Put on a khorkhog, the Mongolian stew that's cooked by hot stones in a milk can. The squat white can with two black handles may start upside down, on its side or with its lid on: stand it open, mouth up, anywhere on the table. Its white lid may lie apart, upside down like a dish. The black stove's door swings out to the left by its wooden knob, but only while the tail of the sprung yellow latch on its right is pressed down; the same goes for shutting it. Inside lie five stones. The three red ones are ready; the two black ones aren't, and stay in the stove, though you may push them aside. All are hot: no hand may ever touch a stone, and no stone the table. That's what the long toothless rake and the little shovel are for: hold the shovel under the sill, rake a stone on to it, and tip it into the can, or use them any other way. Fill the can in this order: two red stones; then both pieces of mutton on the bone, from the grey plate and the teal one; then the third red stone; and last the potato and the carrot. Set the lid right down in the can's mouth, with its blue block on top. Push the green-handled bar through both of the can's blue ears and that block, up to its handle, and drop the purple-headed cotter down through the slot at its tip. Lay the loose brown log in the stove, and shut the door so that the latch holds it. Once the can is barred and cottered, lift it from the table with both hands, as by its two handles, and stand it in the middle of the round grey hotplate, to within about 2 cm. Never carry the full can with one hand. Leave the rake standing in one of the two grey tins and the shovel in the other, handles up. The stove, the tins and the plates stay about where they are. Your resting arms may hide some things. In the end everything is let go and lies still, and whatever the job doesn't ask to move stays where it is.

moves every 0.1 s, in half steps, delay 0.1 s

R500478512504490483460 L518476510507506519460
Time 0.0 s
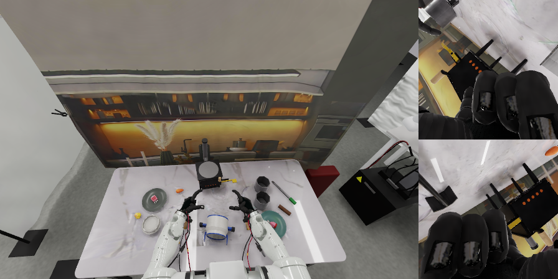C546 R536790385414548517480498402094e598750270 L483782382599504514486513598087e427752264

R501454525507480465460 L539452521515510540460
R501416556512474458460 L555408537520516549480
R497398572511472456460 L562388544519522554500
R499394590507476458466 L560376555521524553500
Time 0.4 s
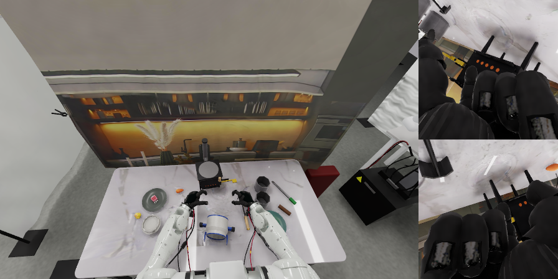C546 R537783390424565508492503400037e603748276 L489775385596528509490504599045e425751269

R500398599505478462487 L557376559519524550500
R504424606499478461500 L561390568514526553500
R510448611494480459500 L569396578512528554500
R505490581492486467500 L574430579510530555500
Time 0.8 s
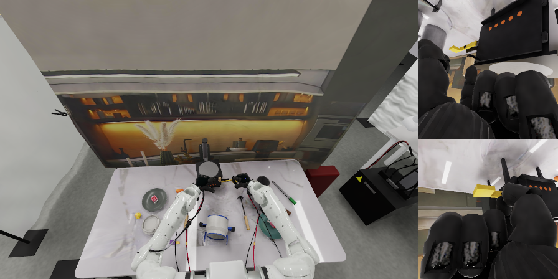C546 R537766410450587494514501401000e604739302 L502752398575566495512494599044e426741296

R502522548494490475500 L573462577508532559500
R501530516493496485500 L549502550502526548500
R499508506 L524518528500518535500
R498498501 L503522512500508519500
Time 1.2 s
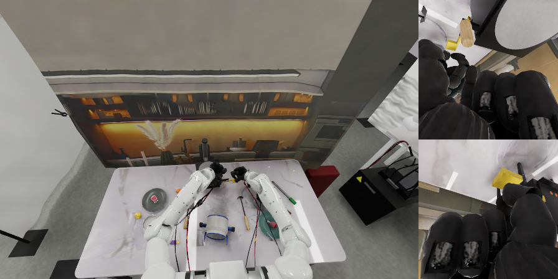C546 R538768419464593488519495402000e598733315 L515746410545588486533498594044e437727319

L500506504
hold
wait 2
R494514499 L499520503
R492526498 L498542504500502500500
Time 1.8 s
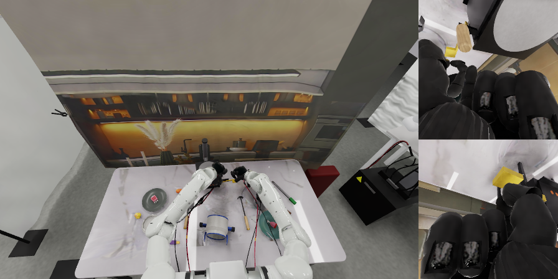C546 R538768419464593488519495402000e598733315 L515748411540591486536499593044e438726321

R493534497 L498546497
R498534497 L498536497
R499522498 L499516498
R501512497 L499508498
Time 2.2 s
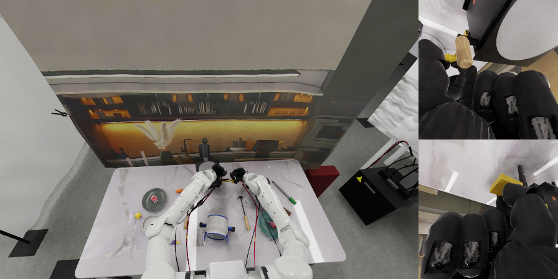C546 R537772419464593488519495402000e597734315 L515755411540591485536499593044e438727320

R501504497 L501504497
R501504497 L501504497
R501504497
R501504497
hold
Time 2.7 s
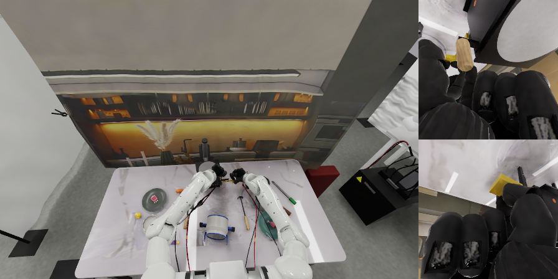C546 R537773419464593488519495402000e597734314 L515755411540591485536500593044e438727319

hold
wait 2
R498510501 L500500500500500500471
R496520500 L500502500500500500471
R496524498 L500502500500500500492
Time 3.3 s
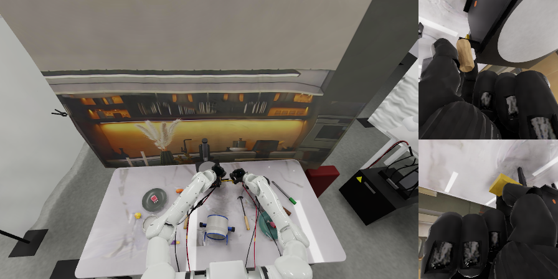C546 R536774419464593488519495402000e597734314 L515756411540591485536500593020e438728319

R496520498
R497512499
R499508498
R499504498
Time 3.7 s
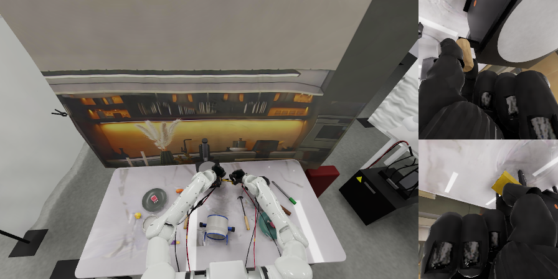C546 R536777419464593488519495402000e596735314 L515756411540591485536500593017e438728319

R499504498
R499504498
R499504498
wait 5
L501500490
L500500481500496500500
L497500464500494500500
L493500450500492500500
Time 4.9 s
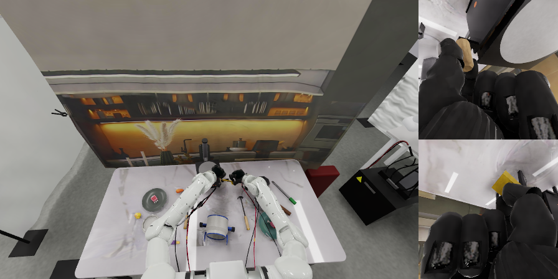C546 R536777419464593488519495402000e596735314 L515756410540591485535500594017e437728318

L486500438500490500500
L479502431500488500500
L467502431500486500500
L460502431500486500500
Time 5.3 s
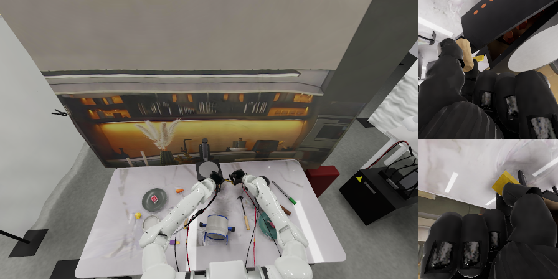C546 R536777419464593488519495402000e596735314 L511756396541591489527499596017e430734310

R501488494 L449502435500486500500
R501474490 L442502440498486501500
R500464488 L434502449498484501500
R501458490 L429502457499484498500
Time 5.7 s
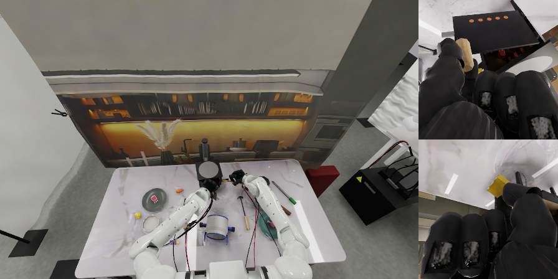C546 R536775417465593487519493402000e597735314 L500756384542591494516499599017e420736300

R502458492 L424502467499486498500
R503458493 L420502476498486501500
R504468500 L417502487498484501500
R505482504 L416502497498484501500
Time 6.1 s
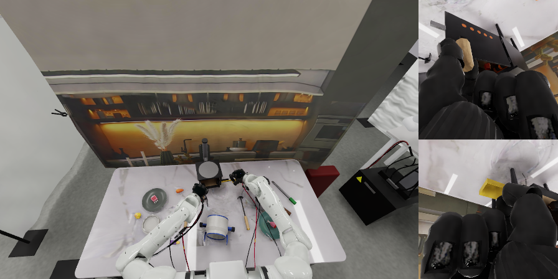C546 R536769414465593487519493402000e599734312 L485756378543590498506499600017e410734290

R503488505 L416502509498484501500
R503488505 L416502516500482500500
R503488505 L417502530500482500500
R503488505 L420502537498484501500
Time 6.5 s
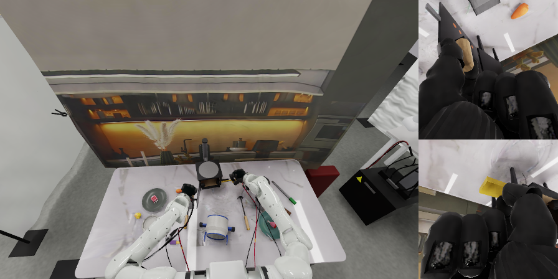C546 R536769414465593487519493402000e599734312 L469756380543590502495500600017e404731284

R502492503 L427502549500484500500
R502494503 L433502555500482500500
R501496502 L445502560500484500500
L456502562498486501500
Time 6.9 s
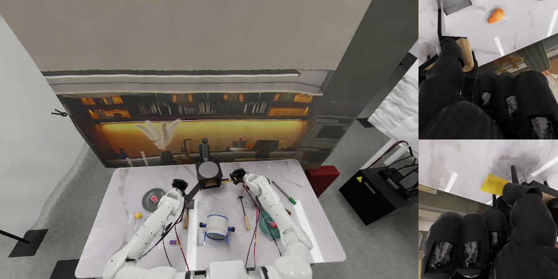C546 R536768414465593488519494402000e600734312 L455756390542590508484499599016e403729285

L468502555498488501500
L478502549499492498500
L485502537
L490502530
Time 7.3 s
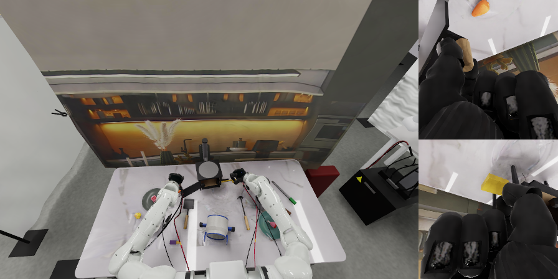C546 R536768414464593488519494402000e600734312 L449756401542590511477499597016e406730291

L495502522
L496502517
L498502508
hold
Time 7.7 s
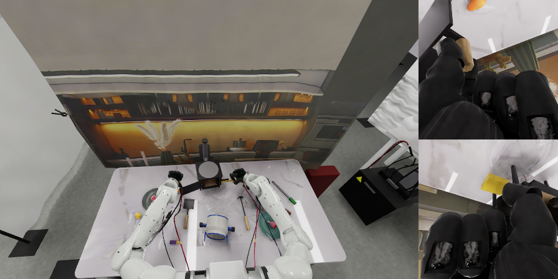C546 R536768414464593488519494402000e600734312 L448756405542590511477499597016e408730293

hold
hold
R498498466504502510532 L500502500498500501523
R495498435504502518532 L500502500498500501523
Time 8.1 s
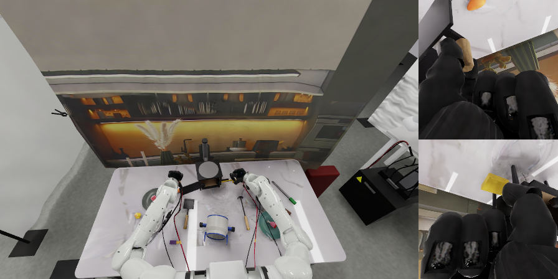C546 R536767414463592489518496402006e601735310 L448756405542590510477500597020e408730294

R499516395503504520517 L503464498502500499510
R500524378503508520500 L505428497502502496500
R502532365502508518500 L533432466512512481500
R503534364501508516500 L557456432518522468500
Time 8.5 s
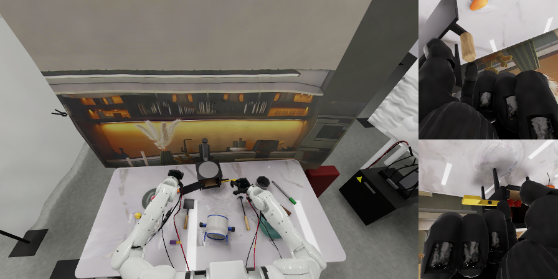C546 R536767398451587495514502401028e609739295 L449752404543590508478502597033e407728294

R508532364501508516500 L560520402511524472500
R509532365499510517500 L553558392508520479500
R511536364498512515500 L552580386501518483500
R508536364498514515500 L552584386501516486500
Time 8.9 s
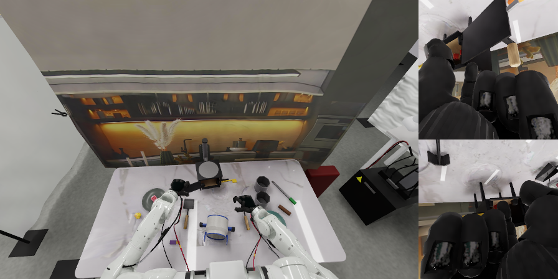C546 R537771370438579503505507400028e618735267 L462753385563577509494493600033e401730274

R504542373499516517500 L552584390501516486500
R500550381500518519500 L553588388499518487500
R491556416499518517500 L549588397498516489500
R483560449495516515500 L551590403498516489500
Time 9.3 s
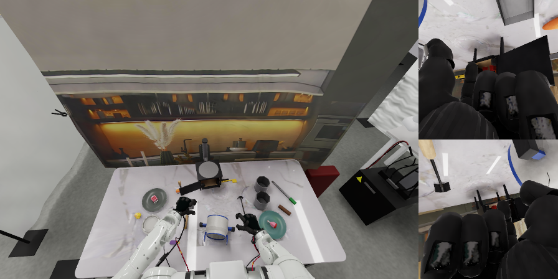C546 R538776349430571513493511401028e620729248 L471767366571571504504491599033e399730259

R489540478495508508500 L540578431498514492500
R495520489 L527570455497510495500
R500506496 L513536483
R500504496 L505514492
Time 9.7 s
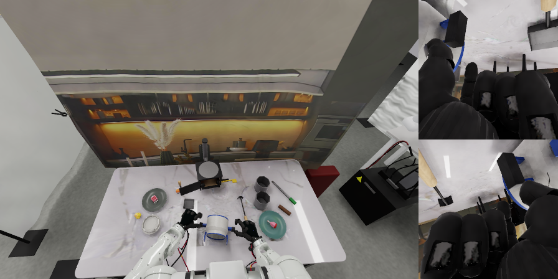C546 R536783343427566516486509401028e615731242 L480783352575566496514490599033e401731252

R500504496
R501504497
hold
hold
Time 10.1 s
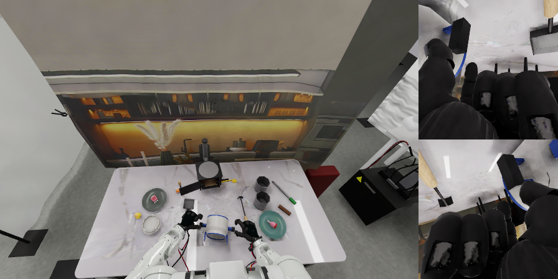C546 R536784343427566516486508401028e615731242 L480784351575566496514491599033e402731251

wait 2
R493512500 L502508499
R488524500 L505516497
R483530503 L511530495
R481534507 L517538497
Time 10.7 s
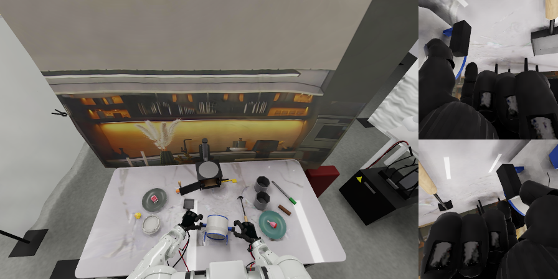C546 R535787343427567515486508401028e613733242 L481786351575566496514490599033e403733251

R483530506 L517534497
R487524506 L513528499
R493510504 L507514500
R498502504 L503504501
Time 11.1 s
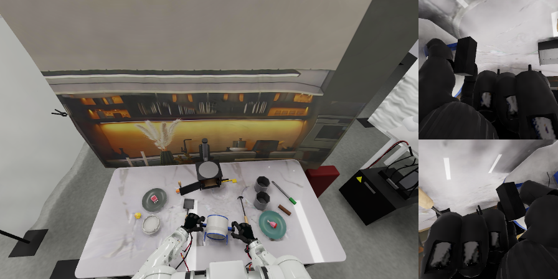C546 R532793343427567515486508401028e610737243 L484792350575566496514491599033e406736251

R499498503
R499498503
R499498503
R499498503
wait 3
R498500501500498500470 L499502498498500501465
R500500500500498500470 L499502498498500501465
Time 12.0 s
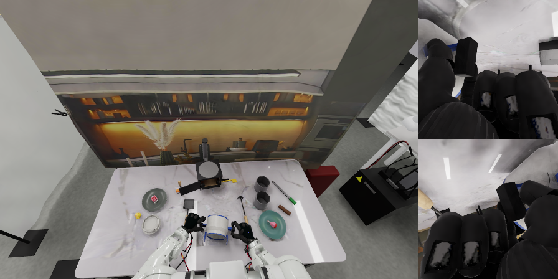C546 R532793344427567516486508401028e609737243 L484792350575566496514491599033e406736252

R502500499500500500491 L500500500500500500490
R502500499500500500491 L500500500500500500490
R502502499500500500491 L500500500500500500490
hold
R500496500 L500496500
R500494500 L500492500
R500484500494500501491 L500484500496500500490
R501476502489500502491 L500478500488498500490
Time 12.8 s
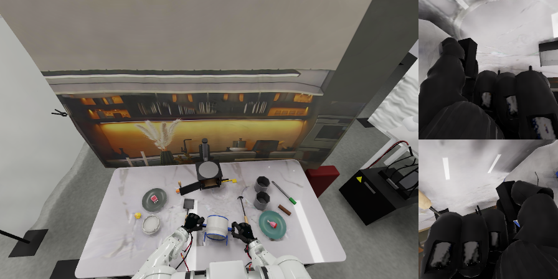C546 R531793343427566515487508401014e610737244 L484792350574567495514491599015e406736252

R501468506482498502491 L500472504479498501490
R501466509473498502491 L499470506473498502490
R500464512466498502491 L500468507466498502490
R499464514462496502491 L498470508462496502490
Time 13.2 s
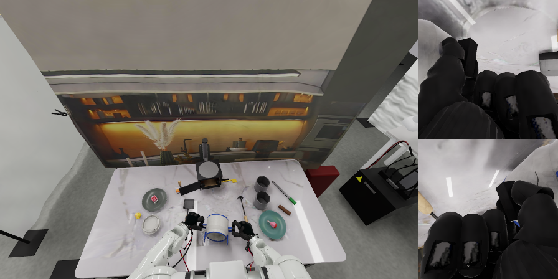C546 R531789342426567499488486402014e613735246 L484789348574565482513513598015e405736255

R502466518459496502491 L500474512459496502490
R503472520457496503491 L500478512454496502490
R501478521455496504491 L498484513454496502490
R501484521454496502491 L497490511455496504490
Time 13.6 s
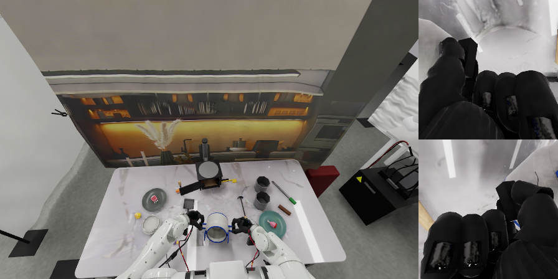C546 R531786343425560474492452413014e615736255 L484786348573556462510547588015e407738266

R502492522454496502491 L499498510453496503490
R502498522456496501491 L499502510453494503490
R501504521454498502491 L498506508451494504490
R500508519453498503491 L498510508451496504490
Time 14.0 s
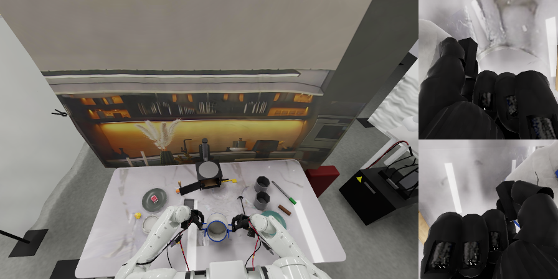C546 R532786344425545451496423436014e614740271 L484786347573541445506576565015e412740280

R501514521454498502491 L498514508453496503490
R501518521456498501491 L497518507454494502490
R501524516459498502491 L498522504455494504490
R501526516461498501491 L498524504458496505490e526480561
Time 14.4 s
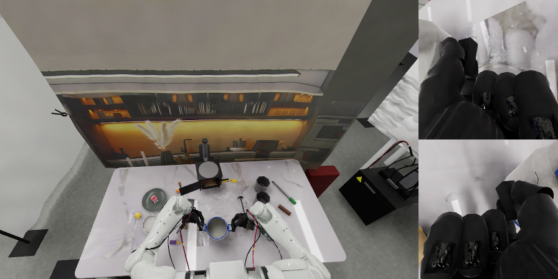C546 R532789345426523437499406467013e609742285 L484790347574521436503594535015e419740293

R501526513468498501491 L498524504464496503490e520476556
R498526513475498501491 L495524503472498503490
R500524507484498501491 L497522502480498503490
R500520507491500501491 L497518502489498502490
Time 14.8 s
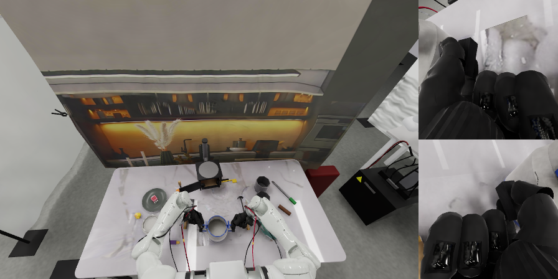C546 R532795346427507433500401489013e604742295 L484795347575507434501599512015e424737302

R500514504 L498514501e496486517
R499510503e505492511 L498510501e489482513
R499506503e506492510 L496508500
R500504500 L498504501
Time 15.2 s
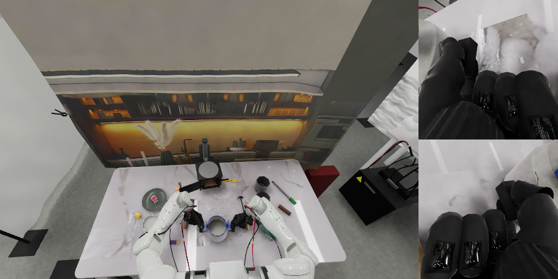C546 R532797347426505433501400492013e603742297 L484797347576505435501600509015e425736305

hold
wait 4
R502502499499498498518 L500502500500500500517
R502502499499498498518 L500502500500500500517
R500502500500500500509 L500500500500500500508
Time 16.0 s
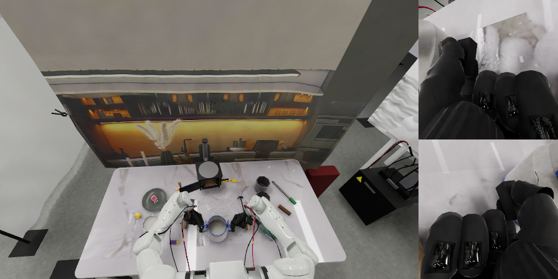C546 R532797347427505432501400492014e603741298 L484797347575505435501600509015e425736305

R498496501
R498496501
hold
hold
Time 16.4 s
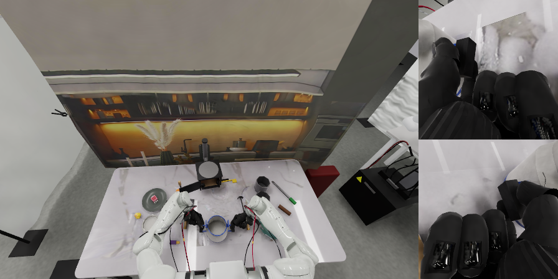C546 R532798347427506432500400492023e603741298 L484798347575506435500600509023e424735305

R503498520514494501500 L495494519512494504500
R505498539527488502500 L489490540524488509500
R506492544550476505500 L487484548544480515500
R504492537567468506500 L491482546559472520500
R507488526569462505500 L492480537565470521500
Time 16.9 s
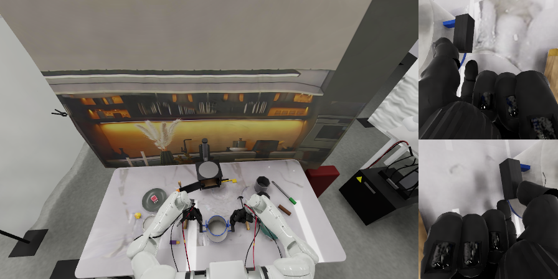C546 R533797354436524427506407465023e605740298 L481796357581528449488594532023e418735300

R512486519566458504500 L494484532566472523500
R519484516565456502500 L487488524564472524500
R525486510562454502500 L480490517561470523500
R531488504561452500500 L461498505560468524500
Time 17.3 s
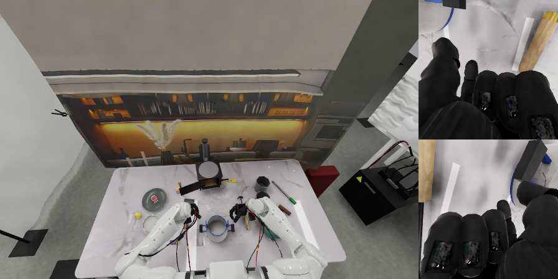C546 R536794359458559431526435428023e611737294 L477793366580560491460563567023e410737284

R536490501560450498500 L447504497558468526500
R538494498558448495500 L426520487550466528500
R542498495555448494500 L413532481546464528500
R541504491554446493500 L436548480524470523500e564544416
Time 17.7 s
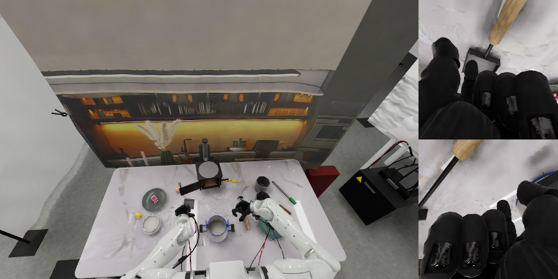C546 R543792361482587454555471422023e619731290 L463792369562568539434519573023e413743266

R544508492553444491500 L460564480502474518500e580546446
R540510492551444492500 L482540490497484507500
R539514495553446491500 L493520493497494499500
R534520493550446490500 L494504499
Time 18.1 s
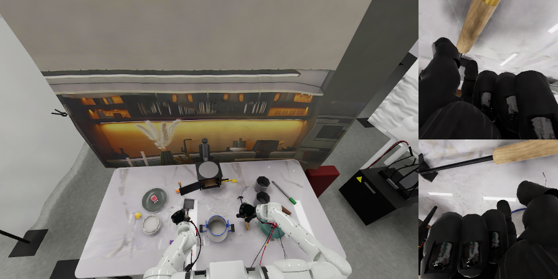C546 R550793361499599487580493441023e625726286 L457800367549571551423507564023e423750256

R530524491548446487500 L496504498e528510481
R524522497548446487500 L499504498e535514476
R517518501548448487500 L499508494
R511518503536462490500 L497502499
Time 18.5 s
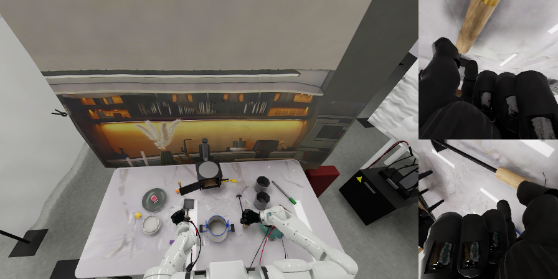C546 R556796361505596527598502478023e628720285 L456800367549571551423507563023e427751253

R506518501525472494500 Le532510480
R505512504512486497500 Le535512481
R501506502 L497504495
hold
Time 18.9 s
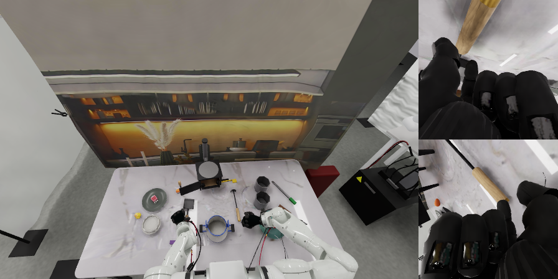C546 R558799361501588547600499500023e629719286 L456800366549571551423508563023e430752251

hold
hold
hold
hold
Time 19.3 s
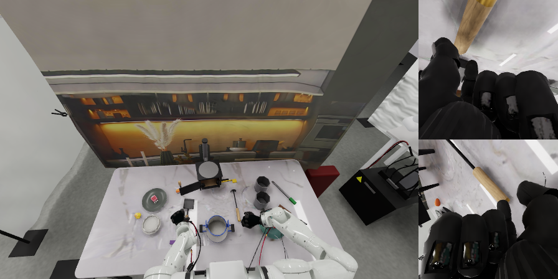C546 R557799361501588547600499500023e629719286 L456801366548571551423507563023e431752251

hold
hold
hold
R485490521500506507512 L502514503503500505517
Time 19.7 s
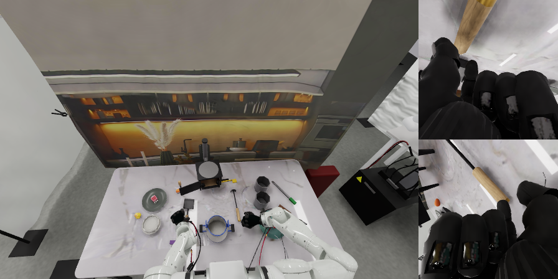C546 R557799362501588547600499500023e628720287 L456800366548571551423507563023e431753251

R468480543498512513512 L501528506505500509517
R449480562501510509506 L500542500501500506508
R437484569 L494542499e551512483
R449502550501496494500 L481526495500492500500e553510479
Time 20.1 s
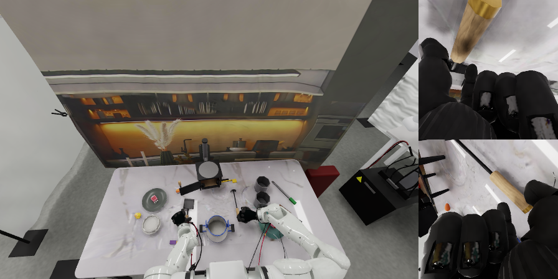C546 R550797370500589546600504494034e624724290 L456805368546572553423502564039e435754250

R468522529503492489500 L464516491498484497500
R487518510500494493500 L459504495498484501500
R494504501 L460502496498486501500
L466504498500486500500e540506489
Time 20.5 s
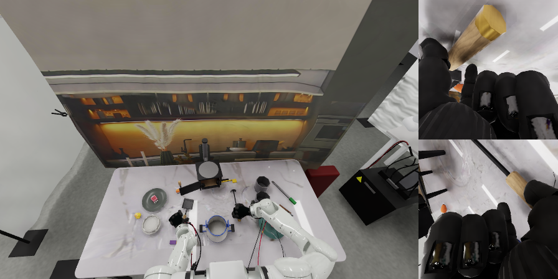C546 R544800375502588547600499498034e618728297 L450807367541572556418503557039e442755248

L463504497500486500500e549506489
L477508493499490498500
L488504496
hold
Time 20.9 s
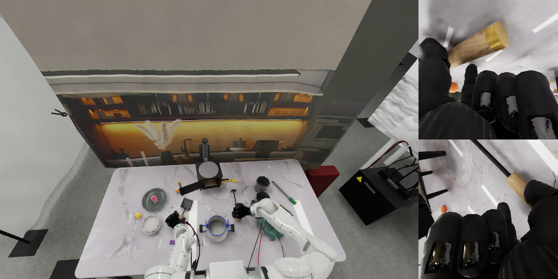C546 R544799376502588547600499498034e618728297 L445807367537571559414502551039e447756246

hold
hold
R500522500 L509500495495494496460
R500544500 L518498491493488493460
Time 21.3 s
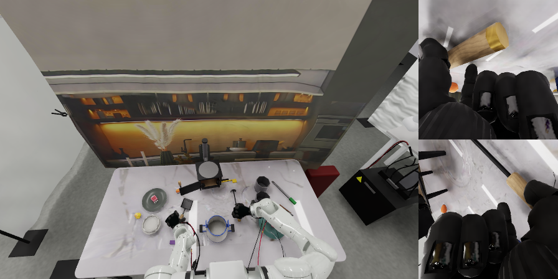C546 R544799375502588547600499498034e618728297 L445807366537571560414502551039e448756246

R501540497 L518498496498492492488e544504499
R501524497 L511498503500500496488e545502493
R500510500 L497500499499498498488
R499504498 L496498500
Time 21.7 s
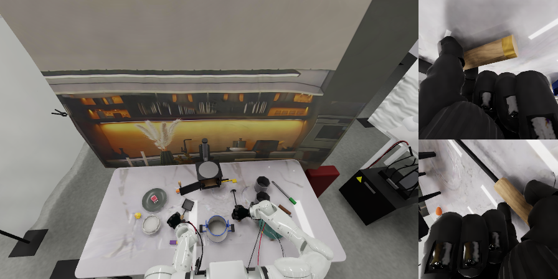C546 R544806375502588547600499498034e616730298 L447807365537572559412507546017e454756246

hold
hold
hold
hold
R500504500500500500463
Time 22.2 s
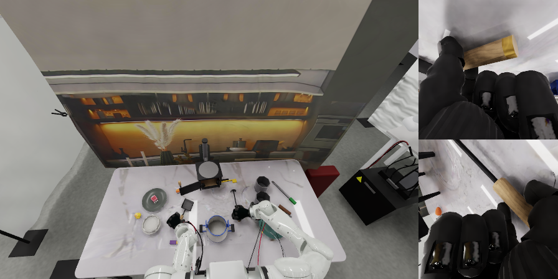C546 R544807375502588547600499498034e616731298 L447807365536572559411507546017e455756246

R500508500500500500463
R500506500500500500488
R502504499500500500488
R503504498500500500488
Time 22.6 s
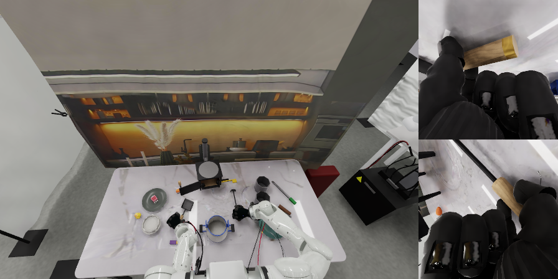C546 R544807376502588547600499498016e616731298 L447807365536572559411507546017e455756246

R503504498
R503504498
R502504499
R502504499
R503504498
R500474500496498505490
R497446502492494510490
R487408498482482528490
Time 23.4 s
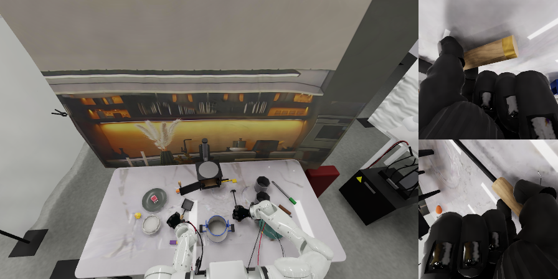C546 R544805374499590544600501499016e616730299 L447807365536572559411507546017e455756246

R480384491472472546490
R477382486480478529490
R466384479490484511490
R426388482502484496490
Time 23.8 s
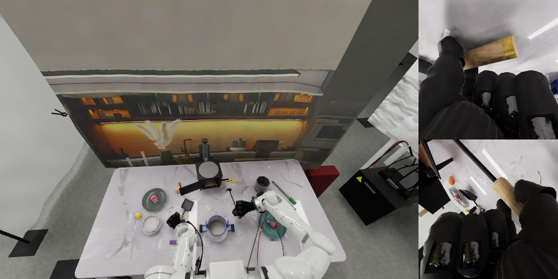C546 R539784370475593526597523512016e617725304 L447807365536572559411507546017e455756246

R406400499510488482490
R390434523516492476490
R390468546523496472490
R419490552515496482490
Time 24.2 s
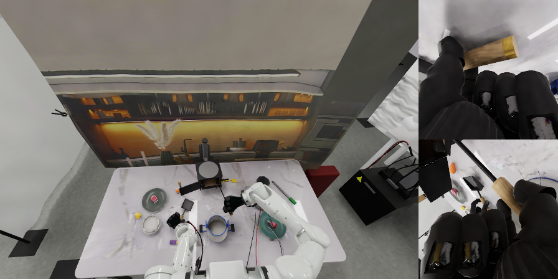C546 R522771372489595530598506518016e612723312 L447807365536572559411507546016e455756246

R449494555507496493490
R477502566
R476498564e460466550
R477496566e459462548
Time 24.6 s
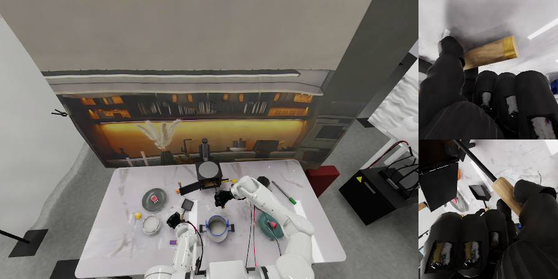C546 R512771383494594534598499520016e600722323 L447807365536572559411507546016e455756246

R480496566
R477496566
R477496566
R487496541
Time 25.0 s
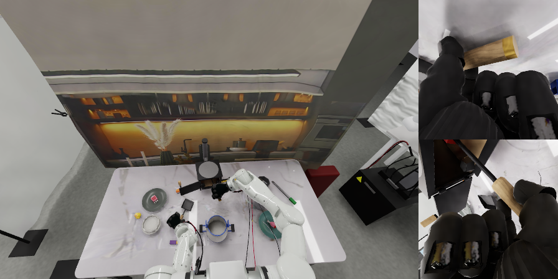C546 R507772395494594535598499521016e591717331 L447807365536572559411507546016e455756246

R496494517
R499494503
R497492502
R497492502
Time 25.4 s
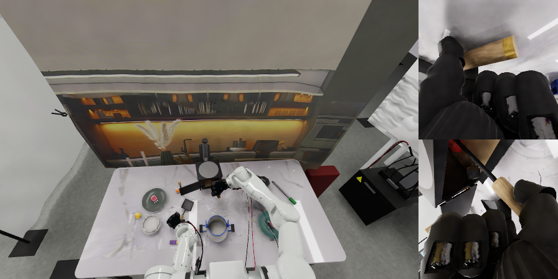C546 R507772399495594535598498520016e587715333 L447807365536572559411507546016e455756246

R497492502
R497494502
R498496501
hold
hold
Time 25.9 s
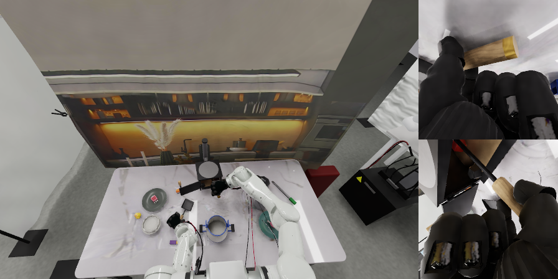C546 R506772399494593535598499520016e587715333 L447807365536572559411507546016e454756246

hold
L506470499496510498490
L512438500493520497490
L550426521487544494490
L593434537477566489490e439502561
L613444558478560495490e473508601
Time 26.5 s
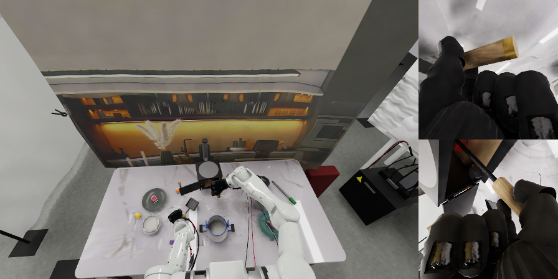C546 R506772399494593535598499520016e587715333 L455798367552575540425518564016e445756250

L616458570481544500490
L615470577483526503490
L602470583489512509490
L566480577493502507490
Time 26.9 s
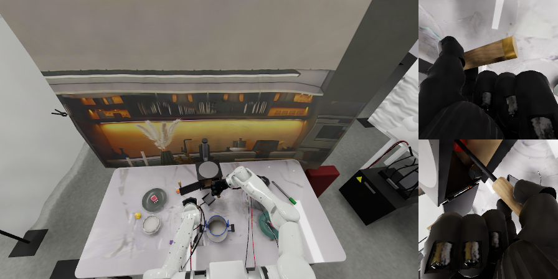C546 R506772399494593535598499520016e587715333 L477790380559579514444528578016e446757272

L527492568497498507490
L500500538
L500502512
hold
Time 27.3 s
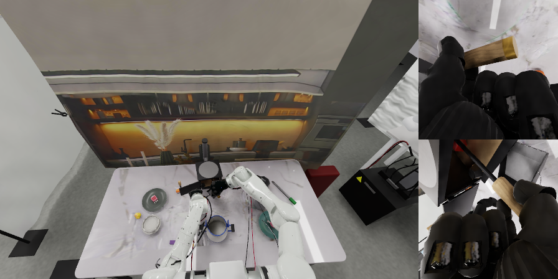C546 R506772399494593535598499520016e587715333 L483788390557582513443528577016e451754286

hold
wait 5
R499514498 L499500506
R499530498500498500490 L498500513
R500540496 L498500515500498500490
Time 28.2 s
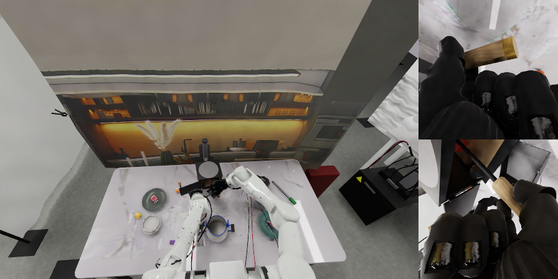C546 R506772399493593536598499521016e586715333 L483789391556582512443528577016e452754287

R502542496 L496500517
R504526491 L496500509
R508514486 L497500502
R509506476
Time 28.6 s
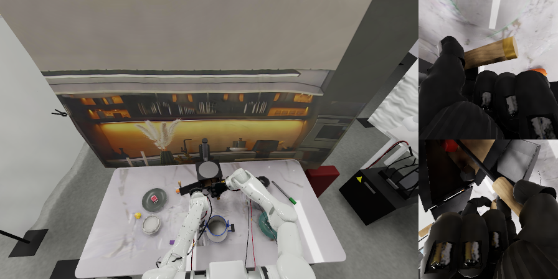C546 R506777399493593536598499521016e585717333 L483789393556582513442527577016e452754289

R510504470
R510506463
R511506460
R513506459e541500482
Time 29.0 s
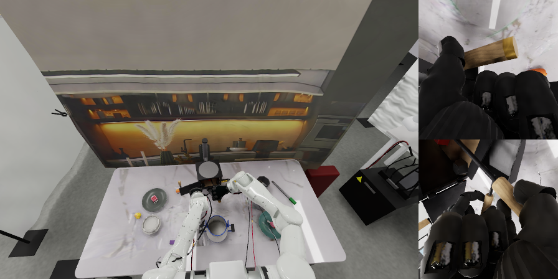C546 R508778393494593536598499521016e591719329 L483788393556582513442528577016e452754289

R513504459e539496483
R515506460
R513506459
R512506458
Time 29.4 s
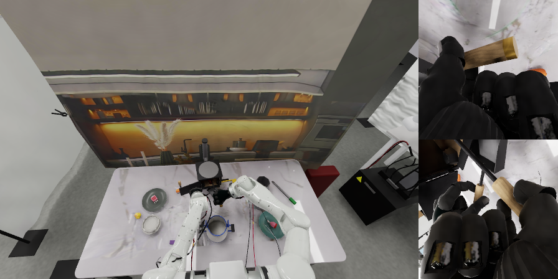C546 R510777385493593536598499521016e599719326 L483789393556582513442528577016e452754288

R513506459
R513504459
R513504459e533492482
R511504465e529488487
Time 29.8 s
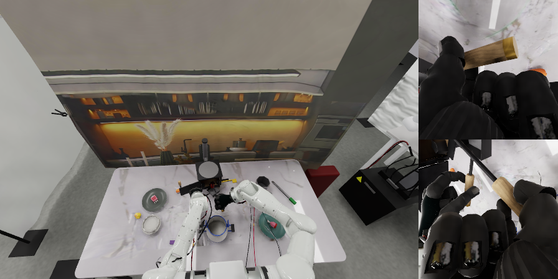C546 R512778379493593536598499521016e604720322 L483789393556582513442528577016e452754288

R511506472
R505504485
R502506492
R502506496
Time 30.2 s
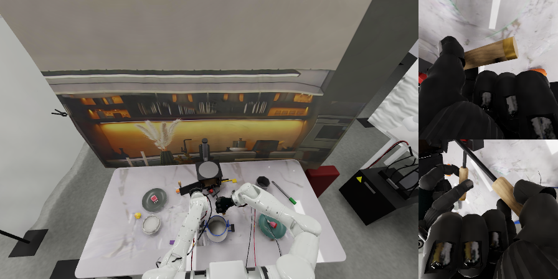C546 R514778374493593535598499521016e608718320 L483789393556582513442528577016e452754288

R502506496
hold
hold
hold
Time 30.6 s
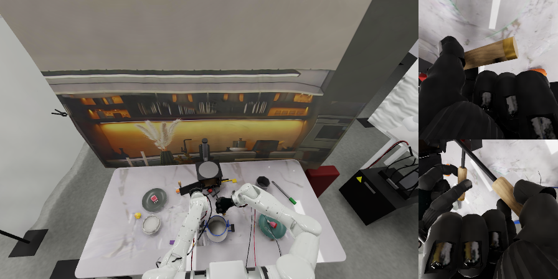C546 R514778373493593535598499521016e608718320 L483789393556582513442528577016e452754288

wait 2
R501476502 L504500483
R502450503 L507500465
R512450528 L518504461504520502490
R522468547503498501490 L527506467507542503490
R523488556e489468528 L525492480510560505490
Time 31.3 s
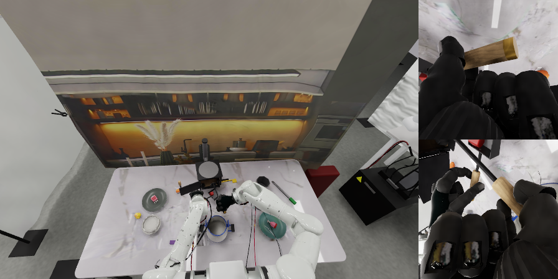C546 R515772374493594534598499522016e609716320 L485788388557582511447527580016e450755284

R512494554502498499490e481470530 L524478490513570506490
R503498550 L515456502514572508490
R498500550 L510442513514572508490
R494500548 L504432518516572507490
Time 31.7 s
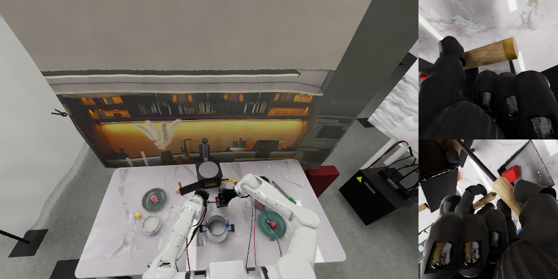C546 R518771385493594535597499523016e605711326 L491784385552584485499518598016e437752284

R496500547 L499436517514570508490
R495498545 L494444509514570508490
R493498546 L496450500513572506490
R493498546 L497462483511572507490
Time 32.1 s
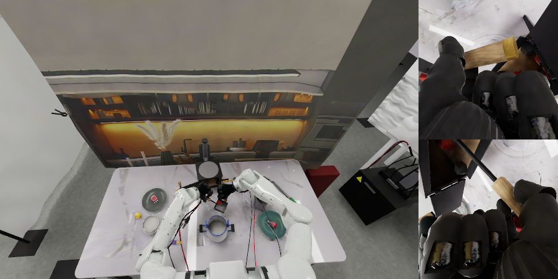C546 R516772393493594535597499524016e598710330 L492771385536588469551509586016e428744294

R493498546 L499468472512572509490
R497498530 L511470453511564507490e457448533
R501498513 L520468441510558505490e443434530
R502498503 L515478448534534521490
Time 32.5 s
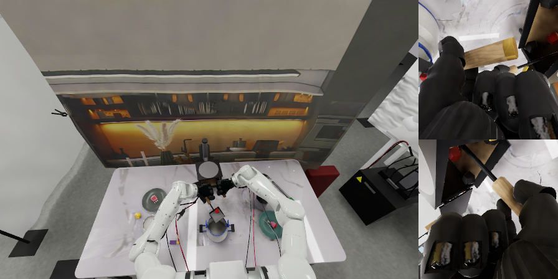C546 R515772400493593535597499523016e591709334 L494764377516592463586506551016e421736301

R499496503 L514486466560510533490
R499496503 L528488454559504527490
R499496503 L532492445549504522490e463490466
L529494444547504523490e465482477
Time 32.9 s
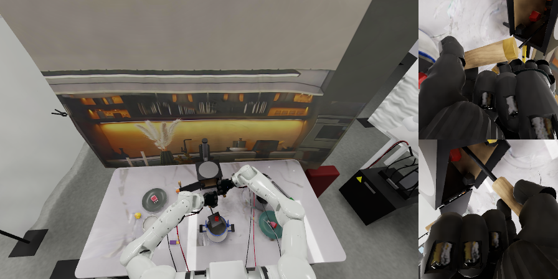C546 R516772400493593535597498523016e591709334 L496761371494600496588507546016e414734296

L528490443548504525490
L526492458526504512490
L515504474
hold
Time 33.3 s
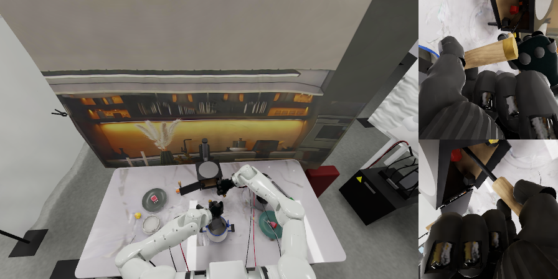C546 R516771400493593535597498523016e591709334 L501760362480595525588506547016e410733292

hold
hold
hold
hold
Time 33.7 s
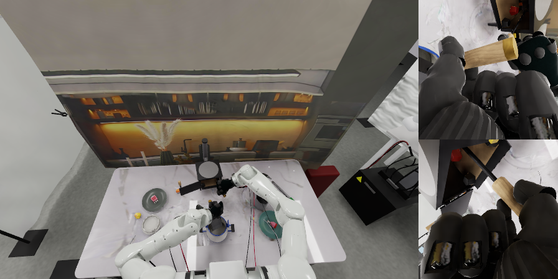C546 R516771400493593535597498523016e591709334 L501760362480595525588506547016e410733292

L501468502
L501434502497498499490
L495410515493468493490
L484408524487440489490
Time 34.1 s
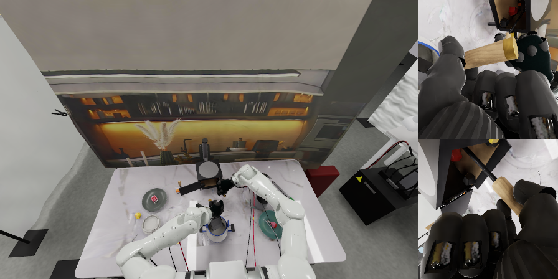C546 R516771400493593535597498523016e591709334 L500753361479596520585508552016e412733295

R503498505499502503490 L469440530481430484490
R506496510499502506490 L453470538481424481490
R505512509 L438524548481422477490
R502528503 L438556552484424470490e503516482
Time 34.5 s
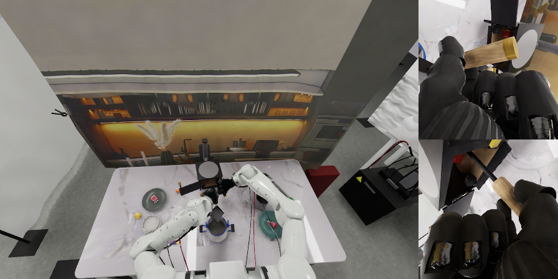C546 R516771402491593535597501522016e591709334 L492744368487599497549509587016e422737301

R501538497 L443596552482424467490e503524467
R500538496 L451614554486426466490
R499522491 L477634542487426463490
R497510483 L494640536489426460490
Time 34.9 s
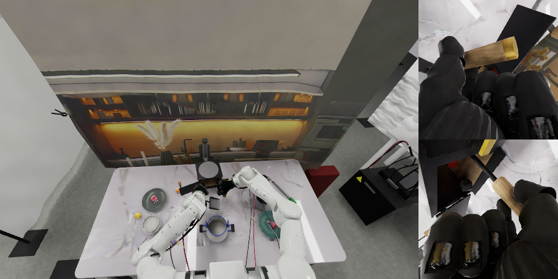C546 R516777402491593535597501522016e589711334 L482762379518598489498511599016e426743296

R492504472498502501490 L513630529493430458490
R490502464 L517616527495430458490
R487502456498502501490 L513572525498440462490
R488502453 L502538522499450468490
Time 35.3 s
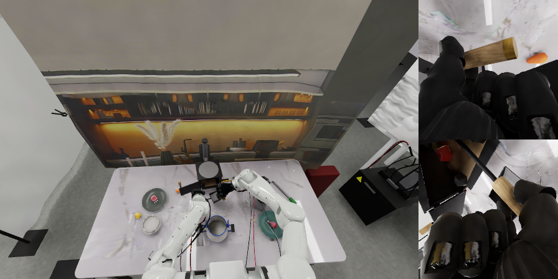C546 R515777398492593535598501521016e592712332 L484783386546589502458520588016e439751289

R489502451500502500490 L492512537501472483490
R490500452 L491508543500492496490
R491500451499502503490 L491498531
R492500453 L497496514
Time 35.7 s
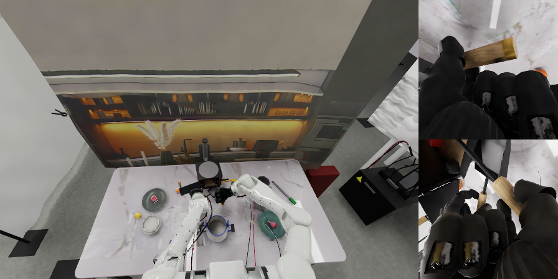C546 R513777388493593535598500518016e600715327 L484789393557581514443527577016e446752290

R496502451498502501490
R495500454
R498502454498502501490e526498482 L499498503
R498502454e526496482
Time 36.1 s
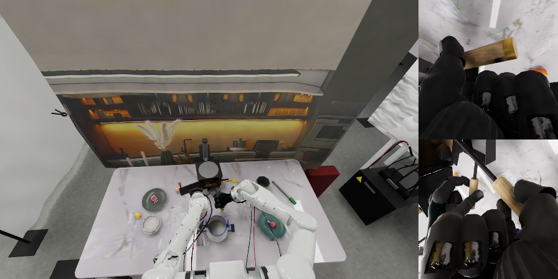C546 R512777380493593535599501516016e605717323 L483789393556581514442527577016e447752290

R501504460499502498490
R501502467
R502502480
R500500493
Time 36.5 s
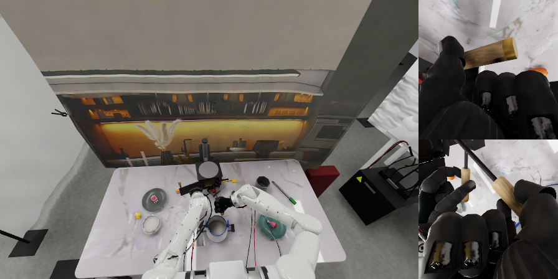C546 R512778373494594535599500515016e609717320 L483788394557581514442527577016e447752291

hold
hold
hold
hold
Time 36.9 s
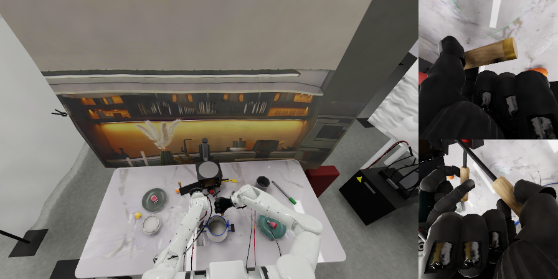C546 R512777373494594535599500515016e609717320 L483788394557581514442527577016e447752291

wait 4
R500478500 L503500482
R498454501 L509500464
R490454525503490501490 L490498445501522502490
R482468544504480502490 L471494438505544504490
R482486551503486501490 L432476443510552508490
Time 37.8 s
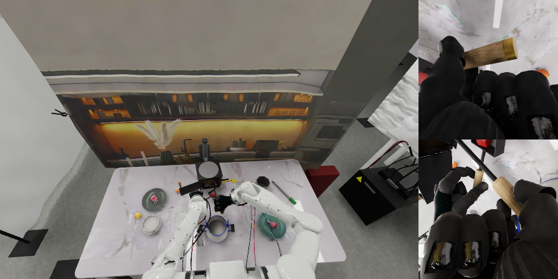C546 R511771374492594534598501520016e608715322 L483788386558581508452526584016e440753284

R484496550502492499490 L416462444511558507490
R484502543e462476533 L405442460514560508490
R484502543e464478529 L407432468512560509490
R487502541 L434420484513566511490
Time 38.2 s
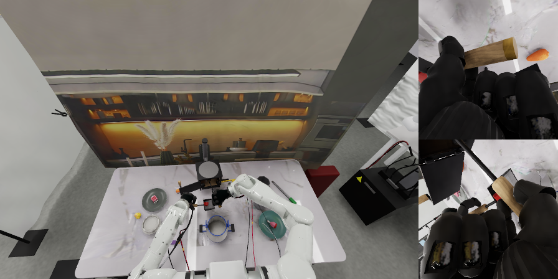C546 R507770383489594533597502526016e599711329 L468779376554583488493518598016e418746274

R485502540 L461418494513570511490
R485502540 L514426501515570509490
R485500540 L553440503515570509490
R486500542 L592462493511566507490
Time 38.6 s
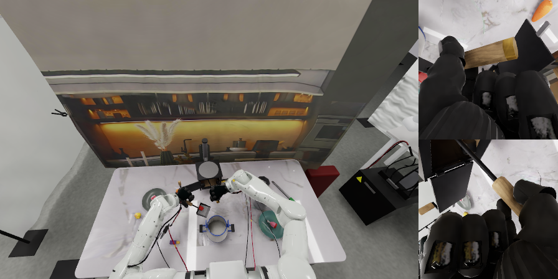C546 R504770389489594533596502526016e593710333 L464765374540588474537510592016e407736277

R485500540 L601478492510556505490
R485502540 L604490486508552505490
R485502540 L598494487508548505490
R492500526 L564492482529526524490e504488526
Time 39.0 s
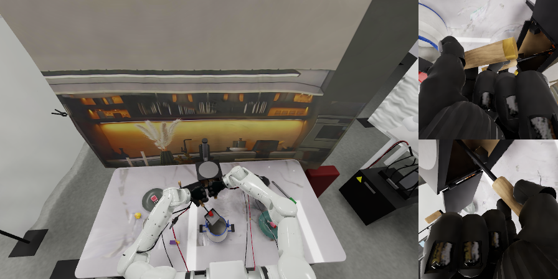C546 R501771397489594533596502526016e584708337 L484759371523591466573506568016e412736291

R500498512 L533488477553506540490e479490489
R503500505 L530488458555506539490
L537496449544506534490
L538496446540504532490
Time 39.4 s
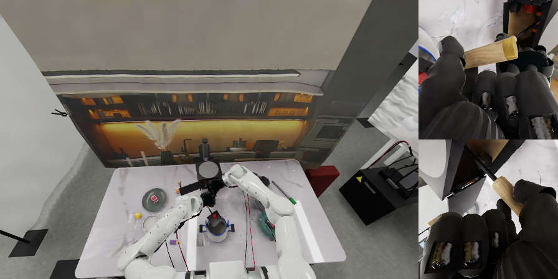C546 R500771400490594534597501526016e580708338 L493757368493600499578506562016e413736292

L543490443542504530490
L532496457522504517490
L519506474
L501502497
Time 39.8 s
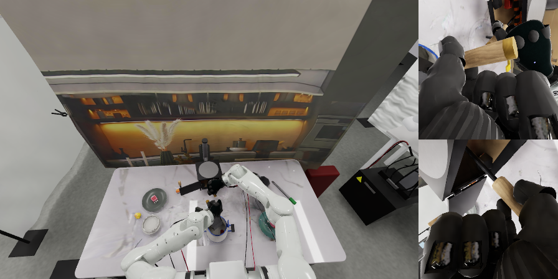C546 R500771400490594534597501526016e580707338 L498755360477595521578505562016e415739290

hold
hold
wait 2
L499472498
L499440498499498498490
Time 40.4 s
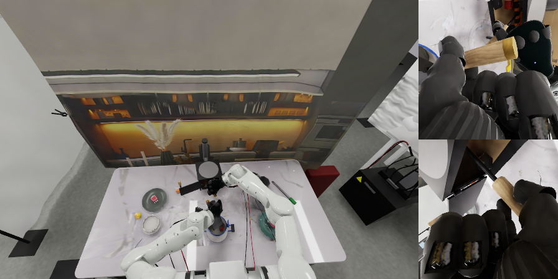C546 R500771400490594534597501526016e580707338 L498755360476595520578506562016e416739290

L487430513489474486490
L472442519478448476490
R494502501500502500490 L438474533473434472490
R490504504502504499490 L415502541471432468490
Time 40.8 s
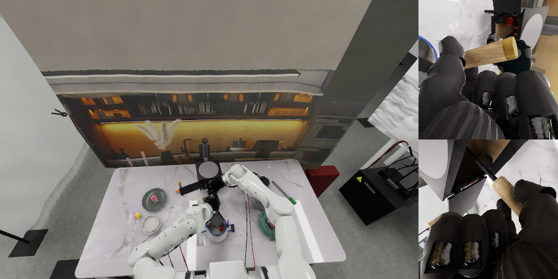C546 R500771400490593534597501526016e580708338 L494745361485599503561507579016e421740294

R493518500 L393542544474428469490
R495532496 L391568544478428469490e469506449
R500538496 L404598538478432469490e477510444
R502538496 L417612537482434471490
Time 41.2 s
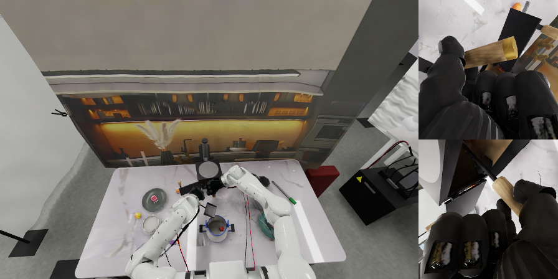C546 R498774401490593535597501525016e578709338 L475754370513598485517513598016e420743288

R505524492 L457628533486432469490
R508510486 L489636535489430467490
R514502477498498501490 L538622540493430466490
R518502468 L568606545496428470490
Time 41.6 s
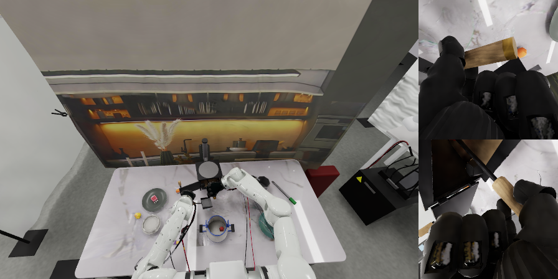C546 R500778399491593535597500525016e579711337 L468778379542590493471521593016e428750281

R521502461498498501490 L572560540500442474490
R522502459498496501490 L551522537505450481490
R522500459 L518498545505472490490
R522502459500496500490 L502498546501494497490
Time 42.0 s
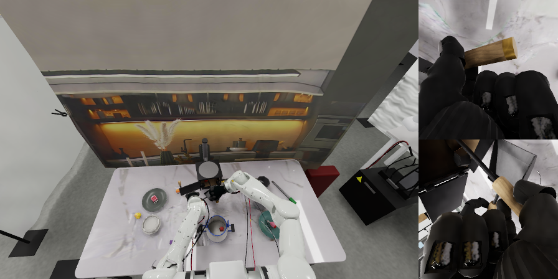C546 R503778393490593535596500527016e587711334 L478788387555583514440527576016e446755283

R521502457 L489496532
R521502457498496501490 L497496514
R521500457
R522500459498498501490
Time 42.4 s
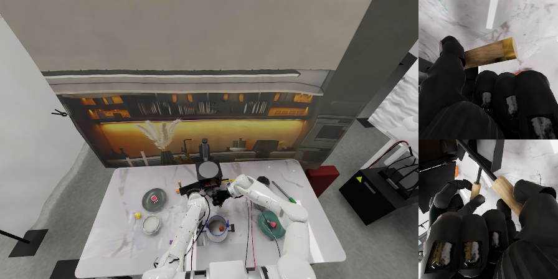C546 R509778385489593535596500529016e597712330 L478788392555582516439527574016e449754287

R521500457500496500490
R519500458
R515502463
R513502468498498501490
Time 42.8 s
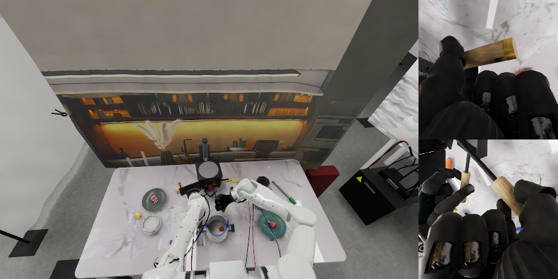C546 R513778377489593535595500531016e604711327 L478788392555582516439527574016e449754287

R507500481
R503500493
hold
hold
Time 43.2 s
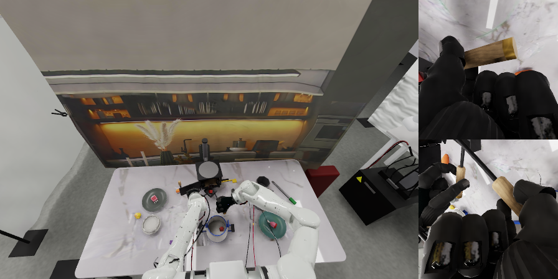C546 R514778374488593534595500531016e606711325 L478788392555582516439527574016e449754288

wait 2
R502478485498504508490 L503500482
R506456471501508516490 L508500463
R514448477501522539490 L493524455511522495490
R521448485498532562490 L478544460523544491490
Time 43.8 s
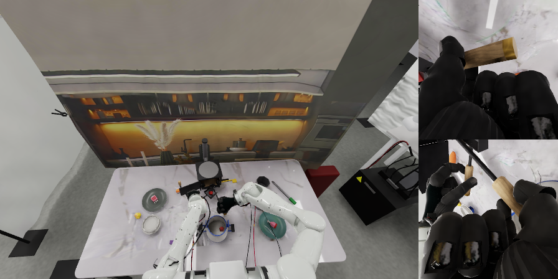C546 R514772371479591535596511526016e612711319 L479788389557581516442526577016e446754283

R542460493494540567490 L445568463527552490490
R550462493492540568490 L437574473533558489490
R561464500489540566490 L439570481524542493490
R568468508486542565490 L453562484512526497490
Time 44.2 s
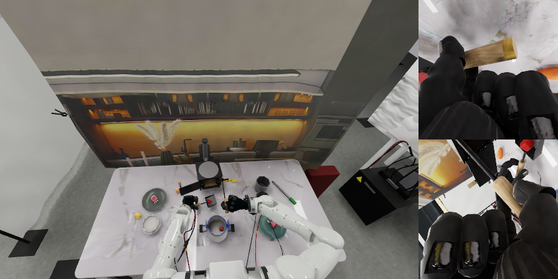C546 R522760371447573543581559499016e624715303 L472799384569572508479509597016e432754268

R578472520486544565490 L480542494506514499490
R586476525483542564490 L488534496
R595478536480540564490 L499516498
R598476541478540563490 L503506498
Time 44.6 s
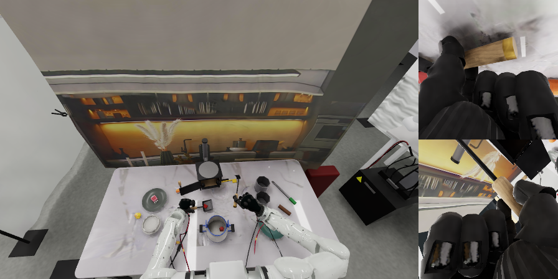C546 R536752375433550554544586475016e626718294 L468806383570571506488505599016e429753267

R603476549475540562490
R605474553473540563490e490534461
R608472558472538562490e491530463
R609470560470536563490
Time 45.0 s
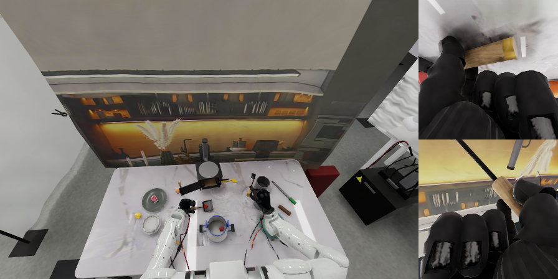C546 R561745388433526570482585451016e625724288 L468807383570571505488505599016e429753267

R608468561469532564490
R603466561468530562490
R601464562467530560490
R600460563465530561490e501502490
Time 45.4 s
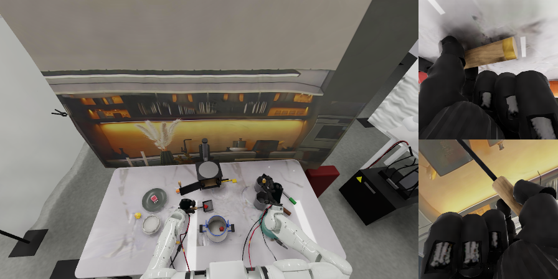C546 R585740401443516581435550444016e625725284 L468807383570571505488505599016e429753267

R589464558464528564490e497508495
R586468553464528564490
R570478546465526561490
R560480541466526563490
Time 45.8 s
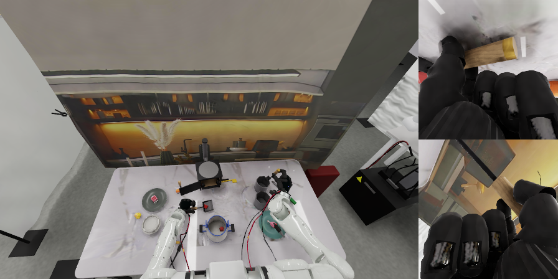C546 R604737413454518587411496454016e625726284 L468807383570571505488505599016e429753267

R538496528469522557490
R528508518475520548490
R516542511488510531490
R508564509501504513490
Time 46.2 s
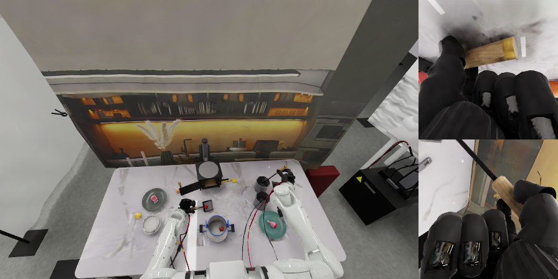C546 R611739417459522589415456472016e620730289 L468807383570571505488505599016e429753267

R507588503500502507490
R500596500498500508490
R503580501499500510490
R504570502499500510490
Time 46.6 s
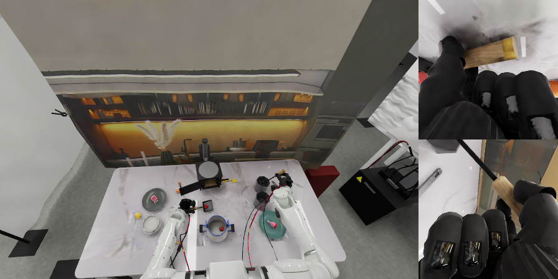C546 R612755419459517590419449472016e617734289 L468807383570571505488505599016e429753267

R504554502501500509490
R501546502499500510490
R502542503499500510490
R502540503502500511490
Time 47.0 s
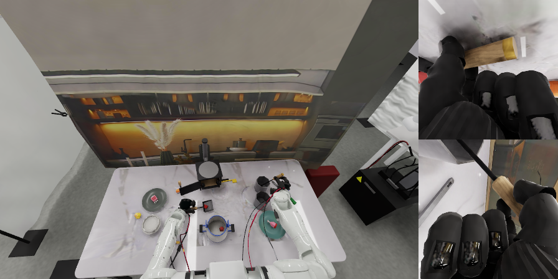C546 R613764419458514589422444472016e615736288 L468807383570571505488505599016e429753267

R500538504502500511490
R500538504502500511490
R499524503500500507490
R501508502
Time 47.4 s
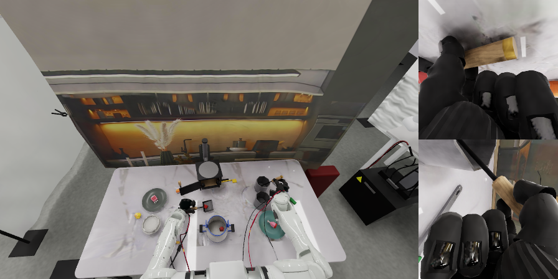C546 R613772420457510590426439471016e612738289 L468807383570571505488505599016e429753267

hold
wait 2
R498500501500500500537 L500500500500500500538
R498500501500500500537 L500500500500500500538
R498500501500500500521 L500500500500500500523
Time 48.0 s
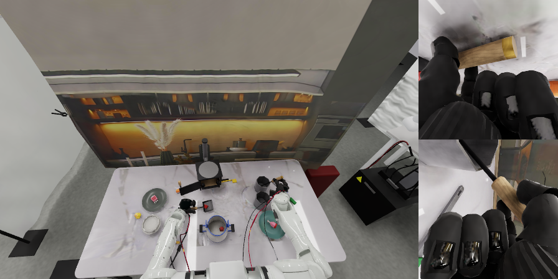C546 R613773420456510589427438471022e612738289 L468807383570571505488505599024e429753267

hold
hold
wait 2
R514490473500498500500 L494472499506500506500
R525482445499494498500 L489444497512502509500
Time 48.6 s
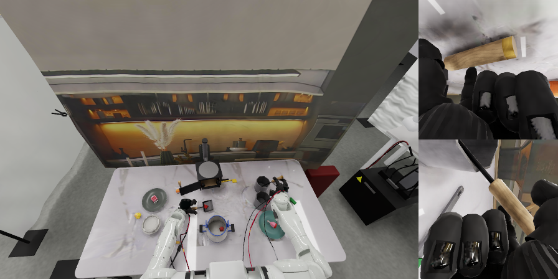C546 R613772420456510589427438471044e614737287 L468806383569572506488504599047e428752266

R529474421497466488500 L447438490529510524500
R519470409493438481500 L404450481542514538500
R518474392488428470500 L376472482536516539500
R507482385486426466500 L372482490525518536500
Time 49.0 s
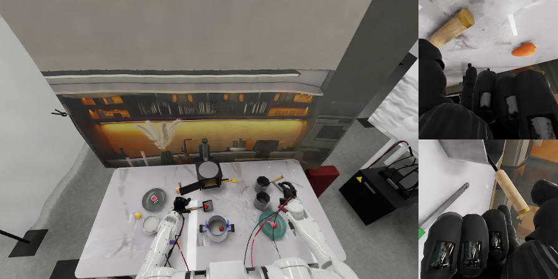C546 R617766404432516572434443450045e628721275 L455795381555581519497479598048e419747260

R496500390485438467500 L361486508518518536500
R489512420487458475500e511450465 L416496509506510522500
R477514401486448469500e497498434 L414492517506508522500
R476514384489446455500 L395488532508520533500
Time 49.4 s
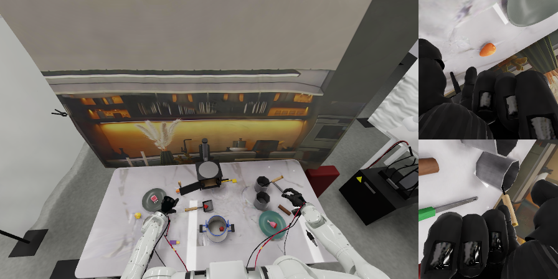C546 R615766385415539536448451430045e637699266 L434792382540589523514469594048e407739260

R474518377491450447500 L362488547508520540500
R462542385493466439500 L370488559503522543500
R459562399499478430500 L375494565499524548500
R447588425503494432500e490510473 L389496568495528553500
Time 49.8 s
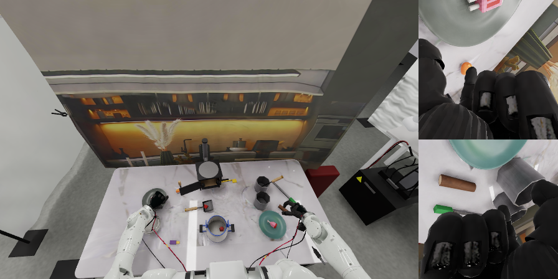C546 R611773362435576509453470417045e635700252 L410791391516596521539474588048e402732272

R447608452510506435500e504528533 L402504565491532557500
R444596478509508457500 L438510545491524546500
R453578492505504474500 L471514525492516533500
R476540503503500486500 L491512508496508517500
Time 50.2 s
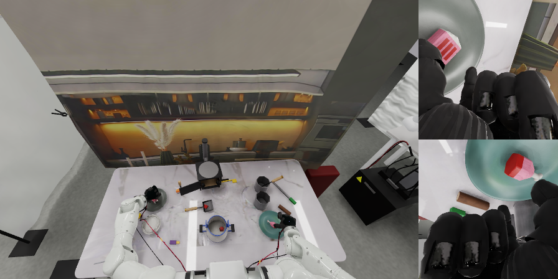C546 R604792354473595516441497419045e635703255 L393794400484597515562498579048e402725289

R488512503 L498500504
R498498504 L497498502
hold
hold
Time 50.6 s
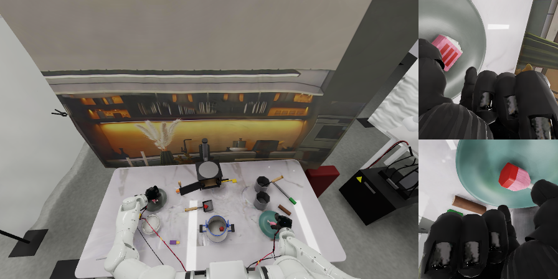C546 R602795354476595517441500419045e634708259 L393795401480597515564502577048e403725292

R499526503500496500507 L502524499500502500507
R499552503500492500507 L507552496500502500507
R500552500 L506552494
R500538500 L501534497
R498518501 L497512502
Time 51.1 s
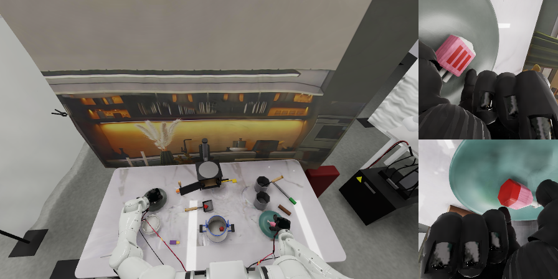C546 R602803354475596516444500417050e633712259 L394802401480597515564502576053e406727294

R500506500
hold
hold
hold
R498502501500500500460 L500504500500500500460
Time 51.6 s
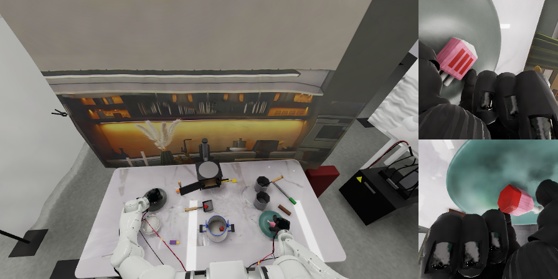C546 R602805354475596516444500417050e632714259 L394804401480597515564502577053e407727296

R498502501500500500460 L500508500500500500460
R499502498498500501475 L500506500500500500470
R501502497500500500476 L501504497500500500470
R499502498500500500476 L501504497498500501470
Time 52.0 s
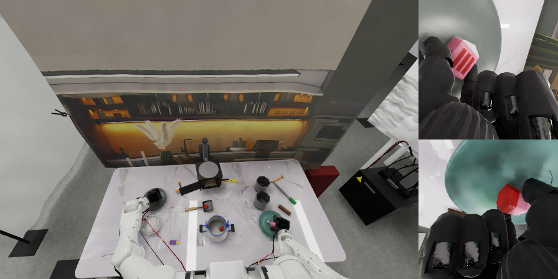C546 R602805355475595516444500417029e632715259 L394804401480597516564501577034e407727296

L501504497
L500504496
L500504496
L501504497
L501502497
R499478498507498500490
R499454498514496501490
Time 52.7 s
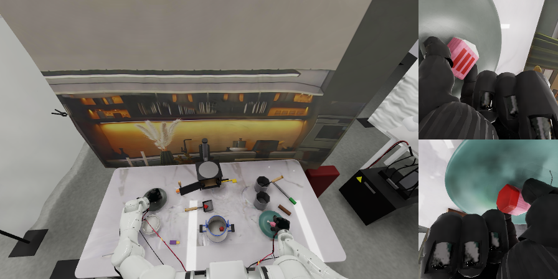C546 R602804354475595517444501417029e632714258 L394804401480597515564501577034e407727296

R469426500534482498490
R441412499551472495490
R417416495541470491490
R406420499530470488490
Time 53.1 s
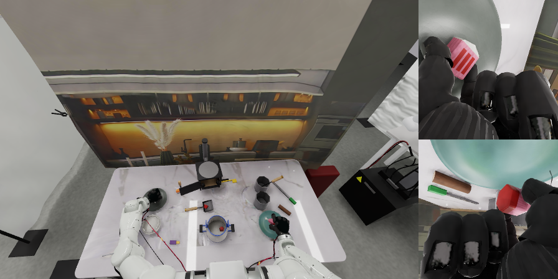C546 R596791355474590536455522413029e633710254 L394804401480597515564502577034e407727296

R390418509527468486490
R386424509523470484490
R381428512519468481490
R379432513515468479490
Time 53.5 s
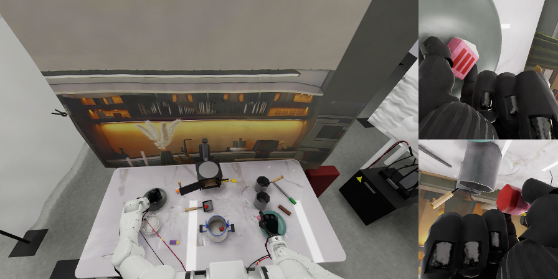C546 R576776355476585547478543412029e634709258 L394804401480597515564502577034e407727296

R376438515513466476490
R371444516511464472490
R368456515508460467490e473560533
R366462514508456463490e464572536
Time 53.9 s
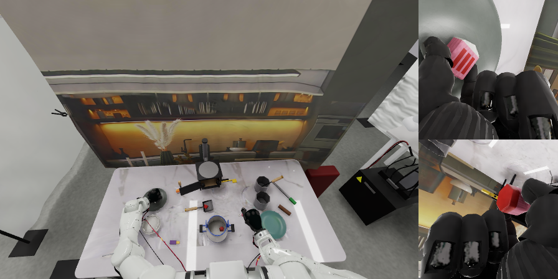C546 R547766357483586547516550415029e631717267 L394804401480597515564502577034e407727296

R372476510506454456490
R376486508506450449490
R394502504504448446490
R413514504503448444490
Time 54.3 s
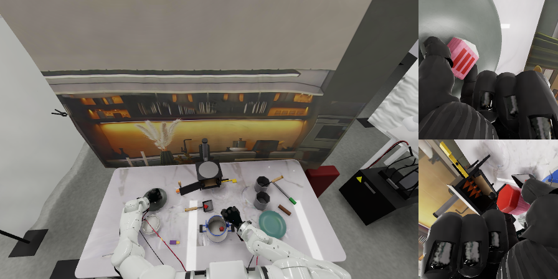C546 R524765357497589545556539427029e624730276 L394804401480597515564502577034e407727296

R442528501502450442490
R457532498502450442490
R478536499501456448490
R488532500501462455490
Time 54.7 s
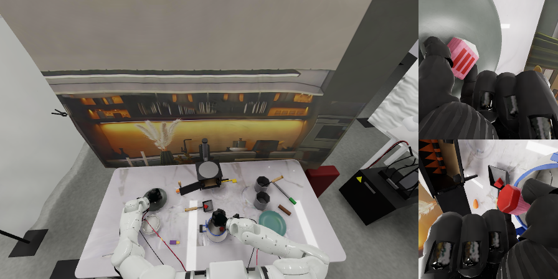C546 R511774355520585548591501459029e613736294 L394804401480597515564502577034e407727296

R497546502500480474490
R496556505501496494490
R502570499
R502572496
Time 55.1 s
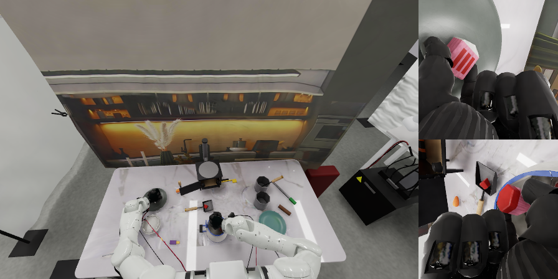C546 R510783356527581552595487470029e608737299 L394804401480597515564502577034e407727296

R502558496
R501540497
R499518498
R500504500
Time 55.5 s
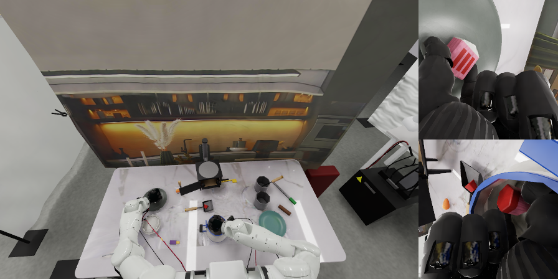C546 R510794355528581551595487470029e608738298 L394804401480597515564502577034e407727296

R500498500
hold
R500498500500500500519 L506476491501498494490
R500498500500500500519 L513450483501496490490
R498466501501500502514 L548428471503496486490
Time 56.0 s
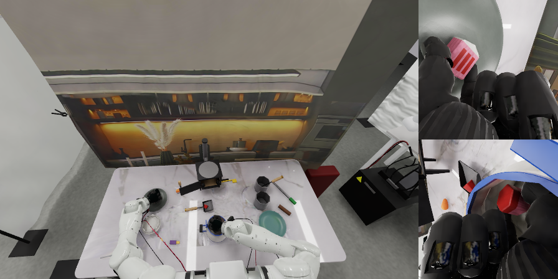C546 R510794355528581551594486470033e608738298 L395802399482597513563501578034e405727292

R498436501 L584422460506496482490
R499418503 L609428456505498485490
R500414504503504501500 L614430456504498491490
R522406510502534499500 L620432459505500492490
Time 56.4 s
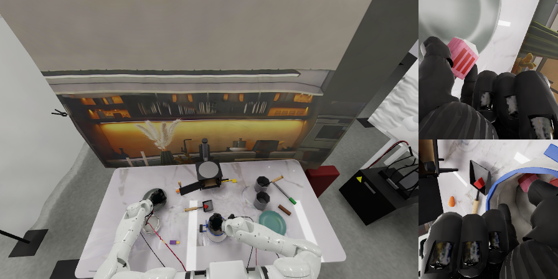C546 R510783354528582550594486470039e608738299 L410789390491599513558494581034e397725276

R542396514502560499500 L620434462503500493490
R568410526499564503500 L621438463503500493490
R593428544500562504500 L625440466504500495490
R616450555503558505500 L625446463
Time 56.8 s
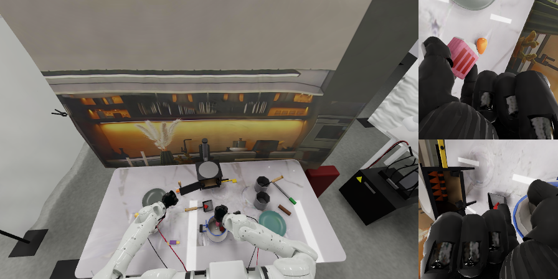C546 R519767357544582537578485440039e604741298 L431780382494599512556493582034e395723268

R618464554503552505500 L628446464504500495490
R630480554502550503500 L629452461
R631486553503548505500 L630456460502500496490
R636500550503548505500 L631460457
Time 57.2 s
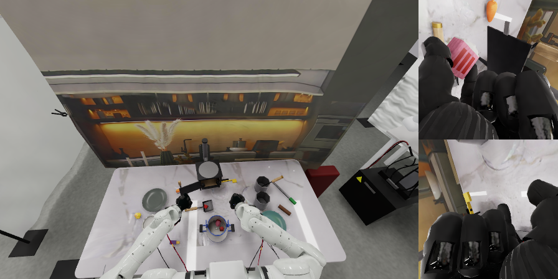C546 R547758369552584516546489412039e610738294 L458771373495599512555493583034e400730267

R635508548504548507500 L631460457502500499490
R637520543502548508500 L631470453
R636526538504548507500 L632474452500500500490
R634538535504548507500 L625496444498500504490
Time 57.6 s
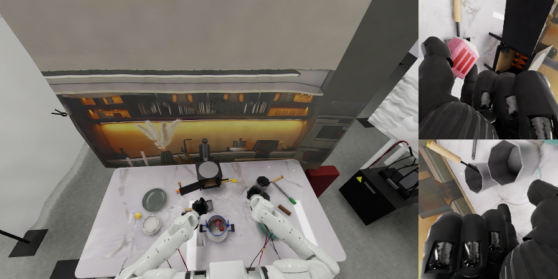C546 R573760379550587501514493401039e618733289 L483767362492599510553495584034e411741271

R632546532504548507500e504504476 L623510441497502507490
R631558525505552509500e492514479 L583546452495502510490
R624568522506554513500 L545574470493502511490
R614584514506558513500 L512582488494500509490
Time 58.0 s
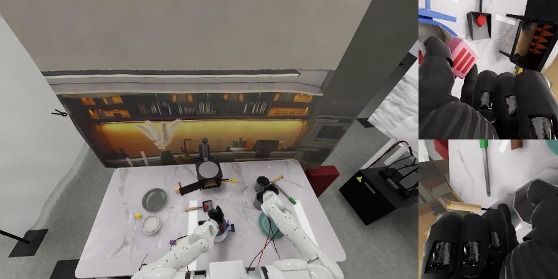C546 R599770386542590489478498402039e618734284 L502773352485599508554502584034e426750275

R608594511508562514500 L503572498
R580606500510566517500 L497568502
R564606494512570519500 L497568502
R525584492509554515500 L497552502
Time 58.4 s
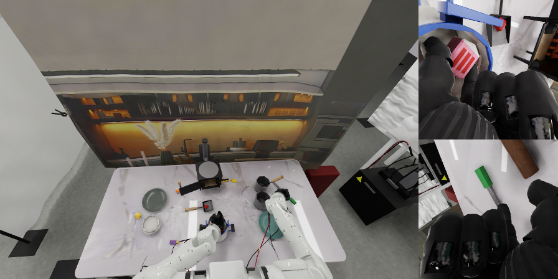C546 R619789387524595481436501423039e611741285 L503788351483598506554505584034e426751273

R504558491506540510500 L496536505
R495528496504520507500 L497516507
R500508500501506502500 L499504506
R504496502 L500496507
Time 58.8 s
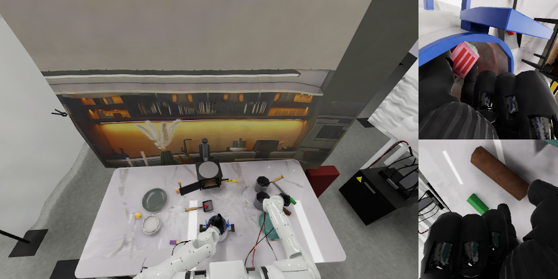C546 R621800386513597480420499440039e603746287 L503795350482598505554506584034e426751272

L500496507
L500494507
L500494507
L499496506
L499496506
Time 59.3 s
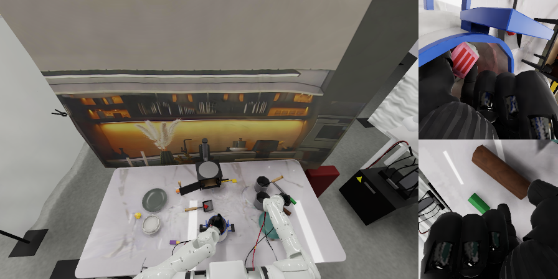C546 R621799386513597481420499440039e603746287 L503795350482598505554505584034e426751272

L499496503
hold
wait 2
R500522500 L500500500502500499518
R500542500501502502500 L498500501502500499518
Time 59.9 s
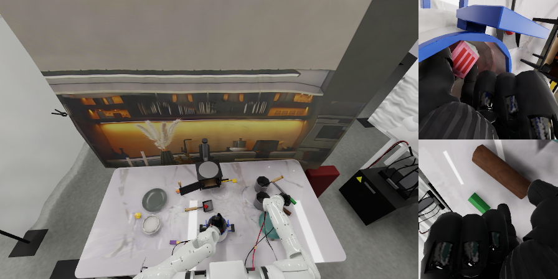C546 R621800386513597481420499440039e602746287 L503794351483598506554504584034e426751272

R498542497 L500470500500500500513
R498528497 L502438499
R497512499 L503418505
R497506499 L503418505502498496500
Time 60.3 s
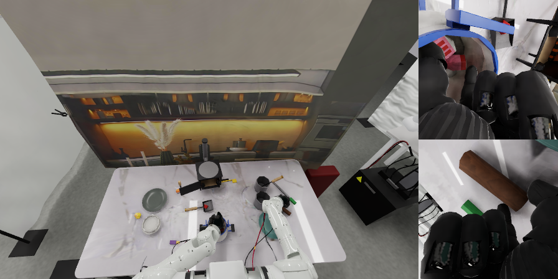C546 R621806386513597481419499441039e600747288 L502787351482598505554505584044e426751273

L487410529504480472500
L473402552504466449500
L436412575505460450500
L416424585503462456500
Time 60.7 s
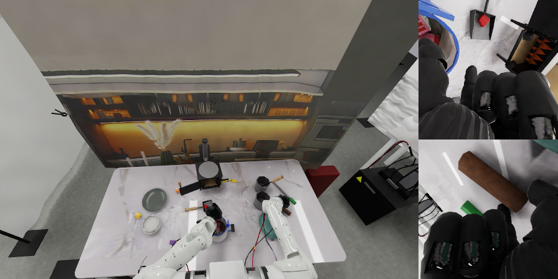C546 R621806386513597481419499441039e600747288 L499769357505600505540493592044e425750273

L402434588501464464500
L396438590501468471500
L392444592500470477500
L390446593499470479500
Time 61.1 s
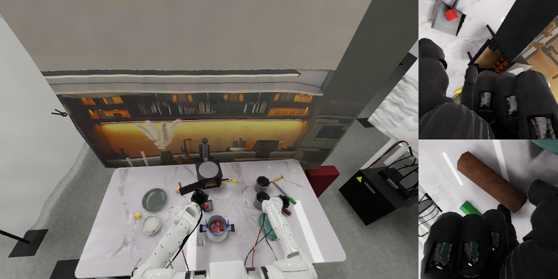C546 R621806386512597481419499441039e600747288 L484757372528596507518487598044e423749273

L393450594497472483500
L393452594495472484500
L396462594492470486500
L399474595491470489500
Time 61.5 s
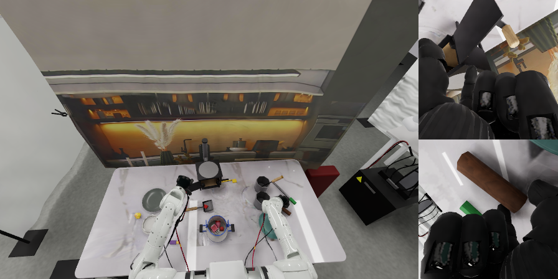C546 R621806386512597481419499441039e600747288 L461746392540591511495491599044e422746285

L428504570489474493500
L451528546486476499500
L480526521491488501500
L497510507
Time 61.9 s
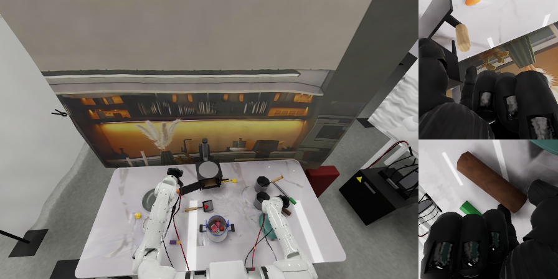C546 R621806386512597481419499441039e600747288 L448747404541591511478499597044e424742295

hold
hold
hold
R500502500500500500460
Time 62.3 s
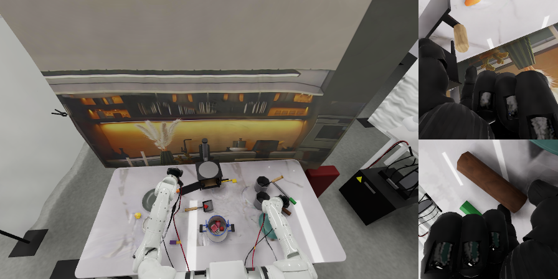C546 R621806386512597481419499441039e600747288 L447748405541591510477499597044e424742295

R500506500500500500460
R500504500499500498482
R499504498499500498482
R499504498500500500482
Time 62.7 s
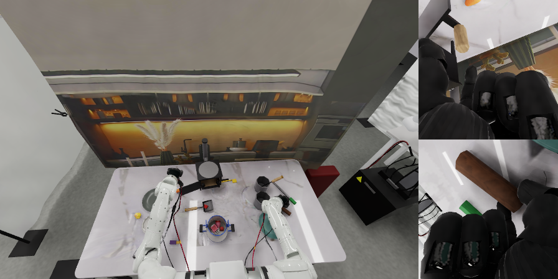C546 R621807386513597481419499441023e600747288 L447748405541591510477499597044e424742295

hold
R501502497
R500502496
R500502496
R501502497
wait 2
R502474499501492497490
R503446501502484496490
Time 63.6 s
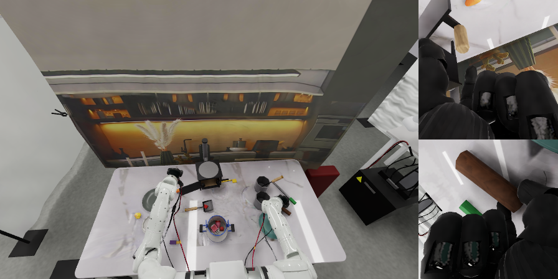C546 R621807386513597482419500441023e600747288 L447748405541591510477500597044e424742295

R500420512513456490490
R493410516518432484490
R477410505518424480490
R461408501518424480490
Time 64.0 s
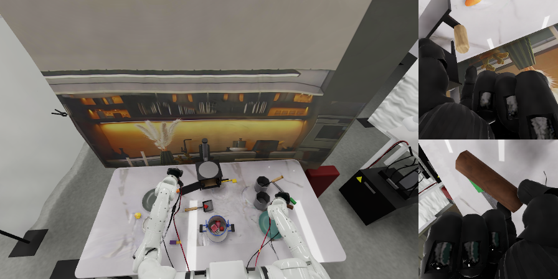C546 R619792388525597496447510416023e612741277 L447748405541591510477500597044e424742295

R432412497515422479490
R414418497514420480490
R391434494510424482490
R383446492508428483490
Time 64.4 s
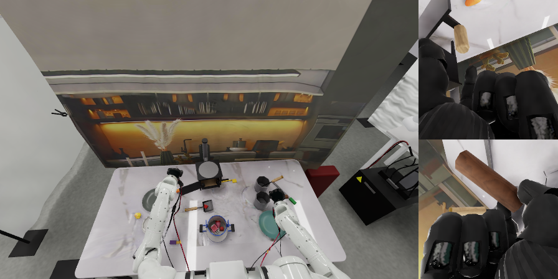C546 R603776388532592523503523403023e626727268 L447748405541591510477500597044e424742295

R369462493507432484490
R368476494507438484490
R361486499504442488490
R361490503504446488490
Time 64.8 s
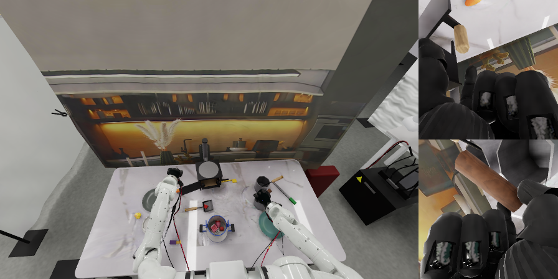C546 R577770385527588540550522416023e629721272 L447748405541591510477500597044e424742295

R360496509504450488490
R361504510503452489490
R361510515501452490490
R363514518501452490490
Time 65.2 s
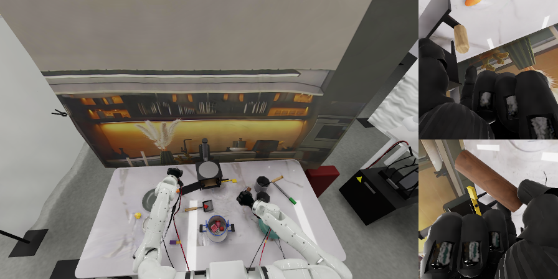C546 R549773385519585549579516441023e622729284 L447748405541591510477500597044e424742295

R366518526500452488490
R366522530499452487490
R374524542498450485490
R379526551497446483490
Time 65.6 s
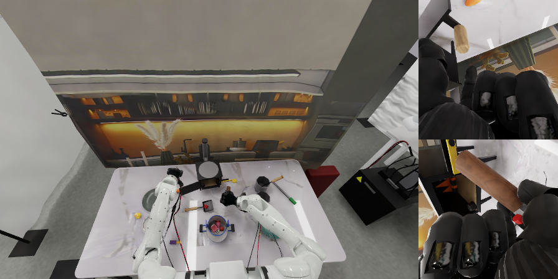C546 R522779389508585551596507472023e608734303 L447748405541591510477500597044e424742295

R415514564496450482490
R447502567496454482490
R480496571502476487490
R492494564503496493490
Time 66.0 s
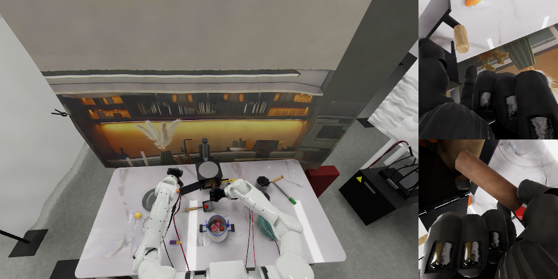C546 R505783399500587549600496507023e590727324 L447748405541591510477500597044e424742295

R496500554
R493498554
R498502534
R501508513
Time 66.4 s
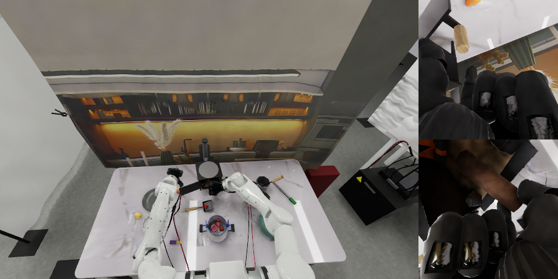C546 R503784408501587549600495507023e581722331 L447748405541591510477500597044e424742295

R502506503
hold
hold
hold
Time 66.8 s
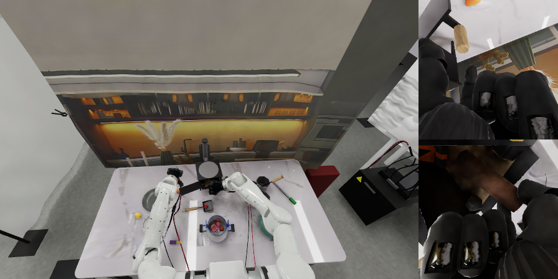C546 R504785409501587549600495507023e579722331 L447748405541591510477500597044e424742295

R499500503502498499520
R499500503502498499520
R501500502502500499515
hold
hold
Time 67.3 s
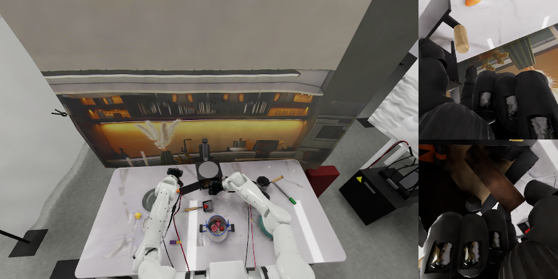C546 R504786410502587550600494507034e579722331 L447748405541591510477500597044e424742295

hold
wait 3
R503500486506508501500
R507500472514514503500
R504504457515516505500
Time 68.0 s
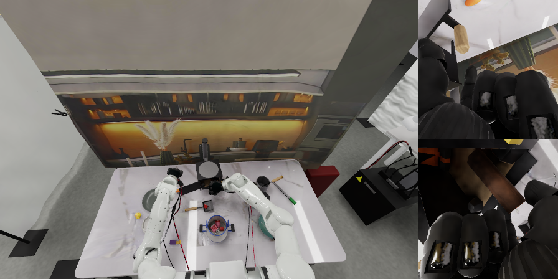C546 R505785409504584553600494502035e583724329 L447748405541591510477500597044e424742295

R502504454515516505500
R505500459515516505500
R513498464515518505500
R521494477513516506500
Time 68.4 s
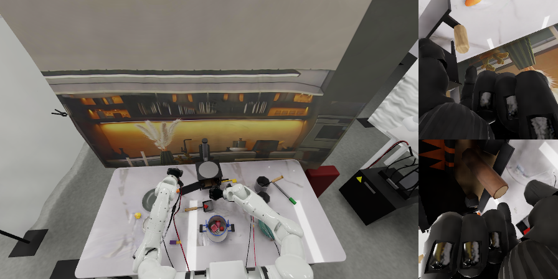C546 R507785402510577563599497489035e593732319 L447748405541591510477500597044e424742295

R526494489512512504500
R531490500511514503500
R531490500511514503500
R517494497507508503500
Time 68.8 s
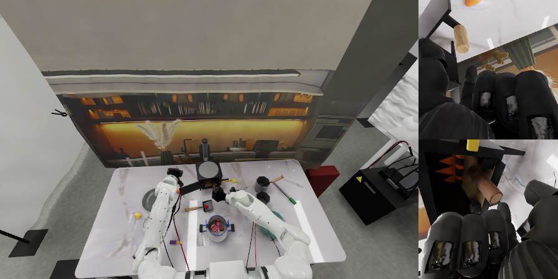C546 R513783401515571569598501478035e599735312 L447748405541591510477500597044e424742295

R504502495
hold
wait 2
R497500502
R491500505
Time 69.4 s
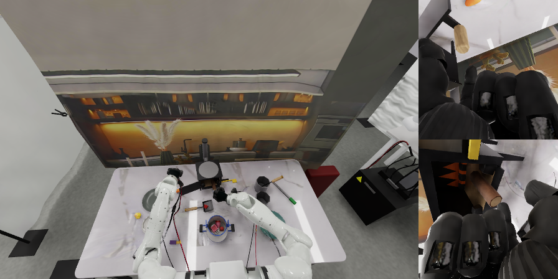C546 R514782401516570569597502476035e600736310 L447748405541591510477500597044e424742295

R490500518
R492500529
R493500535
R493500535
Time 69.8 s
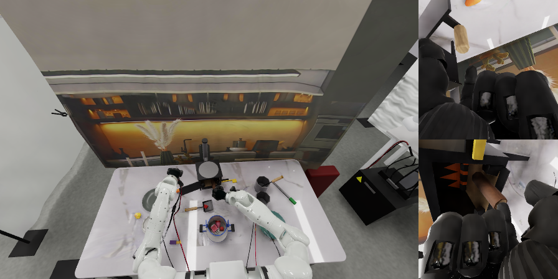C546 R512782404516570569597502476035e597735313 L447748405541591510477500597044e424742295

R493500535
R493500535
R493500535
R493498535
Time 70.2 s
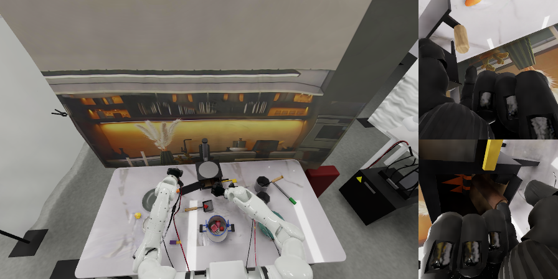C546 R511783411515570569597502476035e593734317 L447748405541591510477500597044e424742295

R496498521
R501500509
hold
hold
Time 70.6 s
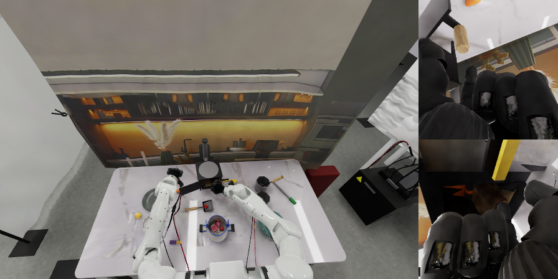C546 R510782415516570569597502476035e591733319 L447748405541591510477500597044e424742295

hold
hold
R503492475498502501463
R509484450495504503463
R527474448473516521495
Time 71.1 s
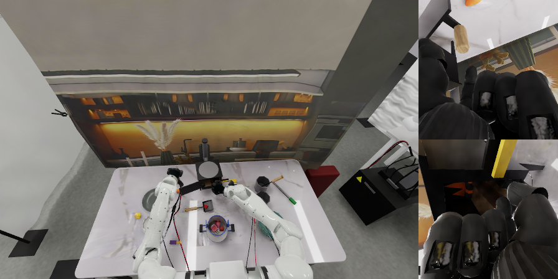C546 R511782413516570569597502475007e592734318 L447748405541591510477500597044e424742295

R543468462454528535500
R570450480451538539500
R586442483450544540500
R588440502452548541500
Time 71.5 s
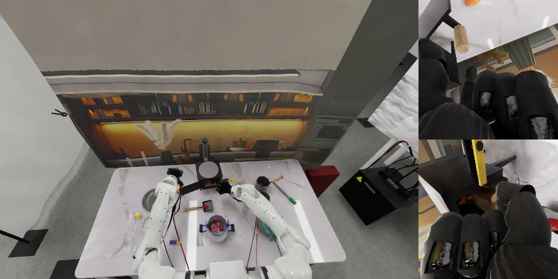C546 R518775404509590543589512456000e598737311 L447748405541591510477500597044e424742295

R583442520454552540500
R563458541456554539500e488502507
R546472556456556536500e475496525
R530496561459558530500
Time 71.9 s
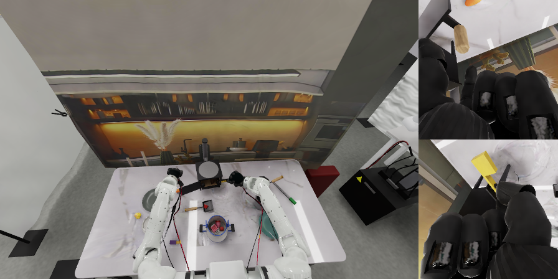C546 R535764408486599504557511418000e596740308 L447748405541591510477500597044e424742295

R511506559465558531500
R499520536472544524500
R498524520479532515500
R500514507489516509500
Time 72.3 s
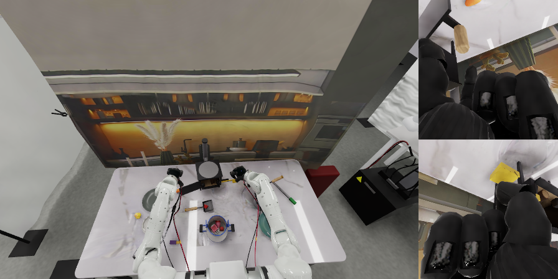C546 R537767418467594490522497403000e588740312 L447748405541591510477500597044e424742295

hold
hold
hold
hold
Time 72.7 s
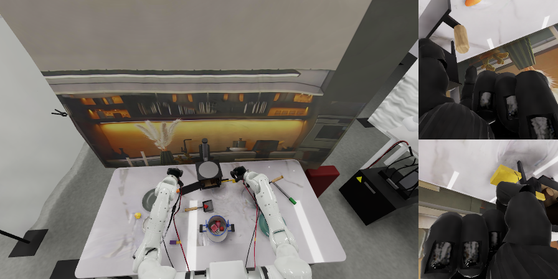C546 R537767419464593489518495402000e586741312 L447748405541591510477500597044e425742295

R497512499 L503520501500500500496
R494524499500498500500 L504540502
R495532496 L504544500
R495532496 L503532498
R496520498 L502516499
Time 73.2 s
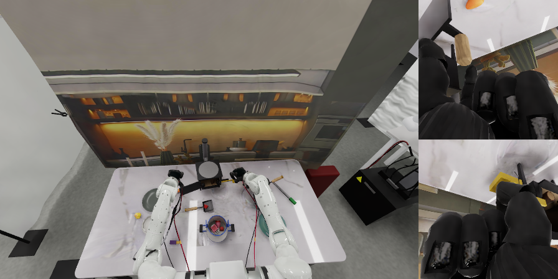C546 R537771419464593489519496402000e586741312 L448754405541591511477499597044e425744293

R498508497 L502508499
R499504498
hold
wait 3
R497512499 L502500499499500498471
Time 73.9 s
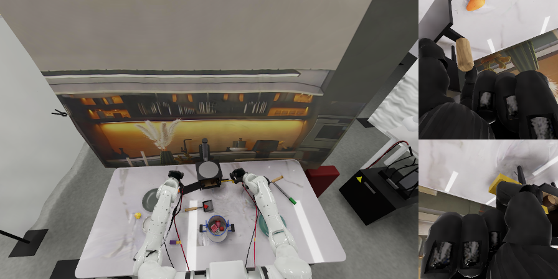C546 R536773419464593489519495402000e586742311 L448756405541591510477499597044e425744293

R494520499 L502502499499500498471
R495522496 L500502500500500500492
R496518498
R496512498
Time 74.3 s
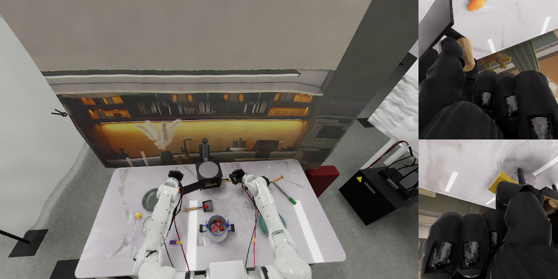C546 R536775419464593489519496402000e585742311 L448756405541590510477500597016e425744293

R499506498
hold
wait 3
L501500490
L504500479
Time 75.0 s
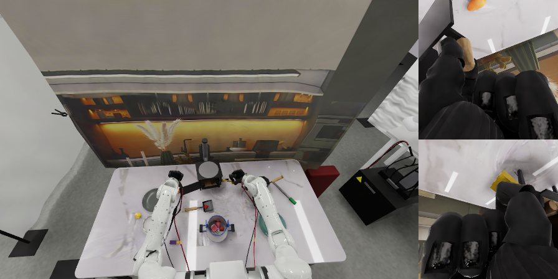C546 R536777418464593489519495402000e585742311 L448756405541590510477500597016e425744293

L510500463500502500500
L517500452500504500500
L527500441500510500500
L536500436500514500500
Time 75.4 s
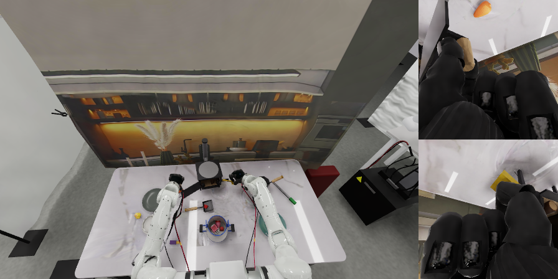C546 R536777418464593489519495402000e585742311 L451756397542590510479499598016e424746287

L547500436498514501500
L556500438498514501500
L565500446500516500500
L570500453500516500500
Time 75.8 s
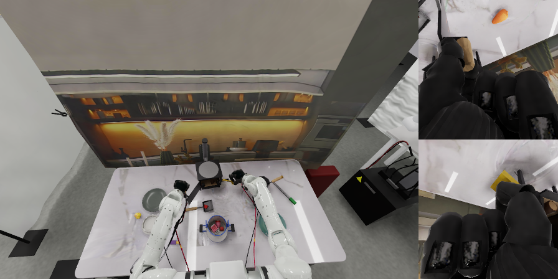C546 R536777418464593489519495402000e585742311 L461756385542590505489500599016e423748279

L576500463500516500500
L583500470500516500500
L587500482500518500500
L588500491500518500500
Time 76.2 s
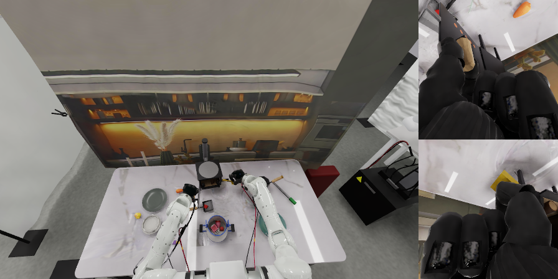C546 R536777418464593489519495402000e585742311 L476756379543590501499499600016e426750279

L585500504500516500500
L583500513498516501500
L578500525498516501500
L575500534500516500500
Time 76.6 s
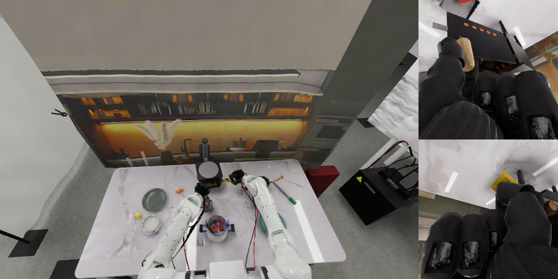C546 R536777418464593489519495402000e585742311 L493756380543590496510499599016e433750286

L569500544501516502500
L564500550499516503500
L555498560498516501500
L548498567500516500500
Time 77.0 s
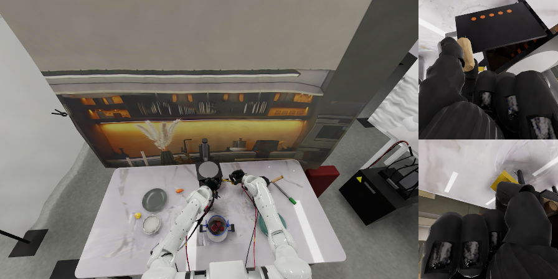C546 R536777418464593489519495402000e585742311 L506756389542590491522500598016e441748297

L536498570501514502500
L528498569501512502500
L517498562501510502500
L509498553499510503500
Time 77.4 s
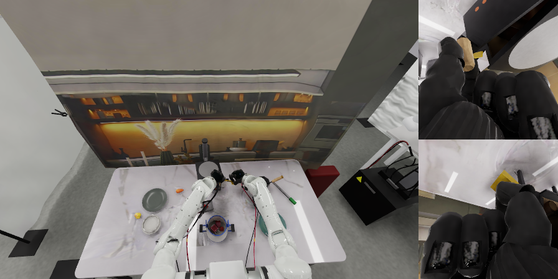C546 R536777418464593489519495402000e585742311 L514756401541590488530499595016e446743307

L505498542498508501500
L500498535500506500500
R500496500 L499498524
R500494500 L499498517
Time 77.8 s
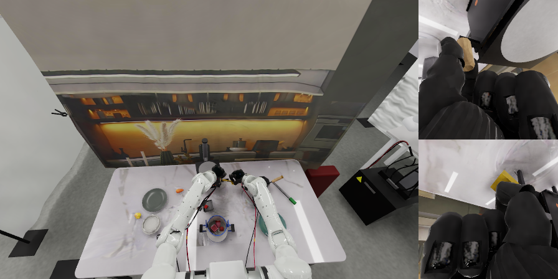C546 R536777418464593489519495402000e585742311 L515756410540590485536499593016e449737314

R500478500 L498498508
R498464501 L498498504
R501456502 L498498504
R502454499 L498498504
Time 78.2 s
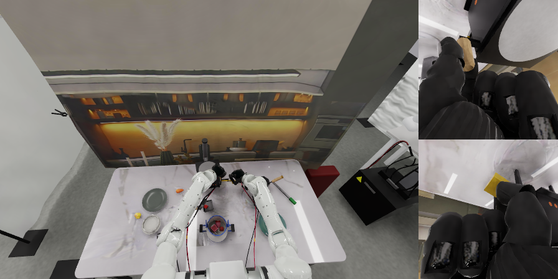C546 R535774417464593487519493402000e585742311 L515756411540590485537499593016e449736315

R504468502 L498498504
R506482506 L498498504
R508490505 L498498504
R506490506 L498498504
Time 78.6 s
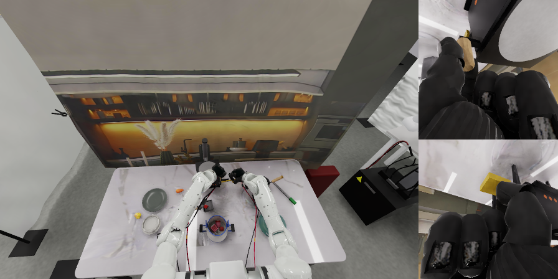C546 R535770417464593487520494402000e586742311 L515756411540590485537500593016e449736315

R506490506 L498498504
R506492506 L498498504
R503492505 L498498504
R502494503 L498498504
R501496502 L498498504
L498498504
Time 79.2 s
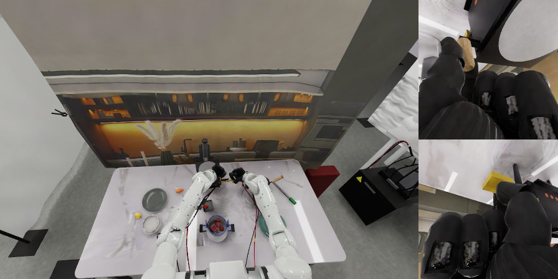C546 R535769417464593488519495402000e586742311 L515756411540590485537500593016e449736315

L498498504
L498498504
R496462509497514499538 L498498504501500502540
R493426519494528501538 L498498504501500502540
R470384509498530501521 L498462501502500499525
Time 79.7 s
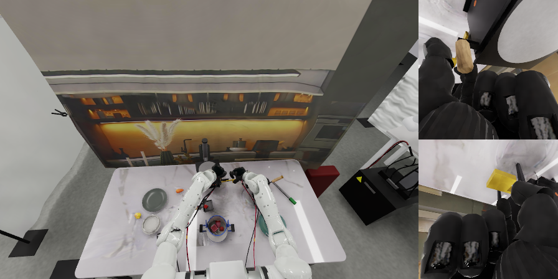C546 R536765418464593488511492401023e585741312 L515756412540591485537500593041e449736315

R461370494498532497500 L497430499501498497511
R425388466500524493500 L449434486504492495505
R398414445502516487500 L404456470504488495500
R380476431502506485500 L373498461501486497500
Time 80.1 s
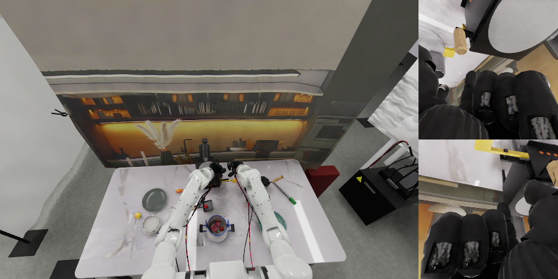C546 R528743415467594495487490401034e577739317 L508746409542590486533499594058e445736314

R376514428502498485500 L373512458501490497500
R382560427499494484500 L370526456500490500500
R388576432499492484500 L369530458501490502500
R397594436498490482500 L371534457501492502500
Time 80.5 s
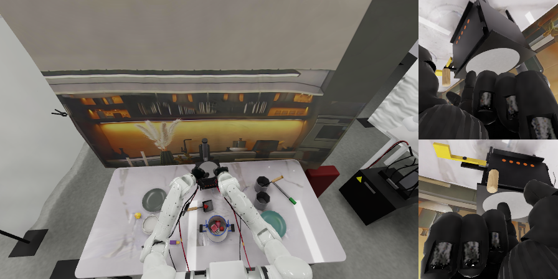C546 R505746403478597498484495401034e567741316 L482749401544589490526498597058e430741301

R402602440499488484500 L370534460501492502500
R409610443498486482500 L368536461501490502500
R413612446497486480500e458508481 L370540460499490503500
R418614450499484479500 L370542460499492503500e440478424
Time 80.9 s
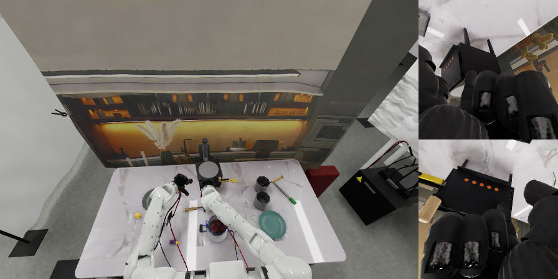C546 R488763393488599499490497401034e559744312 L459755395544590493520497598058e418742287

R421616455500482477500 L370542460499492503500e444474429
R427618458500480474500 L365548461498490504500
R432616462501476471500 L370550460498490504500
R452596471501476471500 L368550461496488505500
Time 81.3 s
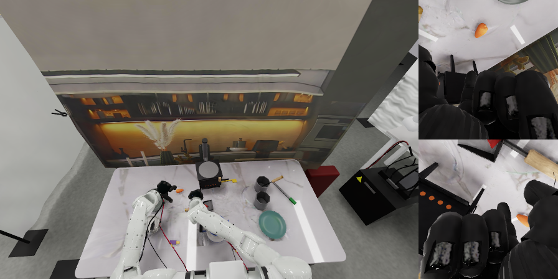C546 R470788385506600500504500400034e548743309 L429764387543590497514497599058e406737272

R469572484502478473500 L368550461496488505500
R485536495501488486500 L371552462497488507500
R498512497500496496500 L371556462497488507500
L374558462497488507500
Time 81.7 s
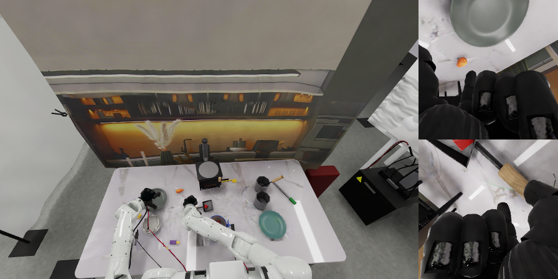C546 R465799382519598502516499401034e540741308 L403774380539592499507498600058e402733264

Re505494511 L375560461497484507500
R498502497e505494511 L385568462496482509500e486482492
L393574463496482512500e490488499
L430576470495484510500
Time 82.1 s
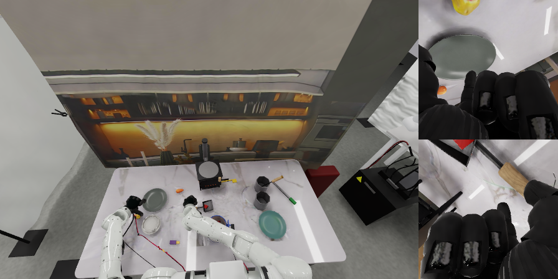C546 R464799382519598503517500401034e540740309 L378786373533594502496499600058e400730262

R501504497 L462570481496484509500
R501504497 L490536495499492506500
L502510499
hold
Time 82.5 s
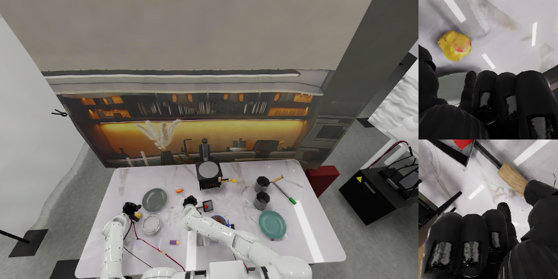C546 R464799382519598503517499401034e540740309 L371797369527596503487501599058e401732262

hold
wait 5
R498522501500502500500 L500526500
R498544501500506500500 L498552501
R499540498 L500554496
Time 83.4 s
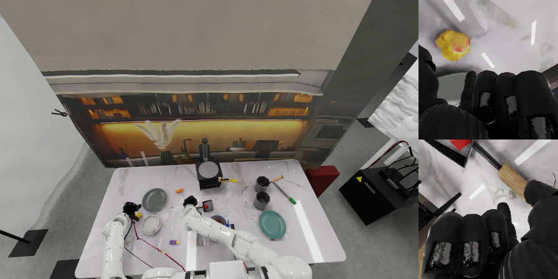C546 R464802383519598503516500401034e539740309 L371800370527596503488500599058e401732263

R500528496 L501538497
R498512497 L497518499
R497504495 L499508498
R497500495
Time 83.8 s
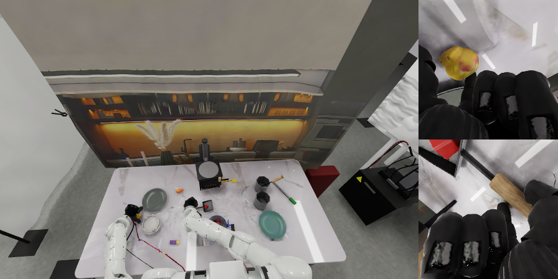C546 R465807383520598503514500401034e536739308 L371806370527596503487501599058e403734266

R497502495
R496500498
R496500498
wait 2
R499504498500500500463 L500502500500502500460
R500508500500500500463 L500502500500502500460
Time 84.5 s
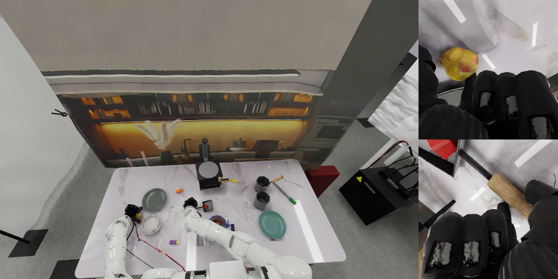C546 R464807382519598502514499401025e536739308 L371806370527596503487501599047e403734266

R502506499500500500489 L499502498500500500466
R503506498499500498489 L499500498500500500470
R503506498499500498489 L500500500500500500471
R503506498 L500502500500500500471
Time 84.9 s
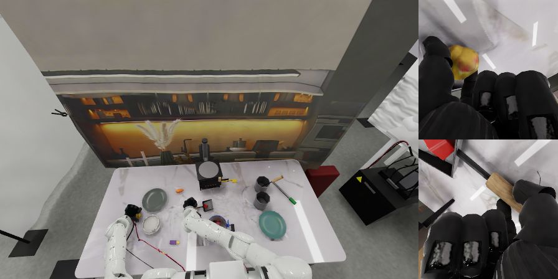C546 R464807382519598503514500401016e536739308 L371807370527596503488501599034e403734266

R504506500
R506506499
R506506499
R506504499
R504482495
R503460493
R491420482502498503490
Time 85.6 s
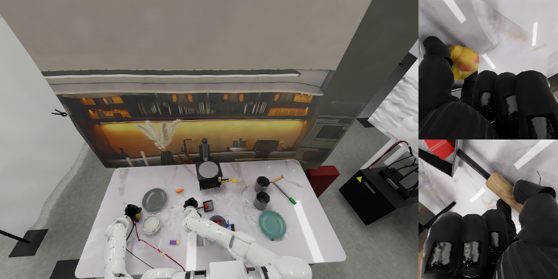C546 R465806381520598501513498401016e538739308 L371807370527596503488500599034e403734266

R487392471501498506490
R491378459504498510490
R501376455505500511490
R509380445503502517490e547506516
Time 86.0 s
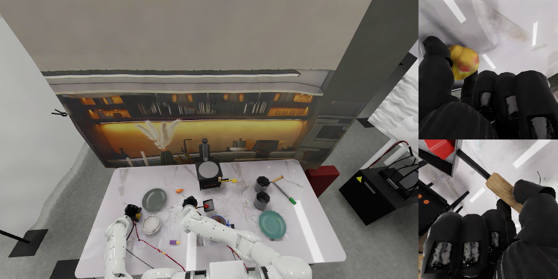C546 R466786374518598500513498401016e545742310 L371807370527596503488500599034e403734266

R516386438503502520490e547508511
R526400428501502525490
R531414413500504531490
R533448400496506540490
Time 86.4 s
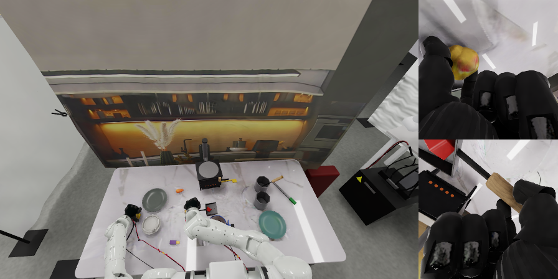C546 R471766360504600499509499400016e556745309 L371807370527596503488500599034e403734266

R527472394496508547490e564558402
R535484434494504560490e593552387
R535484474489500575490
R556484508494506567490
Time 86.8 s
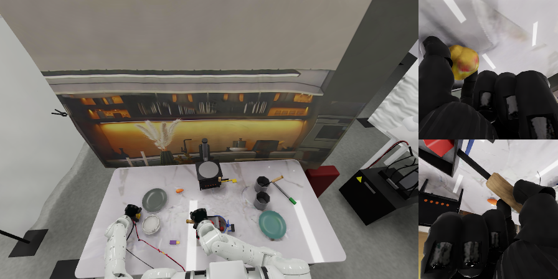C546 R476760344464593495508498400016e572753292 L371807370527596503488500599034e403734266

R560488510497506556490
R564488508496504554490e580488383
R568484508496504554490e567480384
R549492507497506530490
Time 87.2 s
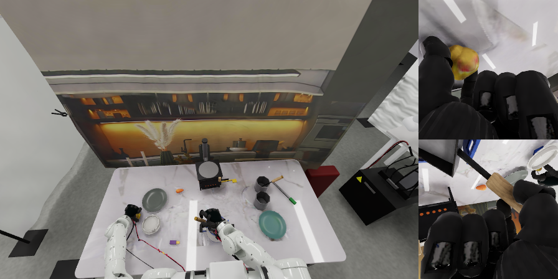C546 R486756345427568492509497400016e592753273 L371807370527596503488500599034e403734266

R523502507500506504490
R501494502
R498492501
R498492501
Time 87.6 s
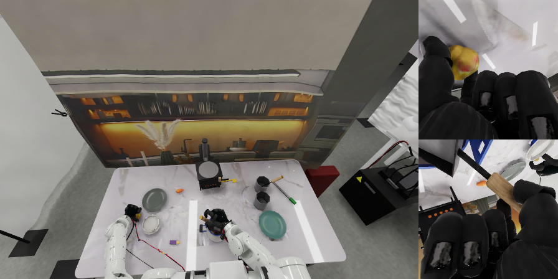C546 R490757346422563493506497400016e596751265 L371807370527596503488500599034e403734266

R498492501
R500494500
R500496500
hold
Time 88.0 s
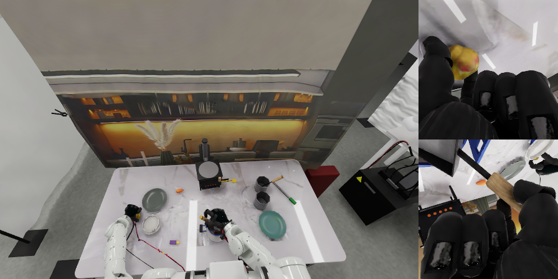C546 R490756346422562493506498400016e596751266 L371807370527596503488500599034e402734266

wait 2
R500470500 L502466496501504502490
R500440500 L505434492503508505490
R522426531510500517490 L526402493508522514490
R545434562518500533490 L554392488511534522490
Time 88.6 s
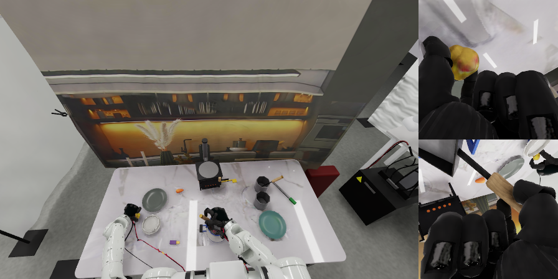C546 R491748346420560493507498400016e596751267 L372799368524597503492499600033e401731261

R585468584516506530490 L591410491510538520490
R602486590512508523490 L614430498508536516490
R615496589508508516490 L628450501506534513490
R618498582506508513490 L632456506507532512490
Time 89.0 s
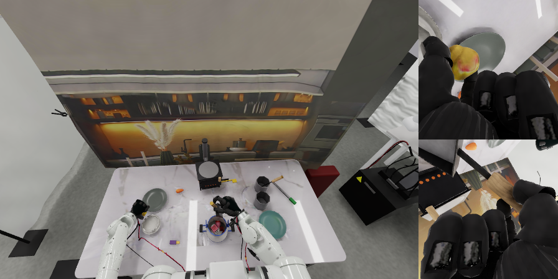C546 R505739361409541499506510401016e601749265 L391783367513599503518495598033e397725251

R623502575505508511490 L635466506506530510490
R623502567502506511490 L638474507504530507490e494494509
R628504563499508510490 L638478507506530506490e495498519
R628502560500508507490 L638478507506530506490
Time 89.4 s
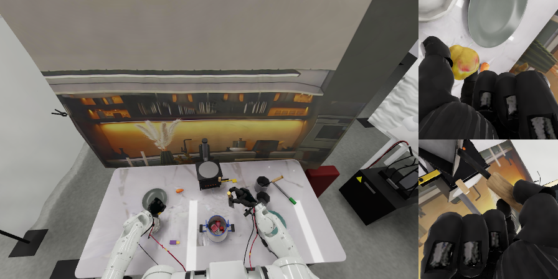C546 R529738374405531503501513401016e607745265 L418779368507600504538494592033e397724251

R630504554499508506490 L640480506503530505490
R633502552497508507490 L641480505506532506490
R634500547494508506490 L641478505506534506490
R635500544494510506490 L641480500503536505490
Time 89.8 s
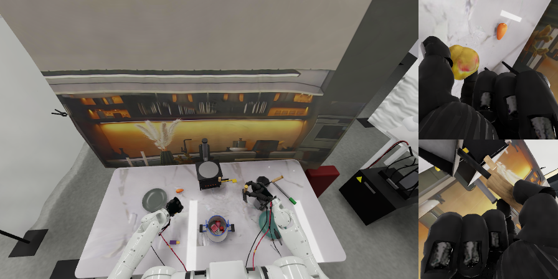C546 R554738384403524506497510401016e613741267 L445777368502600505557495582033e399728258

R628504541490510504490 L637476501505540504490
R623512540486510504490 L634476497505544504490
R587526531487510501490 L612474495502542503490
R552540524486510499490 L591472496502540503490
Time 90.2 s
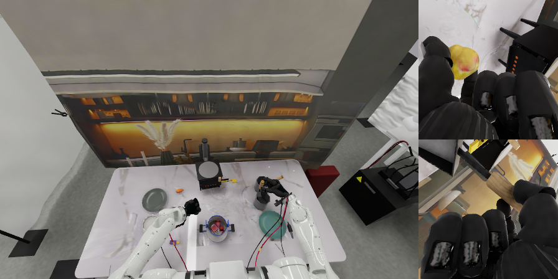C546 R575740391403521509492503400016e618737270 L469775367500600505576496565033e403735268

R521526511491506501490 L544482503504522502490e497488542
R508506505 L512490504503506501490e490484518
L495496503
L498496504
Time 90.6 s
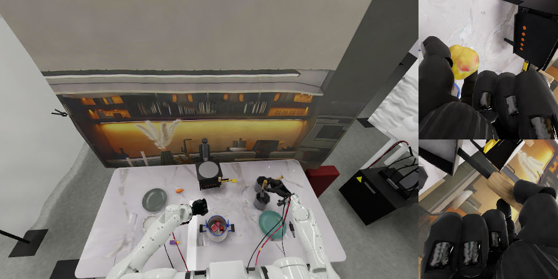C546 R582745393403522512487497401016e618736271 L481772366500600506586497550033e405735276

L498494504
L497496502
L498496501
hold
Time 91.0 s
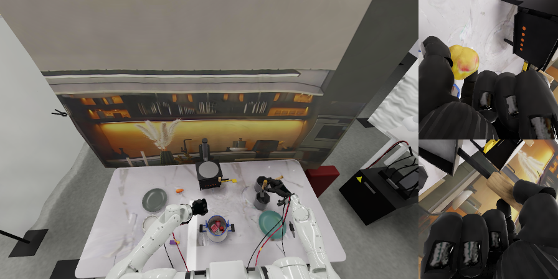C546 R582745393403522512487497401016e618736271 L481772366499600506586497551033e404734276

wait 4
R510518501502500503490 L507472496502508499490
R518536498502502508490 L516442492506518499490
R520554497498502508490 L561452484513544499490
R517556497499500506490 L602482471516566499490e501472570
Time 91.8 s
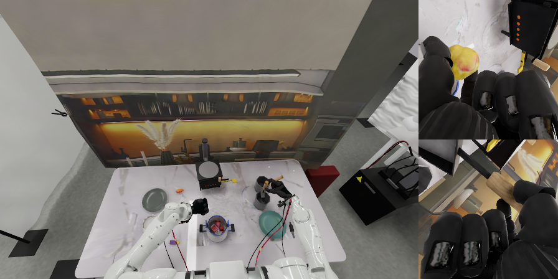C546 R584749393403518513487498401016e616738272 L484765365501600510591495540033e404732279

R512560500 L615524455510576505490e514472592
R506564499499500498490 L608548455507578512490
R496560500498500492490 L582562461501574513490
R489554502496500486490 L553566472501568516490
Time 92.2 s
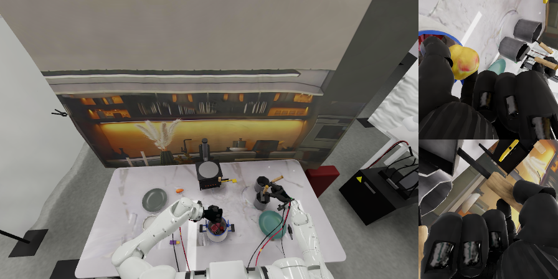C546 R586761393403519513486498401016e613740274 L507769356505599516599497486033e408729295

R480540503497500483490 L519572493500538512490
R478534502497500480490 L506572501499512506490e517490527
R472528501497498480490 L496578500e511502510
R471528499497498480490 L496576498
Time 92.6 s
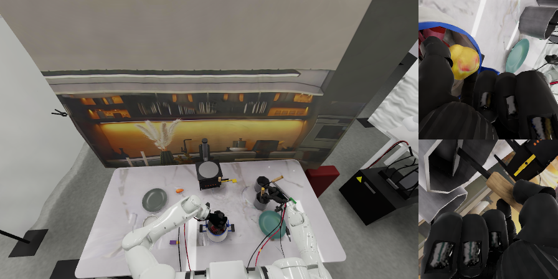C546 R584770394406532513485498401016e612741275 L512783354503599516593503463033e414726306

R480516498498498489490 L498560497
R489506497 L499544494
R496502498 L500522496
R496502498 L498510497
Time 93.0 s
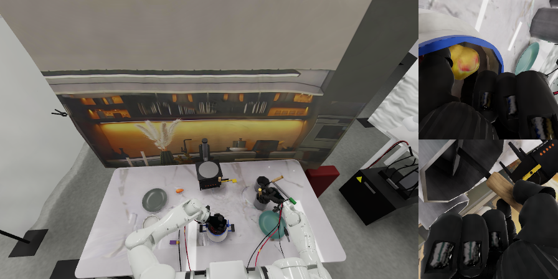C546 R581772394409539512486498401016e612741275 L511793354502599516593504463033e416728306

R496502498 L501504497
R496502498 L499504498
L499504498
L499504498
L501504497
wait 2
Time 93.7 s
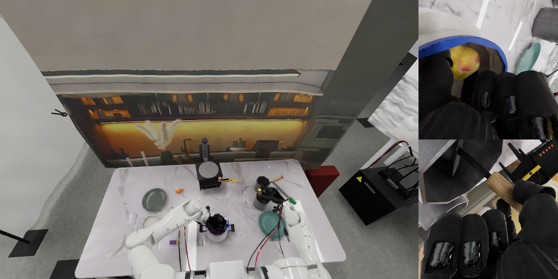C546 R581772394409539512486498401016e612741275 L511793353502599515593504463033e417728306

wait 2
R500500500500500500537 L500500500500500500521
R500500500500500500537 L500500500500500500521
R500500500500500500522 L500500500500500500515
hold
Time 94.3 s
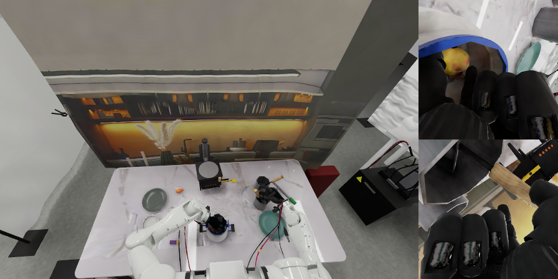C546 R580772394409539512486498401043e612741275 L511793353502599515593504463046e417728306

hold
hold
hold
R533488496499496503500 L500468500
R563478492496492505500 L500438500
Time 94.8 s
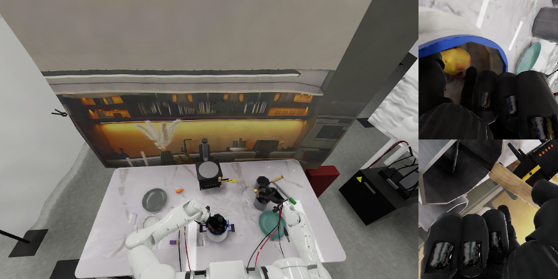C546 R581772393408538511487497401045e613741275 L511793353502599515593504463047e416728306

R562460455489474513500 L501416509501498497500
R533448416485452526500 L498414513500494496500
R483460403488448519500 L484416538491468482500
R437472405495450510500 L469416561482446471500
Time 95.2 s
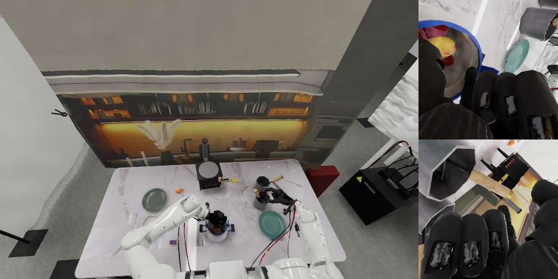C546 R587763381404524484514490401045e620734277 L511778354505599512595499468047e413725305

R395466421504450502500 L436444579477432470500e462506446
R380460447513452494500 L420462584477428470500e464506445
R392464461524460490500e481520519 L397492589478428476500
R408476469531468486500e475526513 L391508586479428480500
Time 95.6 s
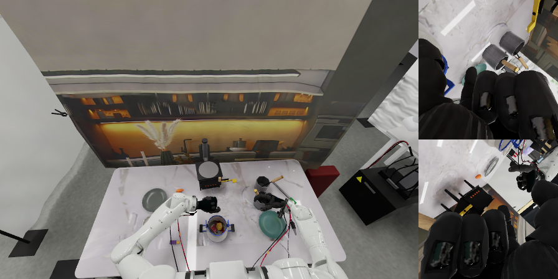C546 R567757366415525453546493412045e621732278 L499767370525597502595475518047e406727295

R451484485519484493500 L383526581479430485500
R486486499507494500500 L386534575483436487500
L385546573483438492500
L389550571481438493500
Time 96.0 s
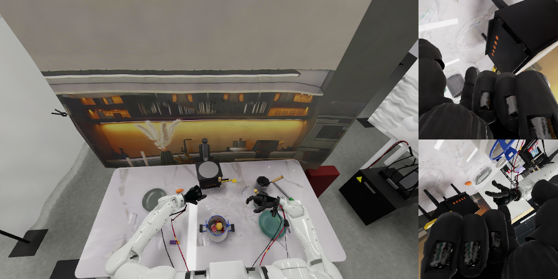C546 R558755363422534447556500417045e618735279 L476772387535594503571471564047e404729287

Re489512497 L393554570482438494500
Re486514497 L397556573483438499500
R502498503 L401560572481432500500
L405560575479430501500
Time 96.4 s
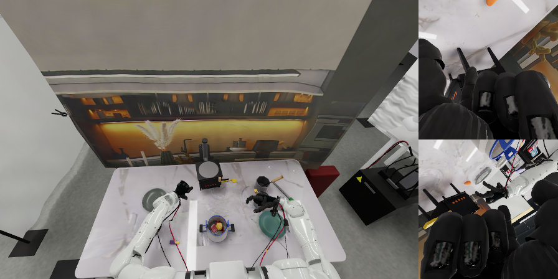C546 R558754363422534447556501417045e617736279 L454784402534594507533481592047e408734288

L421552567479428504500
L432542561480426505500
L465526538484444505500
Re483516496 L482516520489460505500
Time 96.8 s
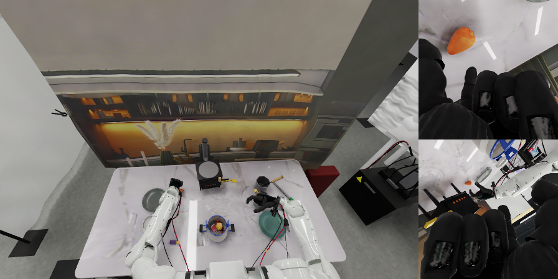C546 R558754363422535448556500417045e617737279 L438795414526596508482496598047e419738296

Re485514498 L495504510494480501500
L500498504
L498496504
hold
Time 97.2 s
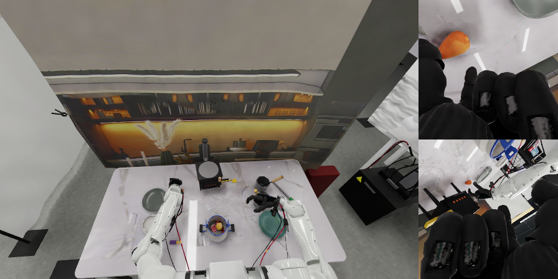C546 R558754363422534448556501417045e615738279 L436797416524597508470500595047e424739300

L499496503
L501496502
hold
hold
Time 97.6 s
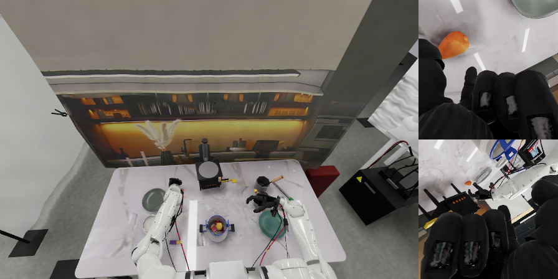C546 R558755363422535447556500417045e615738279 L436797416524597508470500595047e424739300

hold
L501524502502502499505
L502552503502502499505
L499556498
L500544496
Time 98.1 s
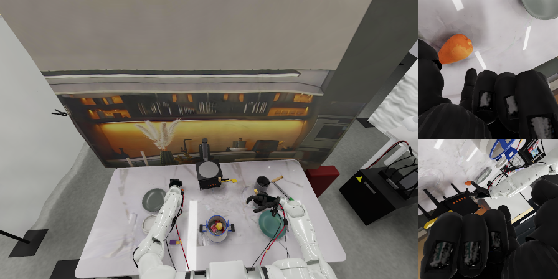C546 R558754363422534448556500417045e615738279 L437801417525596509470499596051e426739301

L497520499
L499508498
hold
hold
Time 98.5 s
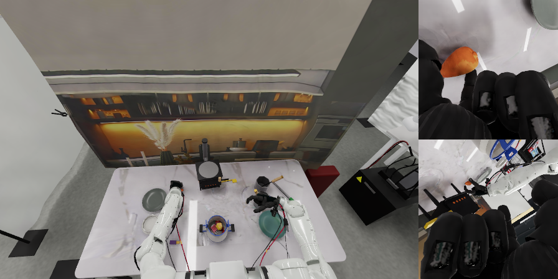C546 R558754363422534448556500417045e615738279 L437806416525597508470500595051e428740302

L500502500499500503460
L500502500499500503460
L500502500500500500473
L497502499500500500478
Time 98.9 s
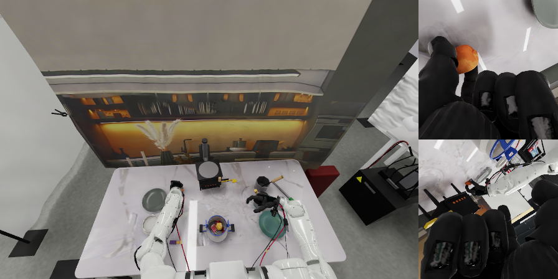C546 R558754363422534448556500417045e615738279 L437806416524597508471499596026e428740302

L497502499500500500478
L497502499500500500478
L506474491504506502490
L516446483507512503490
L555432459510520505490
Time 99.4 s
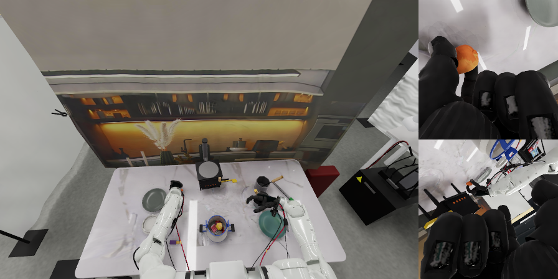C546 R558754363422534448556500417045e615738279 L437803415523597509473498596026e426740300

L586432438512524509490
L608438424510524508490
L612438422507522507490
L610436423505520509490
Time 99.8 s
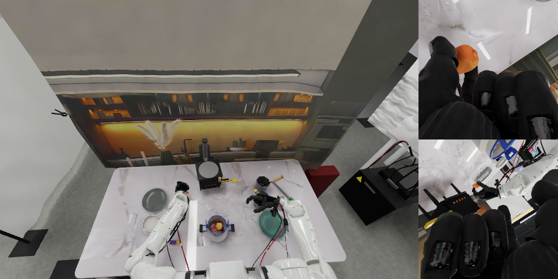C546 R558754363422534448556500417045e615738279 L452789403518598512487490599026e418741290

L612438422502520508490
L612442419502520508490
L610442419502520511490
L610448411500522512490
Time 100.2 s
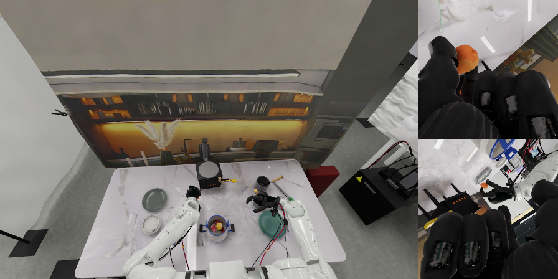C546 R558754363422534448556500417045e615738279 L473777388511599512500488599026e418742287

L611450409498524513490
L604460401494526518490
L598466395494526520490
L576494387487532529490
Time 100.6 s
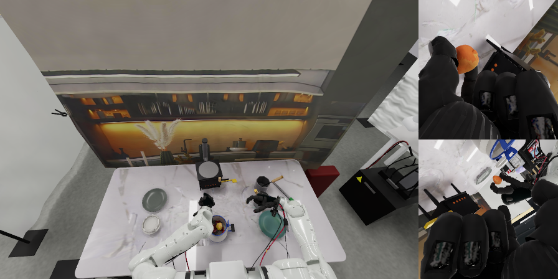C546 R558754363422534448556500417045e615738279 L490770371502600508514492599026e421744288

L559520382479538539490
L527550422480530536490
L510566463484524528490
L495576489492512517490
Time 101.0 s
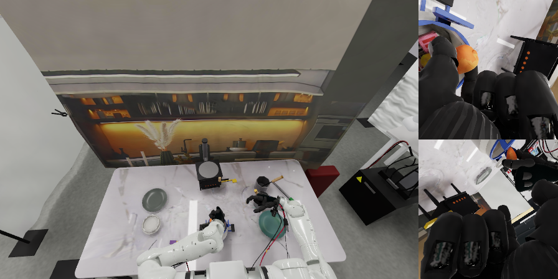C546 R558754363422534448556500417045e615738279 L501775350476597497537512592026e428746291

L501574494496504505490
L499558494
L499542494
L499520498
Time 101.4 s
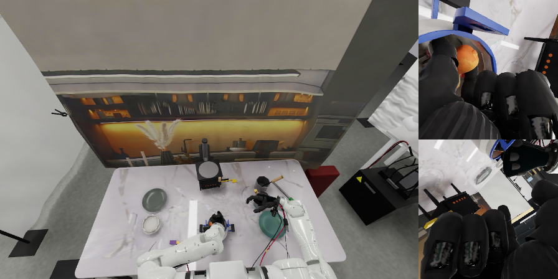C546 R558754363422534448556500417045e615738279 L501788349471596495539516590026e428747289

L499508498
hold
hold
L502500499500500500521
L502500499500500500521
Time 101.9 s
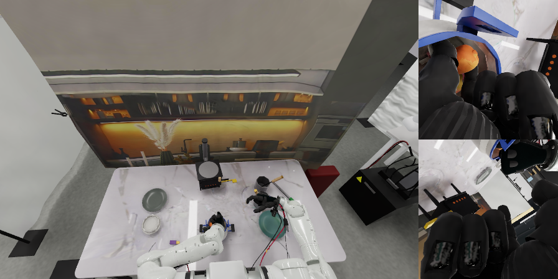C546 R558754363422534448556500417045e615738279 L501790349471596495539517590026e428747289

L502500499502500499512
hold
hold
hold
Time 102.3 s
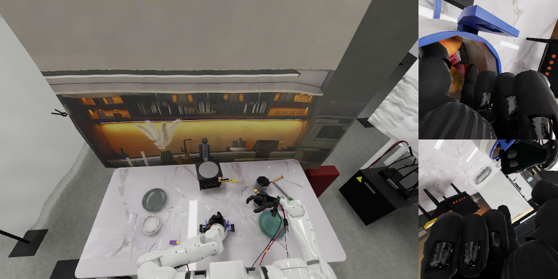C546 R558755363422534448556500417045e615738279 L501790349471596496539516591038e428747289

hold
L500470500
L500438500
L499416510505486492500
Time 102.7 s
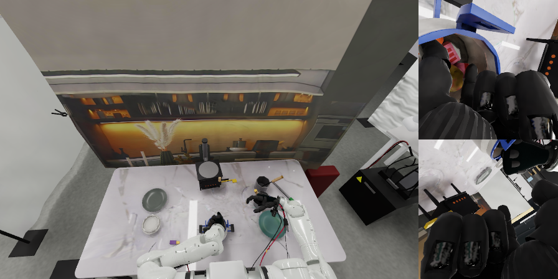C546 R558755363422534448556500417045e615738279 L501787348471595495539517590038e428747289

L498412515508472483500
L462422526513452471500
L424432537515436463500
L388462531512436467500e463504440
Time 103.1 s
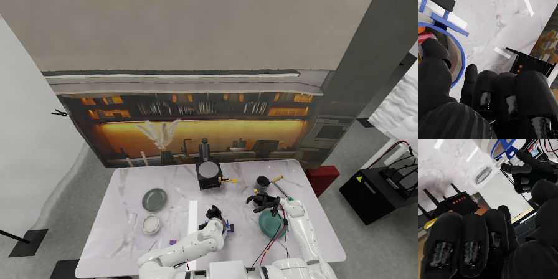C546 R558755363422534448556500417045e615738279 L498772351483598495522509597038e429747290

L373482526510444470500e451500424
L365502513507448472500
L361506508506450475500
L361514499505454478500
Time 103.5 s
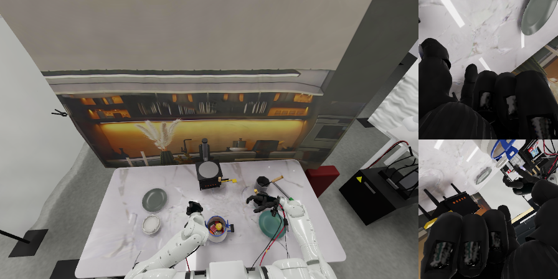C546 R558755363422534448556500417045e615738279 L470768356510599501476501597038e418745275

L359516495506456480500
L359522488504456479500
L361524484504456479500e470466413
L361532480502454480500e492478414
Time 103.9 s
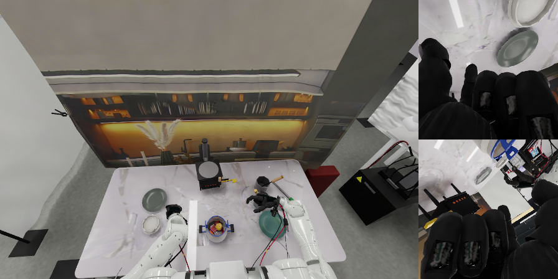C546 R558755363422534448556500417045e615738279 L444772355527596510448505585038e407738259

L360542475501450478500
L371554473501444476500
L382564472499440472500
L425566478499452475500
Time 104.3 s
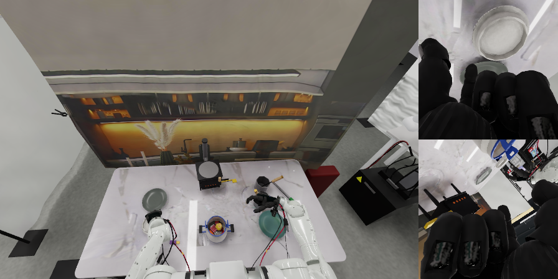C546 R558755363422534448556500417045e615738279 L422779352537590522426514566038e408736245

L458558486498462482500e564546489
L488534491498480489500e545532496
L496510500501494497500
L496498505
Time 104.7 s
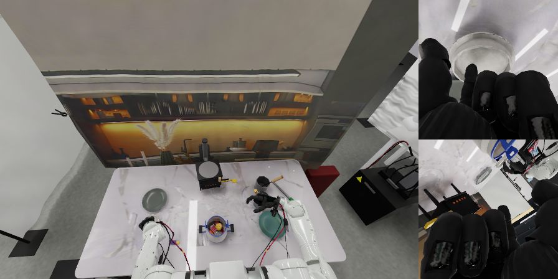C546 R558755363422534448556500417045e615738279 L412790348542585531414526544038e418743242

L498498504
hold
hold
hold
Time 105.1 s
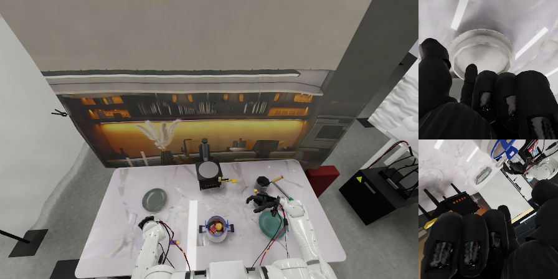C546 R558755363422534448556500417045e615738279 L411790348542585531414526544039e418743242

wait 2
L500522500500500500474
L503546501500498500474
L503538498499498498491
L503518498e525514499
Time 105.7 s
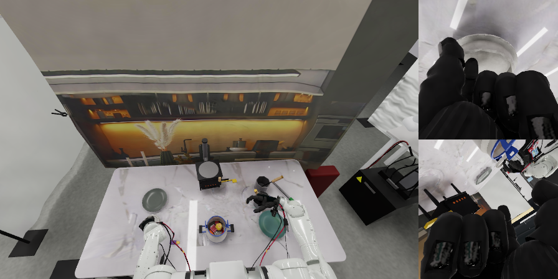C546 R558755363422534448556500417045e615738279 L411795349541585532413525543015e420745242

Le521512499
hold
L497498502
hold
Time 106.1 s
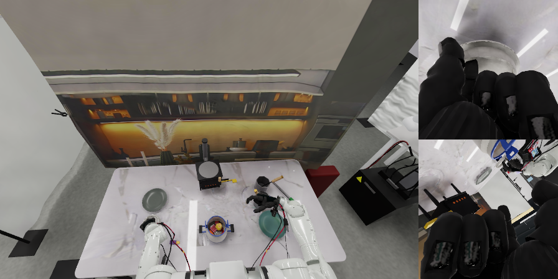C546 R558755363422534448556500417045e615738279 L412797348541585532414526543015e423746242

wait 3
L498506504500500500494
L494510506500500500494
L498508504
hold
hold
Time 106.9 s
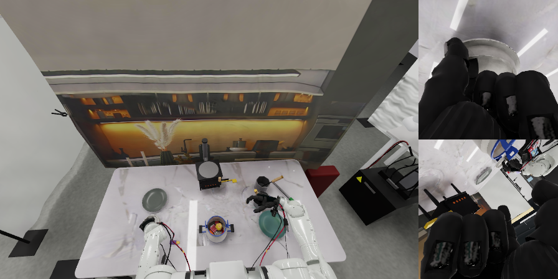C546 R558755363422534448556500417045e615738279 L411798349541585532413526543008e424747242

hold
L503502501500500500494
L502504499500500500494
L500504500
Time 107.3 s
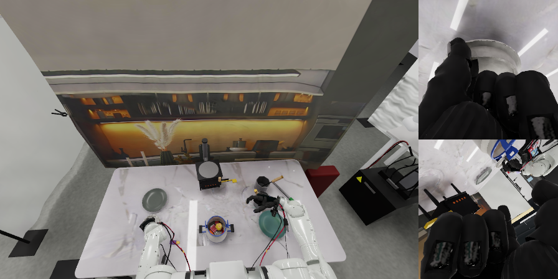C546 R558755363422534448556500417045e615738279 L411798349541585532414526543004e424747242

hold
L501504497
L501504497
L501504497
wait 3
R467494508476500507500 L501488497
R437490515453498515500 L501474497
R400496521439498519500 L500464500502500492500
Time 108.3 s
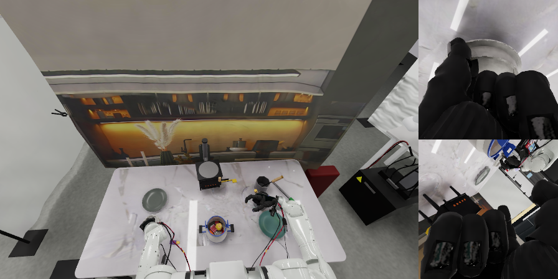C546 R554754364421524444556492417045e614739280 L411797349542585531414526543004e423747242

R381504528428502521500 L499458503504500483500
R368510529433508517500 L505452504506498468500
R367514532442512512500 L511446507508496455500e516510507
R364514532452516506500 L517444516507494454500e519516519
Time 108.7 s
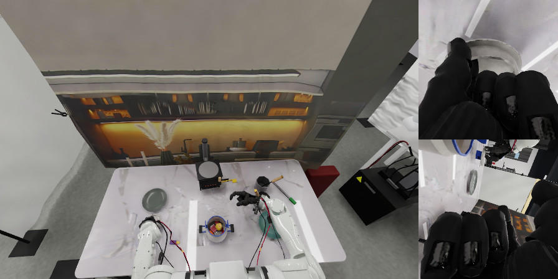C546 R534755370417489445555463425045e606744286 L414791349555577532419539544004e423746242

R366516533461518501500 L524442523508492453500
R366514530471520494500 L535444530508494453500
R367516532474522488500 L543448532508494453500
R369514527481526481500 L552448539507494451500
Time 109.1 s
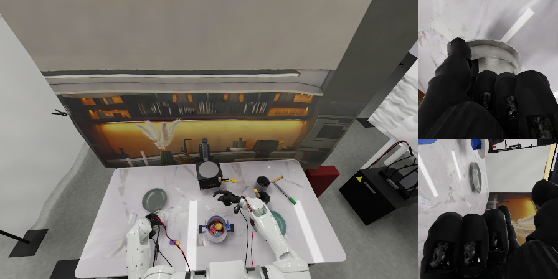C546 R504761379409475467541437434045e591751289 L422780353580548537440567543004e427750248

R371514523487530475500 L556450541507494451500
R393508505494526478500 L561450542509494450500
R416502493499520479500 L567450544508494448500
R457500491500510488500 L569452544506494449500e534514540
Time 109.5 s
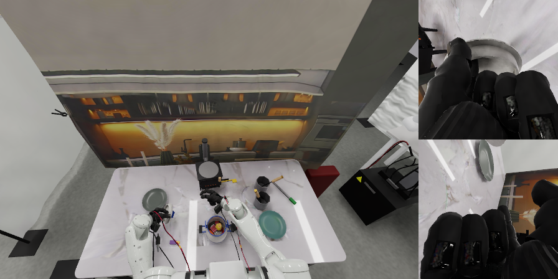C546 R482766384401491490514427433045e576754290 L436770360590513542467583545004e433754256

R483494492 L569454544507496451500e539512537
L573458542506496452500
L576456543506496449500
L571456539507496451500
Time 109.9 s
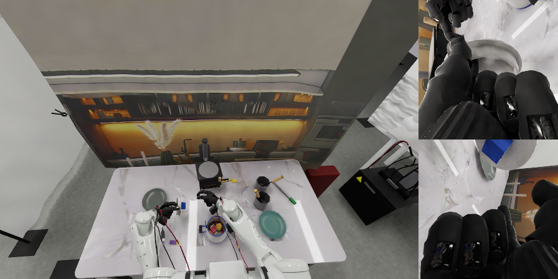C546 R478765382401493492510426433045e572755290 L451761369587478545497588548004e442757264

L564460536505496455500
L531476521503496475500
L507490507501498494500
L497496502
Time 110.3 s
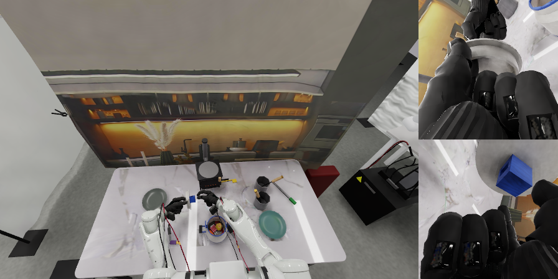C546 R478765382401493492510426433045e572755290 L462755374578456545518585550004e453758269

L497496502
L498496501
L498496501
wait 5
R490502495501502497500
R480504491501506497500
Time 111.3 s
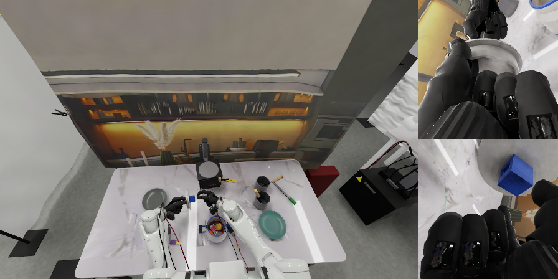C546 R478765383400494493509426433045e572755290 L461755375578457546517585551004e453758269

R464502487
R457502487
R463502492
R471500494
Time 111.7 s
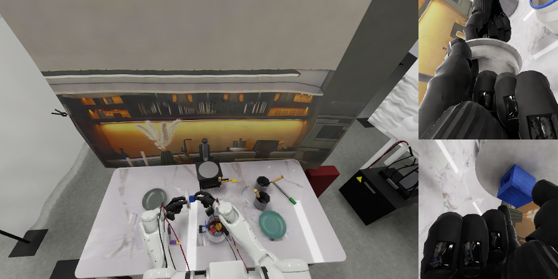C546 R472766381400495495507426433045e568755288 L461755375578457546517585551004e453758269

R485500498
R493500500
hold
R496498500
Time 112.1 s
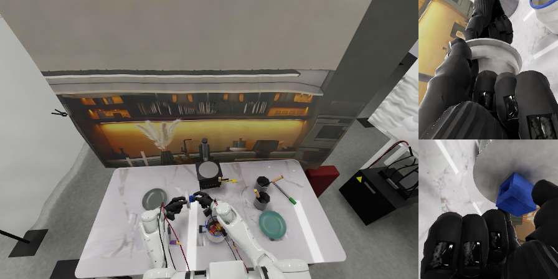C546 R470766380400495495507426433045e566755289 L461755375578457546517585551004e453758269

R496498500
hold
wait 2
R497500499500498500460
R497500499500500500460
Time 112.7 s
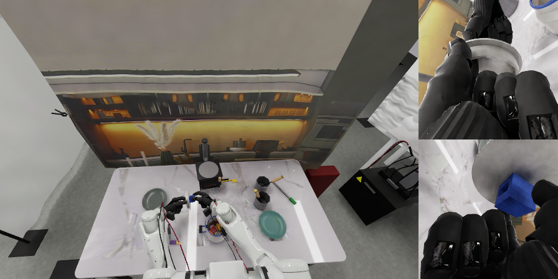C546 R469766380400495495508426433037e566755289 L461755375578457546517585551004e453758269

R500500500500500500477
R499500498500500500477
R499500498500500500477
hold
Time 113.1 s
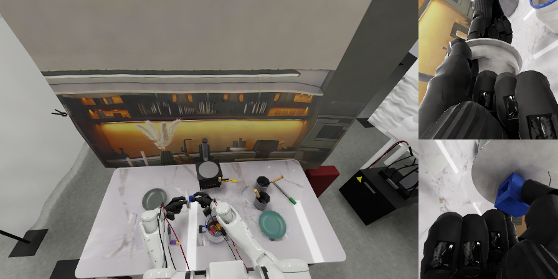C546 R469766381400495495507426433028e566755289 L461755375578457546517585551004e453758269

L483500496500500500514
L465502493500500500514
L459504495502502503507
L469506496504504507500
R514500503502498499490 L485508495512512523500
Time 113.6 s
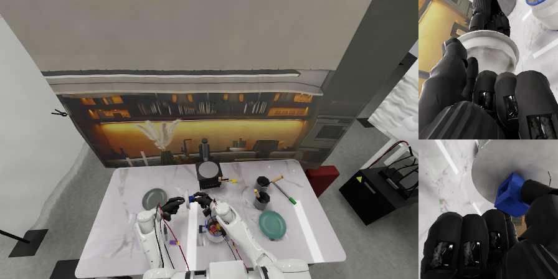C546 R469766380400495494508426433028e566755289 L456755373579458544516584552011e448757269

R525500506504498500490 L498510492519520538500
R544496506522492501490 L507508484524526546500e442490486
R554494500535484500490 L511508479526528550500e441488480
R574500483543478490490 L513512468527530552500
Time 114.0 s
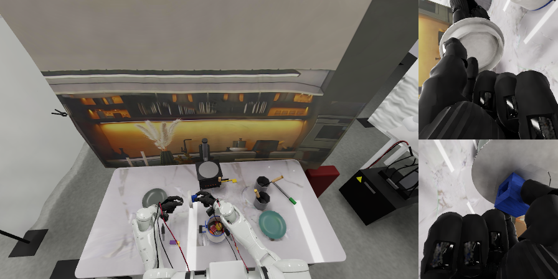C546 R475765381401495489511434425028e573755289 L455756371594477526502578563011e440756268

R581494467549474484490 L517510463528530549500
R580486451548476475490 L517510459529530548500
R576482440546478467490 L518510456531530547500
R561474435541480460490 L518510456533530546500
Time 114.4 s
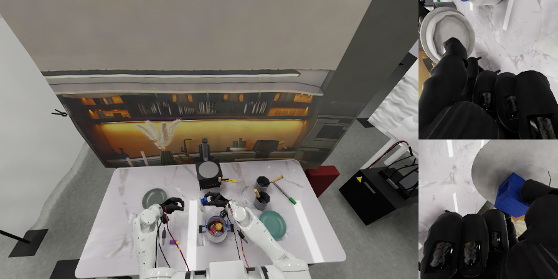C546 R491763374405517474518461410028e593750287 L457758364600509503492561579011e433754262

R550474436538484455490 L519510455533530546500
R537472442532486452490 L519512458532530544500
R530476449527490448490 L518512461533532543500
R520476460527494448490 L517514466534534540500
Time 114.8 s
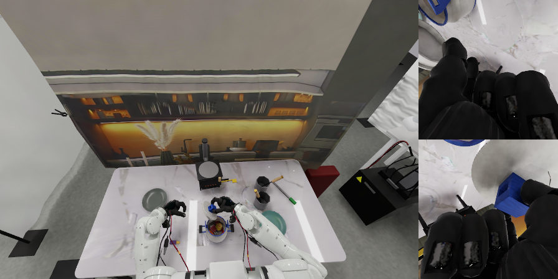C546 R501761364418550473517477404028e608743285 L460759357592539490493539592011e429752254

R513480464526496447490 L514514470534534540500
R509488464523500446490 L511514477534532540500e469476465
R503492463520500445490 L511512479533534538500e470476469
R497502457517500447490 L509510480526530531500
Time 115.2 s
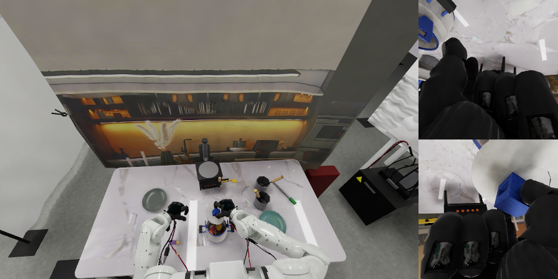C546 R507759356451586487509490401028e612735296 L462761352569571486510510599011e424748246

R492504456518502449490 L507506484522524524500
R490510452514500458490e439506561 L505504490512514512500
R487512456511498468490e437528524 L506504494
R492530467501500483490
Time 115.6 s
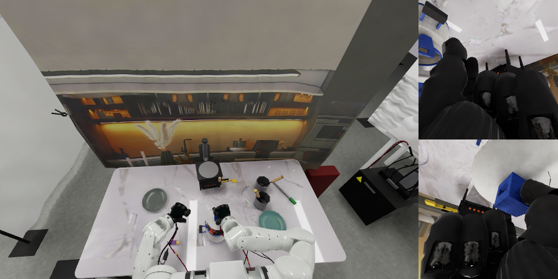C546 R508760350481598500504500400028e604733310 L463762350556582487523499597011e421745243

R493542485
R502530499e500522469
R503514498e499518475
R499502498
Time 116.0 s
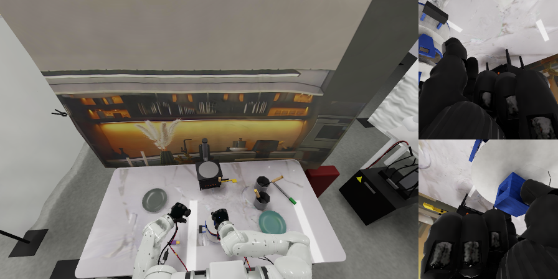C546 R507765346488599500504501400028e600737308 L463762350556582487523499597011e421745243

hold
hold
hold
R499508503
R500518504499500503490
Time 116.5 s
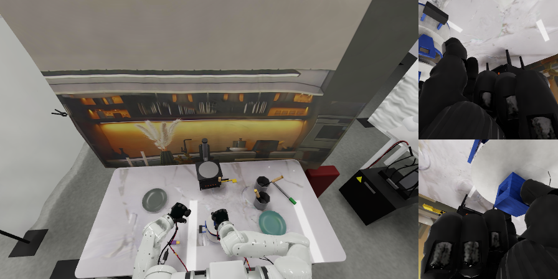C546 R507765346488599500504500400028e600738307 L463762350556582487523500597011e421745243

R502524499e501526460
R504524500e496532451
R501528494
R502528499
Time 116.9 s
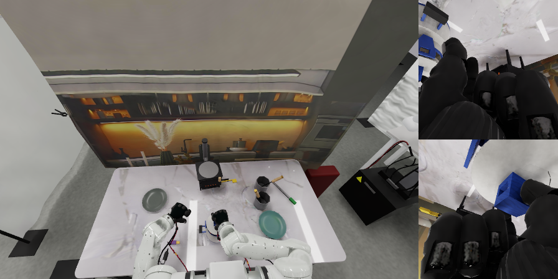C546 R507769346487599500505501400028e600742301 L463762350556582487523500597011e421745243

R502528499e494520464
R503530498e492524456
R501528494
R501524497
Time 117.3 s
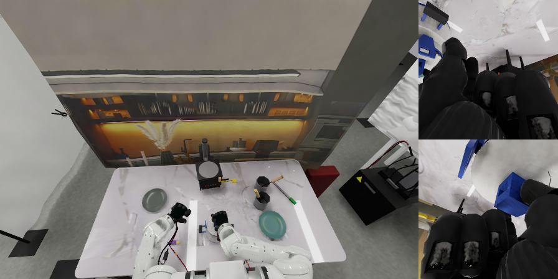C546 R507775347487599500504501400028e600745294 L463762350556582487523500597011e421745243

R499512498
R499504498e494508487
R501504497e495508489
R501504497
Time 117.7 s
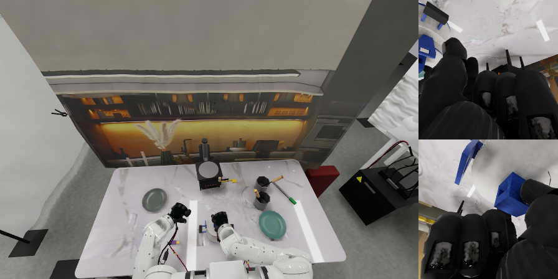C546 R507776347487599500504501400028e599746292 L463762350556582487523500597011e421745243

R501504497
R501504497
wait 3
R501502497499500498521 L500498500500500500537
R501502497499500498521 L500500500500500500537
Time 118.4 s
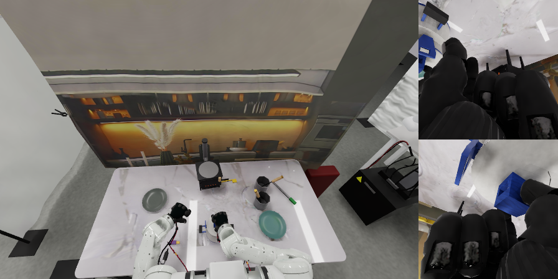C546 R507776347487599500504501400028e599746292 L463762350556582487523500597011e421745243

R500502500500500500516 L498500501500500500517
R499496503 L498500501
L500498500
L500498500
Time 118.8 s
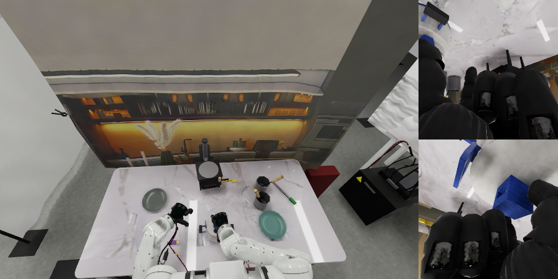C546 R507777346487599500504500400040e599747291 L463762350556582487524500597047e421745243

hold
R499468503 L528486507482496509500
R499440503500502500500 L553472514464494518500
R514442519505516509500 L598458522473496521500
R533464531507528515500e496516463 L619462526481492526500
R562492532502528511500e517510443 L640480503497494523500
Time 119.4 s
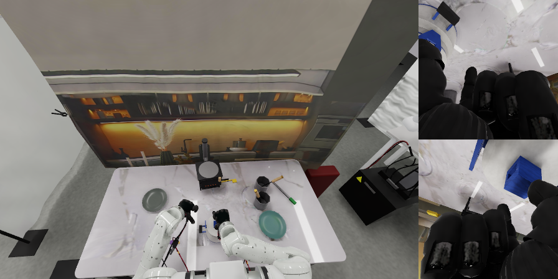C546 R510768349484599503496502400040e599746292 L474760352546584472513525596047e421749264

R577504530501524509500 L643496488513494520500e556510580
R594504539504522507500 L633524461520494518500e546514528
R600504540503520505500e552478443 L617540454530494522500
R612504544503520505500e547478431 L582552454527498517500
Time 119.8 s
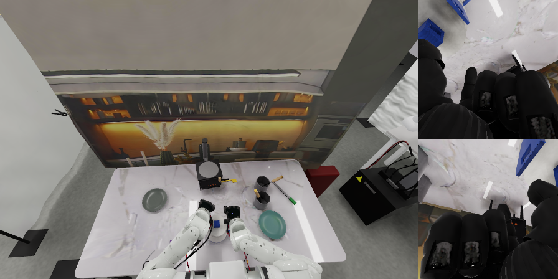C546 R523768355479597507481502402040e605745284 L495759352535592484500517599048e431752280

R620508543501520506500 L552558463522500512500
R634506549503520505500 L519538481510498508500
R637504552505522504500e537468442 L511520484e513508476
R642508551504522502500e520478441 Le512506478
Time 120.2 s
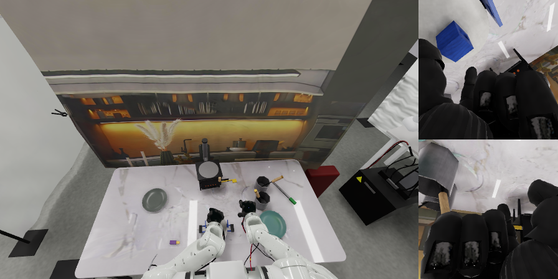C546 R546769364474596511468502405040e616738273 L506768346526597501496500600048e435754274

R639512546502520503500
R643512546503520501500
R640512545502520503500
R639516544502520503500
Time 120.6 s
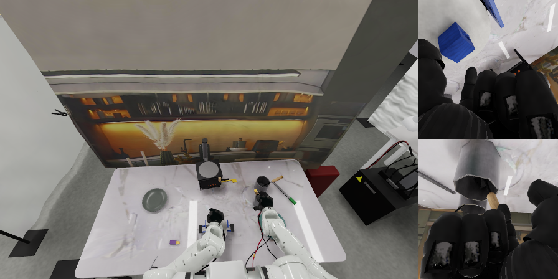C546 R576771375472594517455503411040e620733263 L507768346526597501496500600048e437755272

R642518544502522503500 Le509504485
R640524541503522505500 Le510506482
R639526539503520505500
R637532536501520506500
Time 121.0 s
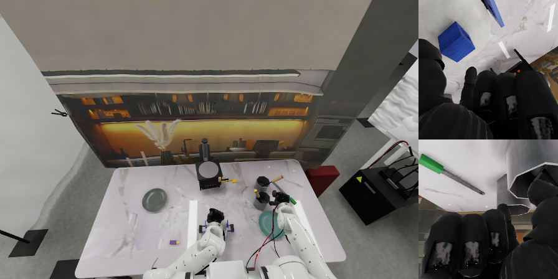C546 R600774383472593523445503417040e620733261 L507768346526597501496500600048e438755271

R636532538503522505500
R631542534503524505500
R628550532504524507500
R618564528502526508500 Le510504482
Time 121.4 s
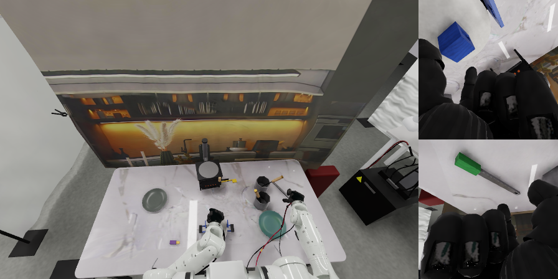C546 R627781390472592528433502425040e619735265 L507768346526597501496500600048e438756270

R607574526502528508500 Le512504481
R564574520504526510500
R527568514504524510500
R502540508503512505500
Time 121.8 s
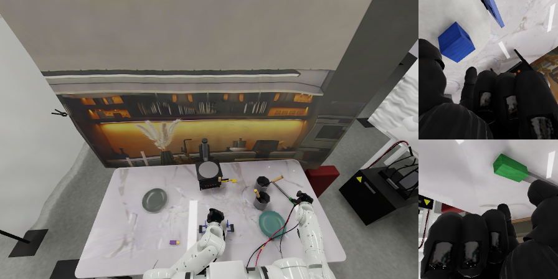C546 R648796395473589537419500441040e614740275 L507768346526597501496501600048e440756268

R498514504
hold
hold
hold
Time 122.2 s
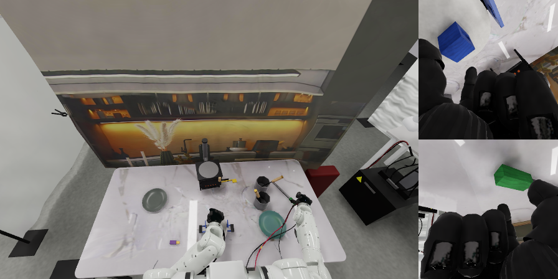C546 R648800396473588538417499444040e612741278 L507768346526597501496500600048e440756268

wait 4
R499522503500500500495 L500522500
R498544504500500500495 L501542502502502499500
R497544502 L498544497
R498530501 L497534495
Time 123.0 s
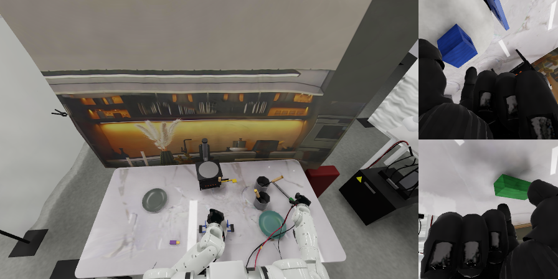C546 R648805396473588539417500443039e610742280 L507773347526596502497499600048e439756266

R501512502 L501518497
R500504500 L501508497
hold
hold
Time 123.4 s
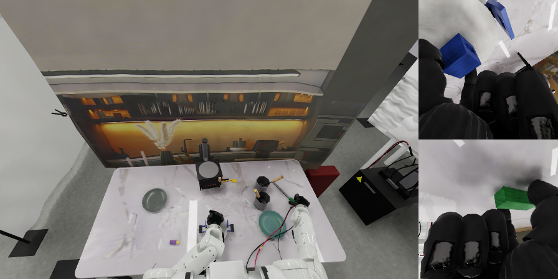C546 R648808396473588538417499444039e609743281 L507776347526597501497499600048e437756265

R500500500500500500463 L501502497499502498460
R500502500500500500463 L502502499499502498460
R502504496497500499487 L498500501500500500477
R502504496497500499487 L498500501498500501477
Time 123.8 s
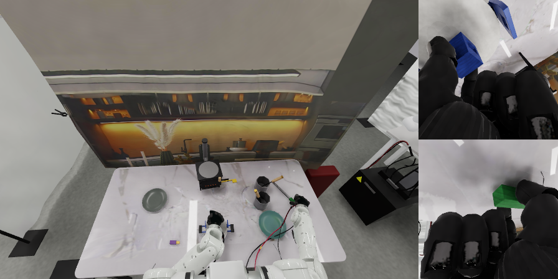C546 R648807397473588539418500443018e609743282 L507776346527596501498500600027e437756265

R501504497498500501487 L498500501498500501477
R501504497
R501504497
R501504497
R501504497
R501504497
R504472491
R506442482495500503490
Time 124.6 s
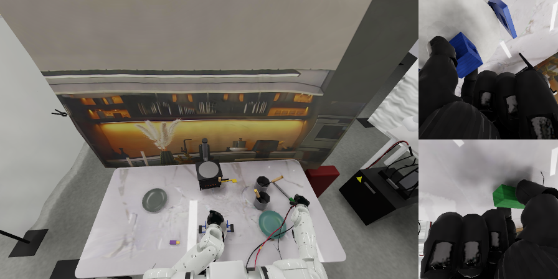C546 R648807396473589538417499444018e610742280 L507776346526597500498500600027e437756265

R514408461493492504490
R517390443494486506490
R503390425493480504490
R481394420495476503490
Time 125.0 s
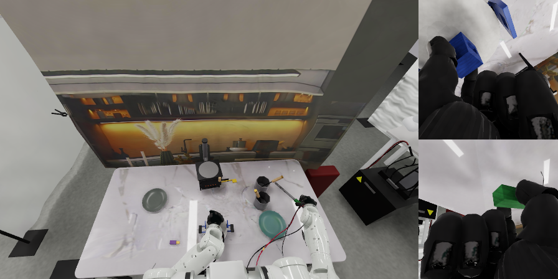C546 R650793388467589531420491441018e617737271 L507776346526597500498501600027e437756265

R450410418498472504490
R428424420499470503490
R407446425501470502490
R396460430503468501490
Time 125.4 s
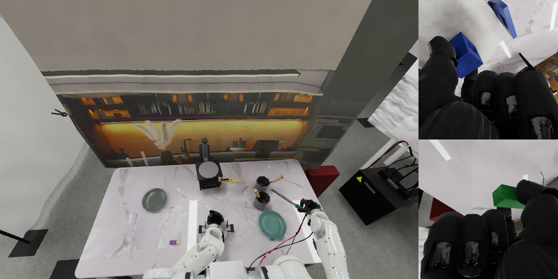C546 R638775370458589519435485425018e621727250 L507776346526597500498501600027e437756265

R383478436506466501490
R382486441506466501490
R378498446506464501490
R377504453508462502490
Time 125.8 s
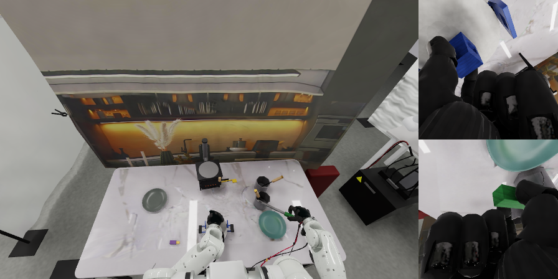C546 R615772357453588510456487411018e617725236 L507776346526597500498501600027e437756265

R373518458510458501490
R373524461510454501490
R390524474511450503490
R411520489511450503490
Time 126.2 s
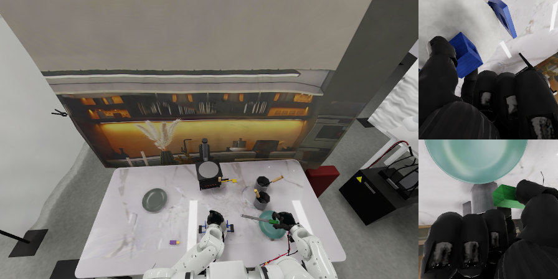C546 R590776348452587501486494401018e614723232 L507776346526597500498501600027e437756265

R440510502507472500490
R454500505504490502490
R470492504504496502490
R486490504
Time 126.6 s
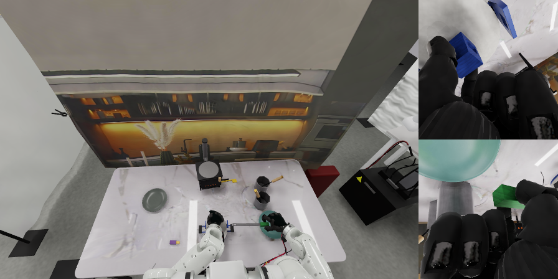C546 R579779347451587496503497400018e617724235 L507776346526597500498501600027e437756265

R495490503
R495492503
R496492505
R498492504
R497494502
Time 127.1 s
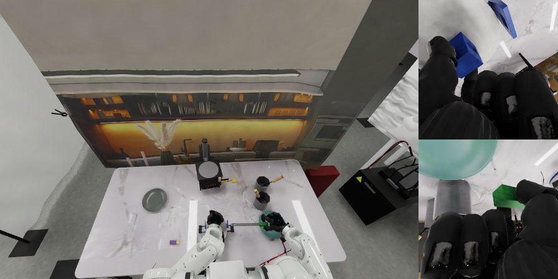C546 R578778348451587496504497400018e617724235 L507776346526597500498501600027e437756265

R498496501
hold
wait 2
R497500507500498500490
R493500511503496501490
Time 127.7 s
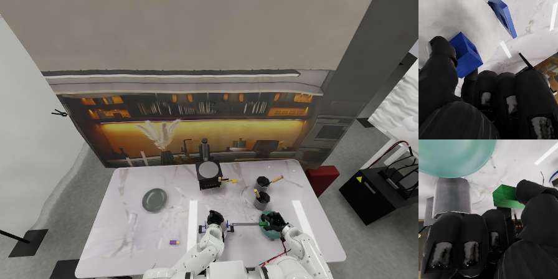C546 R578778348451587497504498400018e617724235 L507776346526597500498501600027e437756265

R490502506
R488504500
R483502499
R477500500
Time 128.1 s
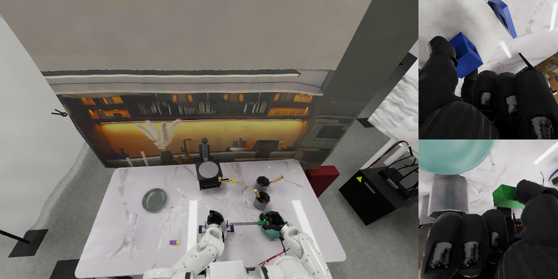C546 R576778349451587497505499400018e617725236 L507776346526597500498501600027e437756265

R468500498
R464500499
R457500498
R454500498
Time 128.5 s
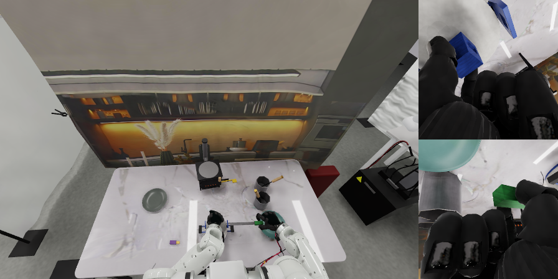C546 R570778349451587497505499400018e616726237 L507776346526597500498501600027e437756265

R450500495
R449498496
R447498497
R445498498
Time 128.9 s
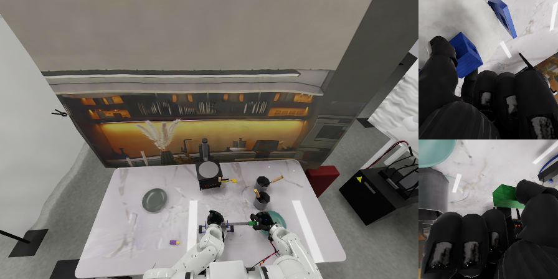C546 R562778348451587497505499400018e614728237 L507776346526597500498501600027e437756265

R444500497
R441498496
R441498496
R441498496
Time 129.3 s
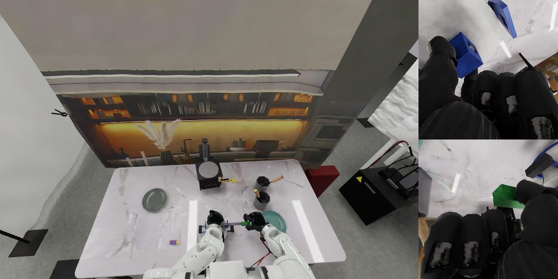C546 R550778348451587497505499400018e612733239 L507776346526597500498501600027e437756265

R446498496
R449498496
R450498498
R451498497
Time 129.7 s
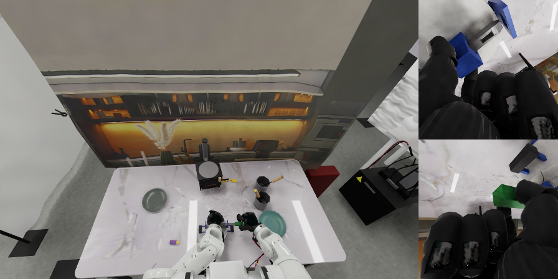C546 R541778348451587497505499400018e609736241 L507776346526597500498501600027e437756265

R456498497
R461498498
R471498499
R480498498
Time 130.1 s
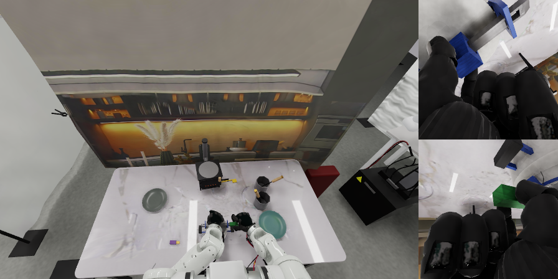C546 R532778347451587497505499400018e605740243 L507776346526597500498501600027e437756265

R489500497
R494500499
hold
hold
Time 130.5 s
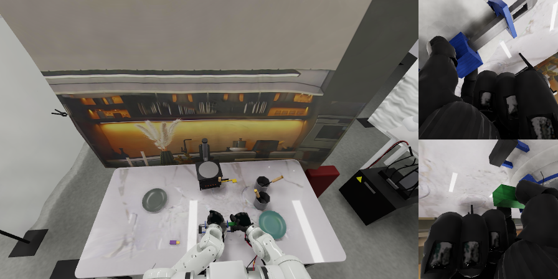C546 R531778347451587497505500400018e605741244 L507776346526597500498501600027e437756265

R497500499500500500531 L500500500500500500521
R497500499500500500531 L500500500500500500521
R499500498500500500518 L500500500500500500513
hold
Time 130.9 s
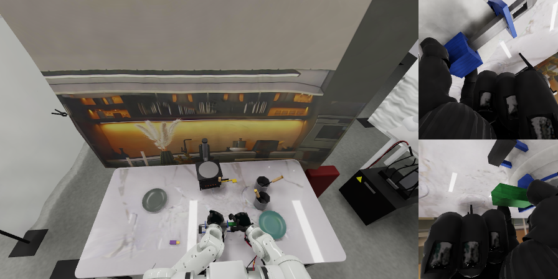C546 R530778347451587497505500400039e605741244 L507776346526597500498501600040e437756266

hold
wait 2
R523486503498496504500 L500472500
R544470503497494507500 L500444500
R522456517491480524500 L487440517493506485500
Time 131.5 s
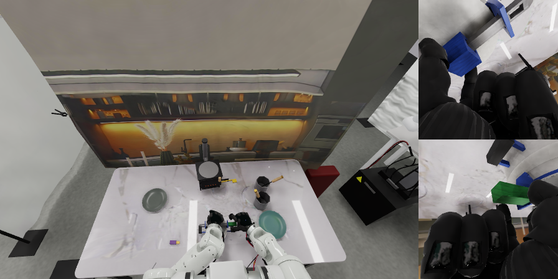C546 R531776347449586495507498400040e606740244 L506775346525597499498502600041e438756266

R480450521485464544500 L472454531484512474500
R445450536483462553500 L429472537487506475500
R413452534480462555500 L409486528490504476500
R404460526475460555500 L391508510490502480500
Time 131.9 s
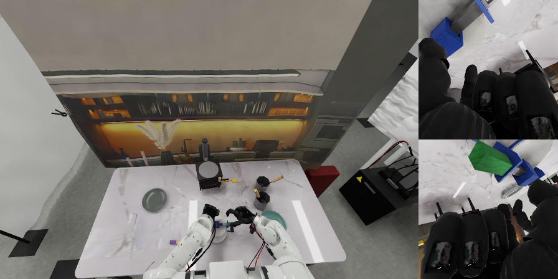C546 R527766349429565472531493405040e609742255 L502766349540591487507511599041e433754269

R412470521470460554500 L386518502492500484500
R438476517472470543500 L379532490493496485500
R458476512477476535500 L375542483493494485500
R481488507488488519500 L369556470492494486500
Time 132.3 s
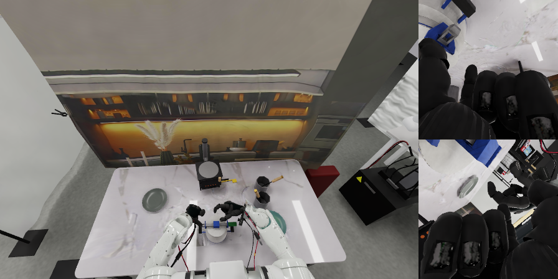C546 R509758351423526442558492419040e599750275 L482768350553582481512515598041e417746256

R495502508 L367562462494492487500
L371572450496486486500
L379576440496484486500
L396584430499480487500
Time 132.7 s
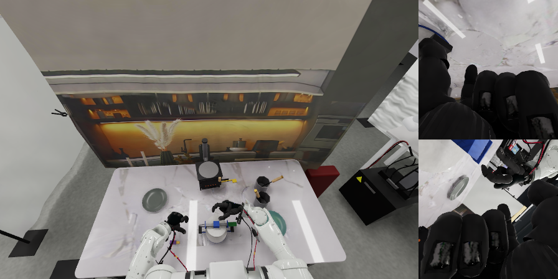C546 R507757352424517437563493423040e597751279 L455780342565574483510515598041e412734235

L408586430503474486500
L437580443503474486500
L457572461504474491500
L483540480501486494500
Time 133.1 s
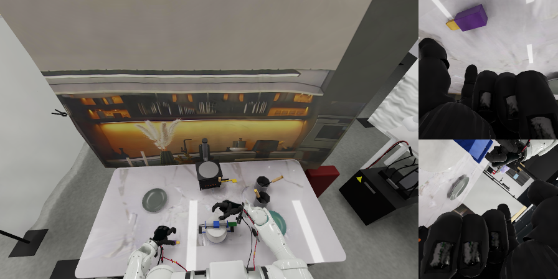C546 R507757352424517437563493423040e597751279 L439795332573568498494510599041e418731222

L497516488e500494496
hold
L502502496
L503502498
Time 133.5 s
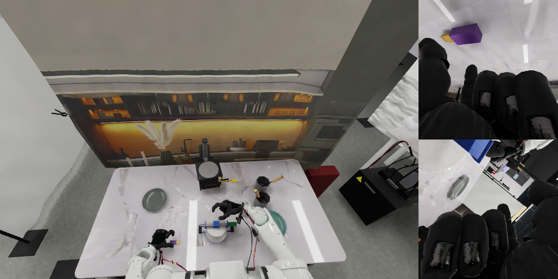C546 R507757352424517437563493423040e597751279 L437798330574567501490510599041e420731220

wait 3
L502522499500500500493
L502546499500500500493
L502546499
L501532502
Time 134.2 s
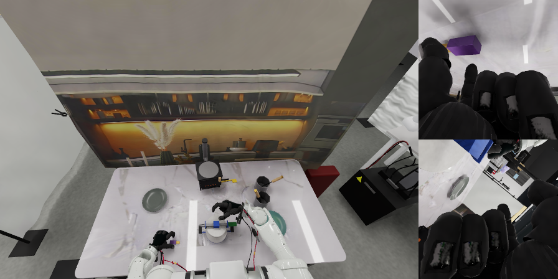C546 R507757352424517437563493423040e597751279 L438804329574567500490510599038e421732221

L499514503
L500506500
hold
hold
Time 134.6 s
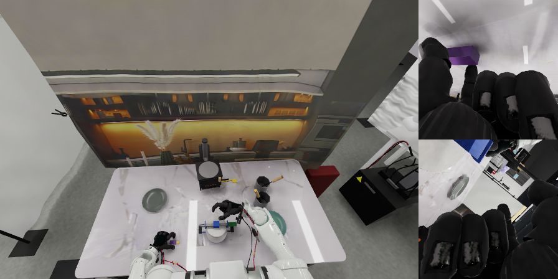C546 R507757352424517437563493423040e597751279 L438807330575567500490510599038e421734222

hold
L498502501500502500464
L499502503500502500464
L498502501500500500487
L500502500500500500487
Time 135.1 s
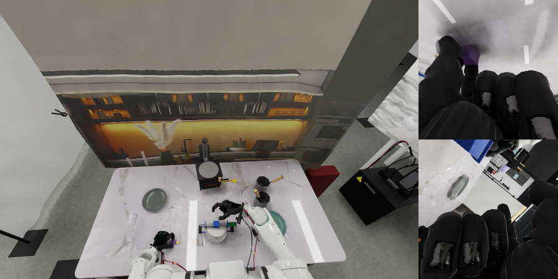C546 R507757352424517437563493423040e597751279 L438807330575567500491510599017e421734222

L500502500500500500487
hold
L504472500506504501490
L509444499509510504490
L526426505529528513490
L540424508548544520490
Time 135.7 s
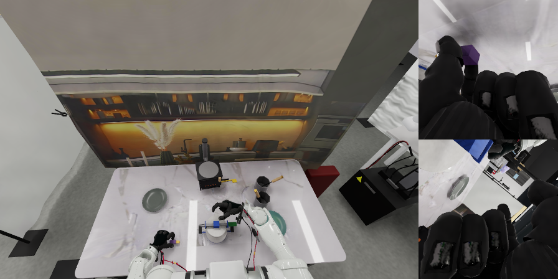C546 R507757352424517437563493423040e597751279 L440800330572569500497503600017e420731221

L555426506551550525490
L560430510549550531490
L574422513549548533490
L583418513550546535490
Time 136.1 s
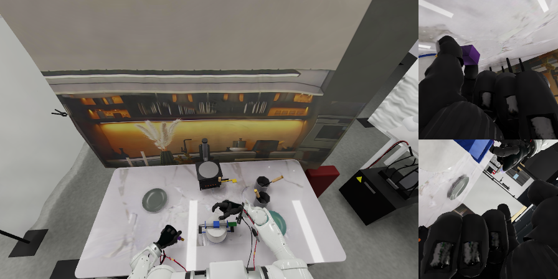C546 R507757352424517437563493423040e597751279 L450786332556583504535472589017e415727221

L594416515549544538490
L596418519548542541490
L596420526551540544490
L594428531552538546490
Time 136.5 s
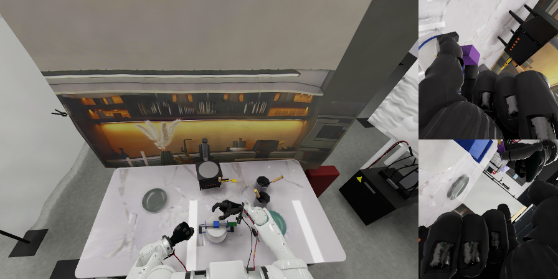C546 R507757352424517437563493423040e597751279 L465773335534592519566462564017e409724225

L586444534549536545490
L578456535550536547490
L558474526546532544490
L543486513543528539490
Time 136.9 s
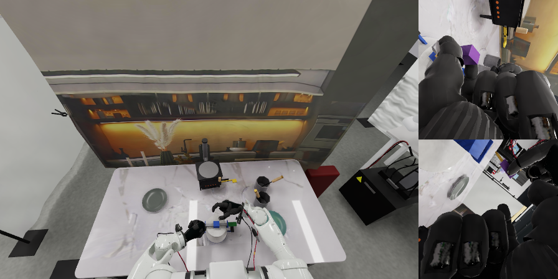C546 R507757352424517437563493423040e597751279 L480763342508588547592475532017e402726239

L525506503528520527490
L517516497517512516490
L505514497507506507490
L503504498
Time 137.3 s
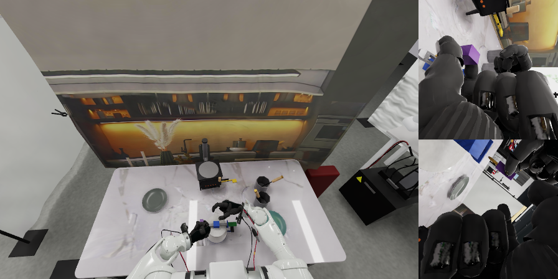C546 R507757352424517437563493423040e597751279 L486764344498575566599492513017e399726246

hold
hold
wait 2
L503502501498502504490
L506504501498504508490
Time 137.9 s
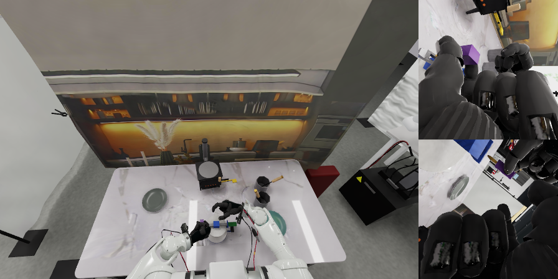C546 R507757352424517437563493423040e597751279 L486765344497575566599492512017e399726247

L506504501499504506490
L504506500
L500510500
L500514500
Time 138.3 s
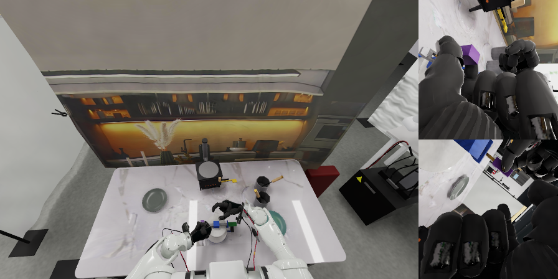C546 R507757352424517437563493423040e597751279 L487766344496576565599496511017e399727248

L500510500
L502510499
L501512502
L501514502
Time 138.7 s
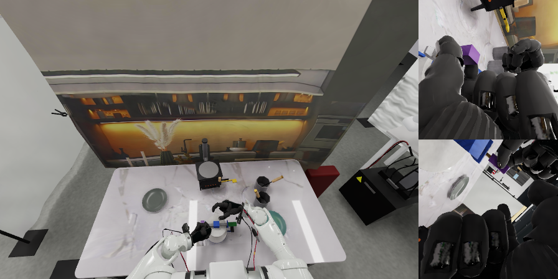C546 R507757352424517437563493423040e597751279 L487768344496576565599496511017e400728248

L500512500
L502512499
L500510500
L500506500
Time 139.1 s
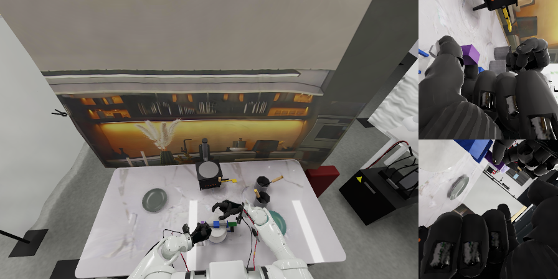C546 R507757352424517437563493423040e597751279 L487771344496576565599496511017e400729248

hold
hold
hold
hold
R534504498503514489515 L500498500502500499519
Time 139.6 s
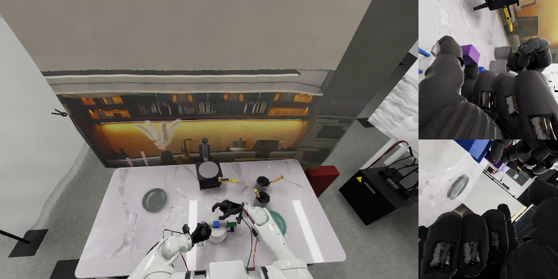C546 R507757352424517437563493423040e598750278 L487771344496576565599496511017e400729248

R567510499505526478515 L500500500502500499519
R600524490507532477507 L500486474500498500511
R614536487508534479500 L501470448497498499500
R614558484508532479500 L487484440483488475500
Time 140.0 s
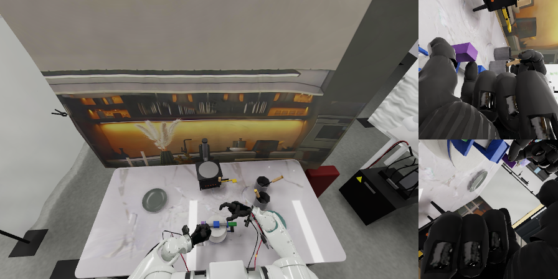C546 R518758353418528450549490413054e604747269 L486771343496576565599496512028e400727247

R608570485507530481500 L466510448467474454500
R591590484507530484500 L432542469457466449500
R578604482508530486500 L415554484454466448500e499464463
R539610476508530490500 L413560504454464451500e507490477
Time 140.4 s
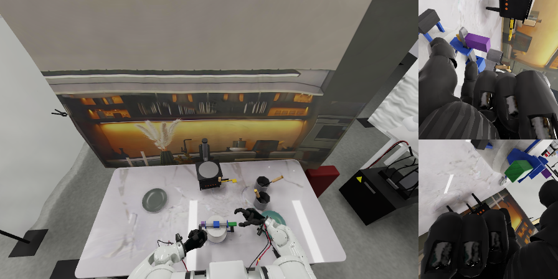C546 R542775351413544476524493403054e607741251 L479771333515588545588468534029e398718237

R509610476509530492500 L426560513451464450500
R477578479505522497500 L445556522451464450500
R462552484502514499500 L459550530454464451500
R474522492503506501500 L480542533453464449500
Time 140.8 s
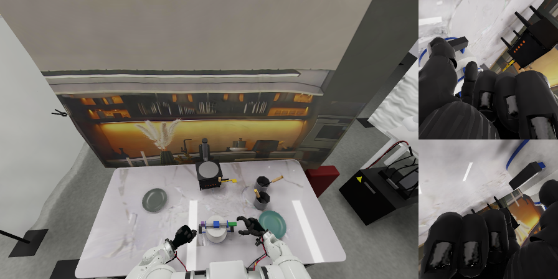C546 R543793348414550495506499400054e597744241 L467783335542589518559457568029e401721233

R491508494 L490540534453464449500
L505534532453466449500
L513532529450466449500
L520524525454468451500
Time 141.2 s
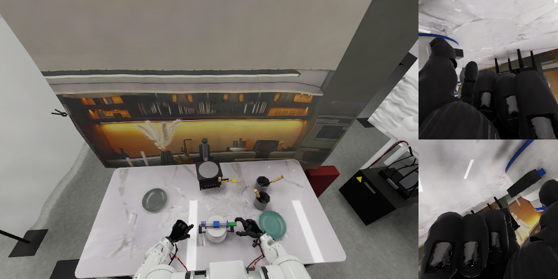C546 R540795347413549497504500400054e594745240 L466790341572570503523472593029e409732234

L523520521456468454500
L524516513467478466500
L523514507479486478500
L512510504489492490500
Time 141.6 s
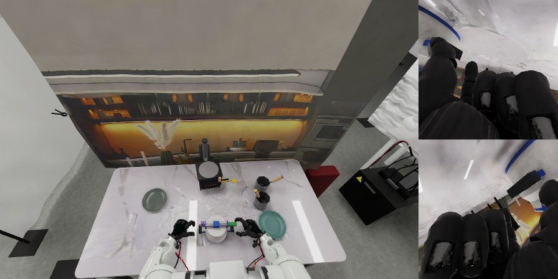C546 R540795347413550497504500400054e594745240 L471794344589546502499497600029e417739234

L503504501
hold
hold
hold
R496504500499500503500 L503504501500500500527
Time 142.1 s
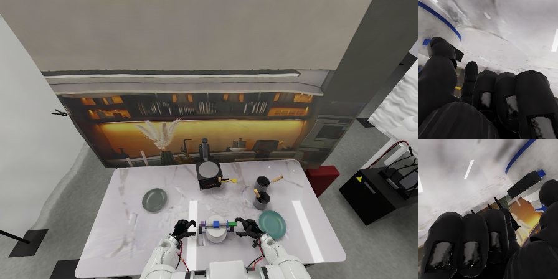C546 R540795347413550497504500400054e594745240 L472795345590544503497500600029e419740234

R490506499500500507500 L509504499500500500527
R474512500500500507500 L524510501500498500512
R461514501 L534514502
R461512501 L536514501
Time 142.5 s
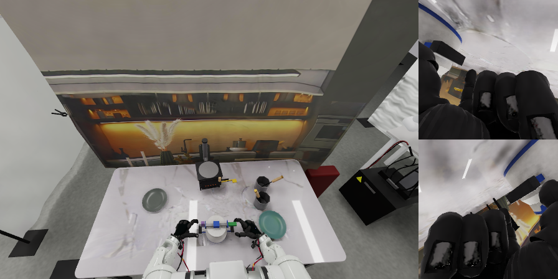C546 R538797346412547496504500400054e592746241 L475796345590544503496500600055e421741234

R468510501 L529512501
R482506502 L517506501
R492502502 L506502501
R498500504
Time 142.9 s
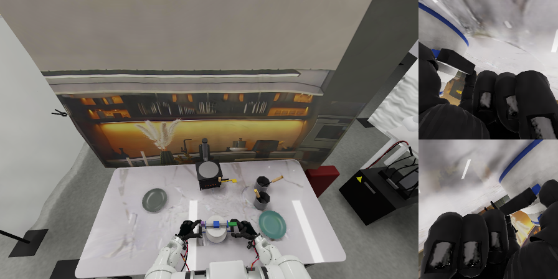C546 R533799346412547496504500400054e590748242 L480798345590544503497500600055e423743235

R497498502
R497498502
R497498502
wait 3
R498500501500500500460 L502500499500500500460
R498500501500500500460 L503502501500500500460
R499502498500500500463 L502502499500502500464
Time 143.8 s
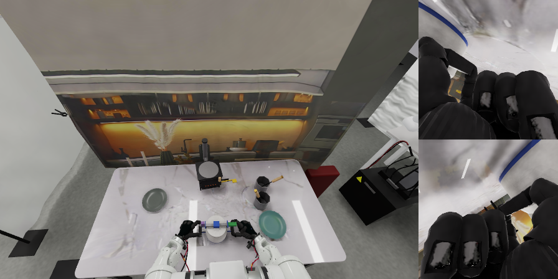C546 R532799346412547496504500400041e590748242 L480798345590544504496500600041e423744235

R499502498500500500463 L502502499500502500463
R499502498500500500463 L502502499499500498463
hold
hold
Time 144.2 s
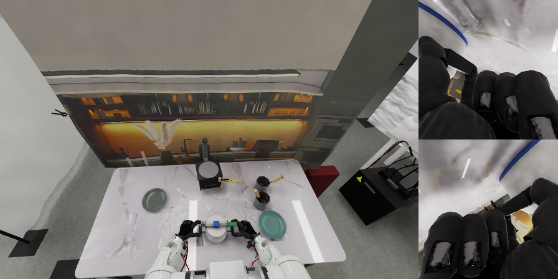C546 R532799347412547497504500400041e590748242 L480798345590543504496499600041e423744235

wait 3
R499476498 L501476497
R499450498 L501452497
R500426507 L503426505
R500418512 L504416510
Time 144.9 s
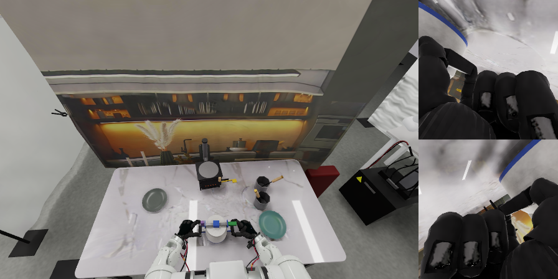C546 R532794346412547496504498400041e591746240 L479794345590544503496502600041e422742234

R500408526 L501408525
R499400540 L501400539
R496392559 L501392558
R495388569507500500490 L500388568507502500490
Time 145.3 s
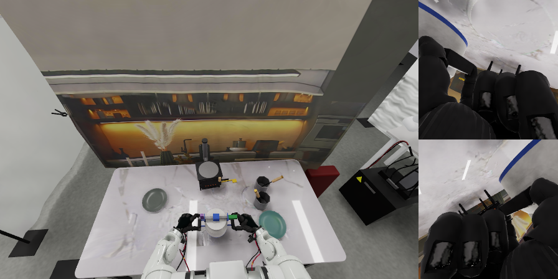C546 R532778351412547495504497400041e593746241 L479778350590544502496503600041e419741236

R496386570507500500490 L499386571507502500490
R496386570507500500490 L499386571506502499490
R496386570507500500490 L499388571506502499490
R496386570507500500490 L498386569507502500490
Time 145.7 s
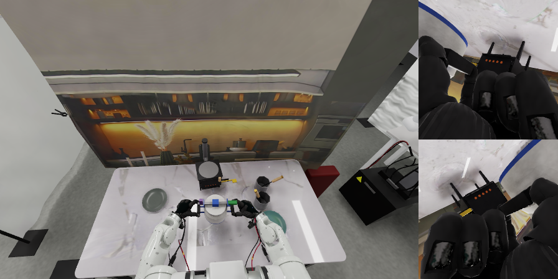C546 R531761363412547496503497400041e595749250 L478761362590544502496503600041e417744247

R494392574507500500490 L496392573507502500490
R493398577507500500490 L496400578507502500490
R491418585 L492420587
R488434592 L491434592
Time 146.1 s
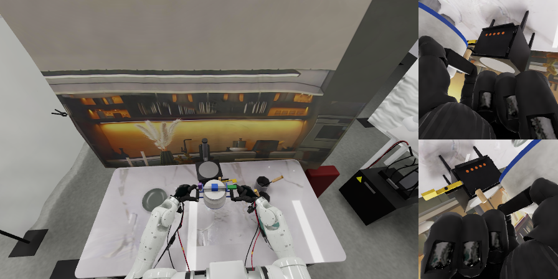C546 R529741379412548496503498400041e595752271 L477741378590544502497502600041e416745269

R486454595 L488456594
R482466598 L484468597
R482480598 L484482597
R484486597 L484488597
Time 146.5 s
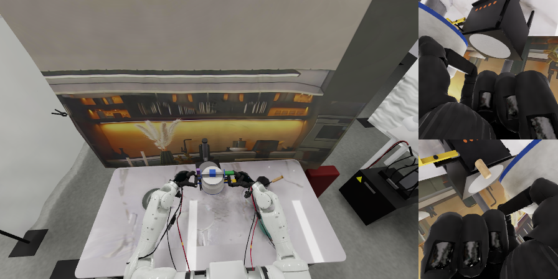C546 R526735398412548497503499400041e591750291 L474735397590544502497501600041e418742287

R484488597 L484490597
R483488595 L483490595
R483488595 L483490595
R484488597 L483490595
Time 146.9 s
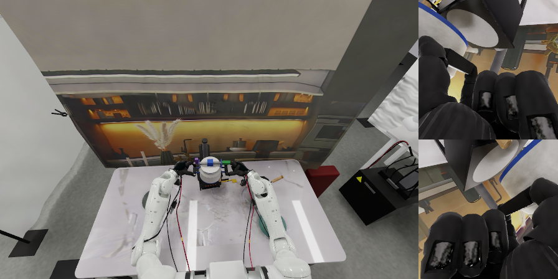C546 R523736417412548497503499400041e585745307 L470735416590544502497501600041e423736302

R485498587 L484502585
R488508576 L487512574
R495526545 L492530545
R499536522 L496538521
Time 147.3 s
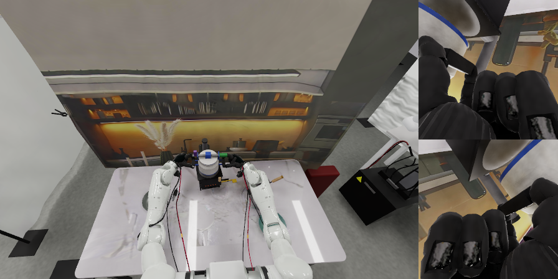C546 R520738432412548497504500400041e579738319 L468738431590544502497500600041e428729314

R500540507 L500542507
R502534503 L499538503
R501524502 L500528500
R501518502 L500522500
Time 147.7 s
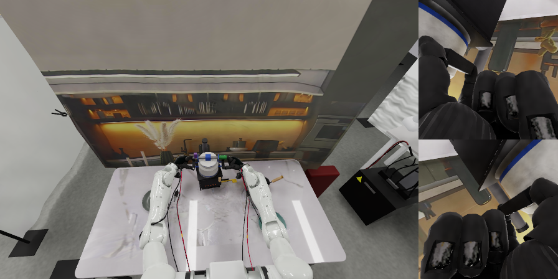C546 R520748434412548497504500400041e578737320 L467747433590544502498500600041e430729315

R501504502 L501506502
hold
hold
hold
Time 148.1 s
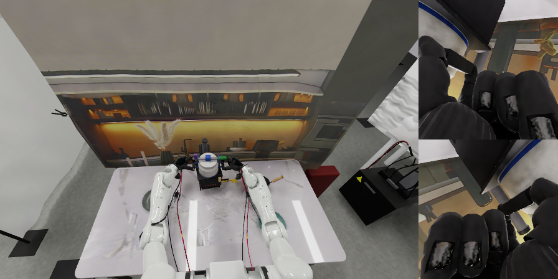C546 R519749434412548497504500400041e577737320 L467749433590544502497500600041e431729315

R503500501499500503523 L500502500499500498523
R503500501499500503523 L500500500500500500523
R503498501500500500518 L500500500500500500515
R501496502
R501496502
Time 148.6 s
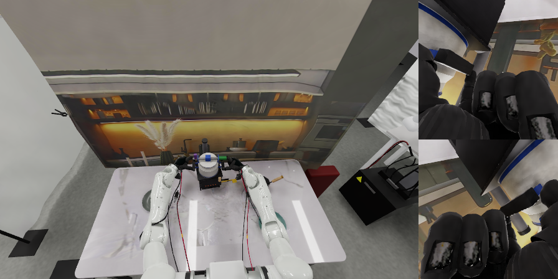C546 R520750434412547497504500400056e577737320 L467749434590544502497500600057e431729315

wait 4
R519494500 L481494500
R539488499 L462488500
R552484496 L450484498
R550484490 L449480494
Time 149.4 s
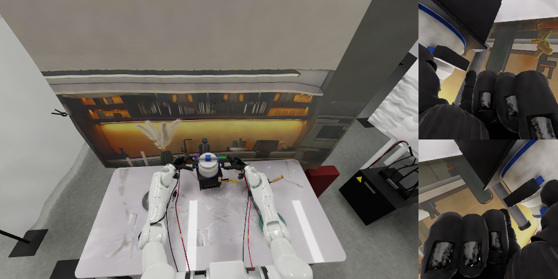C546 R524747434412547497504500400056e580737319 L463748433590544502498500600057e429729315

R547482478 L452478483
R548480471 L455472476
R546480465 L457474468
R546478460 L458474462
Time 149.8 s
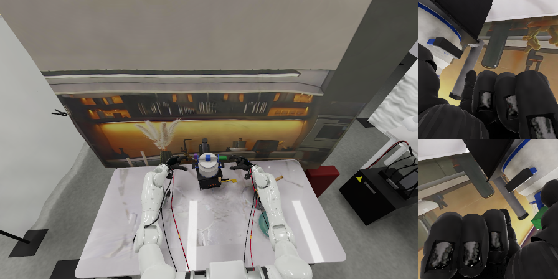C546 R534742430412547497504500400056e586738315 L454743429590544502498500600057e424728311

R545478458 L457472461
R545476458 L459472460
R527488474 L476484477
R508500490 L491498494
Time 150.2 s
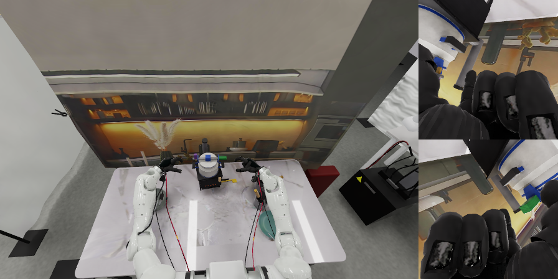C546 R542737422412547497504501400056e592741309 L446737422590544502498500600057e418730306

R500506496
R499506498
R499504498
R499504498
R499504498
hold
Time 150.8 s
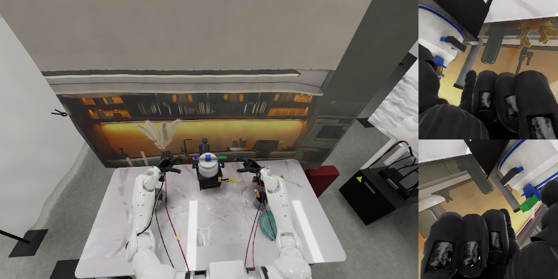C546 R543737422412547497504500400056e593741308 L446737421590544502497500600057e417730305

hold
hold
hold
hold
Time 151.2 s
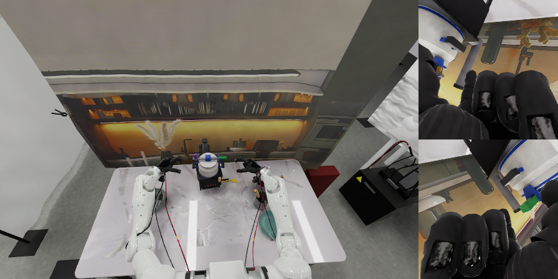C546 R543737422412547497504500400056e593741308 L446737421590544502497500600057e417730305

hold
hold
hold
hold
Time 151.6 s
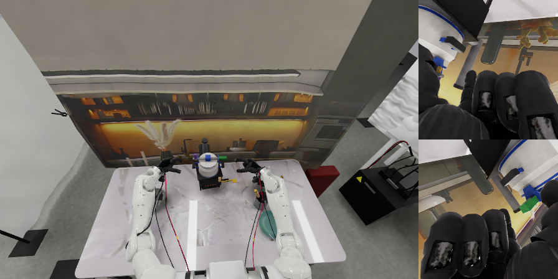C546 R543737422412547497504500400056e593741308 L445737421590544502497500600057e417730305

hold
hold
hold
hold
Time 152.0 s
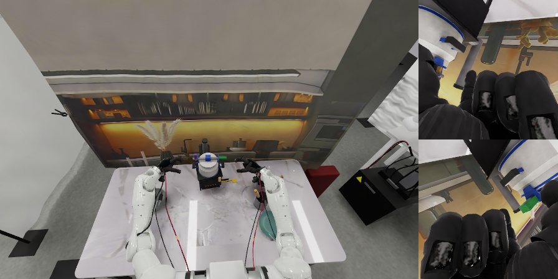C546 R543737422412547497504500400056e593741308 L445737421590544502497500600057e417730305

done
